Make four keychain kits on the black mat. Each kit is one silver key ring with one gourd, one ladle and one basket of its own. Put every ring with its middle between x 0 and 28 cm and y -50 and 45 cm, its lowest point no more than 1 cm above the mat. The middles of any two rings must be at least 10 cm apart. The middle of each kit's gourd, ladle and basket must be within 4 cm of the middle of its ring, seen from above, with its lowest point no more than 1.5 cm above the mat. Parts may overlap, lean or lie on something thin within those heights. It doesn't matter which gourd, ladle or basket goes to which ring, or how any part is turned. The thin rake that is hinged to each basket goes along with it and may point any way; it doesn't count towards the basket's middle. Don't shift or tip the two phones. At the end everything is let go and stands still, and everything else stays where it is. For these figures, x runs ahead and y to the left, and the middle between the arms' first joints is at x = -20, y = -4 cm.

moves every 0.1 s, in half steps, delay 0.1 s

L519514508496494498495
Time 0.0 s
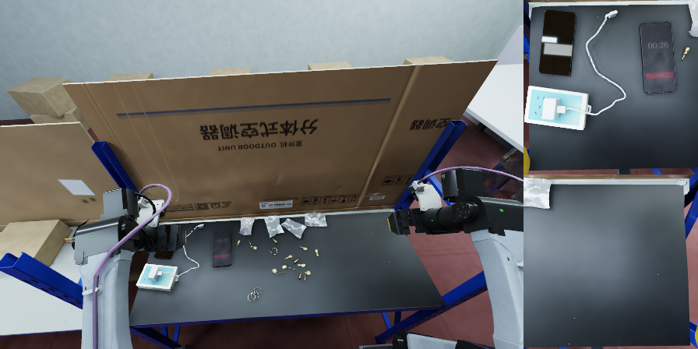C546 R603641338497588547600501504093 L423642329494589545600503507093

L538526517490490497495
L556542525489486496492
L557550532490480497492
L552550533492476499492
L550546540494474499492
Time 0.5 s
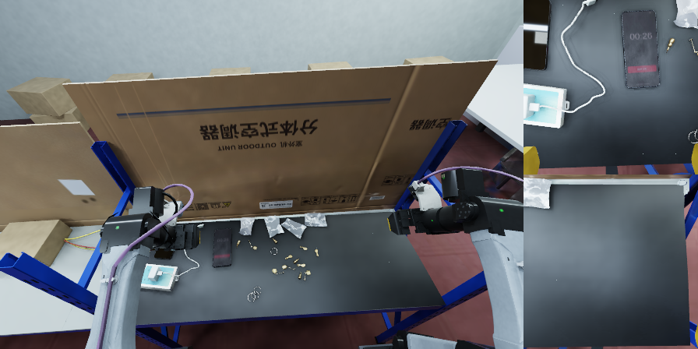C546 R603641338497588547600501504093 L434649331496592538600501507081

L550544543494474499492
L551546542496474498492
L553548540496474498492
L554548539496474498492
L554548539497476500492
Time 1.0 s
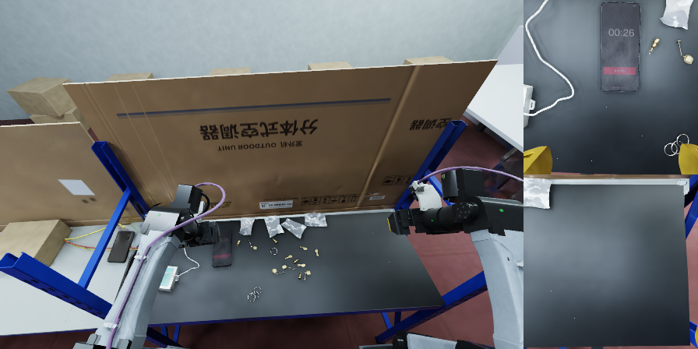C546 R603641338497588547600501504093 L448659337495595531599500515066

L554550539496476498492
L556550538494476499492
L554550539494476499492
L557548540496476498492
L560540543500478497492
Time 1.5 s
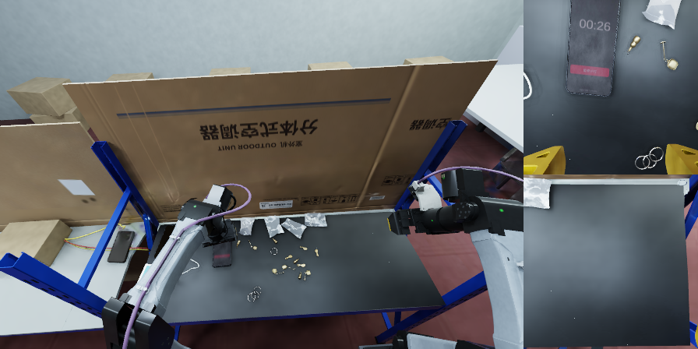C546 R603641338497588547600501504093 L460671343494597523597501523051

L561532544502478496492
L564528549502478496492
L564530549502478496492
L565534546500478497492
L564536542499480496492
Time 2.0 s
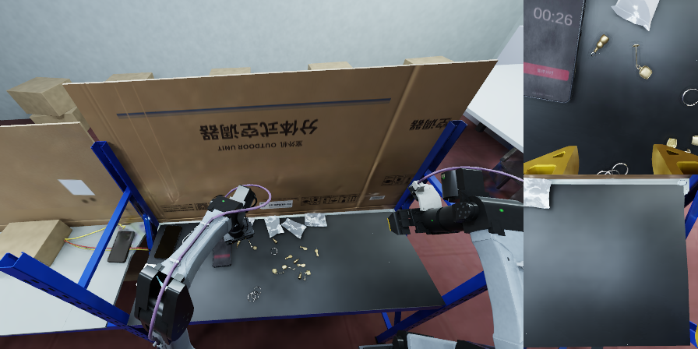C546 R603641338497588547600501504093 L474681349494598518595500532035

L564536542499480496492
L566536541498480494495
L567538540496480495500
L570542537495480494500
L570544533494482492500
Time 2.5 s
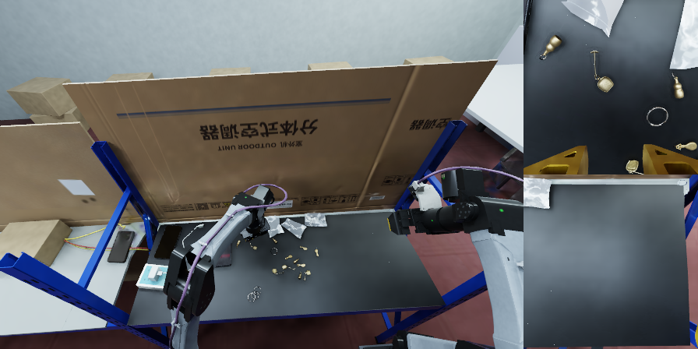C546 R603641338497588547600501504093 L487690357495599515591499541026

L569546528491482492500
L569544526491482492500
L564540522491484492500
L549534508489486496500
L536528501488486497500
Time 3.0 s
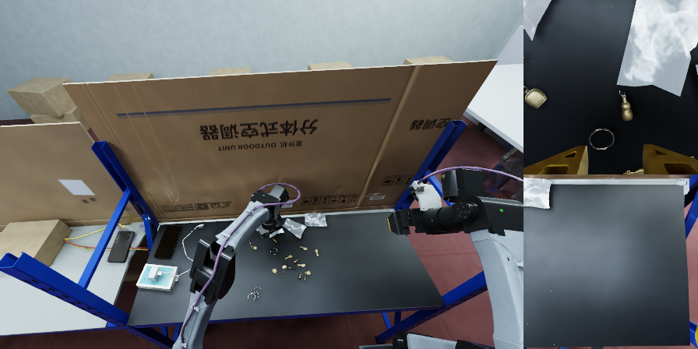C546 R603641338497588547600501504093 L500699365499599514587494548026

L526524495485486496500
L521524492483488498500
L518524487484490499500
L511522482486492501500
L505524476485494504500
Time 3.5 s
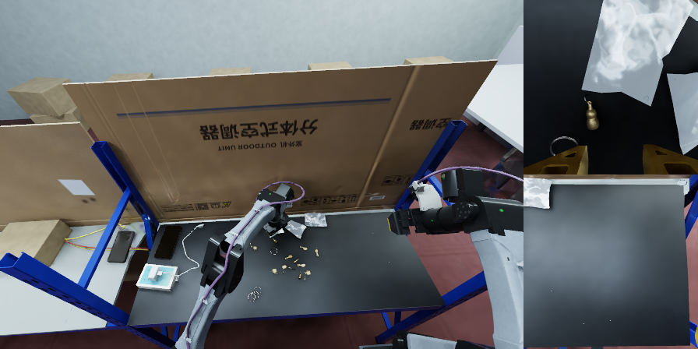C546 R603641338497588547600501504093 L506702368503599513584491554026

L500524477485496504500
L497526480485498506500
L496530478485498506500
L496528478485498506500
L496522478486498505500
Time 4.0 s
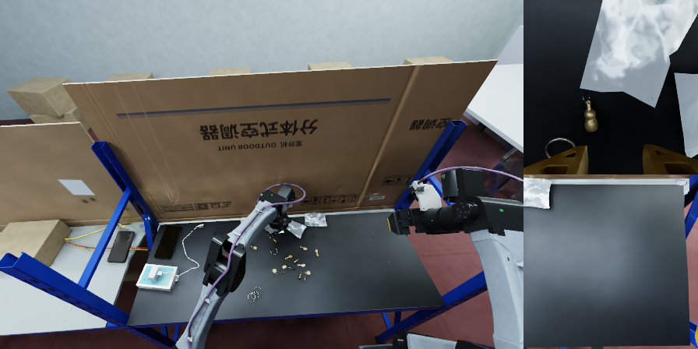C546 R603641338497588547600501504093 L507705368502599510583493555026

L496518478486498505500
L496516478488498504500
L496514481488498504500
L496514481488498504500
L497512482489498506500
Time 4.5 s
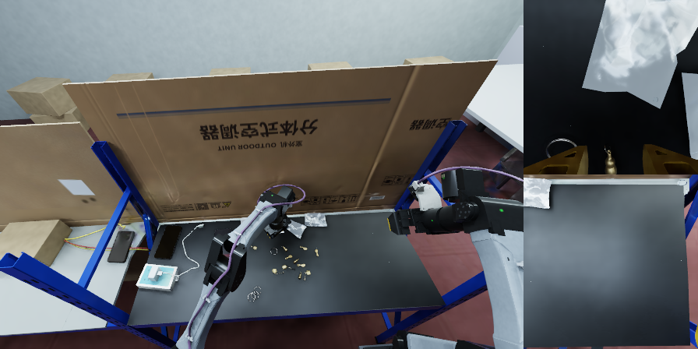C546 R603641338497588547600501504093 L507706367501600508583494556026

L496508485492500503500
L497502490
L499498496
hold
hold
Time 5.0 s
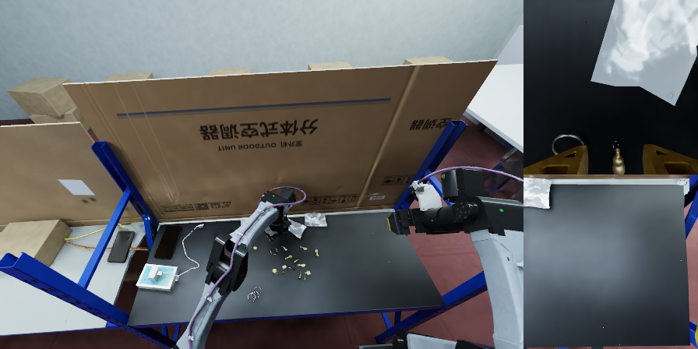C546 R603641338497588547600501504093 L507708365500600504583498556026

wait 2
L519472486504492495500
L538448471506482488500
L556442455505478486500
L561434454505476484500
L555432464507476482500
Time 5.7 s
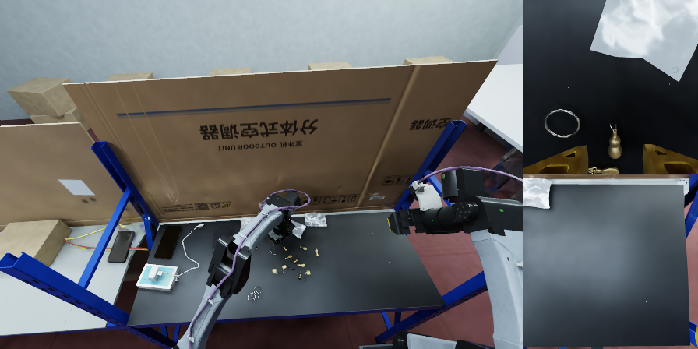C546 R603641338497588547600501504093 L512707360501600503579498561026

L530446480506482488500
L510472493502486493500
L497490500500490497500
L494498502500494500500
L494504502
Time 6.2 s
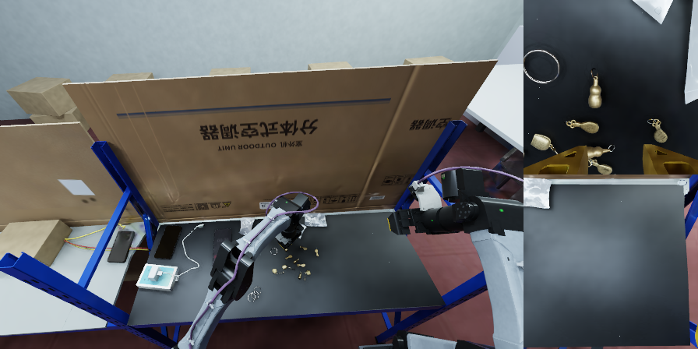C546 R603641338497588547600501504093 L518704355505600503575494566026

L493510500498498501500
L493514500
L495516504498498501500
L495518504
L498518507498498501500
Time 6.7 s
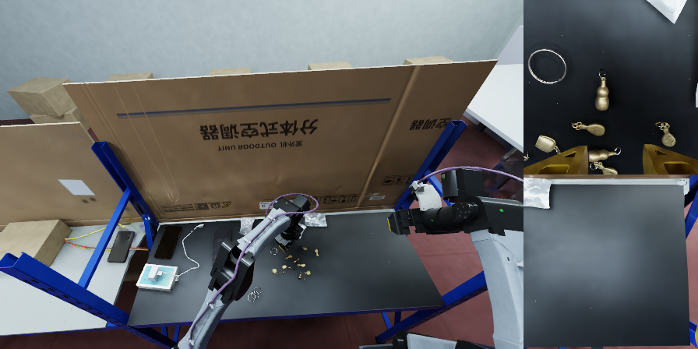C546 R603641338497588547600501504093 L517705354503600502574496567026

L498518507
L500516507
L499514508
L499512508
L500512507
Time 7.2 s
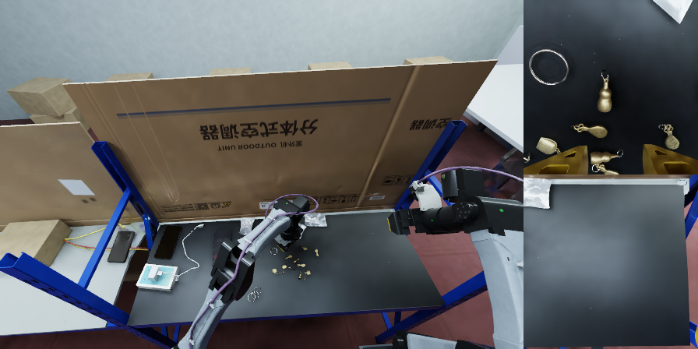C546 R603641338497588547600501504093 L517706354503600501574497567026

L500510507
L500510507
L500506507
L502500509
L502496509
L502496509
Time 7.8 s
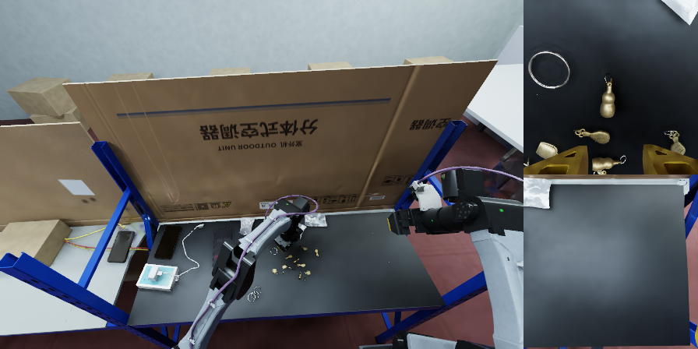C546 R603641338497588547600501504093 L517708354502600500574499567026

L502496509
L503496508
L504496505
L504498502
hold
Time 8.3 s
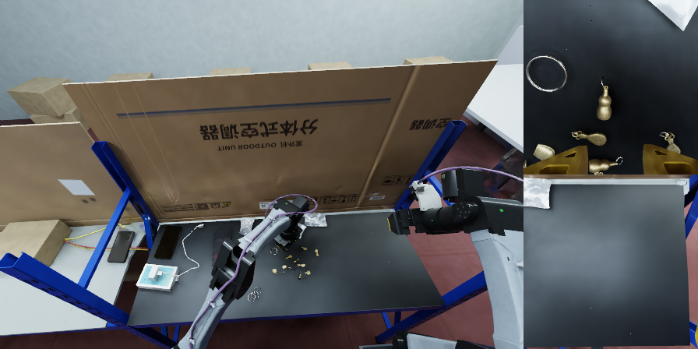C546 R603641338497588547600501504093 L517708355502600501574498567026

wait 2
L499520498497508502500
L496536498494514505500
L493548498492518509500
L493544498493518508500
L492534496495514506500
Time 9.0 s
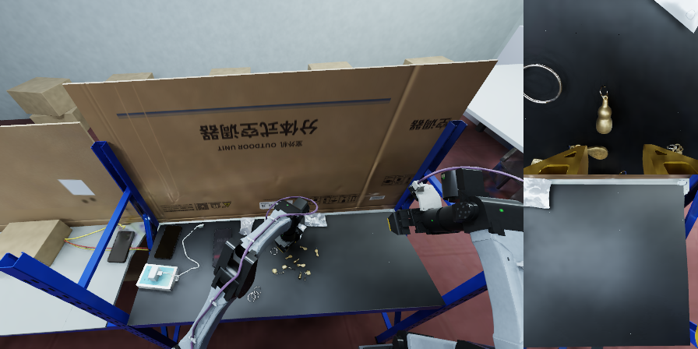C546 R603641338497588547600501504093 L517713355500600499576501565026

L492524496495510504500
L492522496495508504500
L491524494494506505500
L490524493494506505500
L491520492494506505500
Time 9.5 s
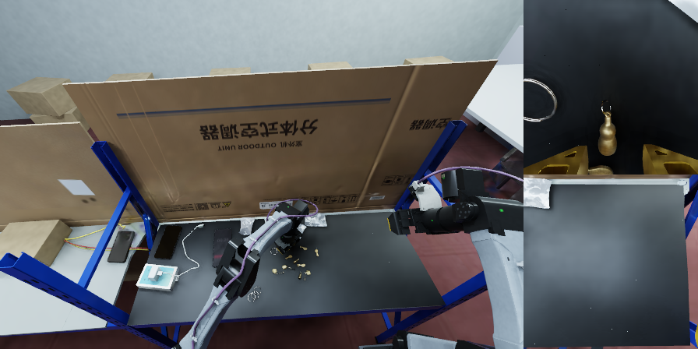C546 R603641338497588547600501504093 L517717355499600497578503562026

L492514493495506504500
L492514493495506504500
L492516493495506504500
L492516493495506504500
L492516493495504504500
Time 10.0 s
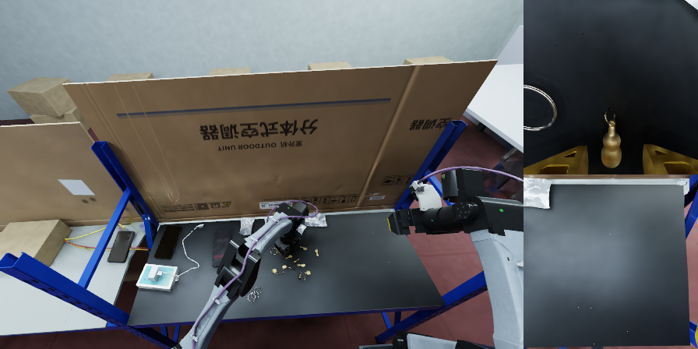C546 R603641338497588547600501504093 L516718355498600496578504562026

L492516493495504504500
L492514493495504504500
L492510493495504504500
L494508495497504502500
L494508495497504502500
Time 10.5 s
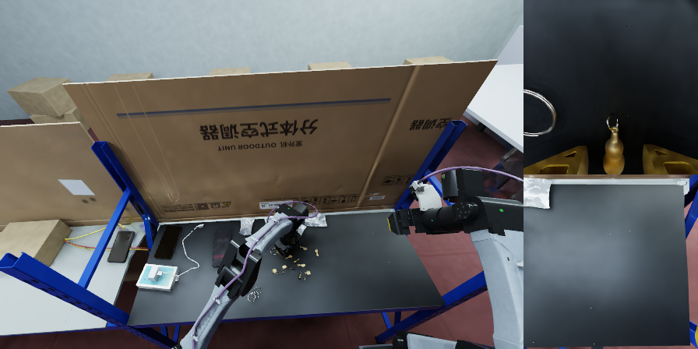C546 R603641338497588547600501504093 L516719354497600495578505562026

L494508495497504502500
L494508495497504502500
L494506495
L494506495
L494506495
L494506495
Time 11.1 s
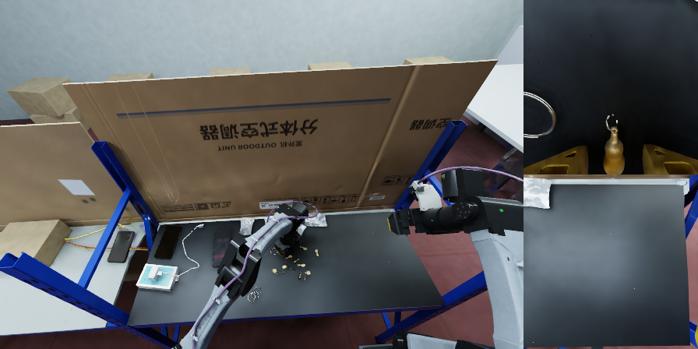C546 R603641338497588547600501504093 L516719354497600495580505560026

L494506495
L495506494
L495506494
L494502495497500502495
L495498494497500502495
L494498495497500502492
L495498494497500502492
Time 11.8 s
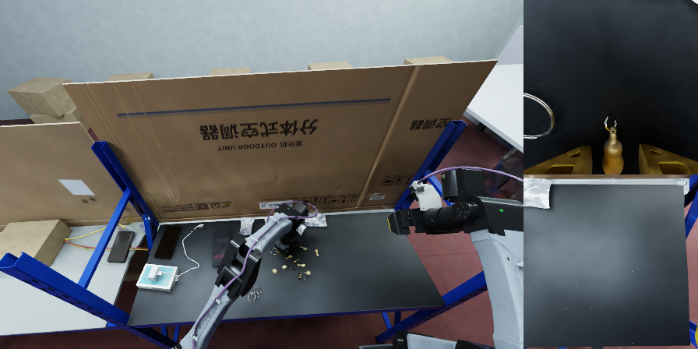C546 R603641338497588547600501504093 L516720355498600495580505560021

L495498494497500502492
L495498494497500502493
L500452500505500496494
L505408506513500490495
L506408508513500490495
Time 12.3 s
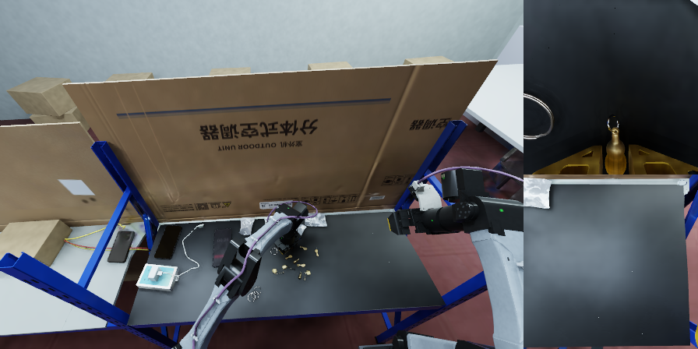C546 R603641338497588547600501504093 L516720354498600494580505560010

L507410510514500489495
L511412512514500489506
L512414513516500488500
L511418512516500488500
L512418513516500488500
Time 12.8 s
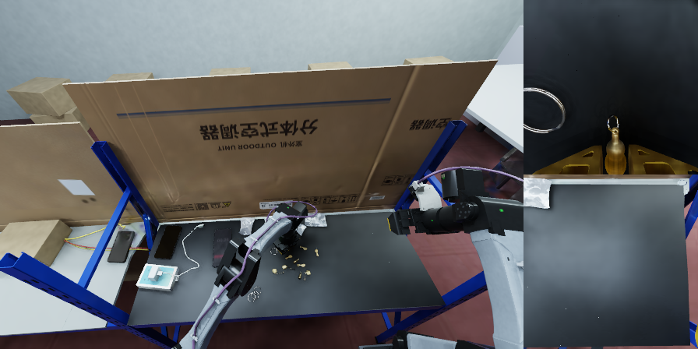C546 R603641338497588547600501504093 L515718354497600494580506560010

L500420513516512491500
L486438511512524493500
L470472507509538498500
L460502503504546505500
L474528505501538504500
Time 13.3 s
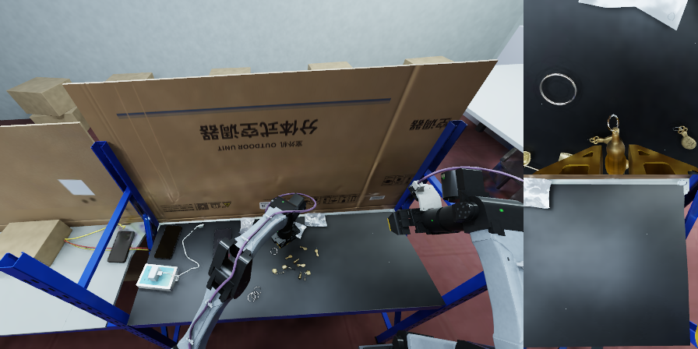C546 R603641338497588547600501504093 L513707355501600499586500552010

L494534509501528502500
L507532510503520500500
L509536508503514500500
L508542507501510502500
L506546505500508503500
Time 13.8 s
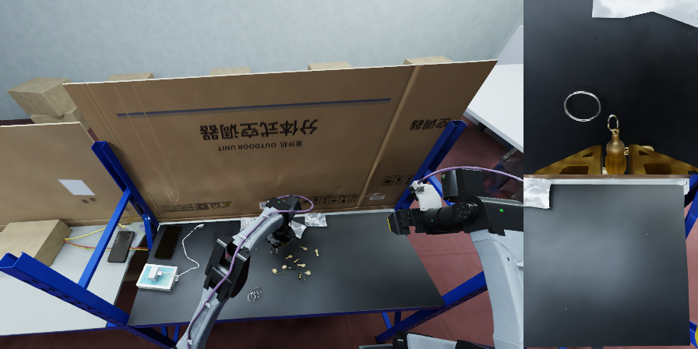C546 R603641338497588547600501504093 L510709355498600498592502539010

L506548505497506502500
L505554504497504502500
L505554504
L505556504
L504560502495502504500
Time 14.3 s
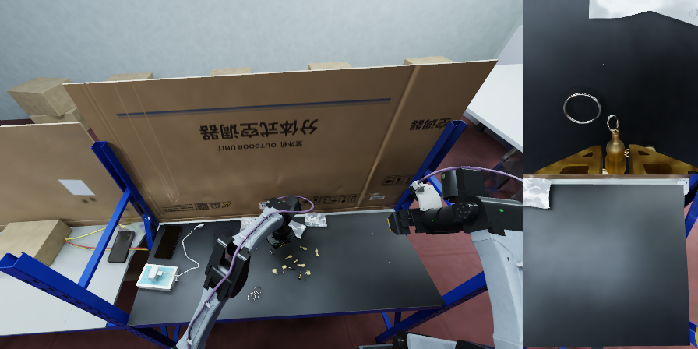C546 R603641338497588547600501504093 L510709355498600498593502537010

L504560502495502504500
L504558502495502504500
L504554502
L504552502
L504550502
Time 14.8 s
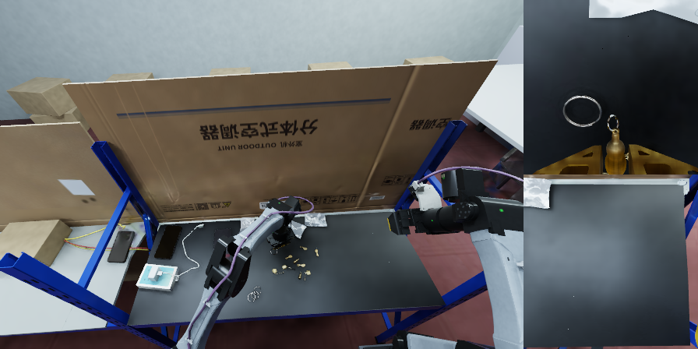C546 R603641338497588547600501504093 L509710355498600497593503536010

L504550502
L503546500
L503530500
L504510502
L505496504
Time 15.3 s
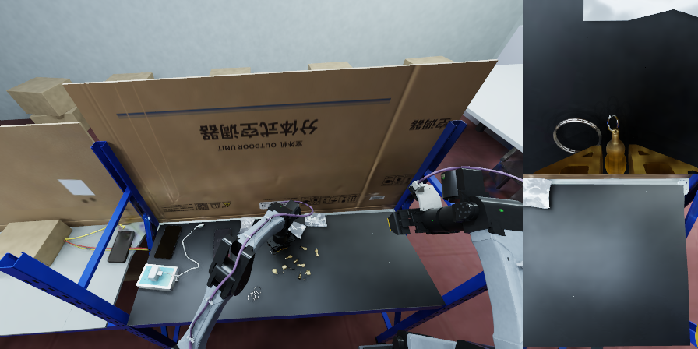C546 R603641338497588547600501504093 L509717355496600495593505536010

L504494502
L503494500
L503494500
L501494502
L500494500
L500494500
L500494500
L500494500
L500494500
L500498500
L500502500498500501500
L499504498
L499506498
L499506498498500501514
L499506498498500501508
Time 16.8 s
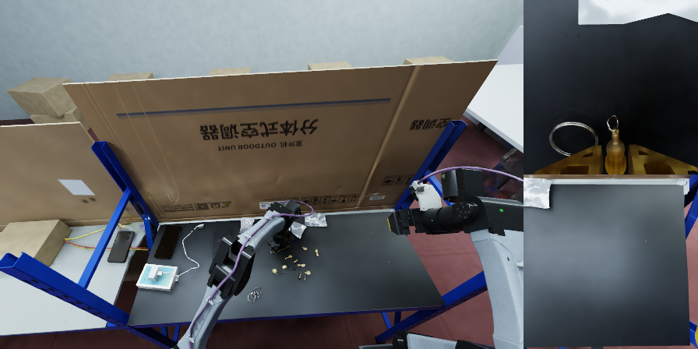C546 R603641338497588547600501504093 L510717355497600495593505536012

L505460506506500495500
L510416513517500490500
L514406512519512488500
L517398510520524487500
L520402507522536489500
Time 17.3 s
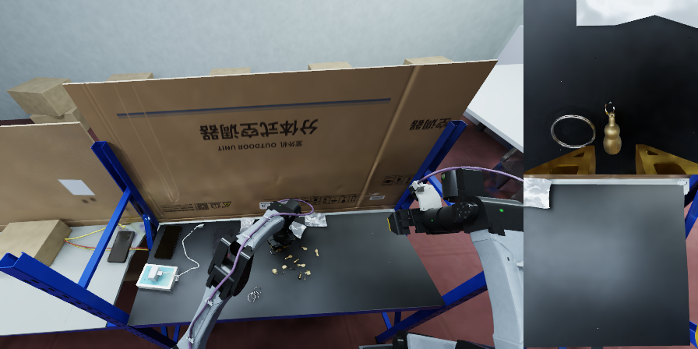C546 R603641338497588547600501504093 L510714356498600498594502534018

L521414502520546493500
L524436495516552495505
L524450495514554499505
L521458494513556500500
L519462496511556502500
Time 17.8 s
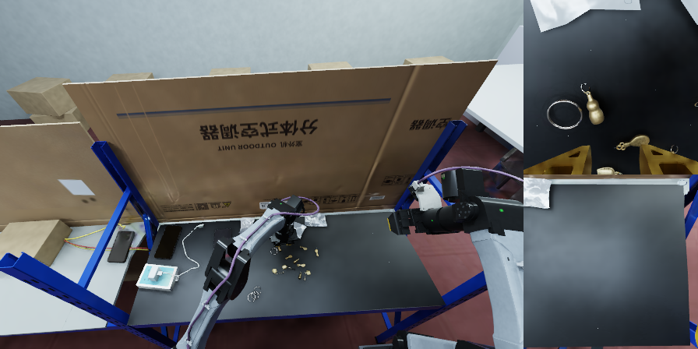C546 R603641338497588547600501504093 L514707355501600503600499508023

L519466496511556502500
L519472496510556503500
L517480492508556504500
L516486491506556505500
L514492489505556506500
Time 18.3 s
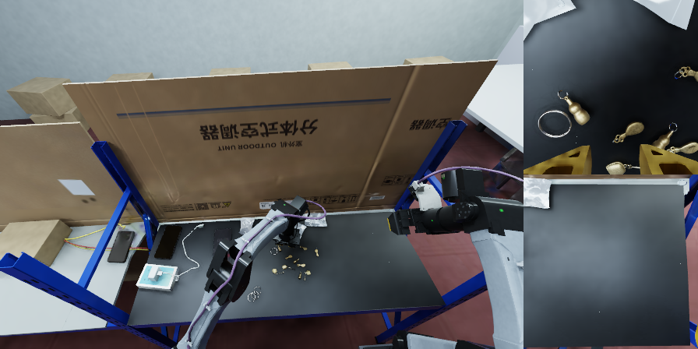C546 R603641338497588547600501504093 L518706354502600506597500474023

L514498489505558506500
L514504489503558508500
L513510488502558509500
L513512488502556509500
L512516486500556510500
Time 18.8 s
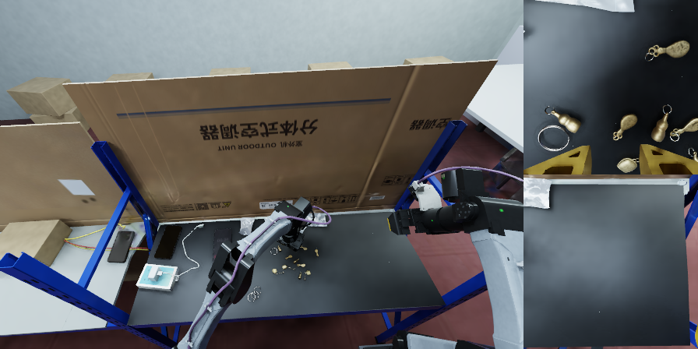C546 R603641338497588547600501504093 L521705353503600509583503444023

L510504487502556509500
L511492492505556506500
L505496494504548505500
L501504494500540507500
L498512494499532506500
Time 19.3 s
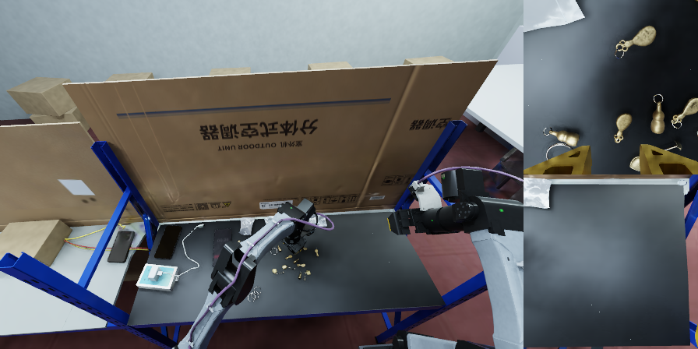C546 R603641338497588547600501504093 L523706351503599510561506421023

L498518494498530507500
L498520494498522507500
L498518494496514505500
L498516494496508505500
L498514494496504505500
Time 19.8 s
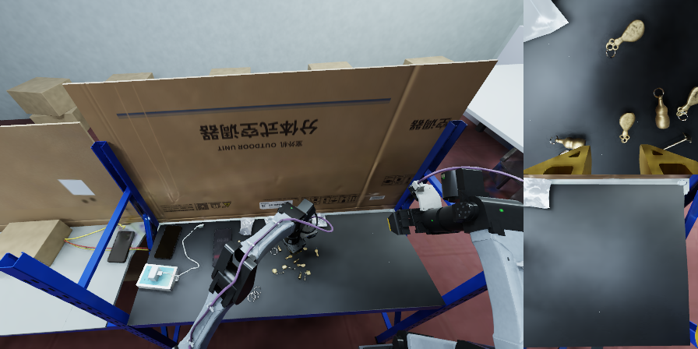C546 R603641338497588547600501504093 L524706351503599510549507413023

L498512494496502505500
L498512494
L498508494
L499502496
hold
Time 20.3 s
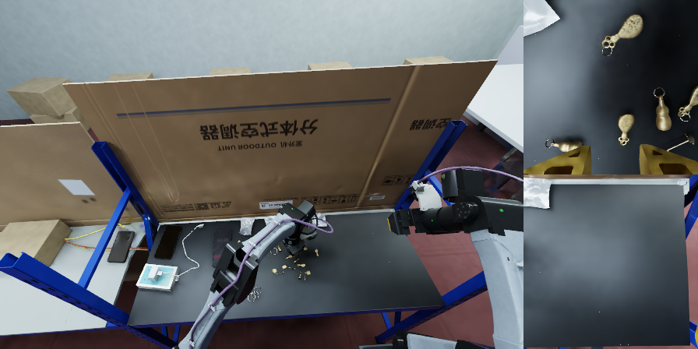C546 R603641338497588547600501504093 L523708350501600508548507413023

hold
hold
hold
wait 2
L500514497498506501500
L500528493496512505500
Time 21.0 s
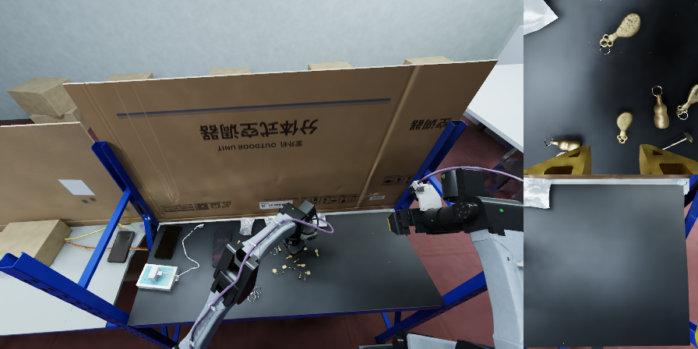C546 R603641338497588547600501504093 L523708350501600508548507412023

L500540490495518506500
L500544487493520508500
L500534490495516504500
L498526491495510504500
L496522495497506502500
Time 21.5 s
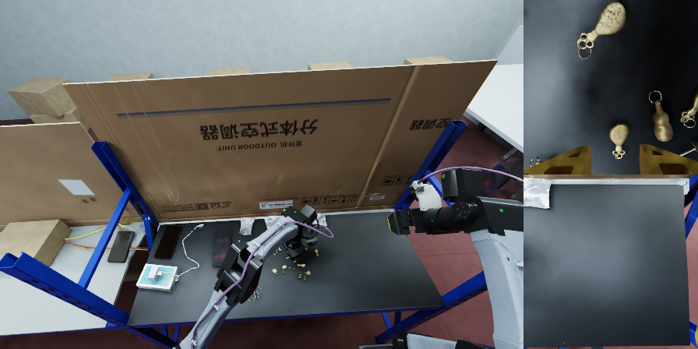C546 R603641338497588547600501504093 L523714349498600505540506408023

L495528494495504504500
L495530494495502504500
L495526494
L496522495
L496522495497500502500
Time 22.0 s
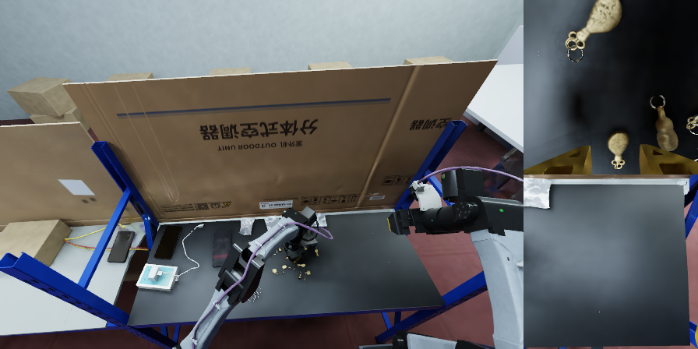C546 R603641338497588547600501504093 L523717348496600503538505408023

L495522494
L495524494
L496518495
L498516494
L499516496
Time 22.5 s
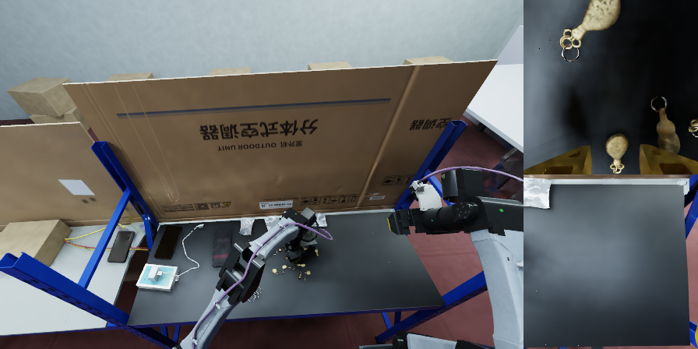C546 R603641338497588547600501504093 L523718348496600503538504408023

L498516497
L500512497
L503506500
L505502504
L505502504
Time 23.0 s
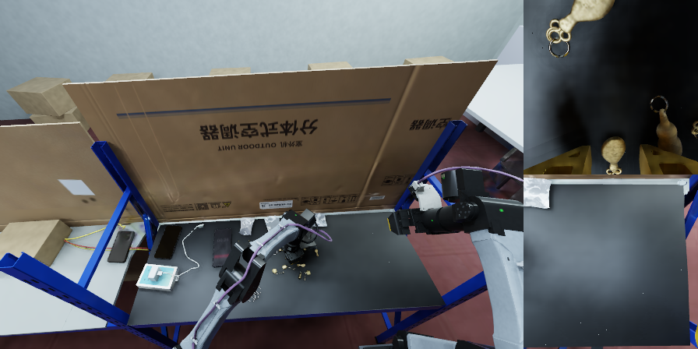C546 R603641338497588547600501504093 L522720347494600501538503408023

L504502502
hold
L501502502500500500495
L501504502500500500495
L503504500499500498492
L502504499499500498492
L506458505507500492493
L513412510514500485495
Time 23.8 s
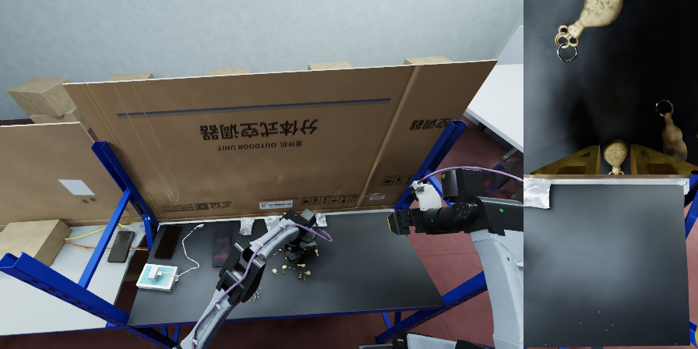C546 R603641338497588547600501504093 L522720348494600503538505408012

L513414510514500485495
L512416509512500486495
L508424507510500487506
L505434504508500491500
L484432509508500491500
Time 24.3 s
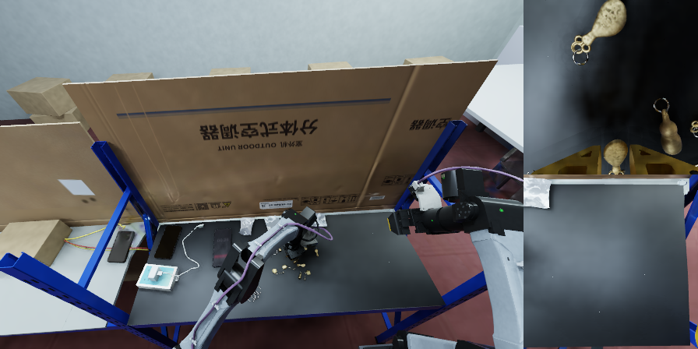C546 R603641338497588547600501504093 L523717349497600506538506408011

L462426516510500490500
L436430521510500490500
L420438530511500492500
L410450537511500492500
L441458532511502492500
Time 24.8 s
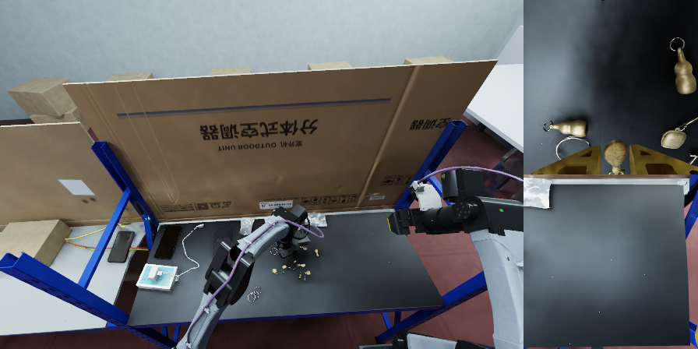C546 R603641338497588547600501504093 L513712349498600507538507408011

L443460528511502492500
L440462527511504492500
L424460525511504494500
L439458526510502493500
L437458530511502494500
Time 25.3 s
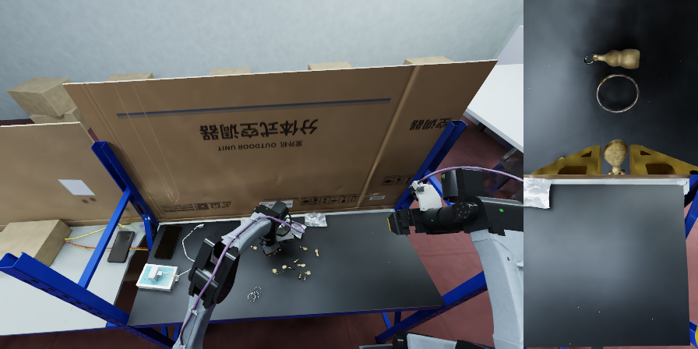C546 R603641338497588547600501504093 L499712352498600508538508408011

L435460526511504494500
L421464522509504496500
L437462520509502496500
L441468522508502497500
L450476517508504497500
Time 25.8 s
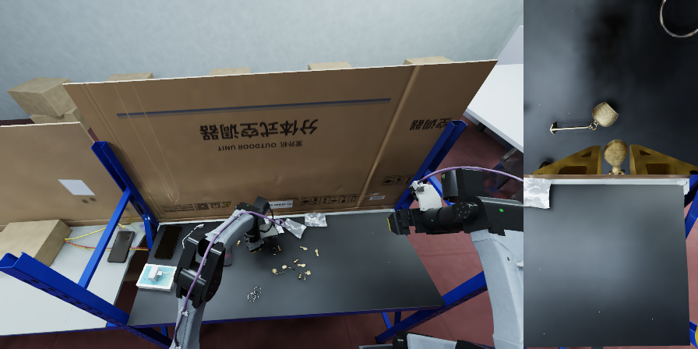C546 R603641338497588547600501504093 L485711355498600509539509408011

L454480512505504496500
L466488505502502499500
L480492507502502499500
L494498502499502498500
L496504498
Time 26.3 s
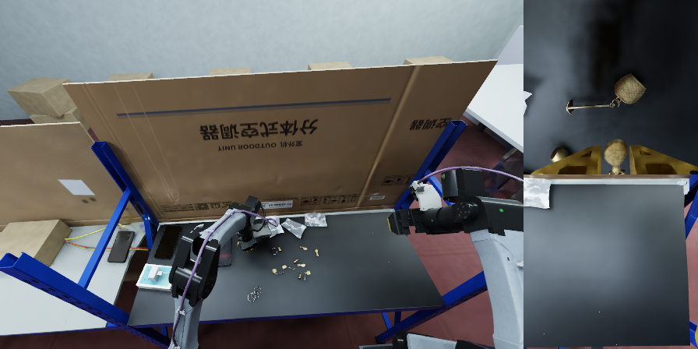C546 R603641338497588547600501504093 L479713357497600508538509408011

L495510496496500501500
L494512495493500500500
L494516495493500500500
L492522493491500502500
L492520493491500502500
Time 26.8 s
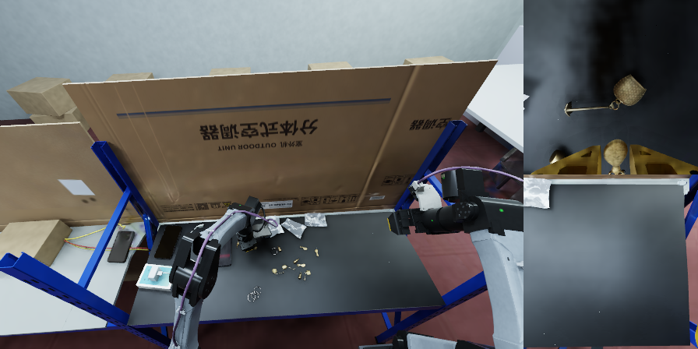C546 R603641338497588547600501504093 L479714356497600508537508408011

L494518495491500502500
L494516495493500500500
L494512495493500500500
L495508496
L495506496
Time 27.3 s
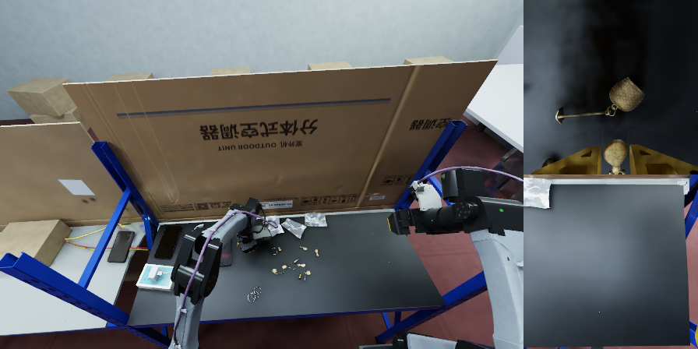C546 R603641338497588547600501504093 L479716356496600506537507407011

L495506496
L495506496
L495506496
L495504496
L496500498
L497496500
L499494498
L500494497
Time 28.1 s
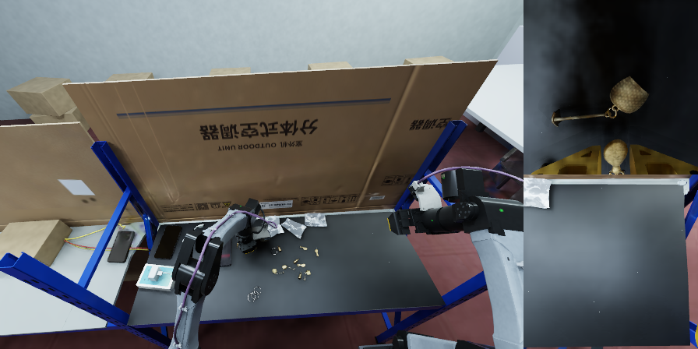C546 R603641338497588547600501504093 L478717356496600504537506407011

L502496496
hold
hold
hold
hold
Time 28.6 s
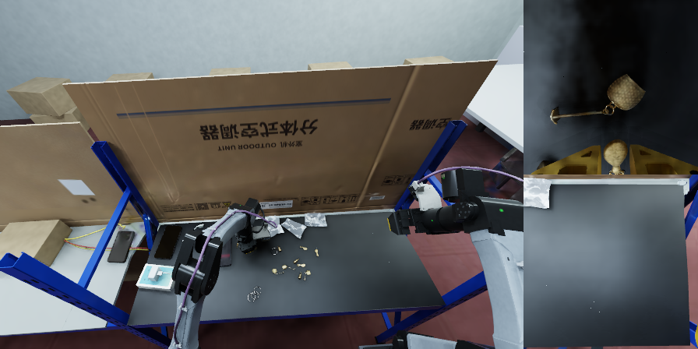C546 R603641338497588547600501504093 L478717355496600503537504407011

L500504500
L499510498498500501500
L499512498
L499512498
L499510498498500501514
L500506500500500500508
L504464509510500497500
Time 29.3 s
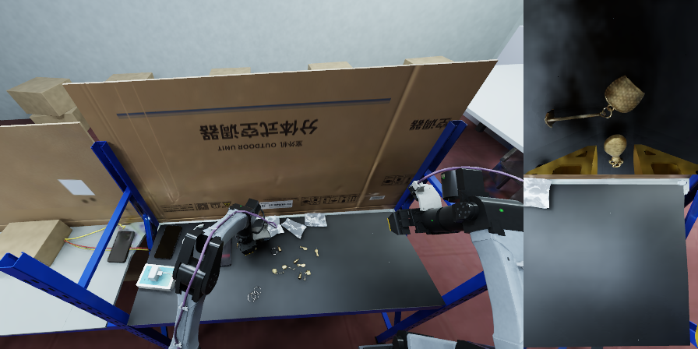C546 R603641338497588547600501504093 L478718355496600502537504407019

L506422518522500493500
L514412502524488489507
L524404485528476487507
L530418453524466485512
L535444434519462486509
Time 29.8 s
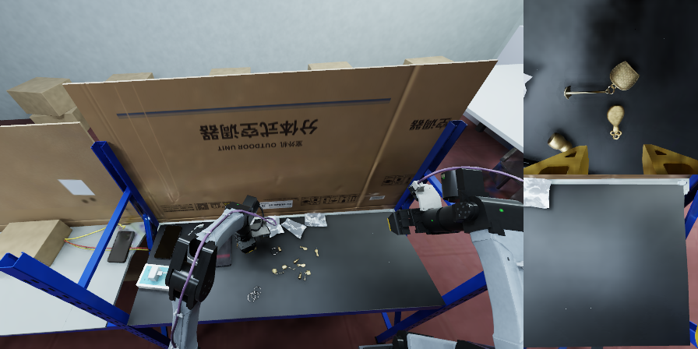C546 R603641338497588547600501504093 L479709354498600509542508410028

L539462436516464485505
L540472440515460484508
L540476443517458482508
L536480445517458482500
L541482442516458481500
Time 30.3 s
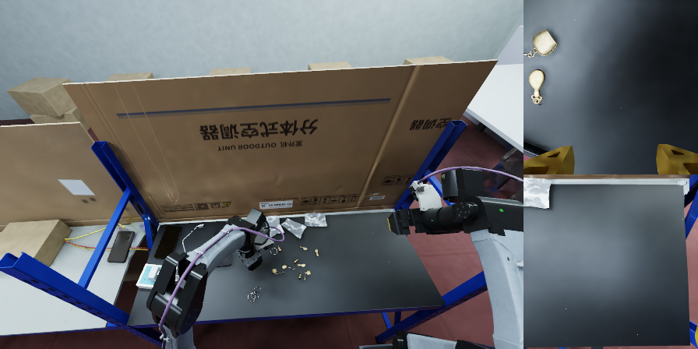C546 R603641338497588547600501504093 L483705337499600509559508419042

L540482443514458479500
L539484446513458480500
L537480452513456480500
L534478465513456480500
L528478471513458480500
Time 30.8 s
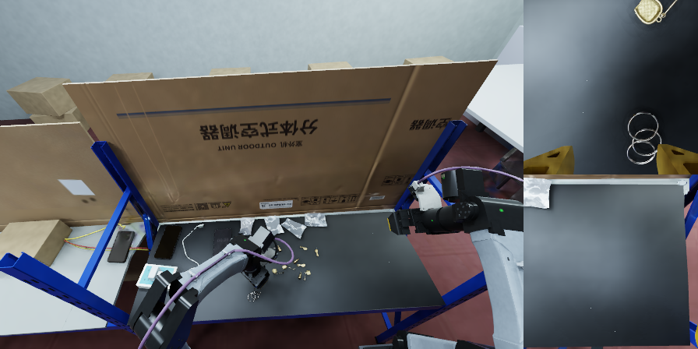C546 R603641338497588547600501504093 L488705323502599510574505433042

L520480490514468482500
L513492500510476487500
L510502507508484491500
L508508507506488495500
L506514505505492496500
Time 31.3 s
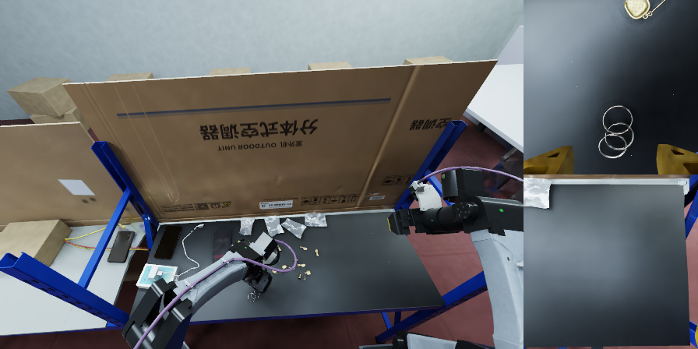C546 R603641338497588547600501504093 L490704320504599511583503444042

L505520504503494498500
L505526504502494499500
L504528502500494500500
L505522504502494499500
L505514504505494496500
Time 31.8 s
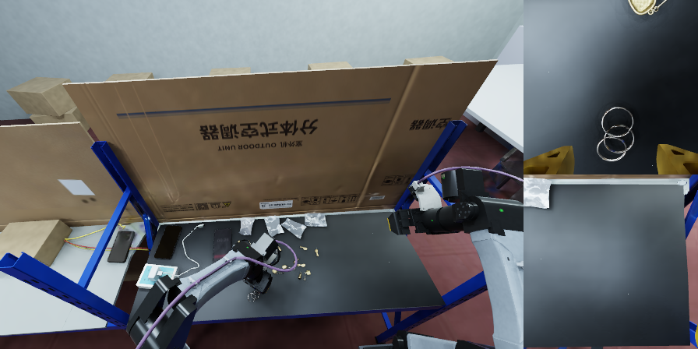C546 R603641338497588547600501504093 L490706319502600508584503446042

L506510505508496497500
L506508505508496497500
L506508505508496497500
L506508505508496497500
L505506506508496497500
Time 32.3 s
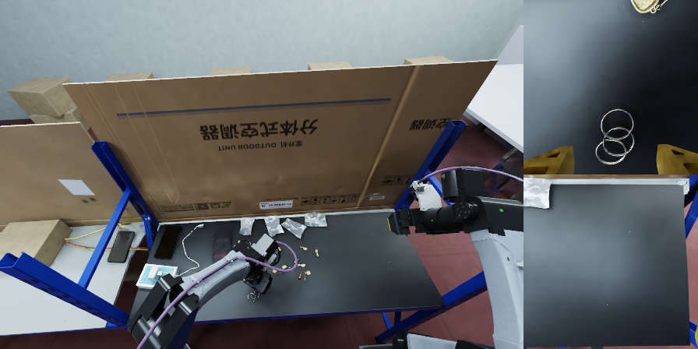C546 R603641338497588547600501504093 L490708319502600508585503447042

L505500506506498498500
L503496508
L502494506
L500494503
L498494501
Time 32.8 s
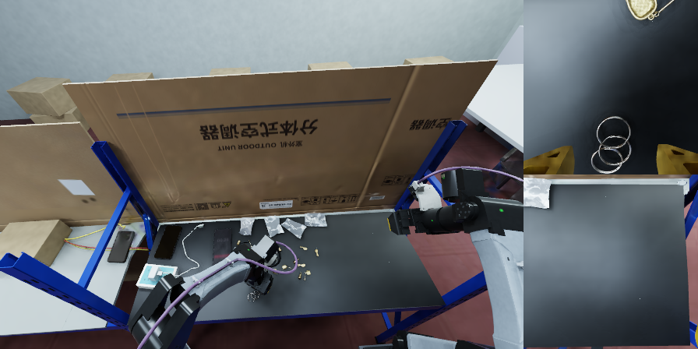C546 R603641338497588547600501504093 L491709319503599510585502448042

L498494501
L498496501
L498496501
L498496501
L498496501
L498496501
L498496501
L500496500
L498514494495500504500
L497530490490500507500
L495542486487500510500
L494548485486500511500
L491552484484498512500
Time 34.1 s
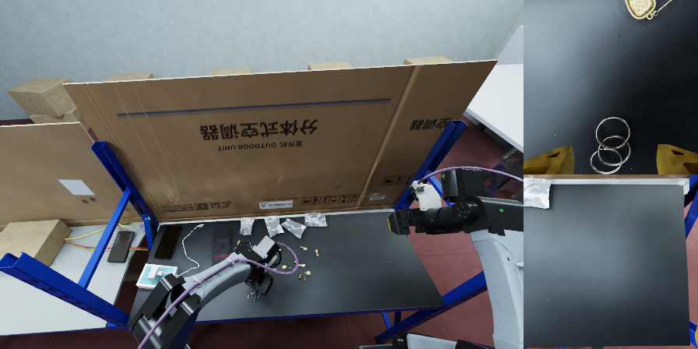C546 R603641338497588547600501504093 L491709319502600509585503447042

L491548484486498511500
L489544486486498511500
L490544487486498511500
L492540489487498510500
L492538489489500508500
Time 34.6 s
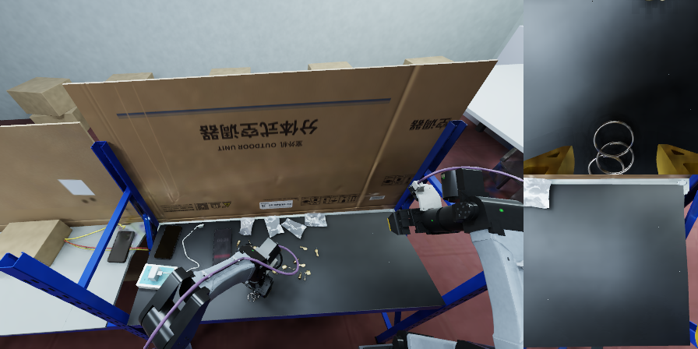C546 R603641338497588547600501504093 L490714318498600504585504447042

L493534490490500507500
L493532490490500507500
L493534490490500507500
L493530490490500507500
L494528492492500506500
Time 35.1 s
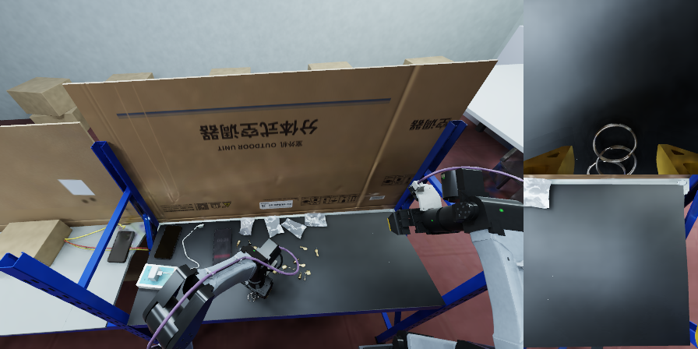C546 R603641338497588547600501504093 L490716317497600503585504447042

L494526492492500506500
L494526492492500506500
L495522494494500505500
L498512497
L499504498
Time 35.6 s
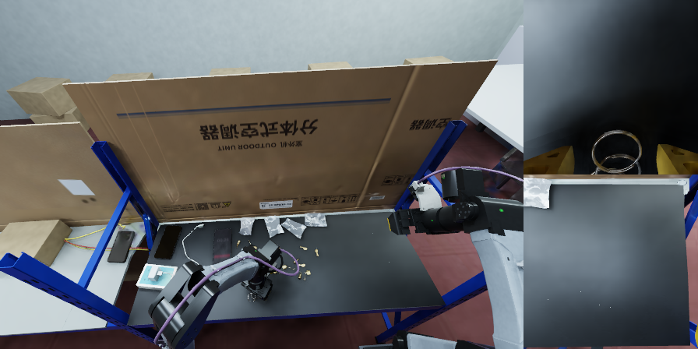C546 R603641338497588547600501504093 L489719316494600500585505447042

hold
hold
L499500498500500500495
L500500497498500501495
L499500498498500501492
L499500498498500501492
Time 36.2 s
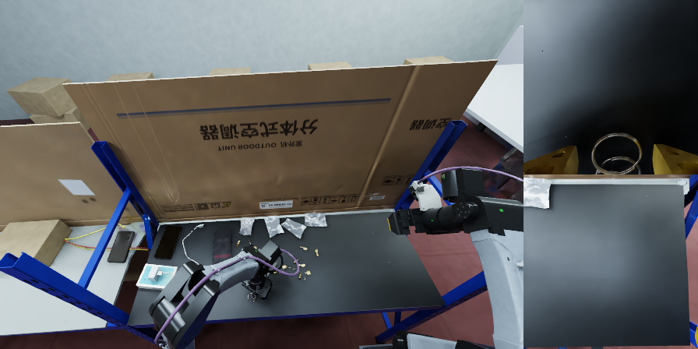C546 R603641338497588547600501504093 L489719316494600500585505447036

L499500498500500500492
L500500497500500500492
L508464507510500490492
L516428518521500482492
L516430518520500483495
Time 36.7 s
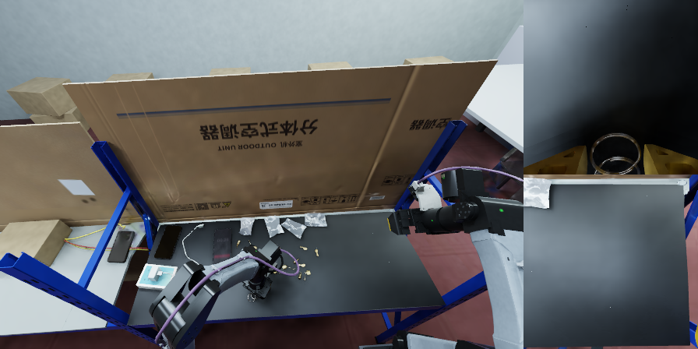C546 R603641338497588547600501504093 L489719316495600500585505447027

L514440515516500485495
L508468507508500491506
L505480504506500495500
L518472514507490492500
L531462524507480490500
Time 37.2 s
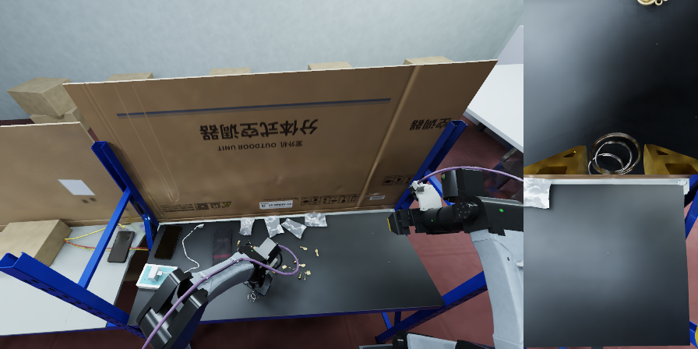C546 R603641338497588547600501504093 L490713318500600506585503447027

L553468540504472492500
L564476549501470494500
L556496538494472499500
L537514522488470504500
L525514514488468507500
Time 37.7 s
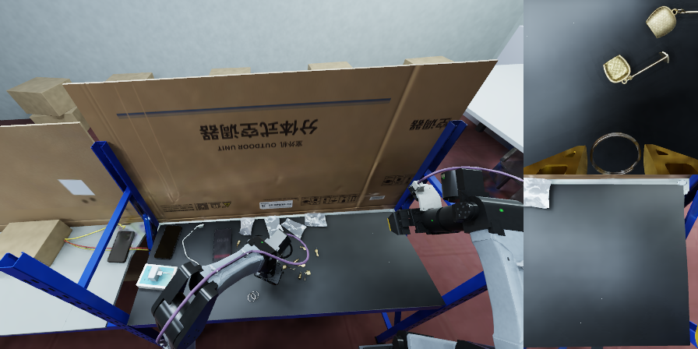C546 R603641338497588547600501504093 L501710326503600509591501460027

L522510513491470504500
L512512506491480504500
L500514497492488506500
L495516496490492507500
L496512498492496506500
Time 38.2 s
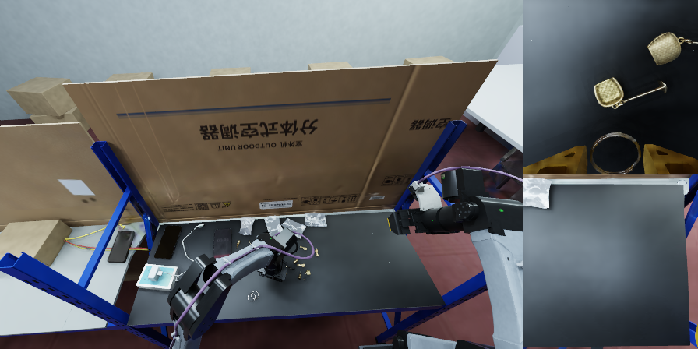C546 R603641338497588547600501504093 L503713327500600505596501471027

L496512498494496505500
L498512497494498505500
L499508498495498504500
L497510500494498505500
L499510498494498505500
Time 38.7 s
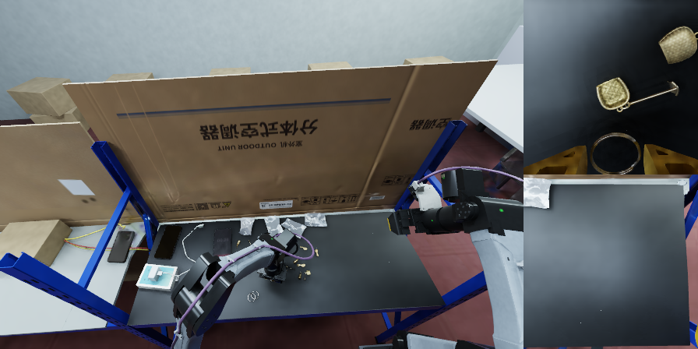C546 R603641338497588547600501504093 L503715327498600502596503472027

L499506498495498504500
hold
hold
hold
L499508498495498504500
L495516496494498505500
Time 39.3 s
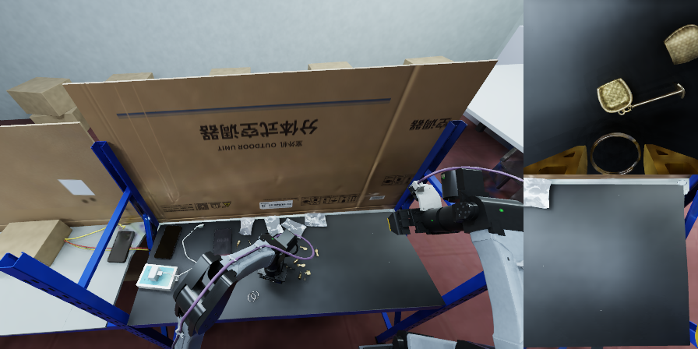C546 R603641338497588547600501504093 L503716326497600501596503472027

L495518496494498505500
L494514495494498505500
L495506496495498504514
L499502498497500502512
L506460508507500492507
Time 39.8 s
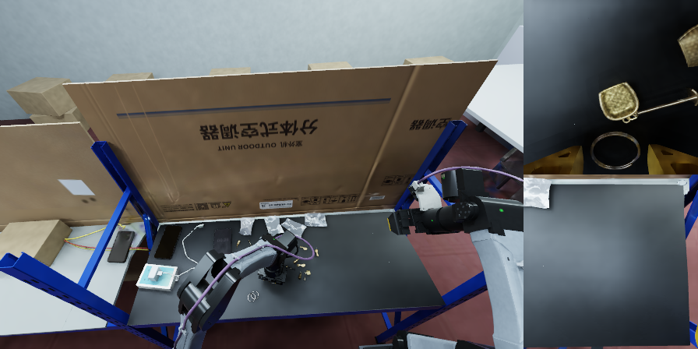C546 R603641338497588547600501504093 L502719326495600499596505473036

L515422516518500484500
L507410512520488480500
L500402510520476477500
L481418492516464478500
L464446475510456483500
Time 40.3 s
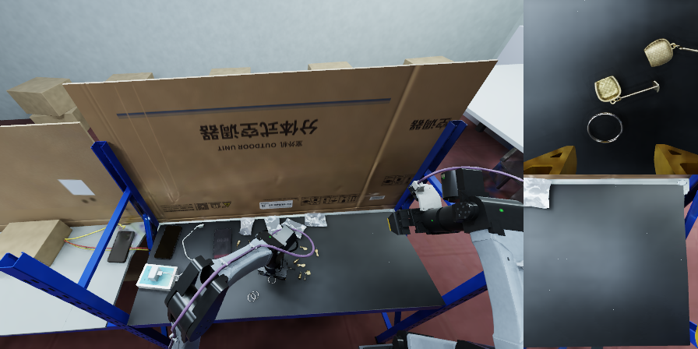C546 R603641338497588547600501504093 L504708328503600507598499478039

L455472464504452485500
L458480471504448485500
L459486476505446484500
L463488480507446482500
L477486492508460484500
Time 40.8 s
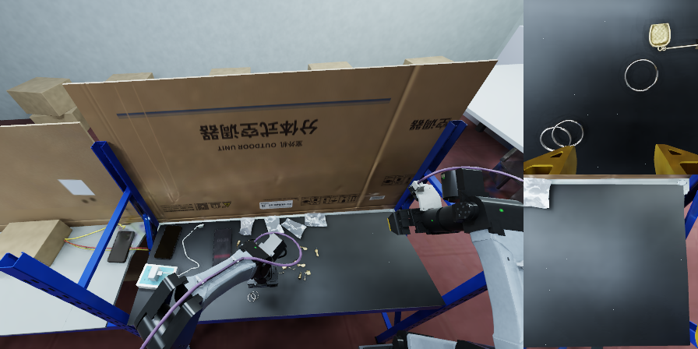C546 R603641338497588547600501504093 L494705318504600506600496506039

L486482501508460481500
L488480504510456480500
L488492501506460485500
L494498505503468490500
L500506510502474493500
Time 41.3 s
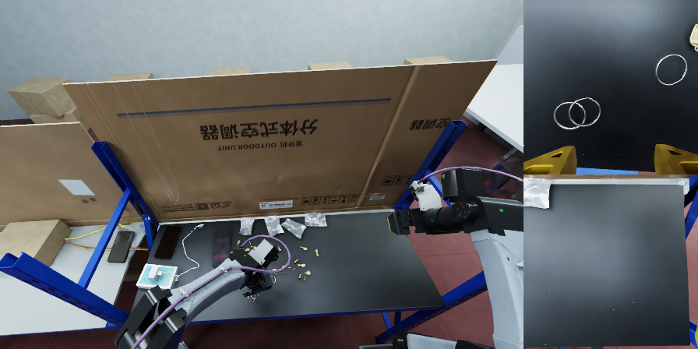C546 R603641338497588547600501504093 L489704315506600508595492529039

L499512508501480494500
L499518508498482497500
L496524505497484500500
L496526505496484501500
L496518505499488498500
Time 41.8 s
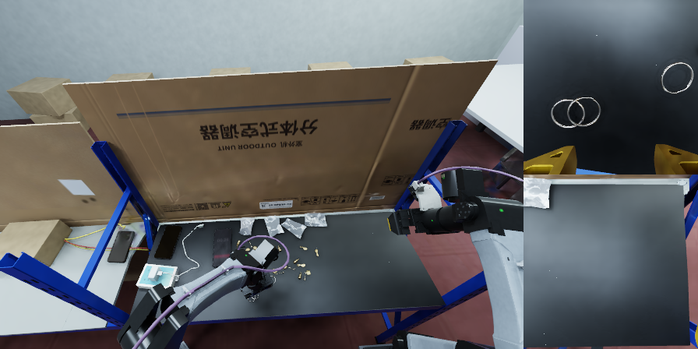C546 R603641338497588547600501504093 L489706315505600506592493539039

L498512507500492497500
L499508508502494496500
L499506508
L499508508
L499508506
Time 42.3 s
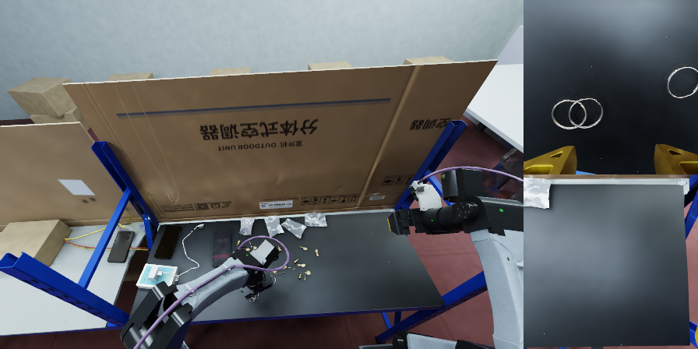C546 R603641338497588547600501504093 L489707315505600505590494543039

L498508504
L498504501
L501500502
hold
hold
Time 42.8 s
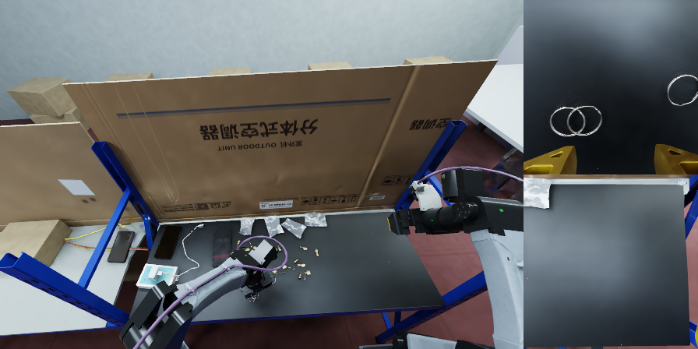C546 R603641338497588547600501504093 L488708316506600506590492544039

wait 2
L495518494494500505500
L490532490492500509500
L488542487487500512500
L488540487488500511500
L490532490489500508500
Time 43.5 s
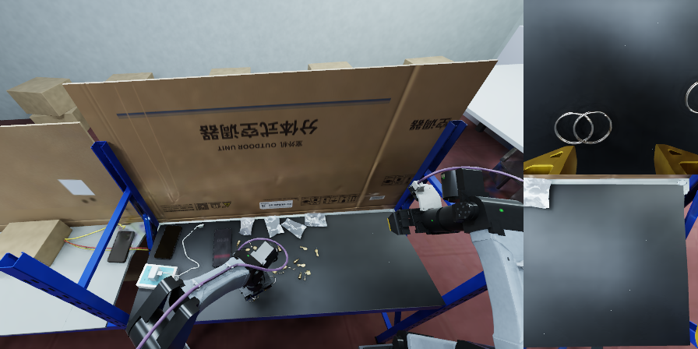C546 R603641338497588547600501504093 L487712314502600502590497544039

L494524492492500506500
L494522492492500506500
L494520492492500506500
L495516494495500506500
L495516494495500506500
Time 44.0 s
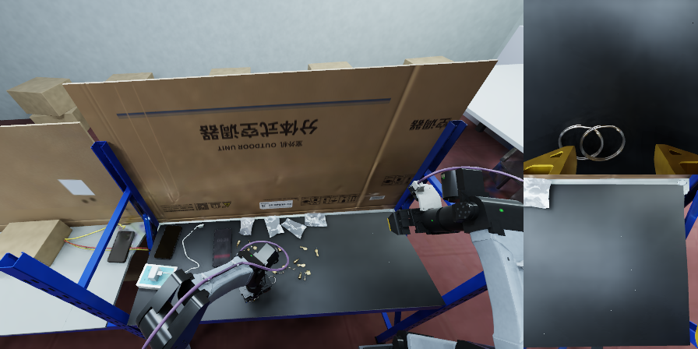C546 R603641338497588547600501504093 L486717313498600498590503544039

L495514494495500506500
L495514494495500504500
L495510494
L496506495
L496506495
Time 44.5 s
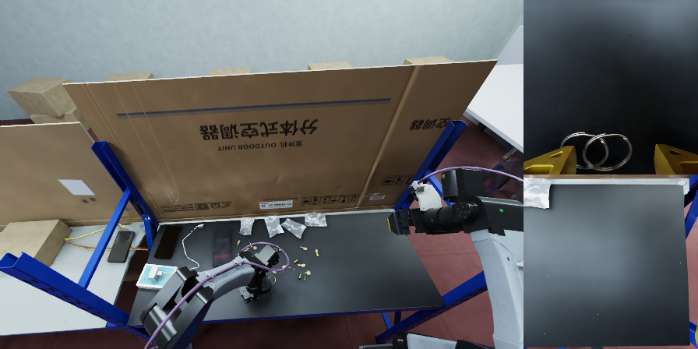C546 R603641338497588547600501504093 L486719313497600496589505544039

L498504497
L496504495
L496504495
L496504495
L496504495
L498502497
L498500497
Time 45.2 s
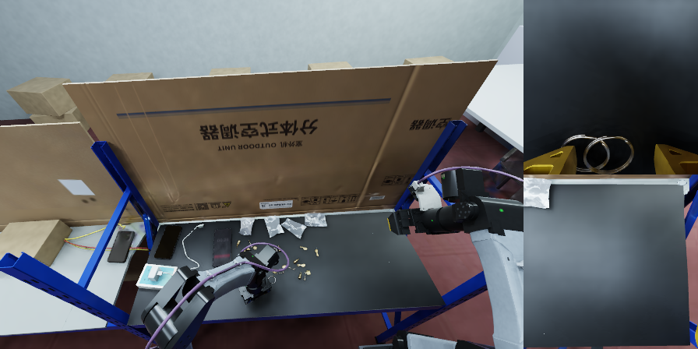C546 R603641338497588547600501504093 L486719313497600496589505544039

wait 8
L498500497498502501495
L498500497498502501495
L499500498498502501492
L499500498498500501493
hold
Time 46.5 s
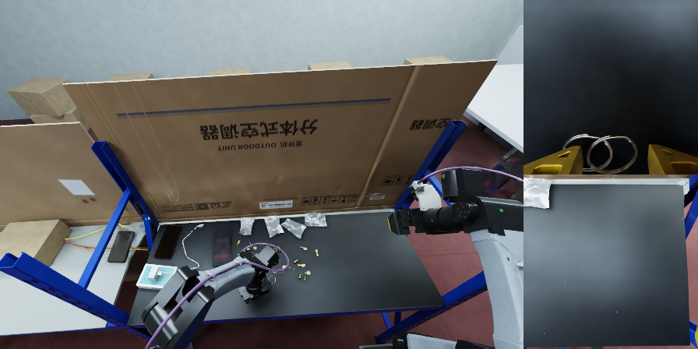C546 R603641338497588547600501504093 L485719312496600495589506544031

hold
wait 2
L501498502500500500495
L501500502500500500495
L511464512511500492492
L520428523523500480495
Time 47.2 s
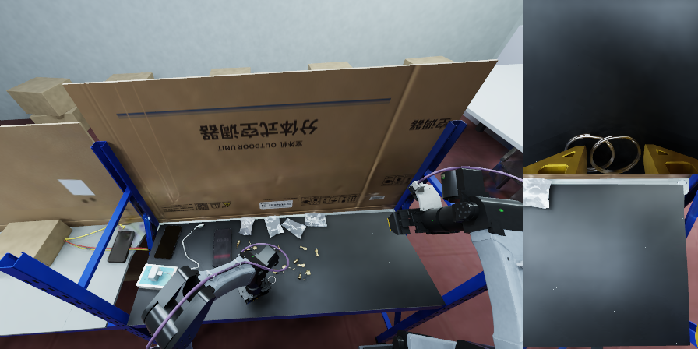C546 R603641338497588547600501504093 L485719312496600494589506544027

L520430523521500482495
L518440521520502483506
L512466513513500490500
L510478510508500494500
L527470520510502493500
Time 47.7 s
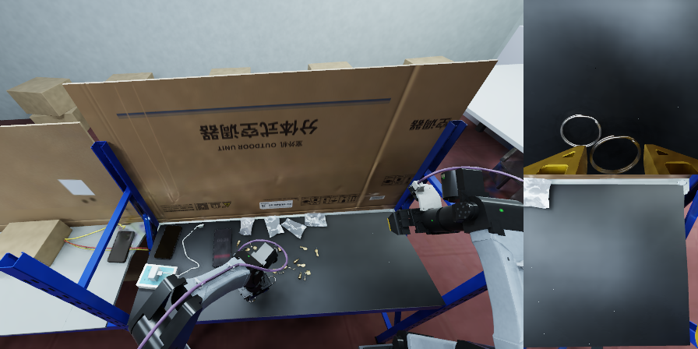C546 R603641338497588547600501504093 L486713313501600500590499544027

L547462530510506490500
L572466543508506491500
L585482546504508495500
L578504537498508501500
L572508533495506504500
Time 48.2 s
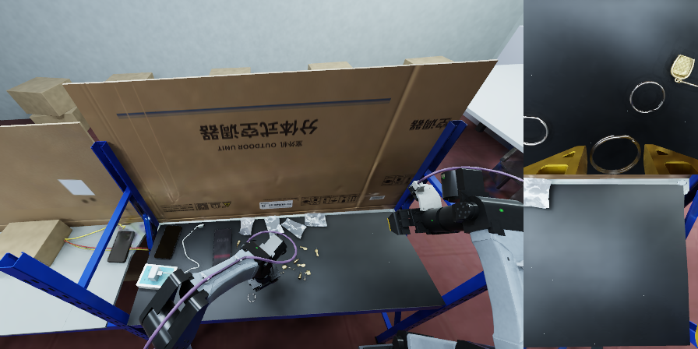C546 R603641338497588547600501504093 L496709321504600504591494541027

L574500535497504502500
L575496536498504501500
L575496534
L574498532497504502500
L571500532497504502500
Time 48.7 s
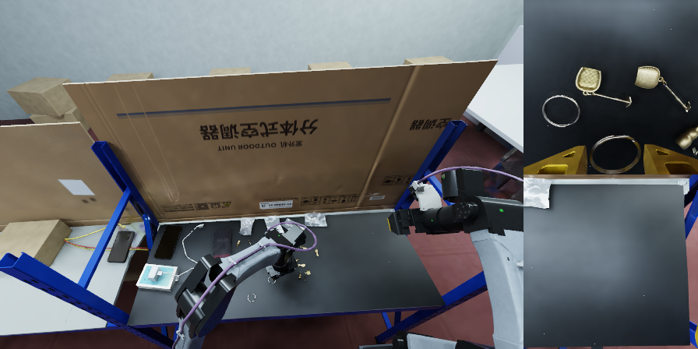C546 R603641338497588547600501504093 L511709329503600503593496538027

L571502532496506505500
L569504528496506505500
L566504525496506505500
L541508512496504505500
L532514506495504506500
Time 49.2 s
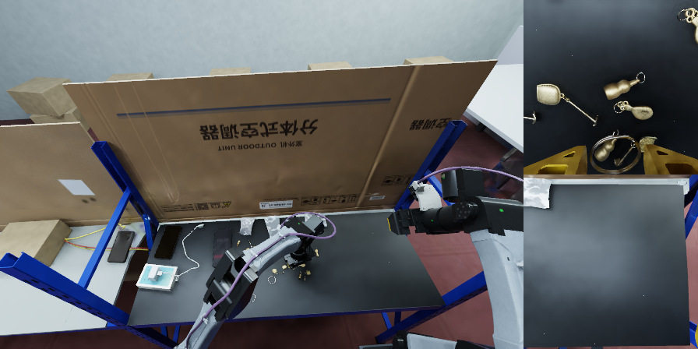C546 R603641338497588547600501504093 L527708338504600503594496534027

L525518504493504508500
L533522510495506506500
L524522502495506506500
L512524493493504508500
L503526488493504508500
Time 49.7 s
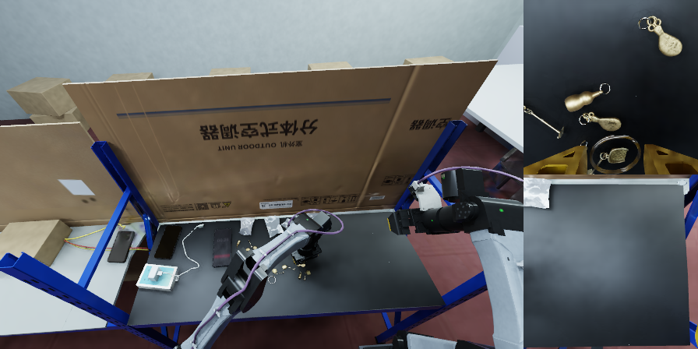C546 R603641338497588547600501504093 L532710341501600500594499534027

L502528489495504506500
L503526490496504505500
L504528492
L504530492495504504500
L506530491495504504500
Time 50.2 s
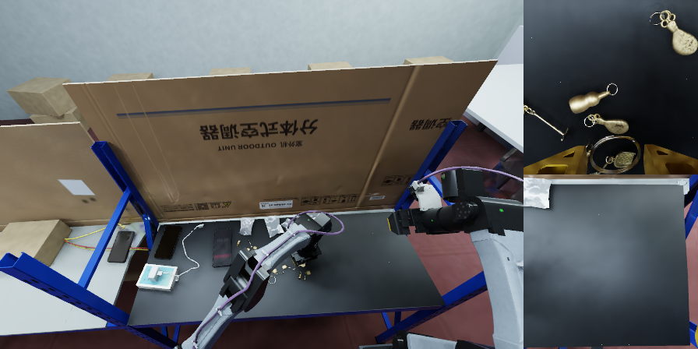C546 R603641338497588547600501504093 L531711340499600498594502533027

L504532492496504505500
L505528494
L505522494
L508518494
L508518494
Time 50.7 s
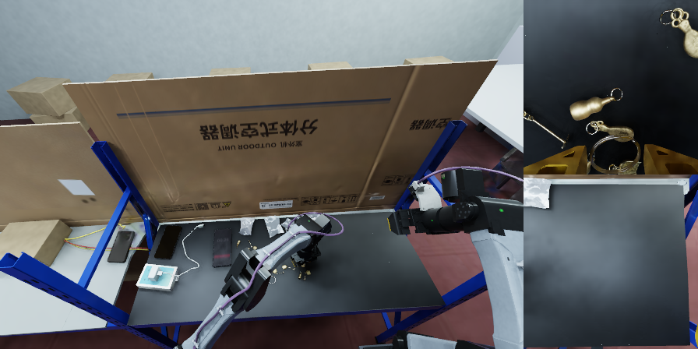C546 R603641338497588547600501504093 L531714339497600497594504533027

L506516495
L506518495
L506518495
L506516495
L506510498
L504504502
L504500505
L504498505
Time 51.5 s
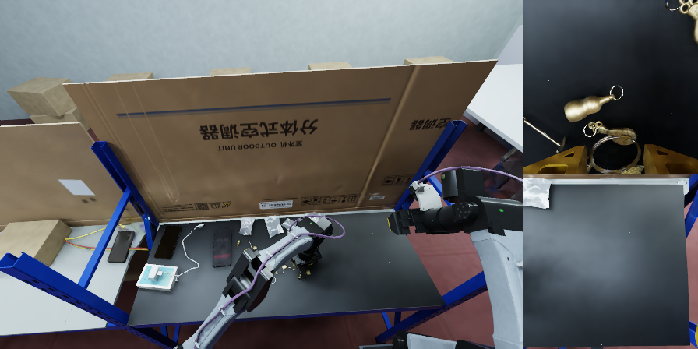C546 R603641338497588547600501504093 L531716338496600496595506532027

L502498506
L502498506
L502498506
L504498505
L501498504
L501498504
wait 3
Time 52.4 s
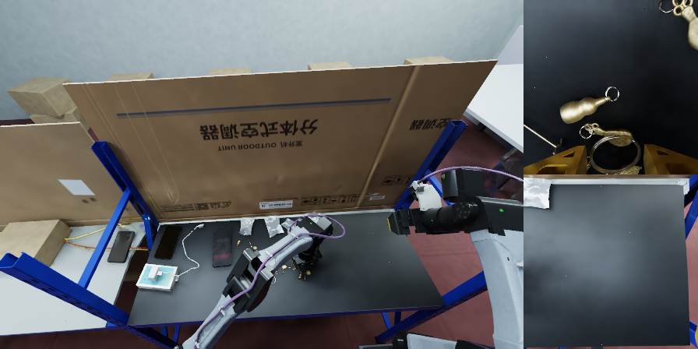C546 R603641338497588547600501504093 L532716338496600496595505531027

hold
L499506498498500501500
L498514497497500502500
L496516498
L496518495
L498516497497500502514
L496514495497500502508
L501470502504500495500
L509422506510500487500
L508412501514512485494
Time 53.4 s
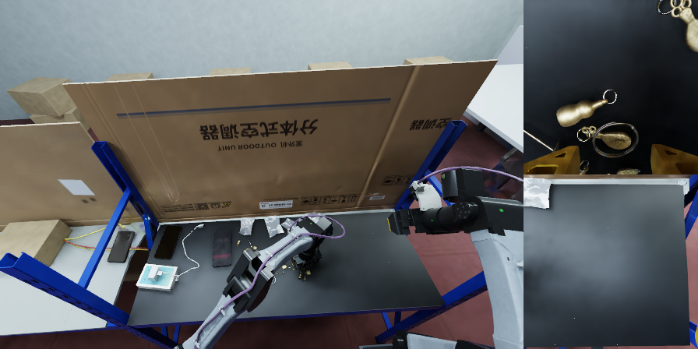C546 R603641338497588547600501504093 L532717339497600497595504531036

L508404497515522484495
L502404486516536485492
L498414477518544487493
L495440466514548492492
L497456462512552493494
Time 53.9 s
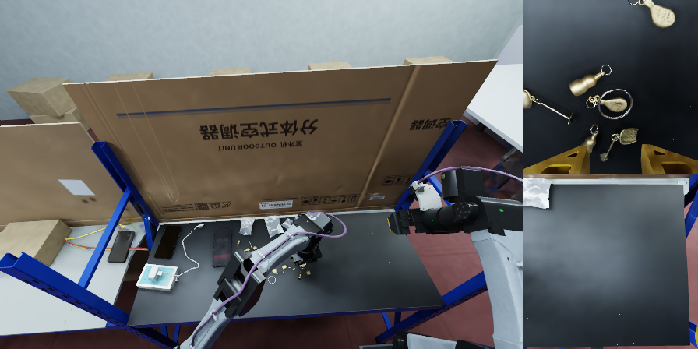C546 R603641338497588547600501504093 L531707337501600502599498517023

L501460472514552492500
L503458478514554492500
L506468488512542493500
L506478495508530494500
L505488496505520496500
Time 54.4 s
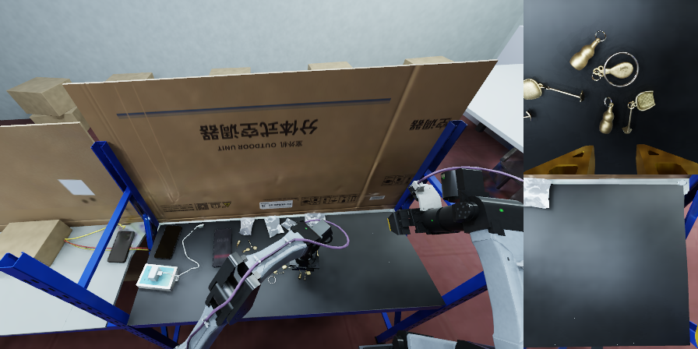C546 R603641338497588547600501504093 L530706331502600504599499488019

L503492498503514498500
L502498496502510499500
L501504494500510500500
L500510493498508501500
L498516494500508503500
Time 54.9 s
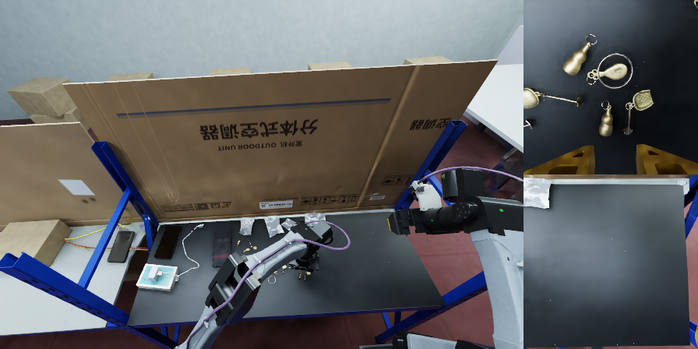C546 R603641338497588547600501504093 L530706332502600504598499480019

L498516494497506502500
L498516494
L498514494
L498514494
L498512494
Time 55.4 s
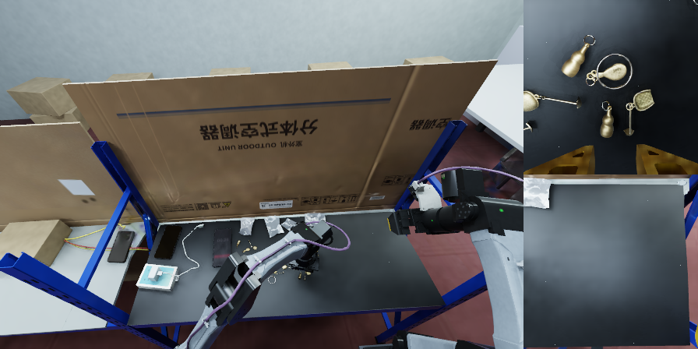C546 R603641338497588547600501504093 L530707332502600504598499478019

L498512494
L498510494
L499506496
L500502497
hold
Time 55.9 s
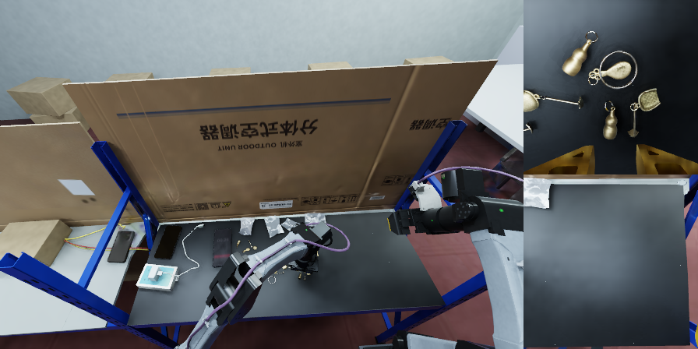C546 R603641338497588547600501504093 L530708331501600503597500477019

hold
L501504494501506502500
L502508489501514502500
L501520484499520506500
L498526484498522507500
L500518490498516504500
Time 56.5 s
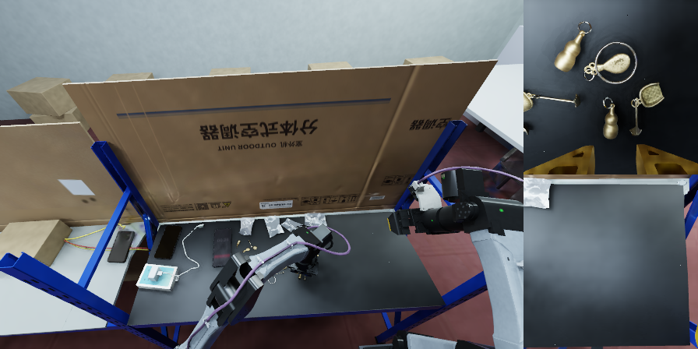C546 R603641338497588547600501504093 L530710329499600503596501471019

L495524494496510505500
L495524496496504505500
L496520498
L496520498
L496516498498500504500
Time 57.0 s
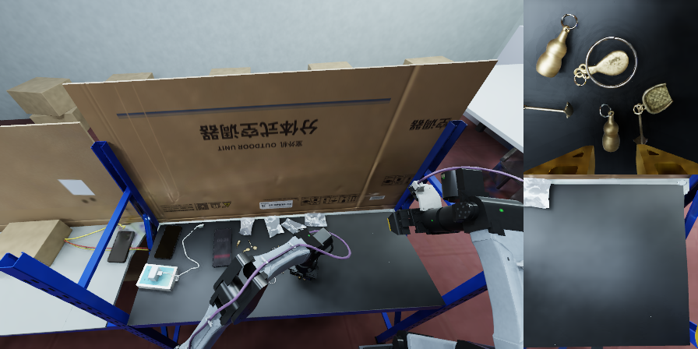C546 R603641338497588547600501504093 L529715328497600501594503466019

L497512500
L497512500
L497508500500500503500
L497508500
L496512498498500504500
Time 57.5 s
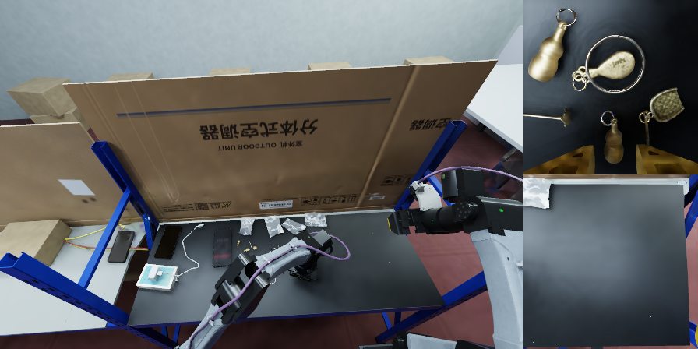C546 R603641338497588547600501504093 L529717328495600500594504466019

L496512498
L496510498
L499504498
hold
hold
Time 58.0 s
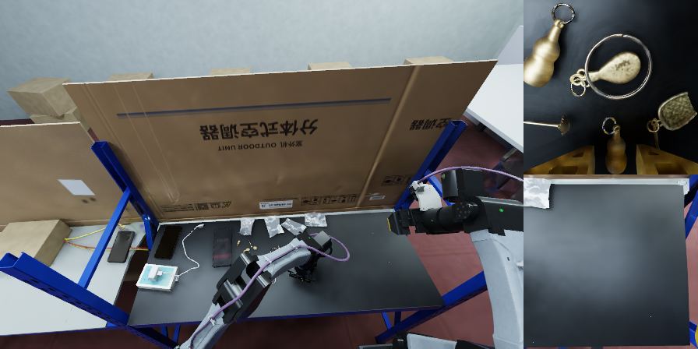C546 R603641338497588547600501504093 L528719327494600499594505466019

hold
L499498498498500501495
L499498498498500501495
L499500498498500501495
L498498501
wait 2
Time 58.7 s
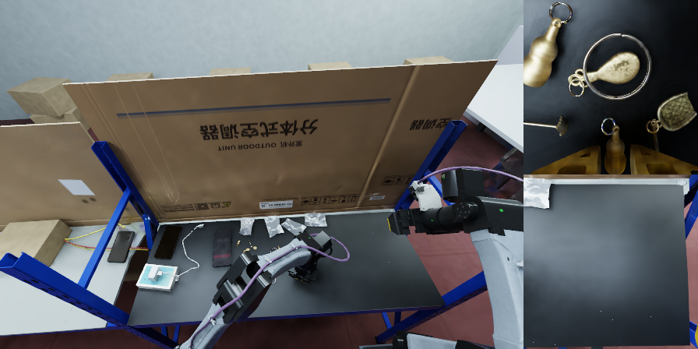C546 R603641338497588547600501504093 L529720327494600499594505466012

hold
hold
hold
hold
L506454505507500492495
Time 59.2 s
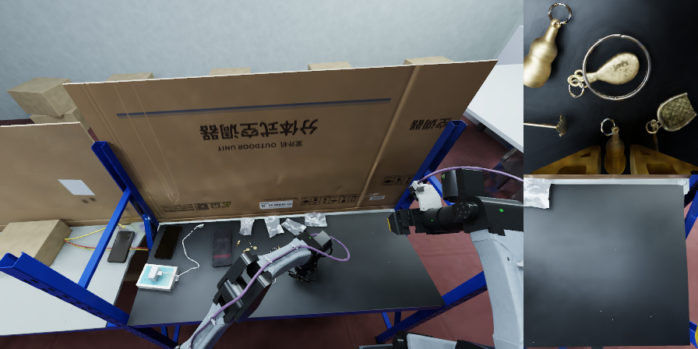C546 R603641338497588547600501504093 L529720327494600498594505466012

L516410511514500482495
L516412511514500482495
L514414512514500482495
L512428509512500486495
L508444507510500490506
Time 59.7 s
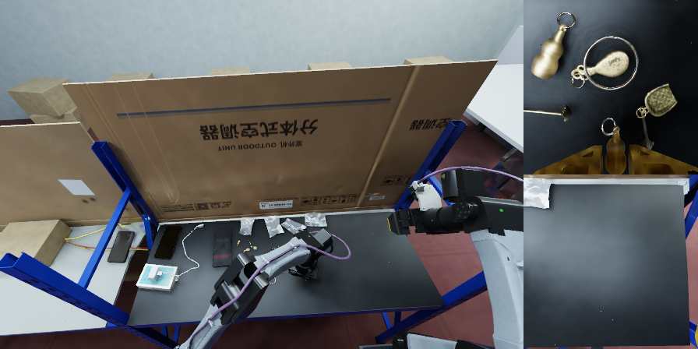C546 R603641338497588547600501504093 L529715328497600501594503466010

L487446502510504490500
L467442500512508489500
L440446493512512489500
L428458494512514489500
L424472499513512488500
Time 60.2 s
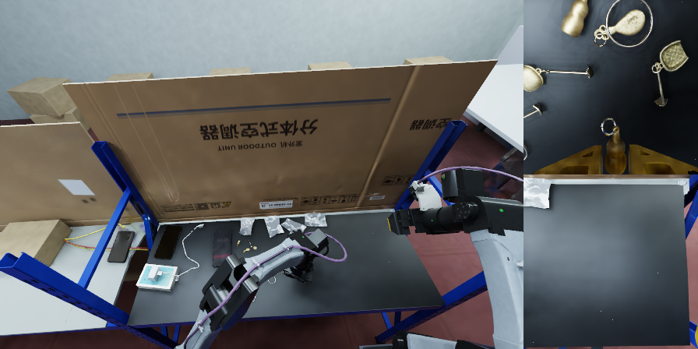C546 R603641338497588547600501504093 L523710325497600501592503462010

L433486500512514489500
L448494501513516490500
L466496505511516492500
L486506508508510494500
L497512510506506495500
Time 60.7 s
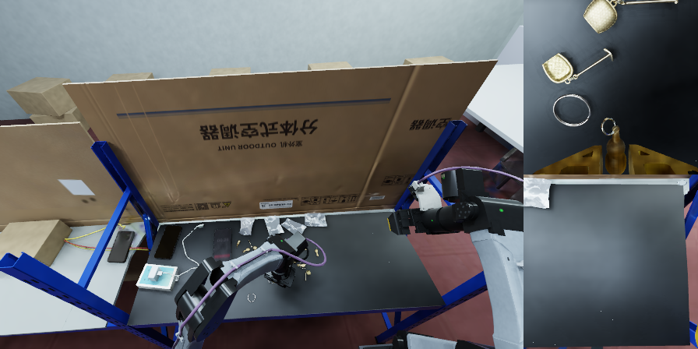C546 R603641338497588547600501504093 L508710321496600501589504455010

L500516510505502496500
L498522507503502498500
L495526504500500500500
L495528504
L494532502498498501500
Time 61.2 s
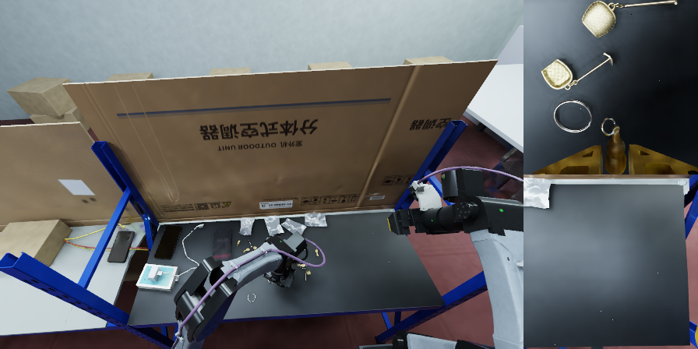C546 R603641338497588547600501504093 L509711322497600502588503452010

L494536502497498502500
L494532502
L492530503
L492526503500498503500
L494524505
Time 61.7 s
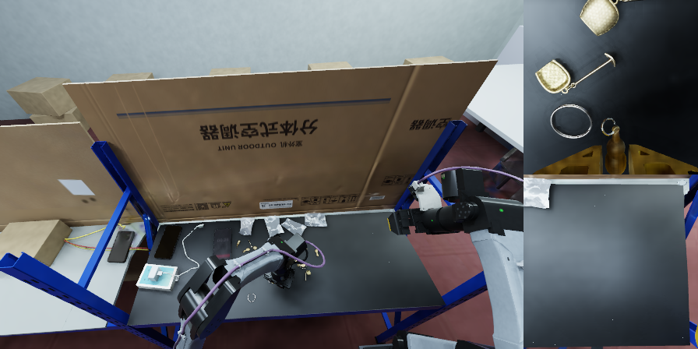C546 R603641338497588547600501504093 L508713321495600501588504452010

L494524502
L495520504
L495518504
L495518504
L497518502
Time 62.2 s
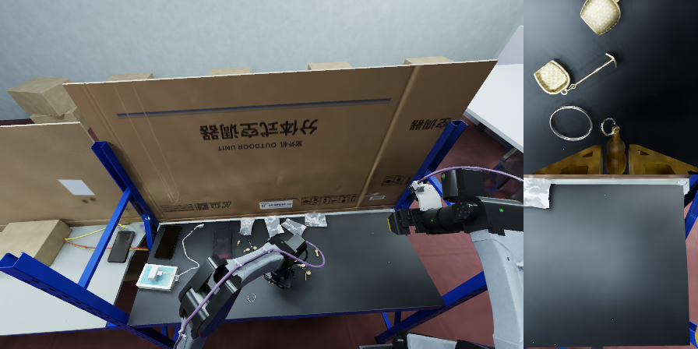C546 R603641338497588547600501504093 L508714321495600500588504452010

L497516502
L497512502
L498506504
hold
hold
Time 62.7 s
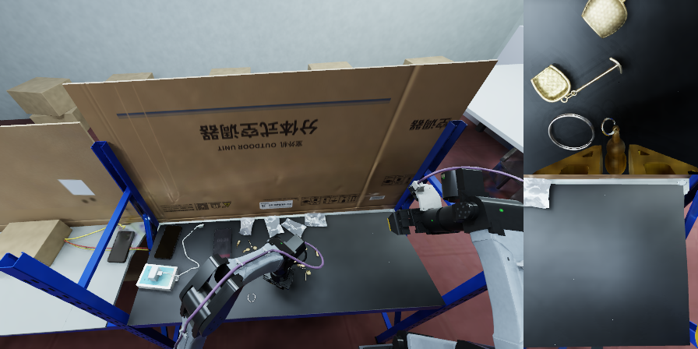C546 R603641338497588547600501504093 L508716322495600500588504453010

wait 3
L498506497
L496510495497500502500
L496512495
L499508498
L500504500498500501514
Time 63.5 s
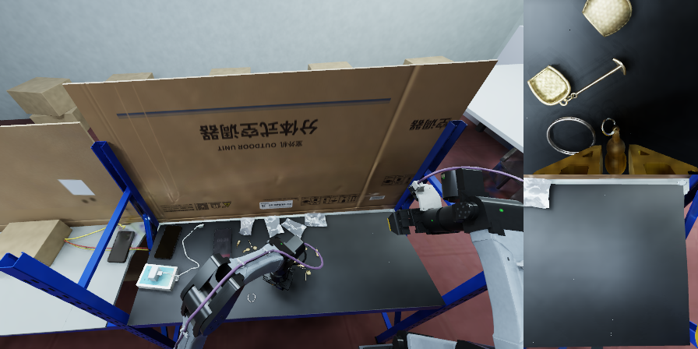C546 R603641338497588547600501504093 L507718321494600499588505453010

L500502500500500500508
L509462508508500491500
L516420515517500482500
L504410512520500480508
L492404506522500476508
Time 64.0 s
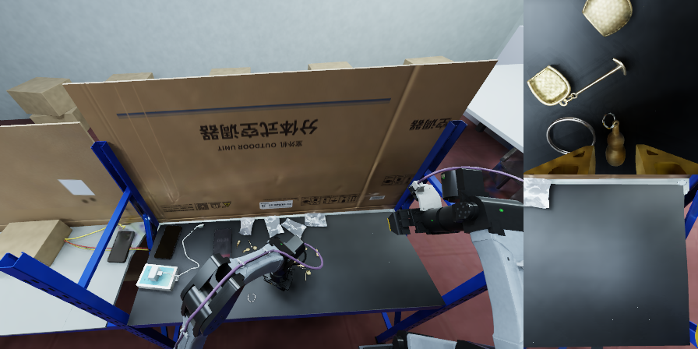C546 R603641338497588547600501504093 L507716322495600500588504453020

L462418493522500479513
L444436485521502482509
L454452489516502485500
L456460491518504487508
L461468494518504487508
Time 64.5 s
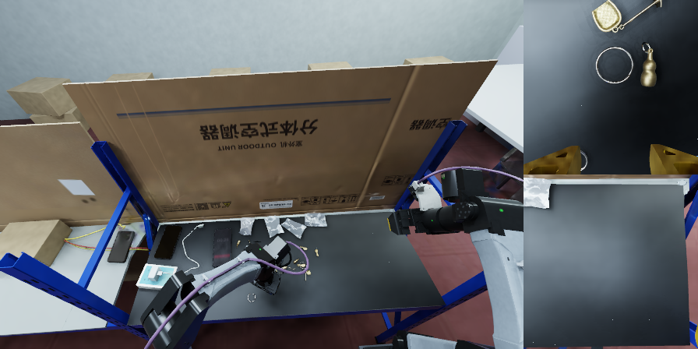C546 R603641338497588547600501504093 L497707318502600508589501455036

L458476491514504489505
L464470495516504488500
L476466501518504487500
L482466503518504487500
L495476506513504490500
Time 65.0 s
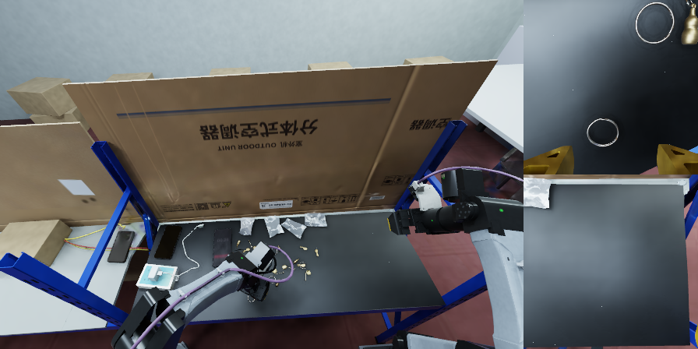C546 R603641338497588547600501504093 L487706314505599511589501455043

L504488509508504494500
L508496507503504498500
L506500505
L505506504500502500500
L505508504498502501500
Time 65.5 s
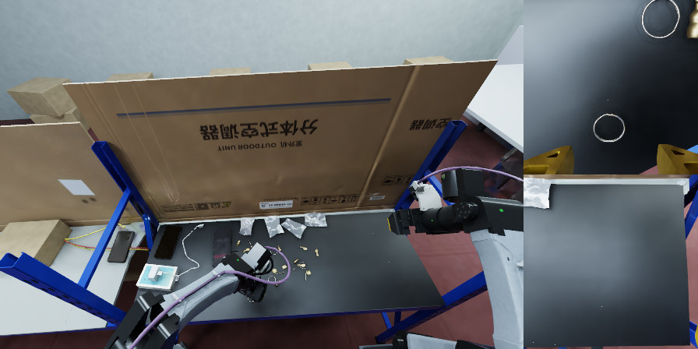C546 R603641338497588547600501504093 L486706314505599512589501454043

L505510504
L506502505
L508496507
L506494505
L506494505
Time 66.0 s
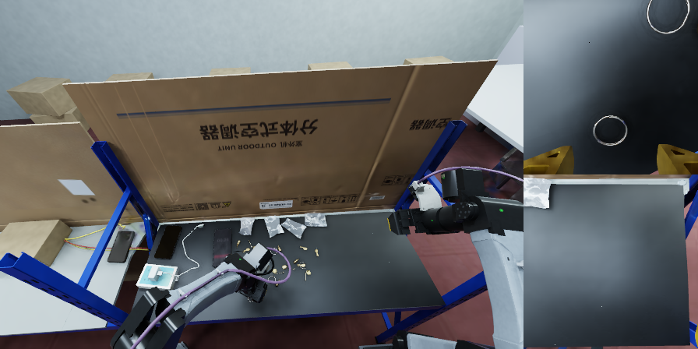C546 R603641338497588547600501504093 L485709313503599510589502454043

L506494505
L506492505
L505492504
L505494504
L504494502
L504494502
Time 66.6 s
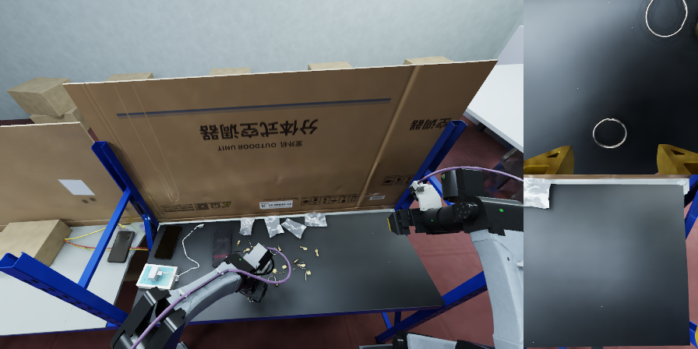C546 R603641338497588547600501504093 L486709314504599511589501454043

L503494500
L503494500
L503494500
L501494502
L501494502
L501494502
L501496502
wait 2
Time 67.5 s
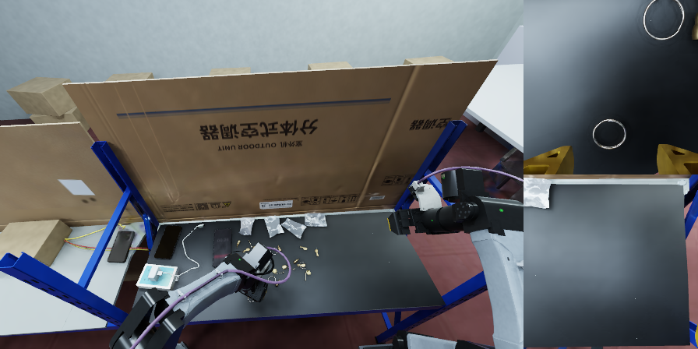C546 R603641338497588547600501504093 L486708314505599512588501453043

hold
L498518494494500505500
L494532489488500511500
L494544485485500514500
L491548484484498515500
L489544486484498512500
L490538487486498511500
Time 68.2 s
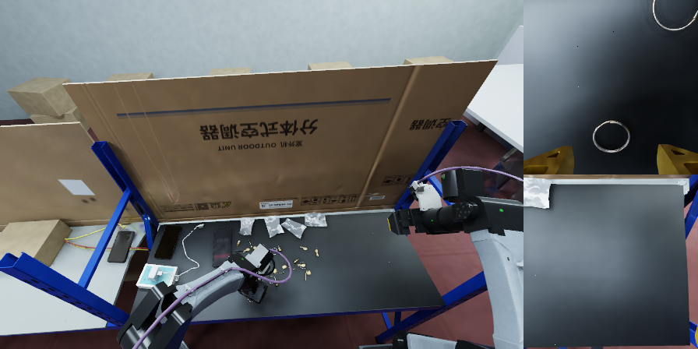C546 R603641338497588547600501504093 L485712313501600507588502453043

L490536487486498511500
L490536487487498512500
L492532489490498510500
L493528490490498510500
L494528489490498507500
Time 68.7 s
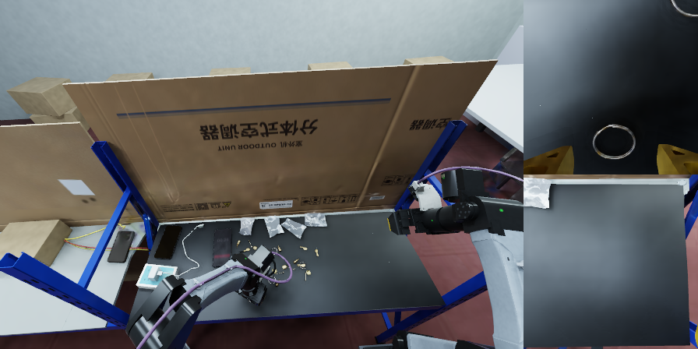C546 R603641338497588547600501504093 L484716312498600503588504453043

L493528488489498508500
L494526489490498507500
L493524490492498506500
L494520492493498508500
L494520492493498508500
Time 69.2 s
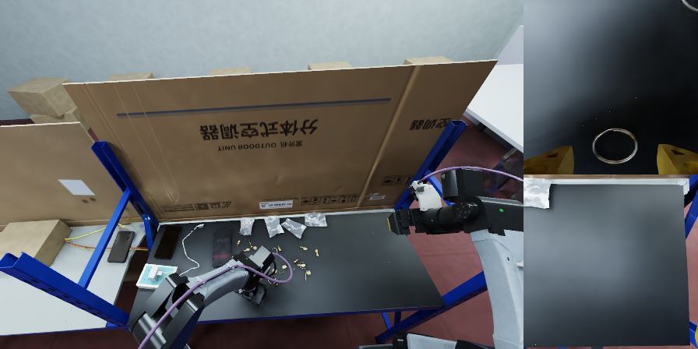C546 R603641338497588547600501504093 L484717312497600502588504453043

L493520490492498506500
L494520489492498506500
L496516491494498505500
L496508495
L499504496
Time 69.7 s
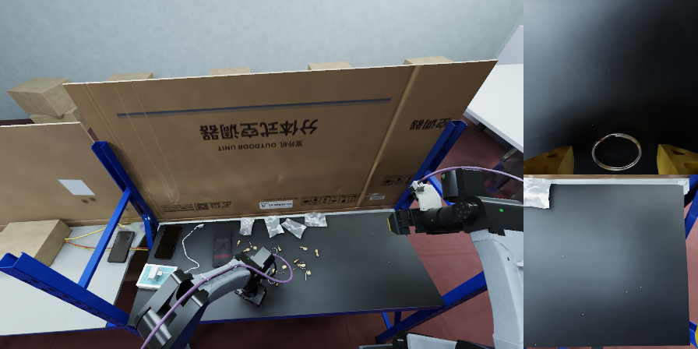C546 R603641338497588547600501504093 L483719311494600499588505453043

hold
hold
hold
hold
hold
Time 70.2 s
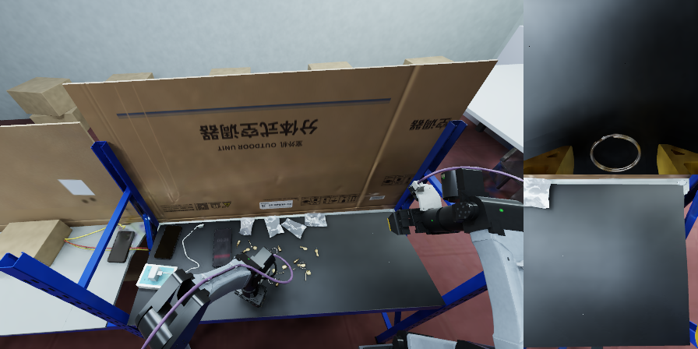C546 R603641338497588547600501504093 L483720311494600499588505454043

L499500498498500501495
L499500498498500501495
L497500500500500500492
L498500501500502500492
L498500501500502500492
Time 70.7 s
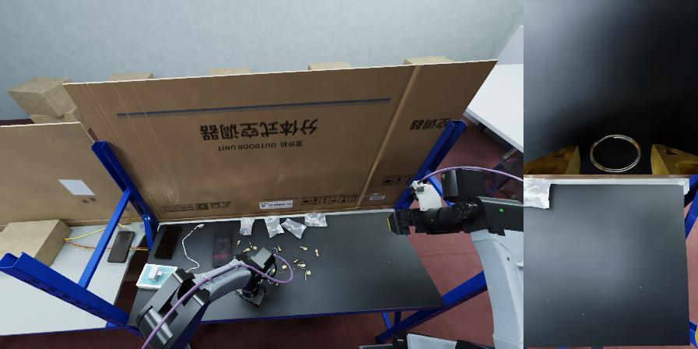C546 R603641338497588547600501504093 L483720310494600499589505454034

L498500501500500500492
L508466511511500492492
L517430522524500482492
L517432520521502482495
L513444518519502486495
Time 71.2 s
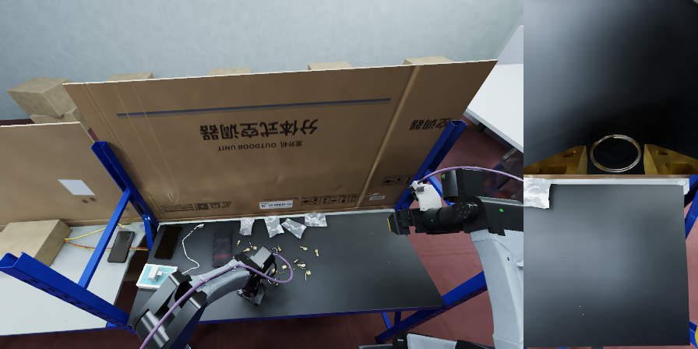C546 R603641338497588547600501504093 L484716312497600503589504454027

L505474506508500494506
L502486503
L499476518508512497500
L496464535512524496500
L491470562512538499500
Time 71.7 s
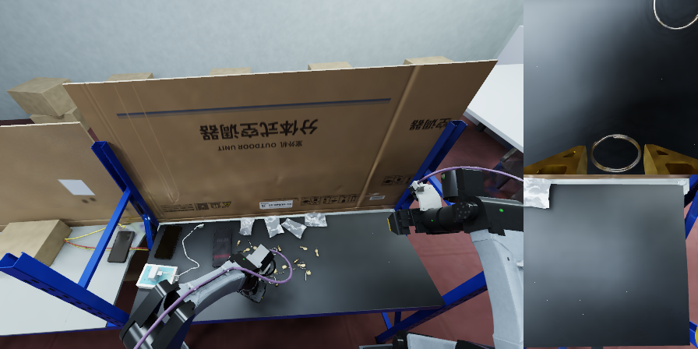C546 R603641338497588547600501504093 L485713313501600507588503452028

L487476582510546503500
L482486593508552507500
L479498588501556512500
L477498582500558513500
L477494582501560512500
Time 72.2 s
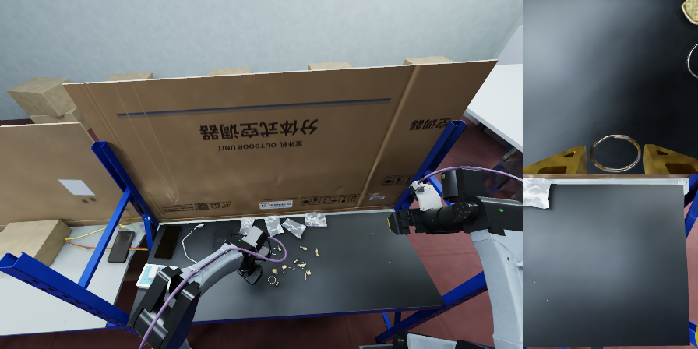C546 R603641338497588547600501504093 L483710329501599511574507433028

L477492582501560512500
L474494579498560511500
L473498580498560511500
L472498579498560511500
L472500576497560512500
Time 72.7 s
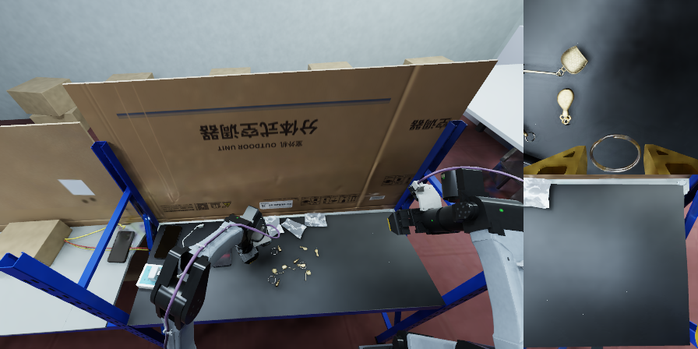C546 R603641338497588547600501504093 L480709347501599513549511413028

L474500569496556511500
L479500548494544509500
L477510532493544510500
L478516524490544510500
L482518519492538509500
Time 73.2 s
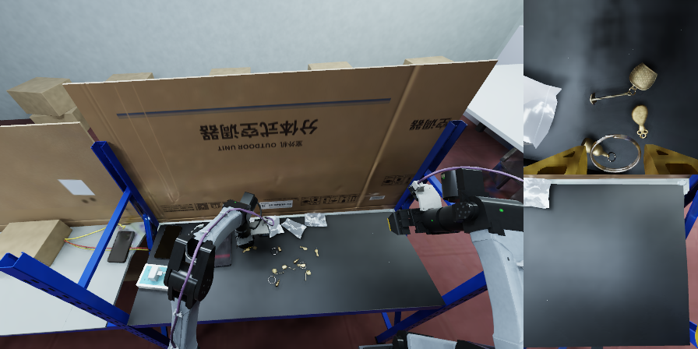C546 R603641338497588547600501504093 L478709360501599513522513403028

L483524508492534509500
L485524496490532507500
L488524494490530507500
L488524497490526507500
L488522497492518506500
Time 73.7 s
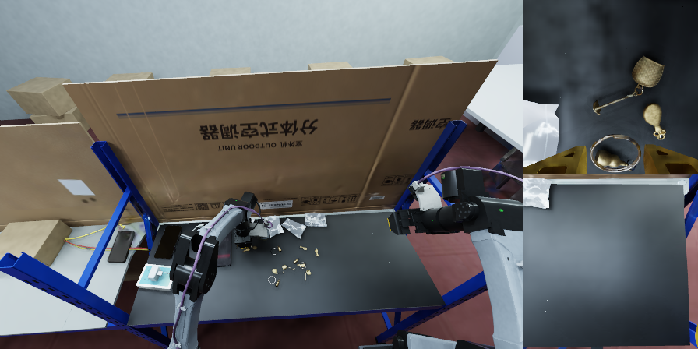C546 R603641338497588547600501504093 L477713361500600509503509400028

L488522497492510506500
L488516497494506505500
L489516496494504505500
L489516496494504505500
L490514497495502504500
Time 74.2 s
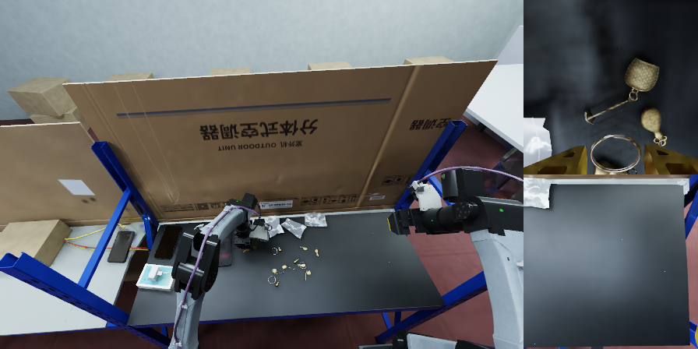C546 R603641338497588547600501504093 L477715360499600507498507400028

L490514497494502502500
L490512497495502504500
L489510498495502504500
L489510498495502504500
L489510498495502504500
L490508497
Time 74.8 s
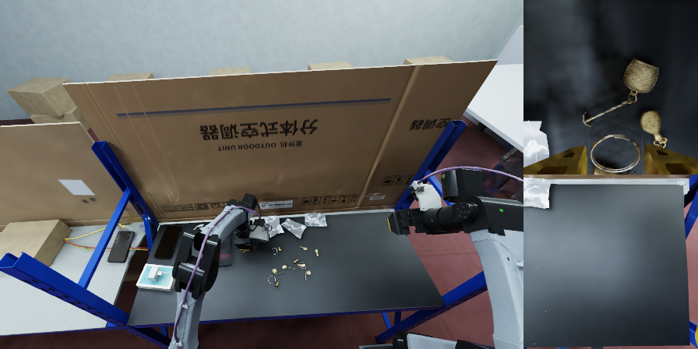C546 R603641338497588547600501504093 L477716360499600507497506400028

L492502499
L496498501
hold
hold
hold
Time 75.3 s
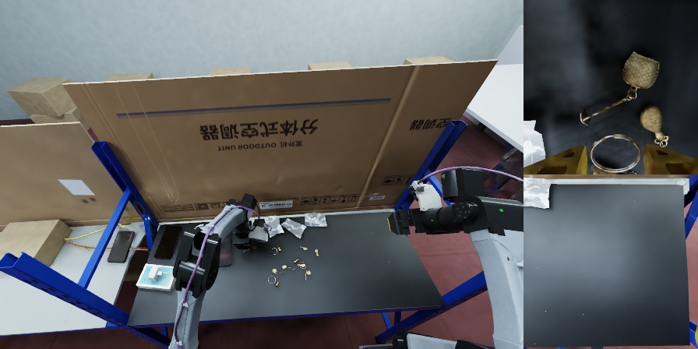C546 R603641338497588547600501504093 L476716360498600505496505400028

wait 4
L500506497
L499512496496500501500
L499514496
L499514496
L500506497498500501514
L500500500500500500508
L504458509512500496500
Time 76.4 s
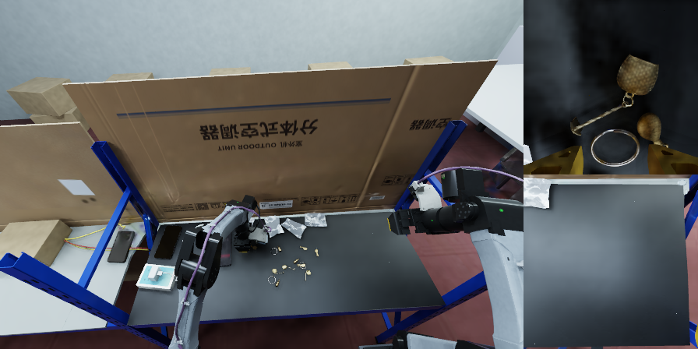C546 R603641338497588547600501504093 L475719359497600503496503400035

L506414518521500492500
L531404514526512491500
L554394509527524490500
L577396502528538491500
L594404495527548492500
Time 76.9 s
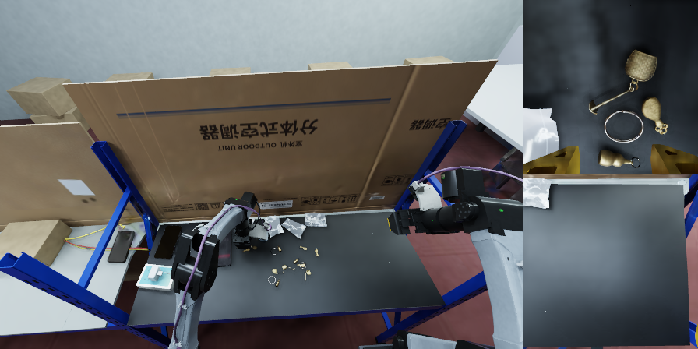C546 R603641338497588547600501504093 L478711361500600510492509401036

L570436493518538494500
L539460496510522497500
L514476499506510498500
L504482505505504496500
L505488504503504498500
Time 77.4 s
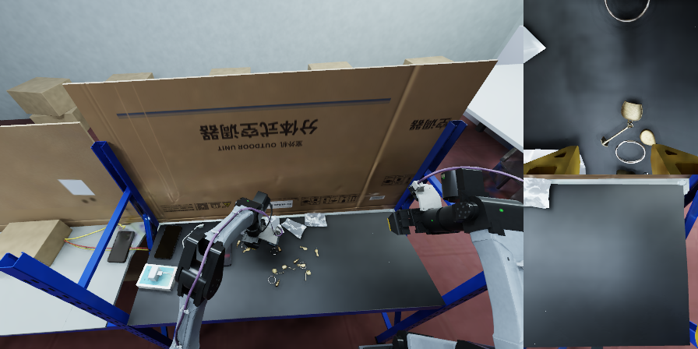C546 R603641338497588547600501504093 L488707358502599513474513405036

L505494504
L504500502502502499500
L504504502500500500500
L504506502
L504504502
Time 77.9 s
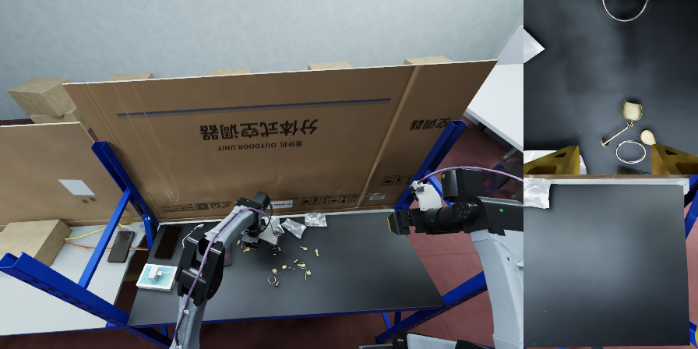C546 R603641338497588547600501504093 L488708358502599513472513405036

L504500502
L504496502
L505496504
L505496504
L504496502
L504498502
L504498502
L504498502
L504498502
L504498502
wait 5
L496516498497508500500
L492530496494514502500
L490542493491518504500
L490548490489518506500
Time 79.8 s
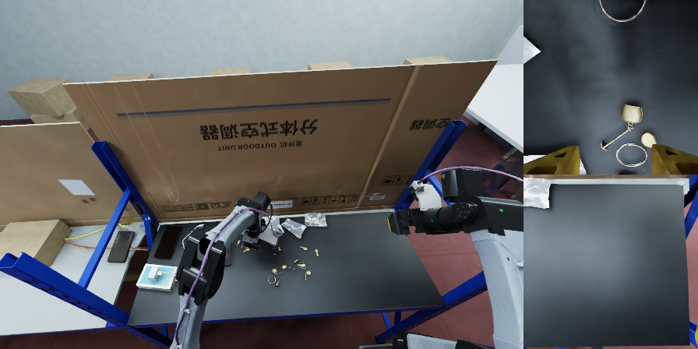C546 R603641338497588547600501504093 L488709358502599512470512405036

L490546490491514504500
L491538492492508503500
L490534493492506503500
L490536490492504503500
L491532492492504503500
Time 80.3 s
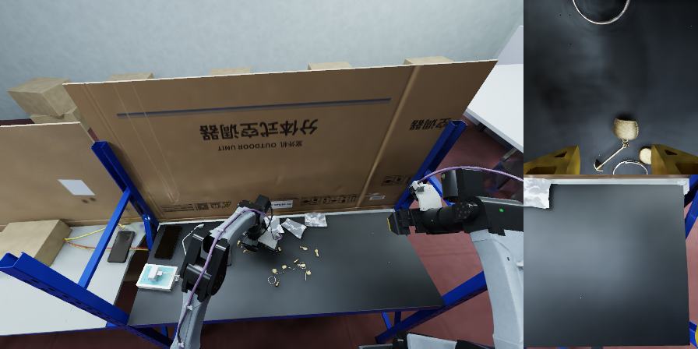C546 R603641338497588547600501504093 L487714357500600508465507407036

L490530493494502502500
L490528493494502502500
L490528493494502502500
L491528492494502502500
L491524492494502502500
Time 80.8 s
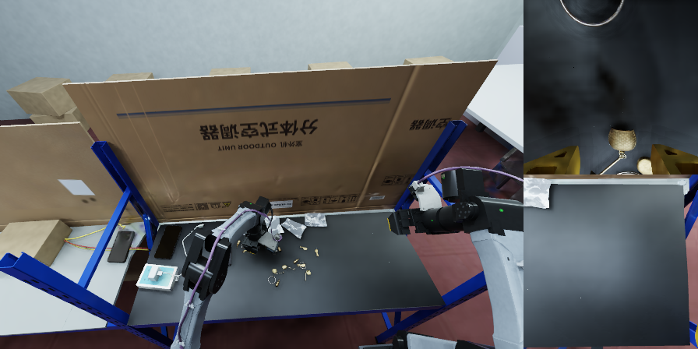C546 R603641338497588547600501504093 L487716357499600506464506407036

L491522492
L492520493
L491518494
L491518494
L492516493
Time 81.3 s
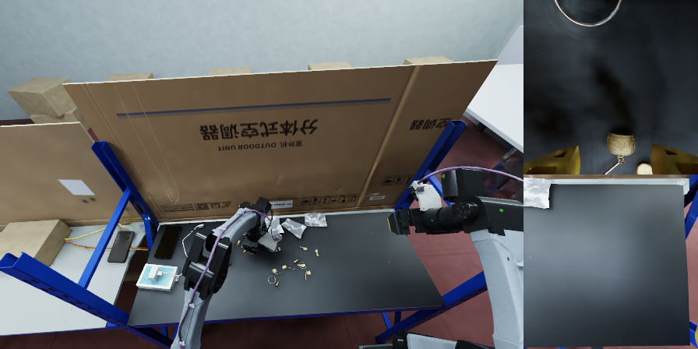C546 R603641338497588547600501504093 L487717357499600505464505407036

L495512494
L497508492
L498506494
L499504496
hold
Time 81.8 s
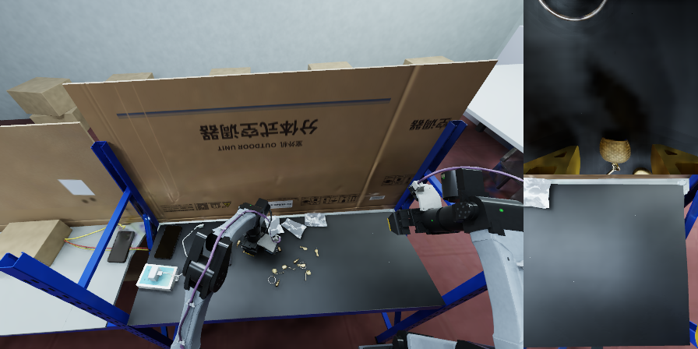C546 R603641338497588547600501504093 L486719356498600504463503407036

hold
hold
L500498500500500500495
L500498500500500500495
L500498500500500500492
L500498500500500500492
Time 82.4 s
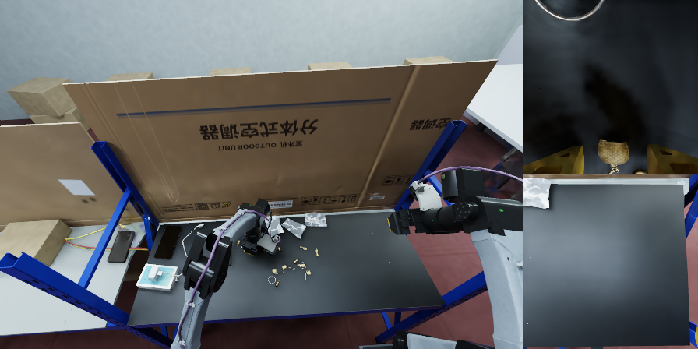C546 R603641338497588547600501504093 L486719356498600504463503407030

L500498500500500500492
L500500500500500500492
L504456509511500494492
L509414518522500489492
L509416518520500490493
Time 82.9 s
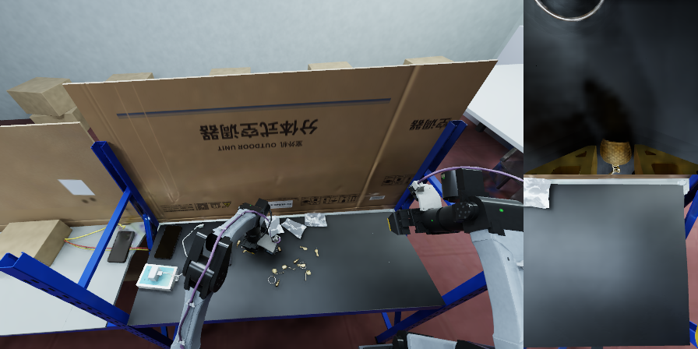C546 R603641338497588547600501504093 L486719356498600504463503407016

L509418518520500490493
L509438516516500491495
L506454511511500494506
L494450525512488493500
L482444539516476491500
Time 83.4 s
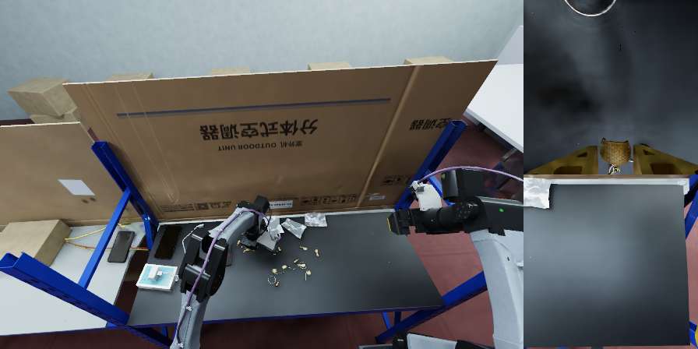C546 R603641338497588547600501504093 L486714357500600508464508407015

L470456547514466492500
L470466550512462493500
L478476544511464494500
L490484533509474496500
L498500521504480499500
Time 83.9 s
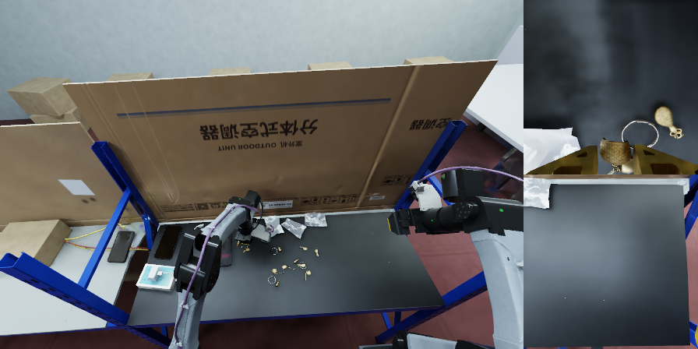C546 R603641338497588547600501504093 L479712363501599511480511403015

L504508515503482500500
L505514514503484500500
L507520512501486502500
L506524511498490501500
L504528509498492501500
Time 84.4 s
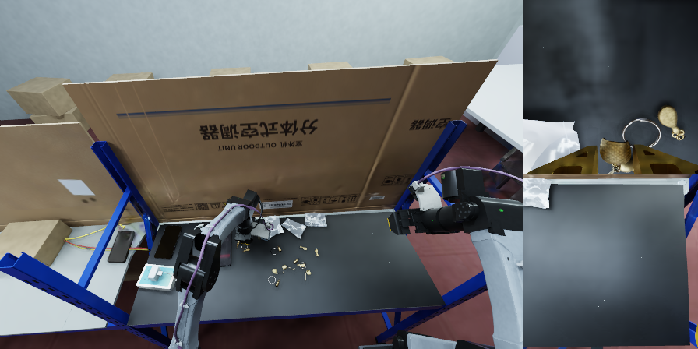C546 R603641338497588547600501504093 L479713363500599511487511401015

L504520509500494503500
L506514511501494502500
L506512511501494502500
L506512511
L506510511
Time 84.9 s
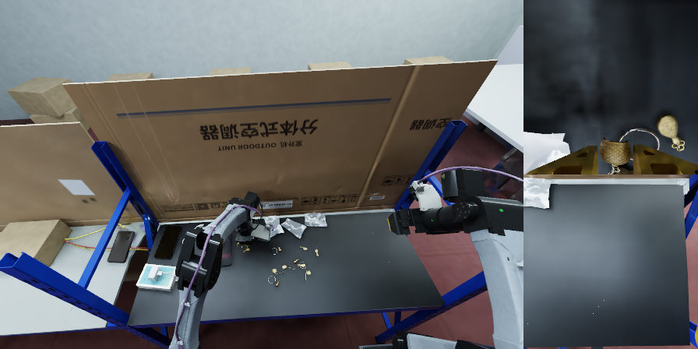C546 R603641338497588547600501504093 L479715363499600509488509401015

L506508511
L507506512
L506506511
L506504511
L503502510
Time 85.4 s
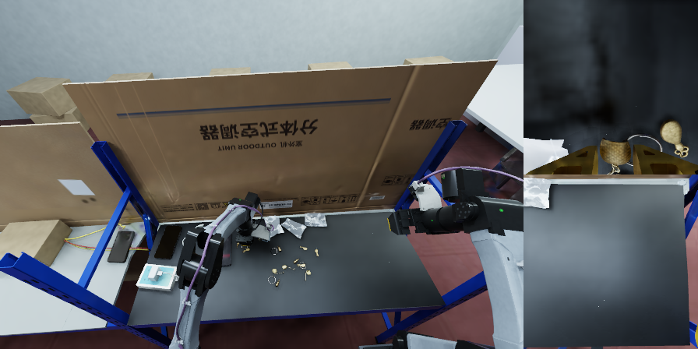C546 R603641338497588547600501504093 L479716363499600508490508401015

L502498509
L501498504
hold
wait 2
R484516505496500501495 L499506498
R468534511490498500495 L498512497498500501500
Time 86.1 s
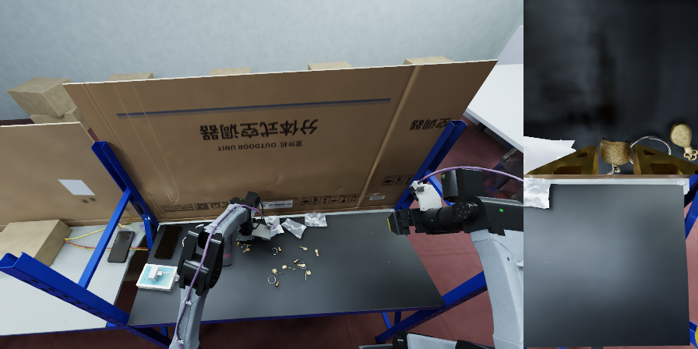C546 R603641338497588547600501504092 L479716364499600510491510401015

R453556518487500502492 L499512496
R448568524486502501492 L498514494
R454570529490506500492 L497514492
R455566534492508499492 L497512492496500501514
R456566535494508499492 L497510490496500501508
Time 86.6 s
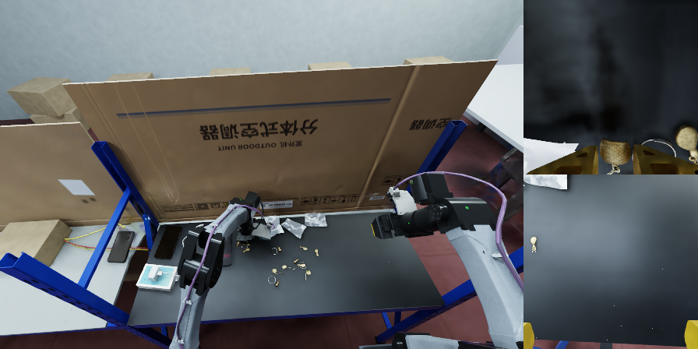C546 R592651339494592538600503509080 L479717365499599511491510401017

R456562535494508499492 L497510490
R456564535494508499492 L499480496502502499500
R456564535494508499492 L501450502509500496500
R455564534494508499492 L503422508517502492500
R468550527496508498492 L506418508517502492500
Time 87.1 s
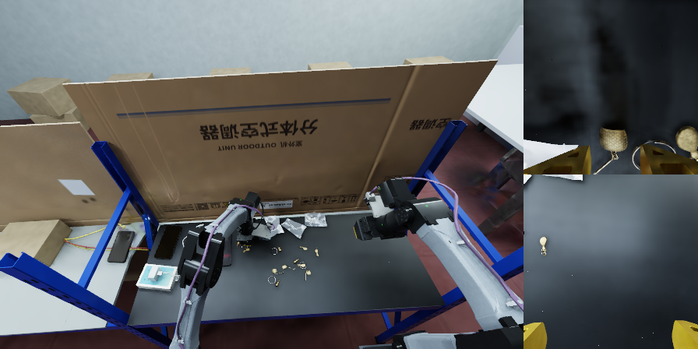C546 R582663343493594532600504509065 L479717365499599511491510401023

R465552526496508498492 L497416502516490491523
R460558527493508498492 L488424494510480490523
R453566528492506499492 L482436486504472489512
R450574527489506498492 L470434473502468489524
R450574527490506497492 L461432462499464488524
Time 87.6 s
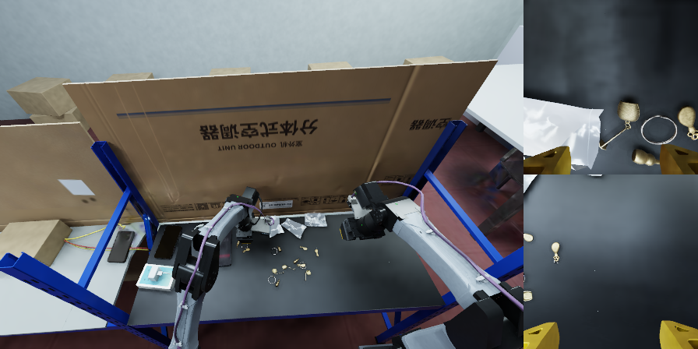C546 R573673347493596527600505508051 L479708367501599517499517401052

R452570526492506499492 L459428456498464487512
R449574526492504499492 L462424453498464484523
R448576524492506499492 L464426449497464482523
R448574524490504497492 L466432445494466482512
R447574522489504498492 L466434445494466482500
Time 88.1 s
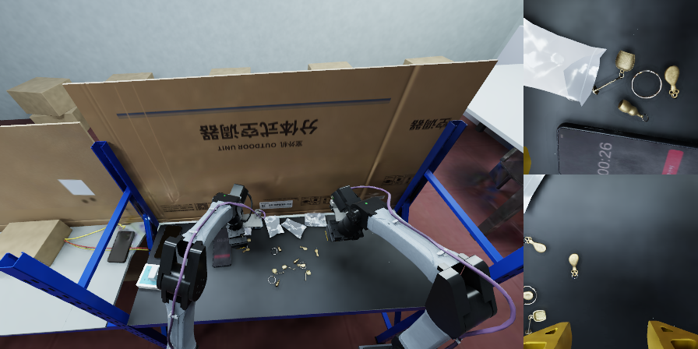C546 R562686352493598521599506508037 L471699364501598519522519404092

R446572525490504500493 L468434444496466481500
R444562529494504502500 L468436444496468481500
R444550532494504502500 L463428440497462480500
R446544528492504503500 L458422437499458478500
R464542519491504502500 L454418432499454478500
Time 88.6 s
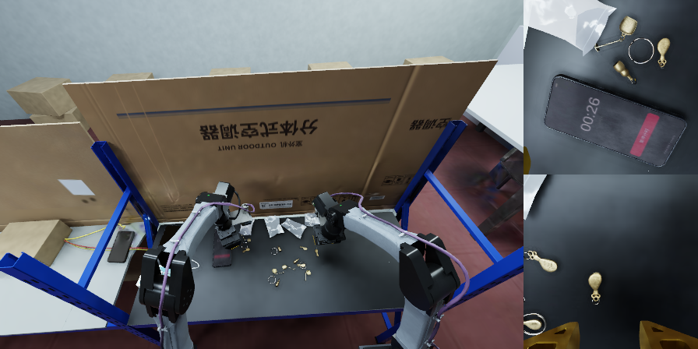C546 R553700355494599513600505508029 L462690359504598521544517412092

R481544504487504500500 L454416429500452477500
R490532497489504498500 L457418430500452477500
R492518499493502500500 L456422428500452477500
R493508498 L456424428500452477500
R493506498 L456428428503452478500
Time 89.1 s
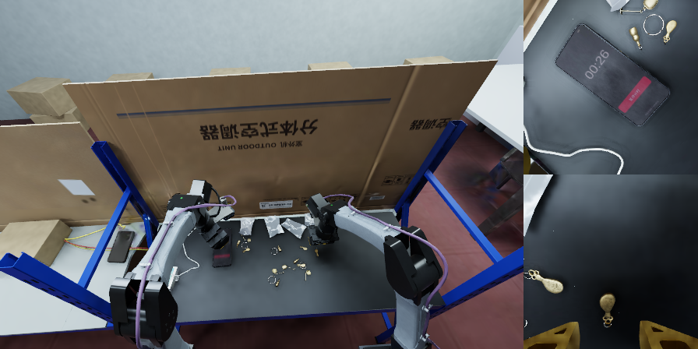C546 R550706357495599509600504507029 L450675352505596526571515431092

R493506498 L459428428503452478500
R493506498 L460428427504452479500
R494506499 L461428432507452480500
R496504498 L460426433508452481500
R498504497 L461422434511454482500
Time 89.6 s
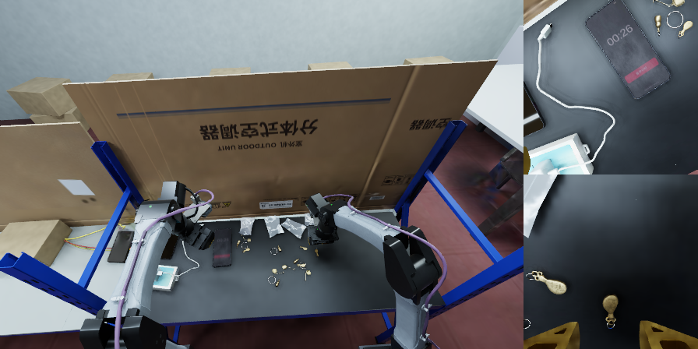C546 R550706357494599509600505506029 L438663343503595532590512458092

R499502496 L462420439514456482500
L480434453514468485500
L484436459515472486500
L488442461513476488500
L484442462514476489500
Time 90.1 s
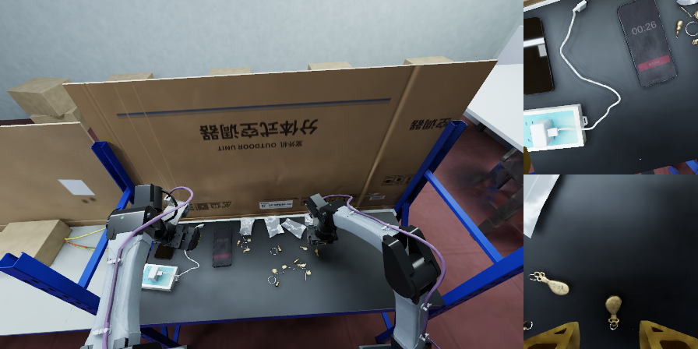C546 R549707357494599508600505506029 L429654336499593536598508483092

L491444464514480492500
L498448467514484492500
L498452471512486493500
L497458472512486493500
L497460472514486495500
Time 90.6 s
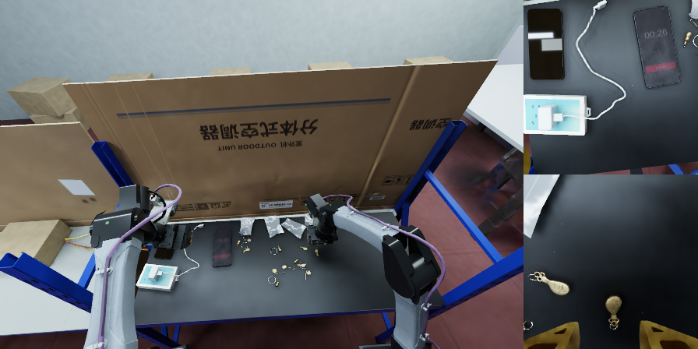C546 R549707357494599508600505506029 L425649333496592539600506496092

L500460473514488495500
L500458473513488498500
L498458474513488498500
L500462477513492498500
L502466479512494499500
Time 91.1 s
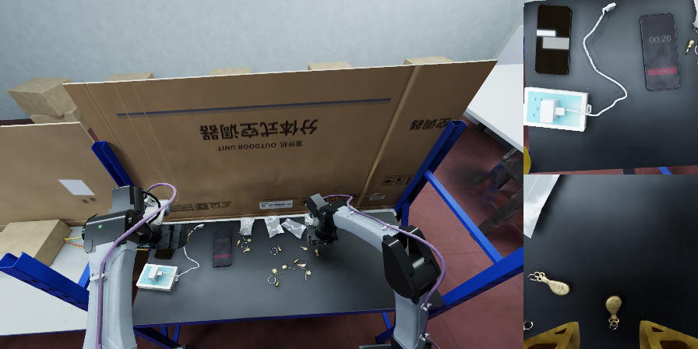C546 R549707357494599508600505506029 L423646331495591540600504504092

L504470479510498500500
L507472482510498500500
L507472482510500500500
L507472482510500500500
L505474484510500500500
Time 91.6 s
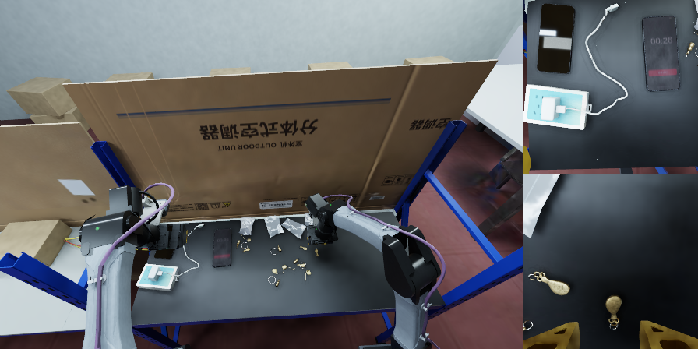C546 R549707357494599508600505506029 L423645330494591542600504506092

L504484492507500500500
L503496498
L502502503
L502504503
L502504503
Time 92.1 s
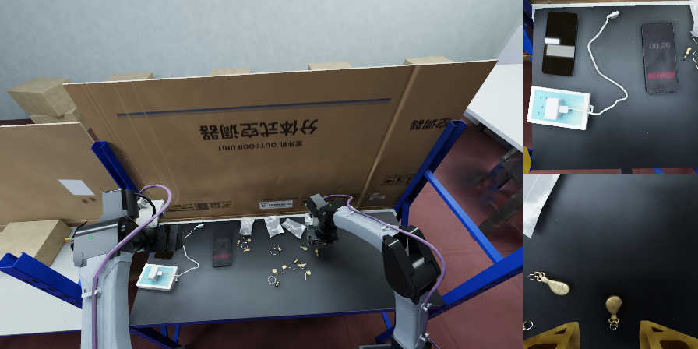C546 R549707357494599508600505506029 L423642328493589545600504507092

L501504504
L501504504
L500504503
L500504503
L500504503
L500504503
R501520494495500496500 L500504503
R502536489491500494500 L500504503
R502546483487498492500
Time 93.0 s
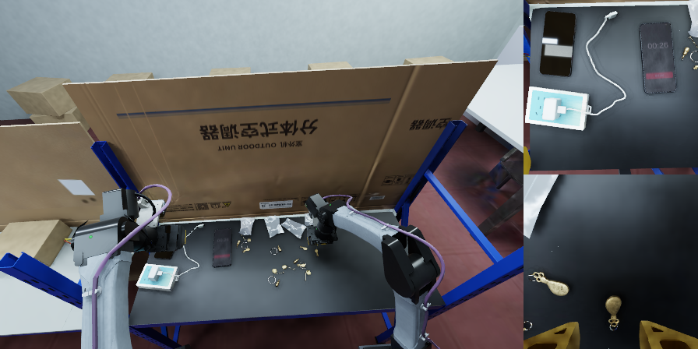C546 R549708357495600507600505506029 L423642329494589545600504507092

R501536484491498494500
R499528486492498496500
R500522487494500495500
R503524488492500496500
R503522488495500496500
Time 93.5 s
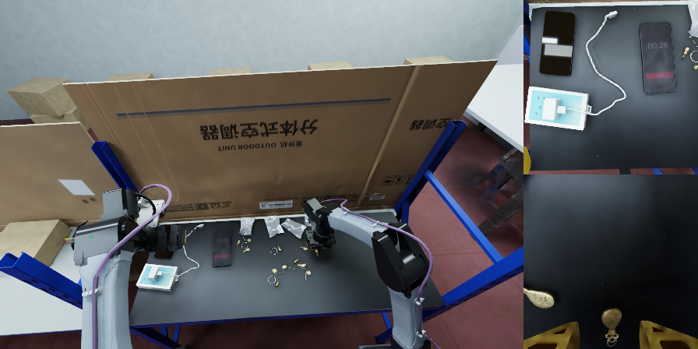C546 R549714355498600501600502506029 L423642329494589545600504507092

R503516490495500496500
R503512490
R503514490
R503514490496500498500
R503514490
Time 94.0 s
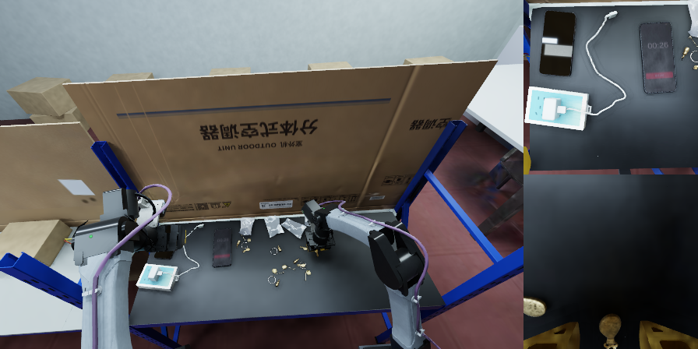C546 R550717354499600499600501506029 L423642329494589545600504507092

R503516490495500496500
R503516490
R503514490
R502508493
R502506493
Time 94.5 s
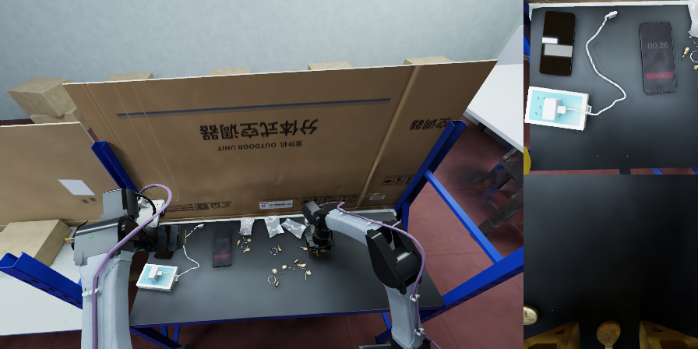C546 R550718354500600497600501506029 L423642329494589545600504507092

R502506493
R502506493
R502506493
R502506493
R502506493
R502506493
R502506493
R502506493
R502506493
R502506493
R502506493
R502504493497500500495
R502504493497500500495
R502504493496500498492
R505504494496500498492
R508504494496500498492
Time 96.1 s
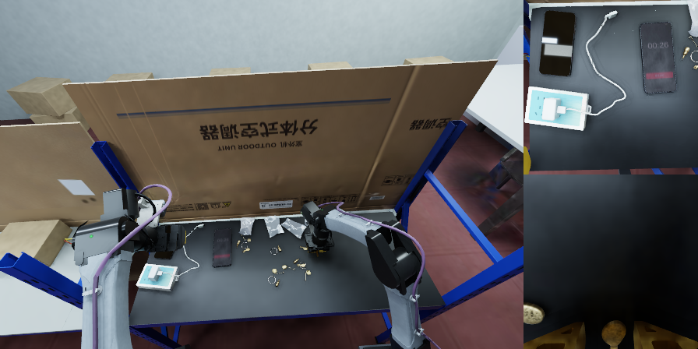C546 R549718354499600498600501507021 L423642329494589545600504507092

R508504494496500498492
R506504495496502498493
R506504495498500497495
R506504495
R508504497
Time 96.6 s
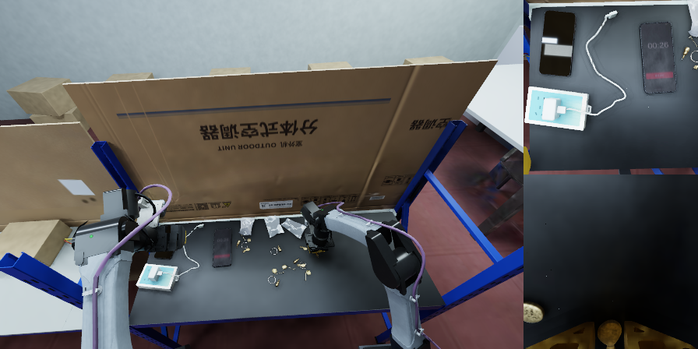C546 R549718354499600498600501507012 L423642329494589545600504507092

R506504495
R508504497
R506504495
R506504495
R506504495
R506504495
R506504495
R506504495
R506504495
R500462507508500504495
R495422516520500510506
R495424516519500508500
R492426519520500510500
R488434527520500510500
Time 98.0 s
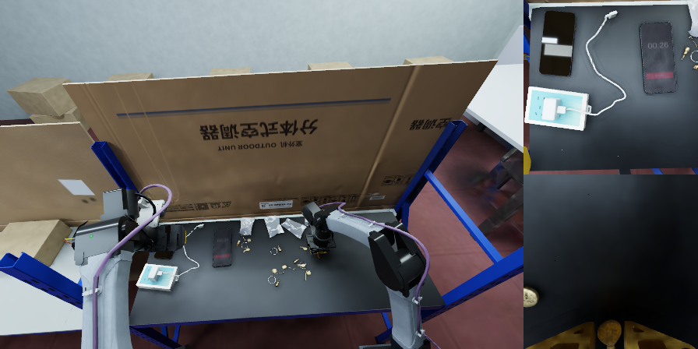C546 R550717352500600498600501507012 L423642329494589545600504507092

R488444524517500510500
R488448524516500508500
R488448524516500508500
R471444514517488510500
R457446502516474508500
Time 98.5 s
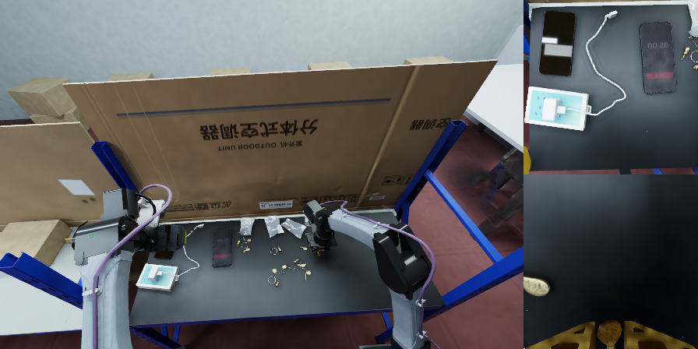C546 R550713353498600502600502507012 L423642329494589545600504507092

R436460485512464506500
R422476469508456504500
R422484466505458504500
R422490463504458502500
R425494464503460500500
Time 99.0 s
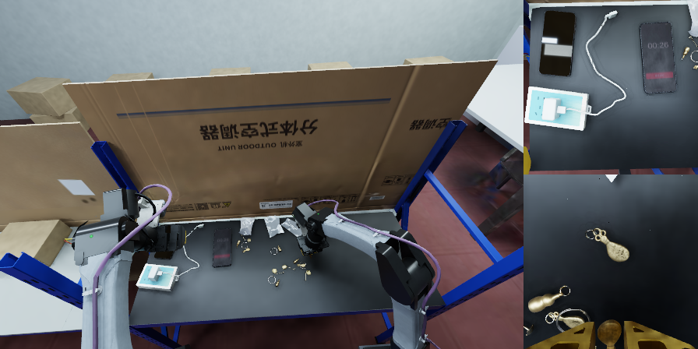C546 R538708348495600505596503527012 L423642329494589545600504507092

R426496465503462500500
R422500466501460502500
R421504464500460500500
R425510466499462498500
R424518462498460497500
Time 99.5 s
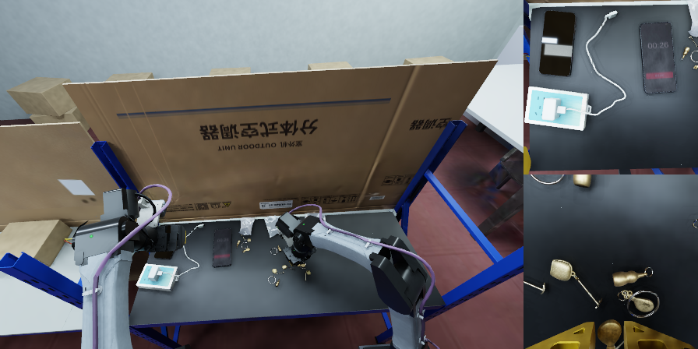C546 R523706339493600506587503550012 L423642329494589545600504507092

R423524458496460495500
R430522460496462495500
R424518459498460497500
R424518459499460496500
R428520461499460496500
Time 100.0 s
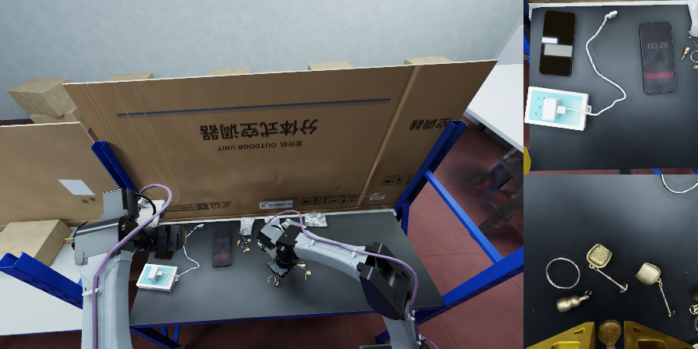C546 R509705330493600505573502569012 L423642329494589545600504507092

R438528464498458494500
R453534470496460491500
R463538478496462491500
R474534485497472492500
R486538491497472492500
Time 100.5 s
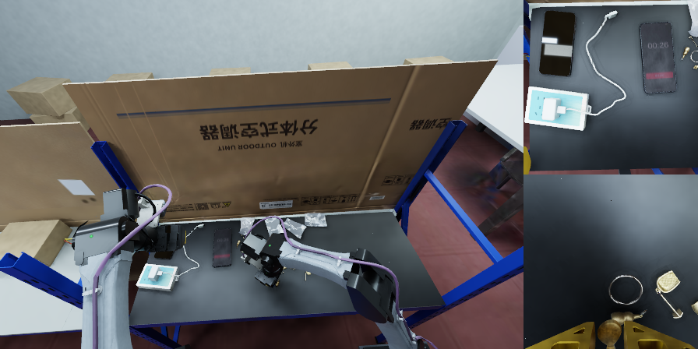C546 R498707323494600503556501583012 L423642329494589545600504507092

R492540496497470492500
R492542499496470491500
R493544498496470491500
R494542499495478494500
R496542498495484494500
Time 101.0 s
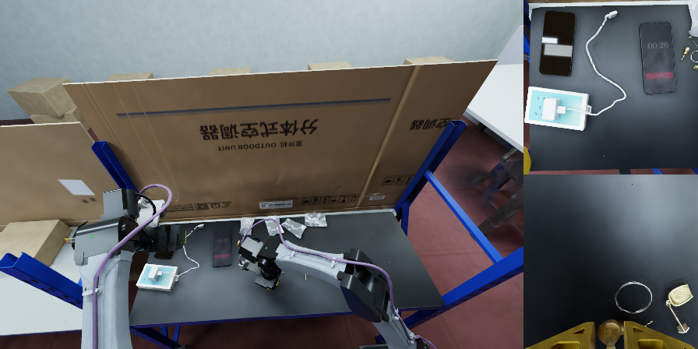C546 R498710322497600501543500590012 L423642329494589545600504507092

R494538499495490494500
R494540499495494494500
R494540499495494494500
R493532498496494495500
R492528499498494497500
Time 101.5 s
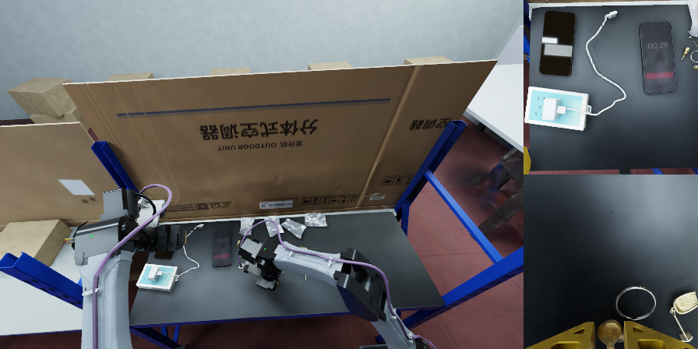C546 R498712322499600500540500592012 L423642329494589545600504507092

R492526499498496497500
R492526499498496497500
R492528499498496497500
R492526499496496498500
R492524499496496498500
R492514499
R492502499
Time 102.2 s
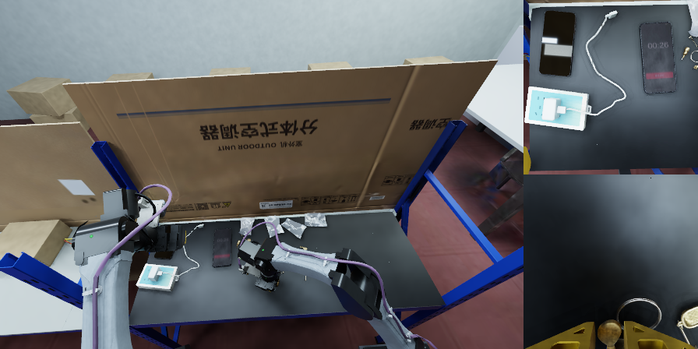C546 R498716322502600499539500592012 L423642329494589545600504507092

R494498499
R496498501
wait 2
R499504498
R502510499499500498500
R502512499
R502512499
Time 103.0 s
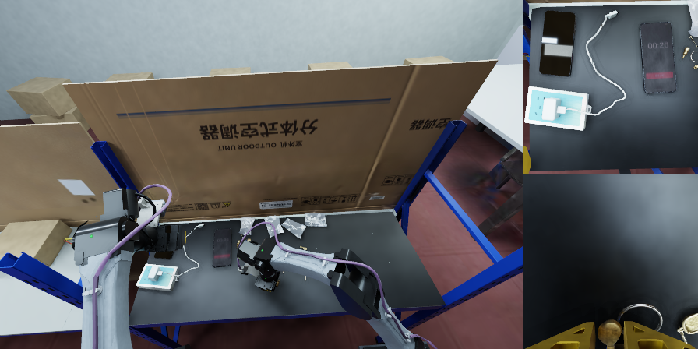C546 R498716322502600499538500592012 L423642329494589545600504507092

R502510499499500498514
R502508499499500498508
R491464504504500509500
R483422508510500520500
R494410522513488520504
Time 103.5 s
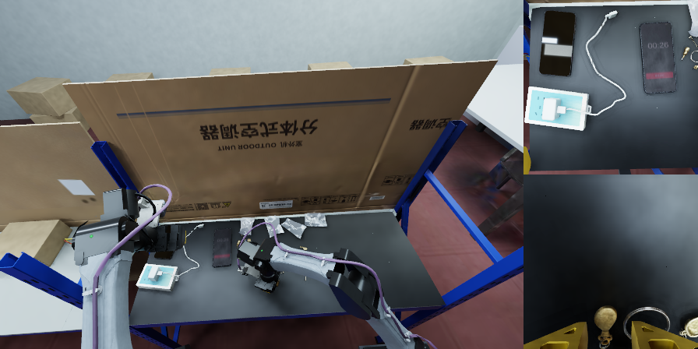C546 R498717322502600499538500592020 L423642329494589545600504507092

R504402535515476524500
R524410552517466520508
R546428565516460515505
R550452557514466509500
R556466558514464505506
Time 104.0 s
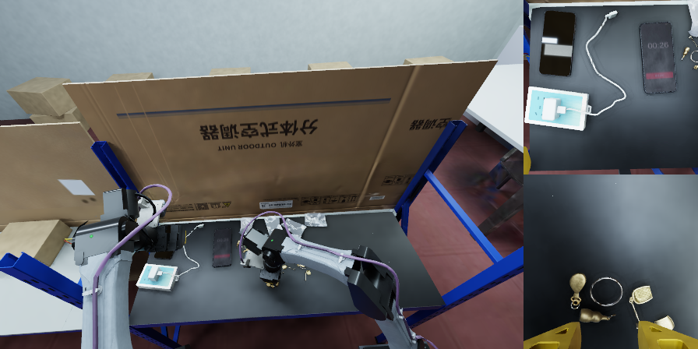C546 R501705328494600505523497597028 L423642329494589545600504507092

R552472556512460503506
R543472548512464503500
R542468549514460505500
R537464540515458506500
R527462530515464506500
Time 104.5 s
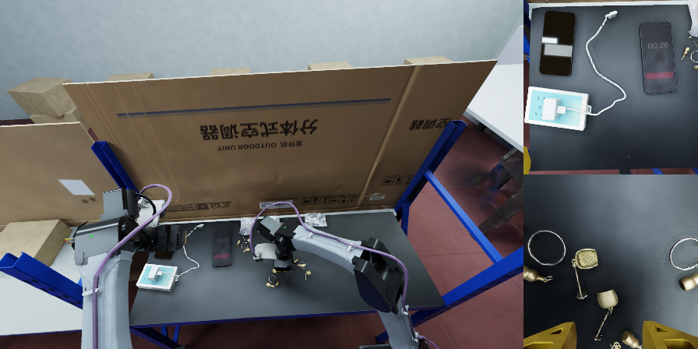C546 R509705337495600506501494600033 L423642329494589545600504507092

R518474517509472506500
R509488508507478502500
R508498504503482500500
R510504503502486499500
R510510503500488500500
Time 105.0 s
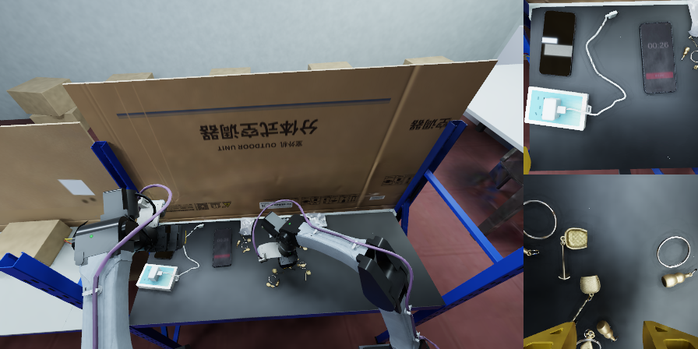C546 R511704339494600507484492598033 L423642329494589545600504507092

R511516502499490498500
R510522500498492497500
R512526499496492495500
R512526499496496495500
R512522499
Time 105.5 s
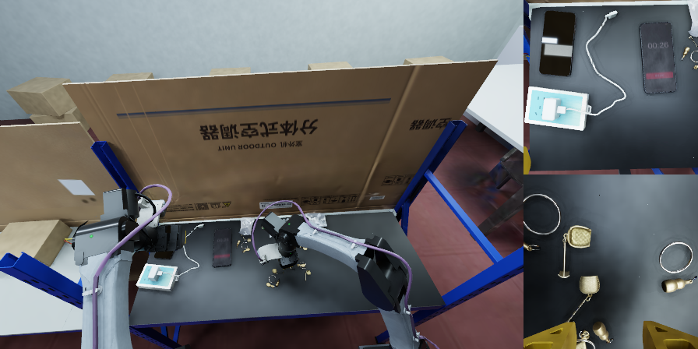C546 R511705339494600507477492597033 L423642329494589545600504507092

R511514502
R511512502
R510512500
R510512500
R510512500
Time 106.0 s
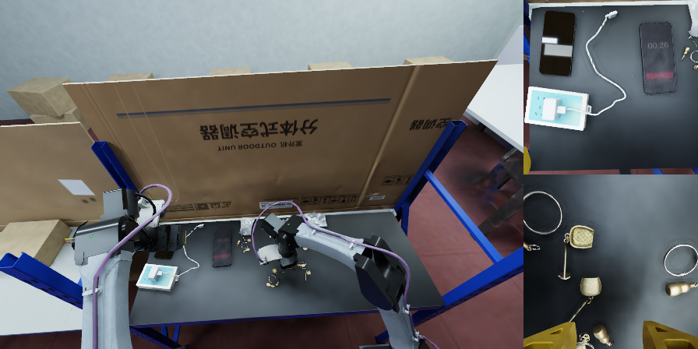C546 R512706339495600506476493597033 L423642329494589545600504507092

R508508501
R505502504
hold
hold
hold
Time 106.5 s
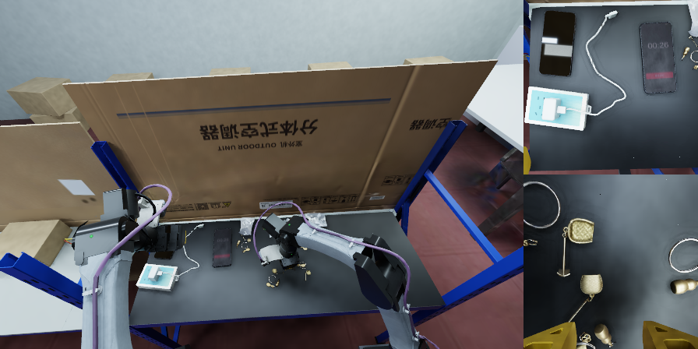C546 R513707339496600506477493597033 L423642329494589545600504507092

hold
R491516492496492498500
R486530485494484495500
R485532486494484495500
R488532487494488495500
R486520491495492496500
R484510492497494500500
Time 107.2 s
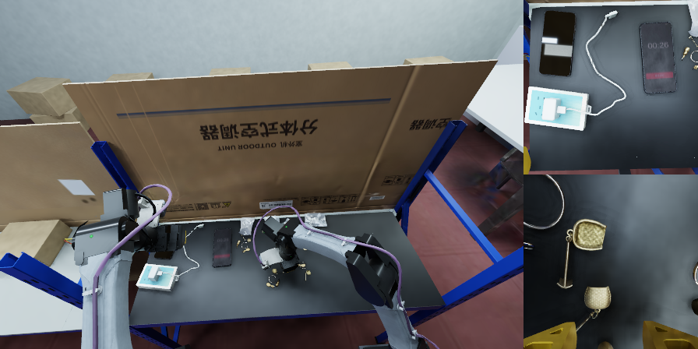C546 R514713338500600502472498596033 L423642329494589545600504507092

R484510492497494500500
R485508494
R485504494498496501500
R485506494
R486508491497496500500
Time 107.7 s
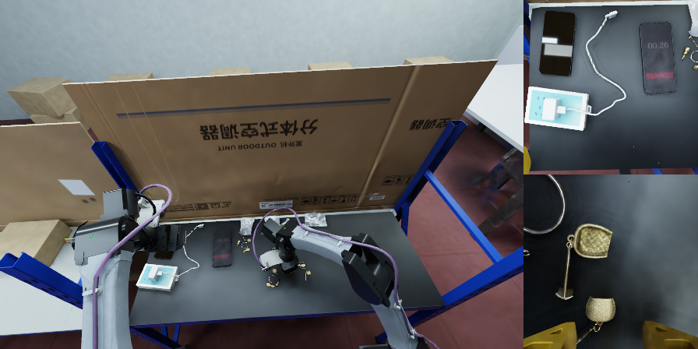C546 R514716338501600501471499596033 L423642329494589545600504507092

R488510491
R488512491496496498500
R488508491
R488506491
R487500492
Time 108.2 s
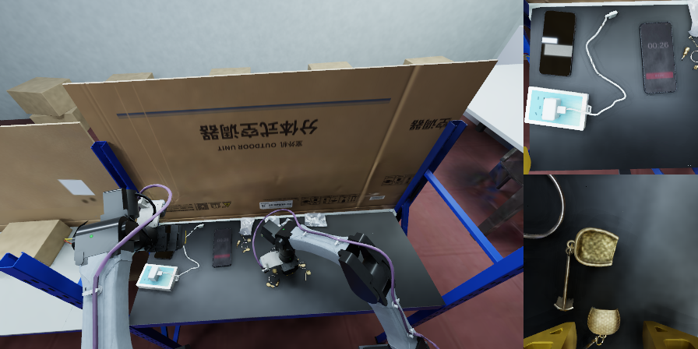C546 R514718337503600499471501596033 L423642329494589545600504507092

R487500492
R487498492
R487498492
R487500492
R487498492
R488498494
R493498498
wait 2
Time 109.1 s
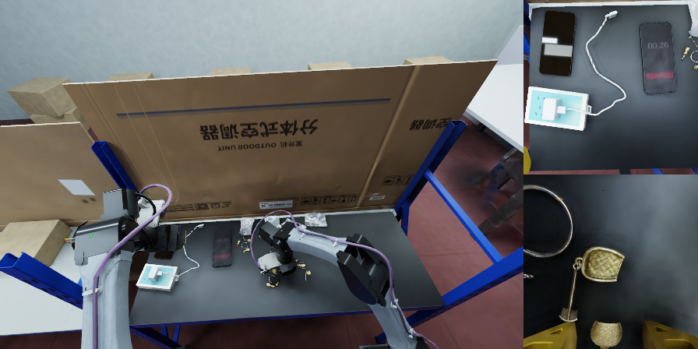C546 R512719336502600500469501595033 L423642329494589545600504507092

hold
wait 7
R502500499499500498495
R502500499499500498495
R502500499499500498492
R502502499499500498492
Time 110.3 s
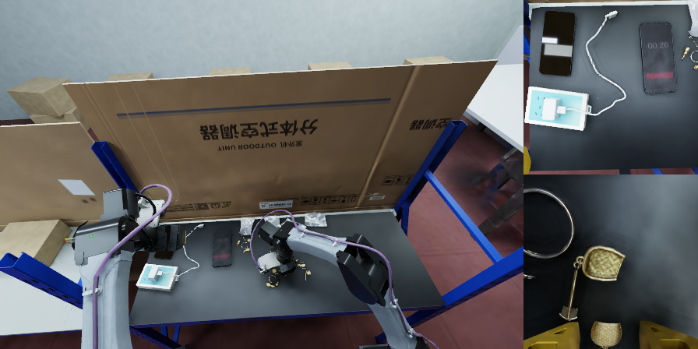C546 R512718336502600499469502595028 L423642329494589545600504507092

R502502499500500500492
R500502500500500500492
R493458508509500508492
R484416515516500518492
R485418514516500518493
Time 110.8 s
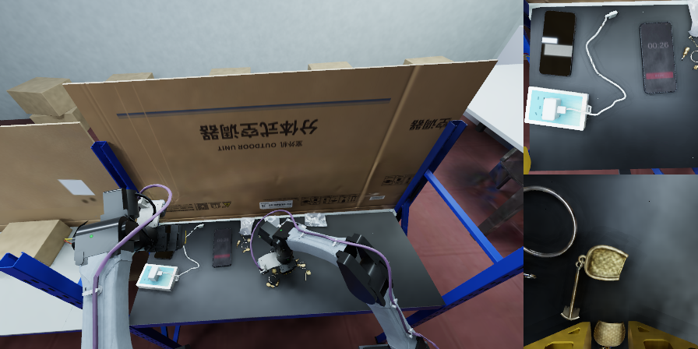C546 R512718336503600499469502595016 L423642329494589545600504507092

R485422514515500516495
R490440510511500512495
R495460506509500508506
R489466516506510508500
R480466527506518508500
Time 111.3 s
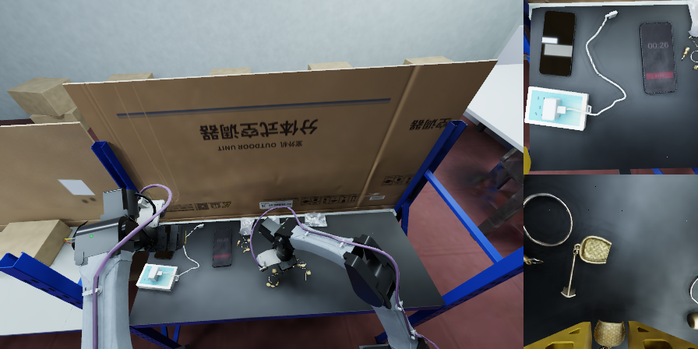C546 R511712337499600502469497595016 L423642329494589545600504507092

R464468545505528506500
R458480554501536504500
R471506542496532498500
R492534526488536491500
R502538519486538488500
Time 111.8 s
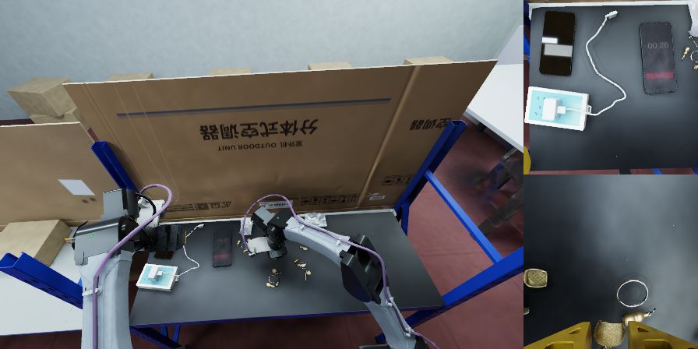C546 R502706346493599507481492598016 L423642329494589545600504507092

R502530519488534491500
R508530511491524492500
R516532501491516492500
R516532498494512492500
R513534500495510494500
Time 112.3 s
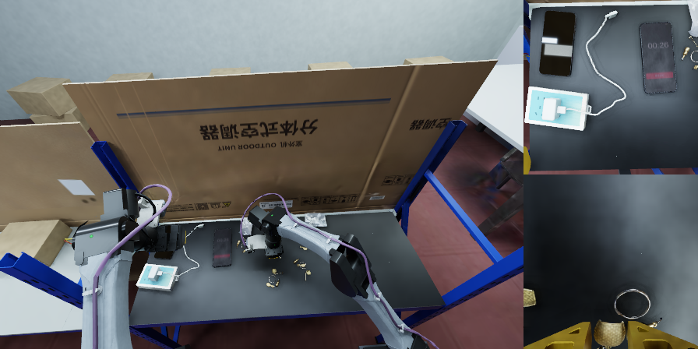C546 R501710348497600503492497600016 L423642329494589545600504507092

R511536502495508494500
R513540500494508492500
R511540502494508492500
R511536502495508494500
R510528503496508495500
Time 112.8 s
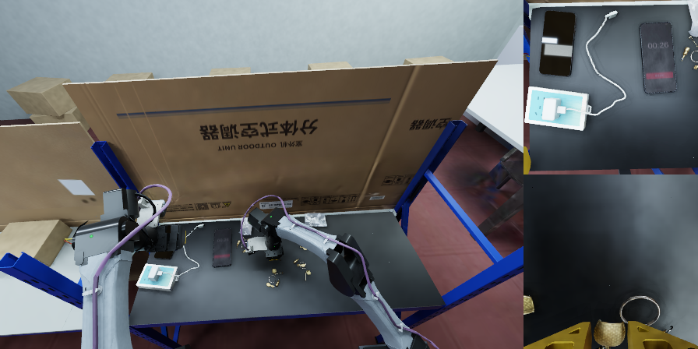C546 R502713347500600501493499600016 L423642329494589545600504507092

R508520504498508497500
R508520504498508497500
R508520504498506497500
R508520504498506497500
R508518504498506497500
R505512504
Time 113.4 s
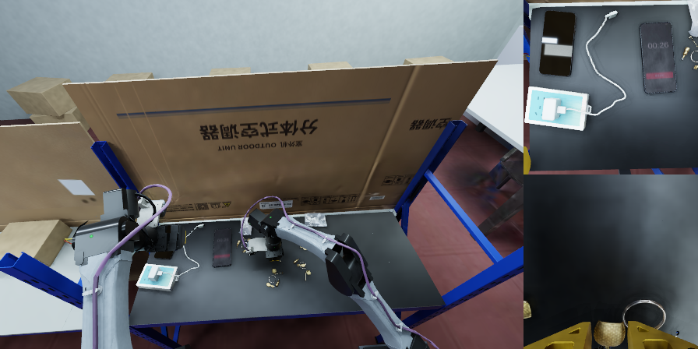C546 R502715347501600500495500600016 L423642329494589545600504507092

R502506503
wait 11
R502504499
R502508499
R502510499499500498500
R503512498
R503512498499500498514
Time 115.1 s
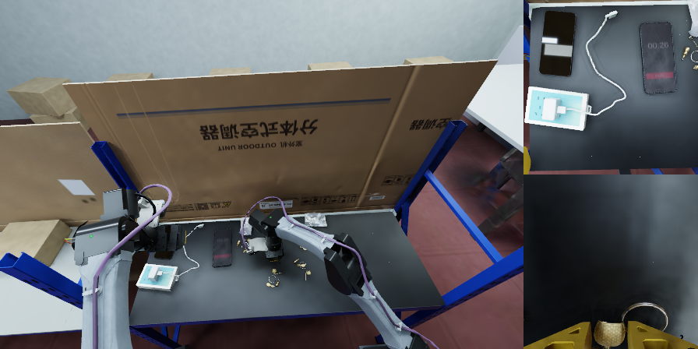C546 R503716348502600499497501600016 L423642329494589545600504507092

R502510499499500498508
R495464504506500505500
R488418511514500515500
R506408518516510518500
R525400524517522520500
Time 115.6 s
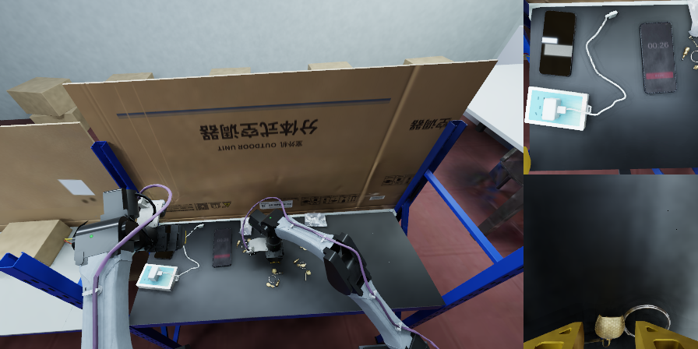C546 R503716348501600499497501600024 L423642329494589545600504507092

R553404530517530520500
R568420537516534518500
R574438539515534516500
R549452528515524514500
R548460527514522512505
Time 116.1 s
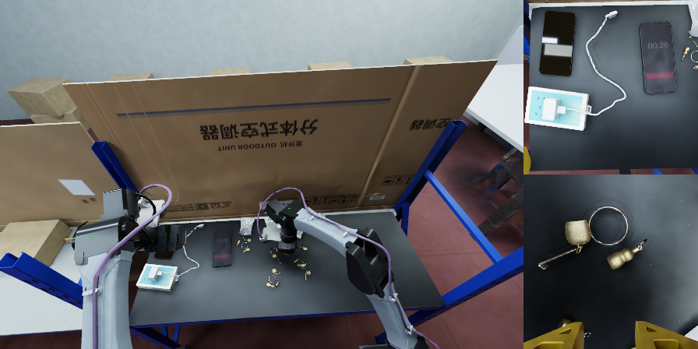C546 R517706352497600503515497599024 L423642329494589545600504507092

R552462529514524512505
R564464529514526512500
R554462529514522512500
R547456530517526512500
R536456525517528512500
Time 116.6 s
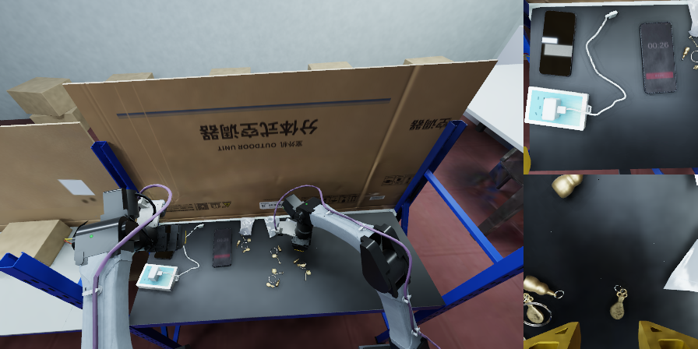C546 R530706356497600504530497595028 L423642329494589545600504507092

R533456520514528512500
R522470516512520509500
R511482512509512506500
R501492502505506504500
R498496501505502504500
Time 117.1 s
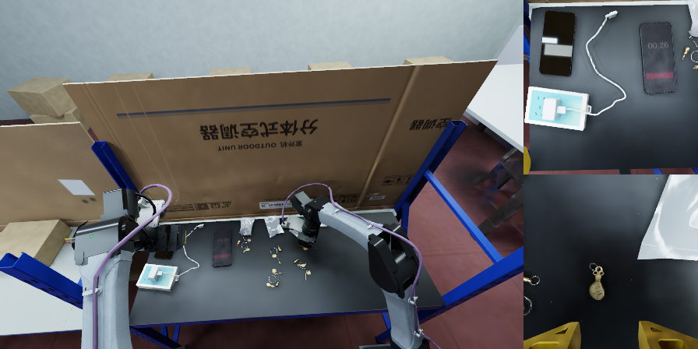C546 R536705359496600506542496591028 L423642329494589545600504507092

R498500501504502502500
R500506500
R499512498503502500500
R500516497500500500500
R499512498
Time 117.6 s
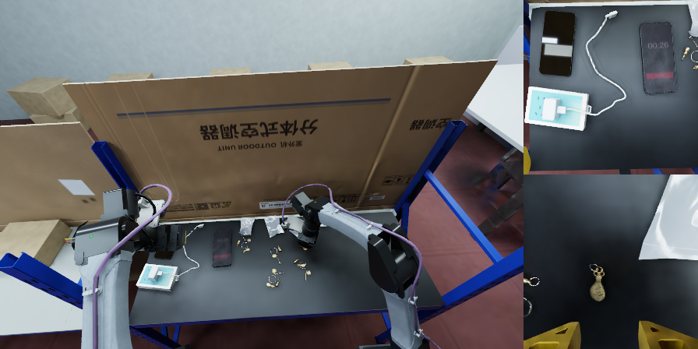C546 R536705358496600506542496591028 L423642329494589545600504507092

R500512500
R500510500
R498508501
R498508501
R498508501
R499508498
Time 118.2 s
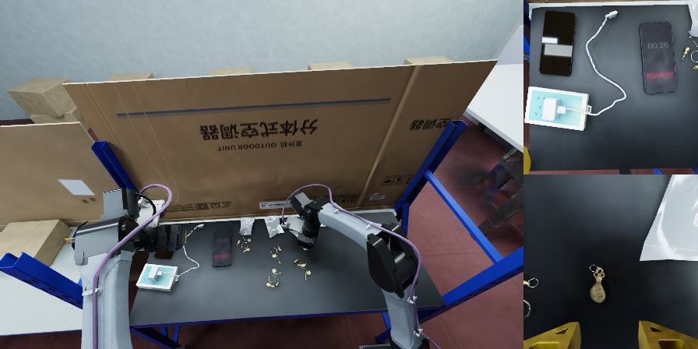C546 R536706358496600506542496591028 L423642329494589545600504507092

R499506498
hold
hold
hold
hold
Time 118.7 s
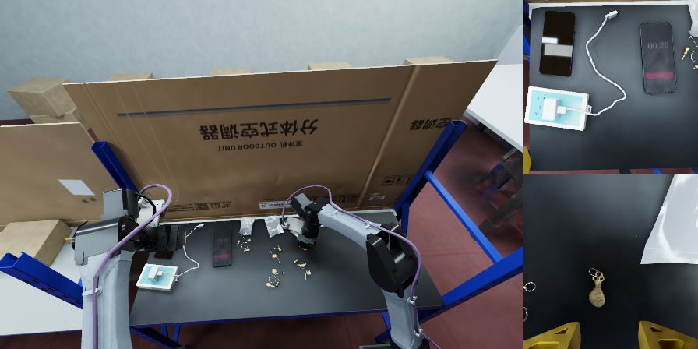C546 R536707359496600506542496590028 L423642329494589545600504507092

hold
R500516493495508496500
R500532490491514494500
R502542489488516494500
R502540489490516493500
R501528492494510495500
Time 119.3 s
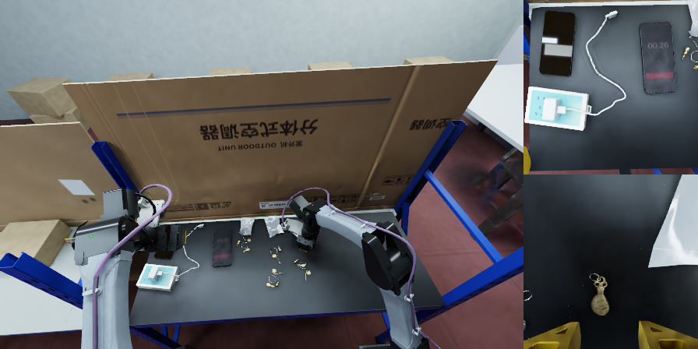C546 R536712358498600503547499588028 L423642329494589545600504507092

R498520494495506496500
R498518494495504496500
R500522493494502495500
R498518494
R499514496
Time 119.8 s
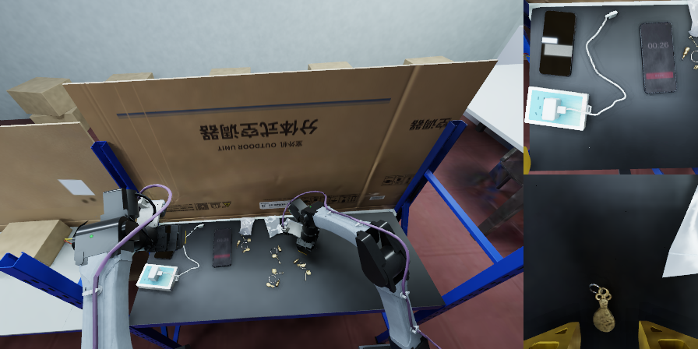C546 R537717357500600499550501586028 L423642329494589545600504507092

R499510496498500497500
R499510496
R498512494
R499510496
R499508496
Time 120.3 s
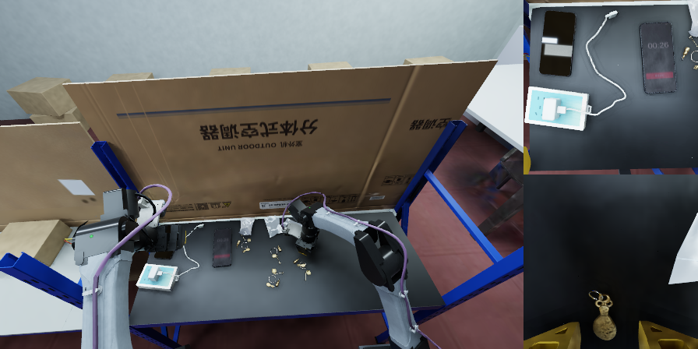C546 R537718357501600499551501586028 L423642329494589545600504507092

R498506494
R500506493
R498506494
R499506496
R502504496
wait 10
R500502497497500500495
R500504497497500500495
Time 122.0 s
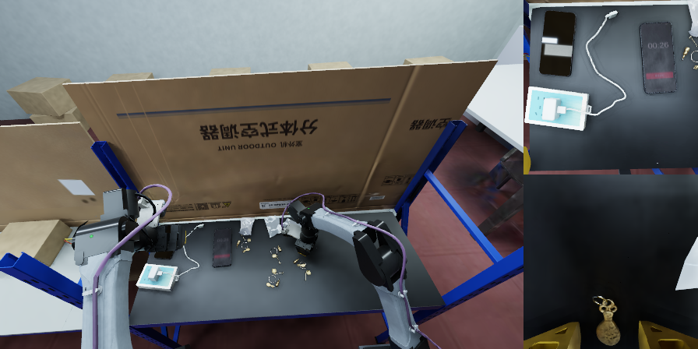C546 R537718356501600498550501586028 L423642329494589545600504507092

R502504499497500500492
R502504499499500498492
R502504499499500498492
R502504499497500500492
R495462506509500506493
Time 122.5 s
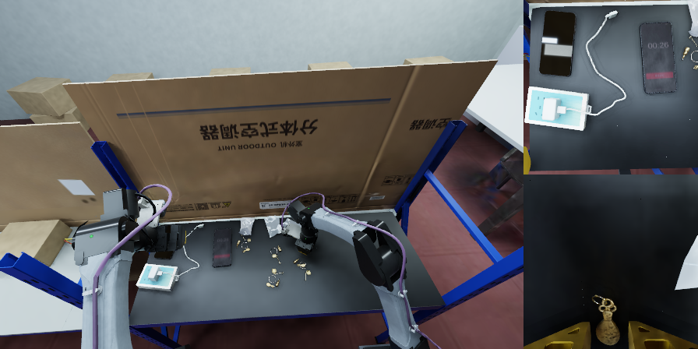C546 R537718356501600498550501586015 L423642329494589545600504507092

R489420516518500511494
R489420516518500511495
R489424516517500512495
R491430514516500511495
R492438513514500509506
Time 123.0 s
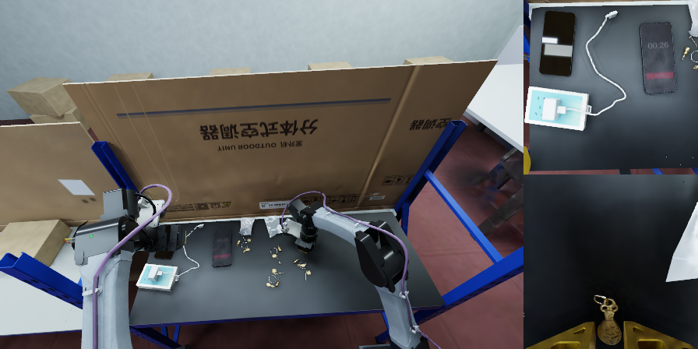C546 R536716357500600500550500586011 L423642329494589545600504507092

R474432509514510512500
R457424510515522514500
R429434506512530513500
R408448504510534513500
R412464503508532511500
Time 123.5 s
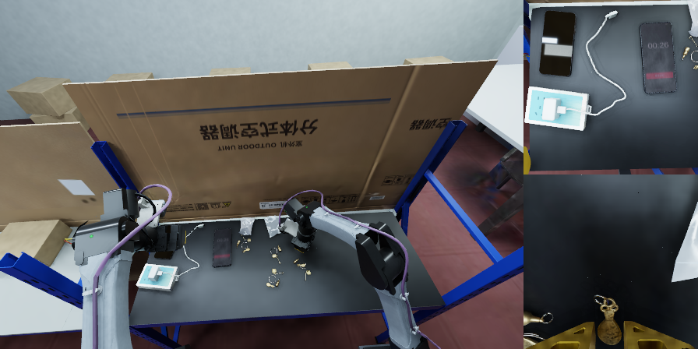C546 R531711356498600503558499582011 L423642329494589545600504507092

R418486497500534507500
R421500492496538505500
R428496497498536504500
R421486494499538506500
R421482494499538506500
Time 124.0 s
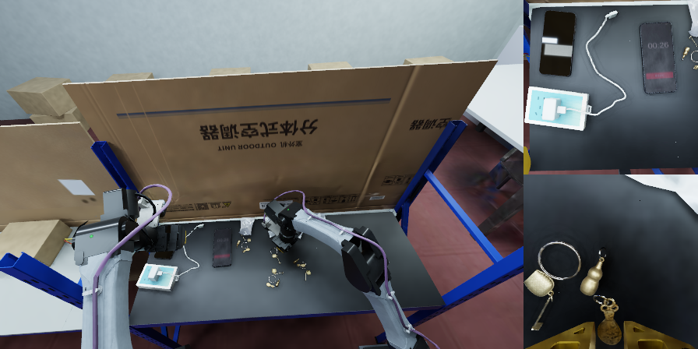C546 R514710355495600504571500570011 L423642329494589545600504507092

R425484496499536506500
R438496491498536504500
R453504490496538501500
R465506494496536501500
R480510500497526500500
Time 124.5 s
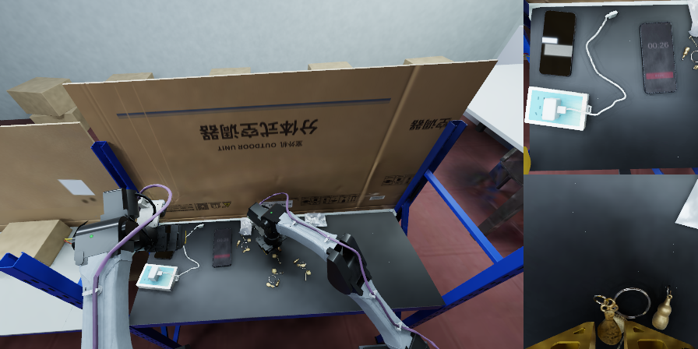C546 R500710353494600504584503554011 L423642329494589545600504507092

R494512499498516497500
R501510502498508497500
R498508504
R496508505502502499500
R496508505
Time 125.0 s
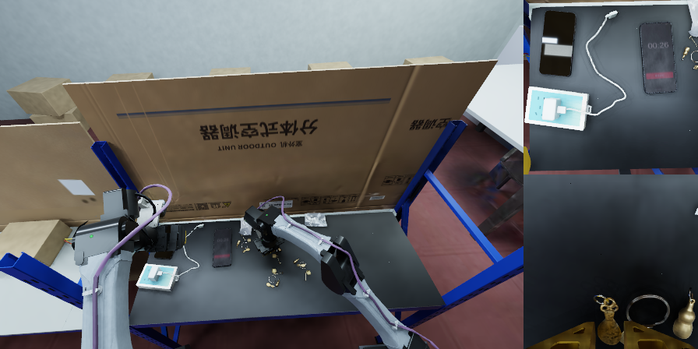C546 R499714352497600501588502547011 L423642329494589545600504507092

R495508506
R496508505502500499500
R496510505
R496508505
R495500506
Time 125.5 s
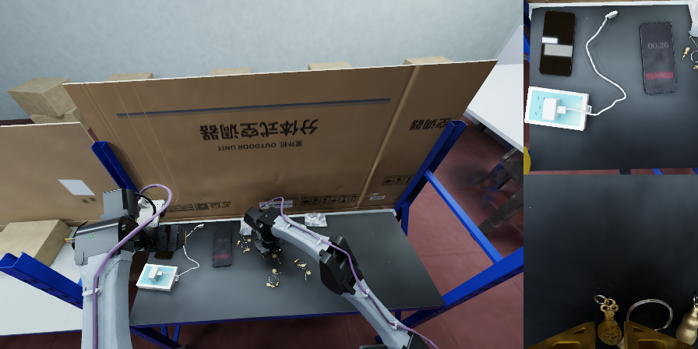C546 R500716351498600500588501547012 L423642329494589545600504507092

R493496508
R493494508
R494494509
R494494509
R495496506
R498500504
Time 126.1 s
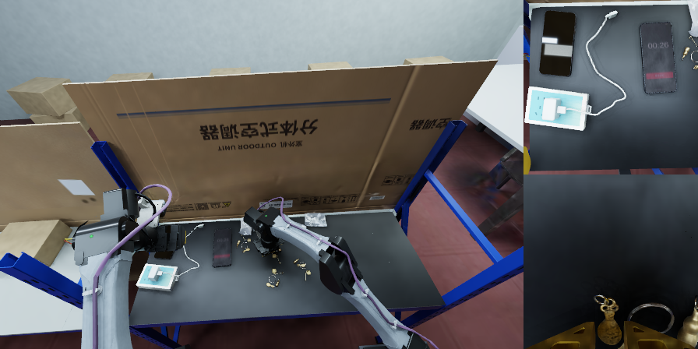C546 R499716352498600501588501547012 L423642329494589545600504507092

hold
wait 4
R498504501
R500508500499500498500
R500510500
R500512500
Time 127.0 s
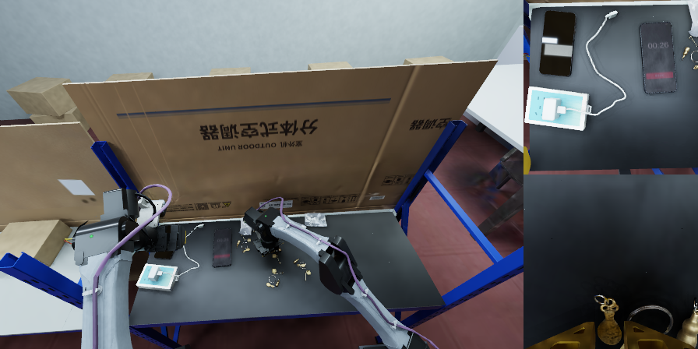C546 R499716352498600501588501547012 L423642329494589545600504507092

R503508498497502500514
R503502498497502500508
R495456504506500508500
R489410508512500516500
R514404509514500515524
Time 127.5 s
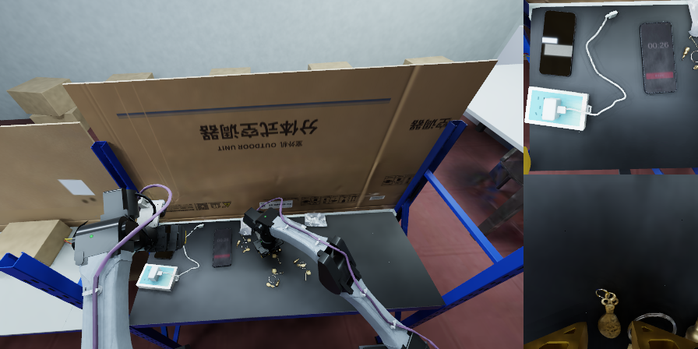C546 R499717352499600501588501547020 L423642329494589545600504507092

R540400507514500515524
R566402505514500515538
R575414514515500514526
R580428520515500514514
R551444522514498512500
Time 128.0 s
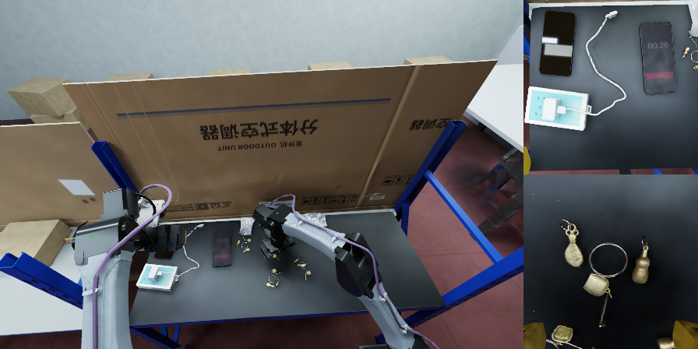C546 R510707349498600502589501545068 L423642329494589545600504507092

R552448516514496512525
R557446512514494512525
R576440505513494510513
R557440512513496510500
R557438512514496512500
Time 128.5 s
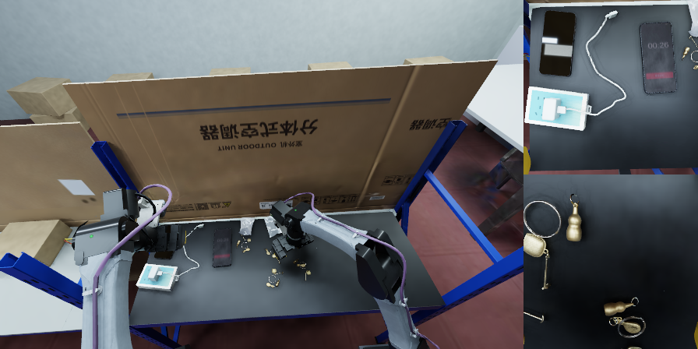C546 R523703349497600504589501545092 L423642329494589545600504507092

R562446506513494510500
R580448497510494507500
R561450502512494509500
R561448502512494509500
R562452499512492509500
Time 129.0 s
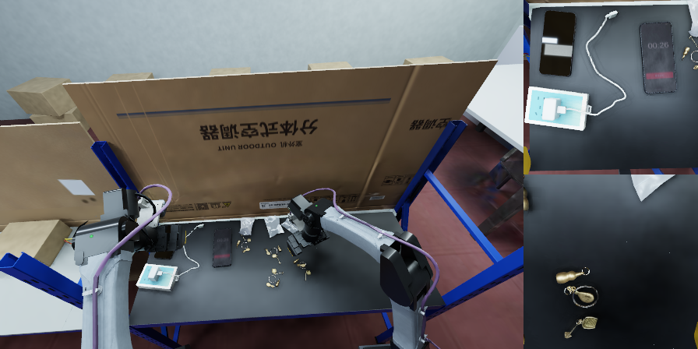C546 R536697349496600506590501544092 L423642329494589545600504507092

R569454496509494508500
R562454499509496508500
R550458497509494508500
R541464492508492507500
R537470490508494507500
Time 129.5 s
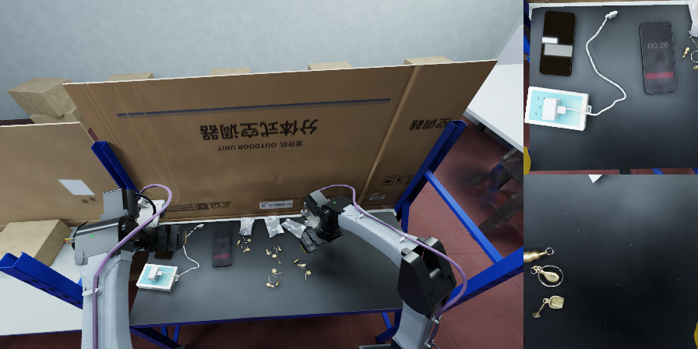C546 R547692350496599509590500544092 L423642329494589545600504507092

R531470492508494507500
R527470492508494507500
R525472494506494508500
R524474492506496508500
R526474491506496508500
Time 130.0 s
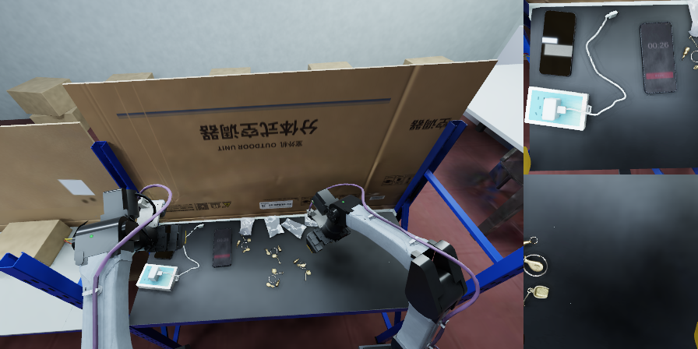C546 R552690350496599510589499545092 L423642329494589545600504507092

R522472489506496508500
R516474491506496508500
R510476490506496508500
R507480490503496508500
R506480488503496508500
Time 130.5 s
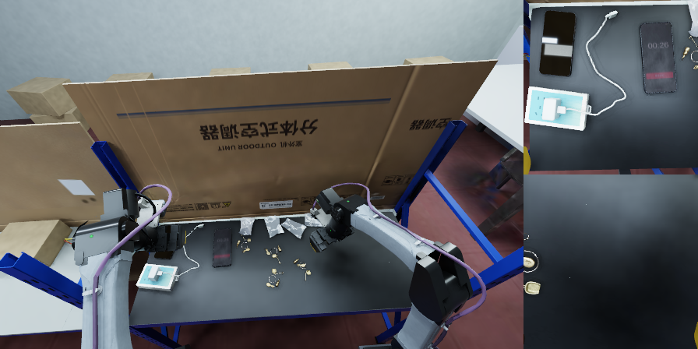C546 R554689350495599511589499546092 L423642329494589545600504507092

R507480490503496508500
R507480490503498508500
R504482492503498508500
R500488493502498506500
R496496495
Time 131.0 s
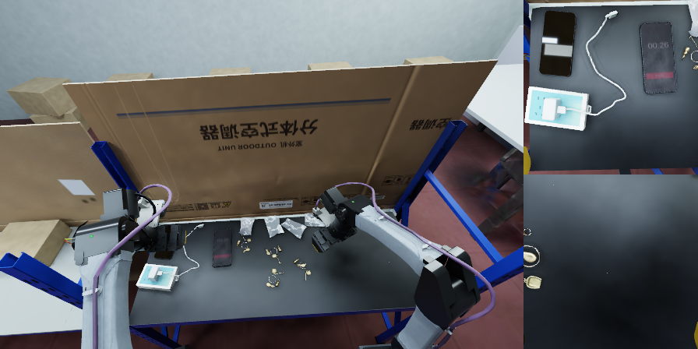C546 R556687349493599512589500546092 L423642329494589545600504507092

hold
hold
hold
hold
hold
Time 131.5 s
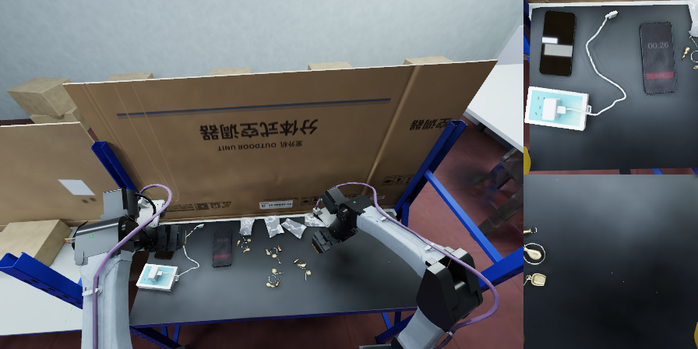C546 R555686348492599512588502547092 L423642329494589545600504507092

hold
hold
hold
hold
hold
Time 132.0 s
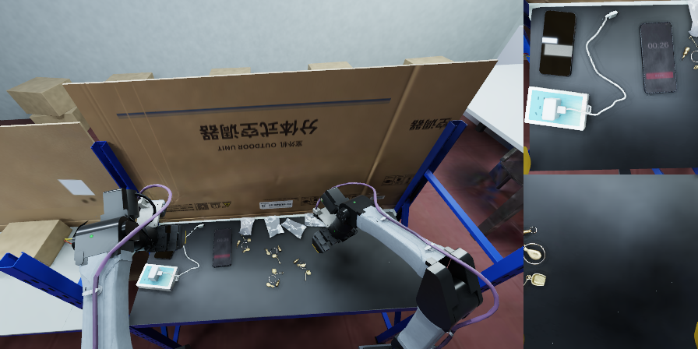C546 R555686348492599512588502547092 L423642329494589545600504507092

hold
hold
hold
hold
hold
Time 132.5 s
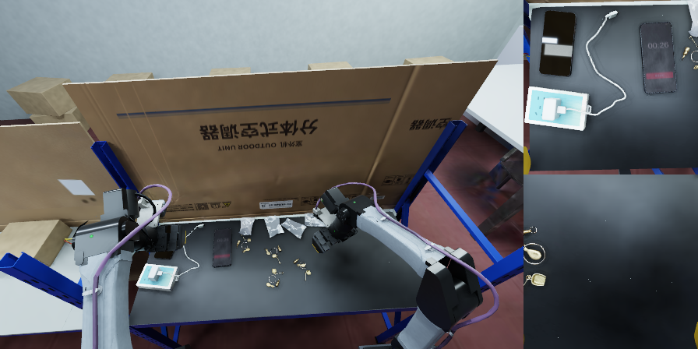C546 R555686348492599512588502547092 L423642329494589545600504507092

done
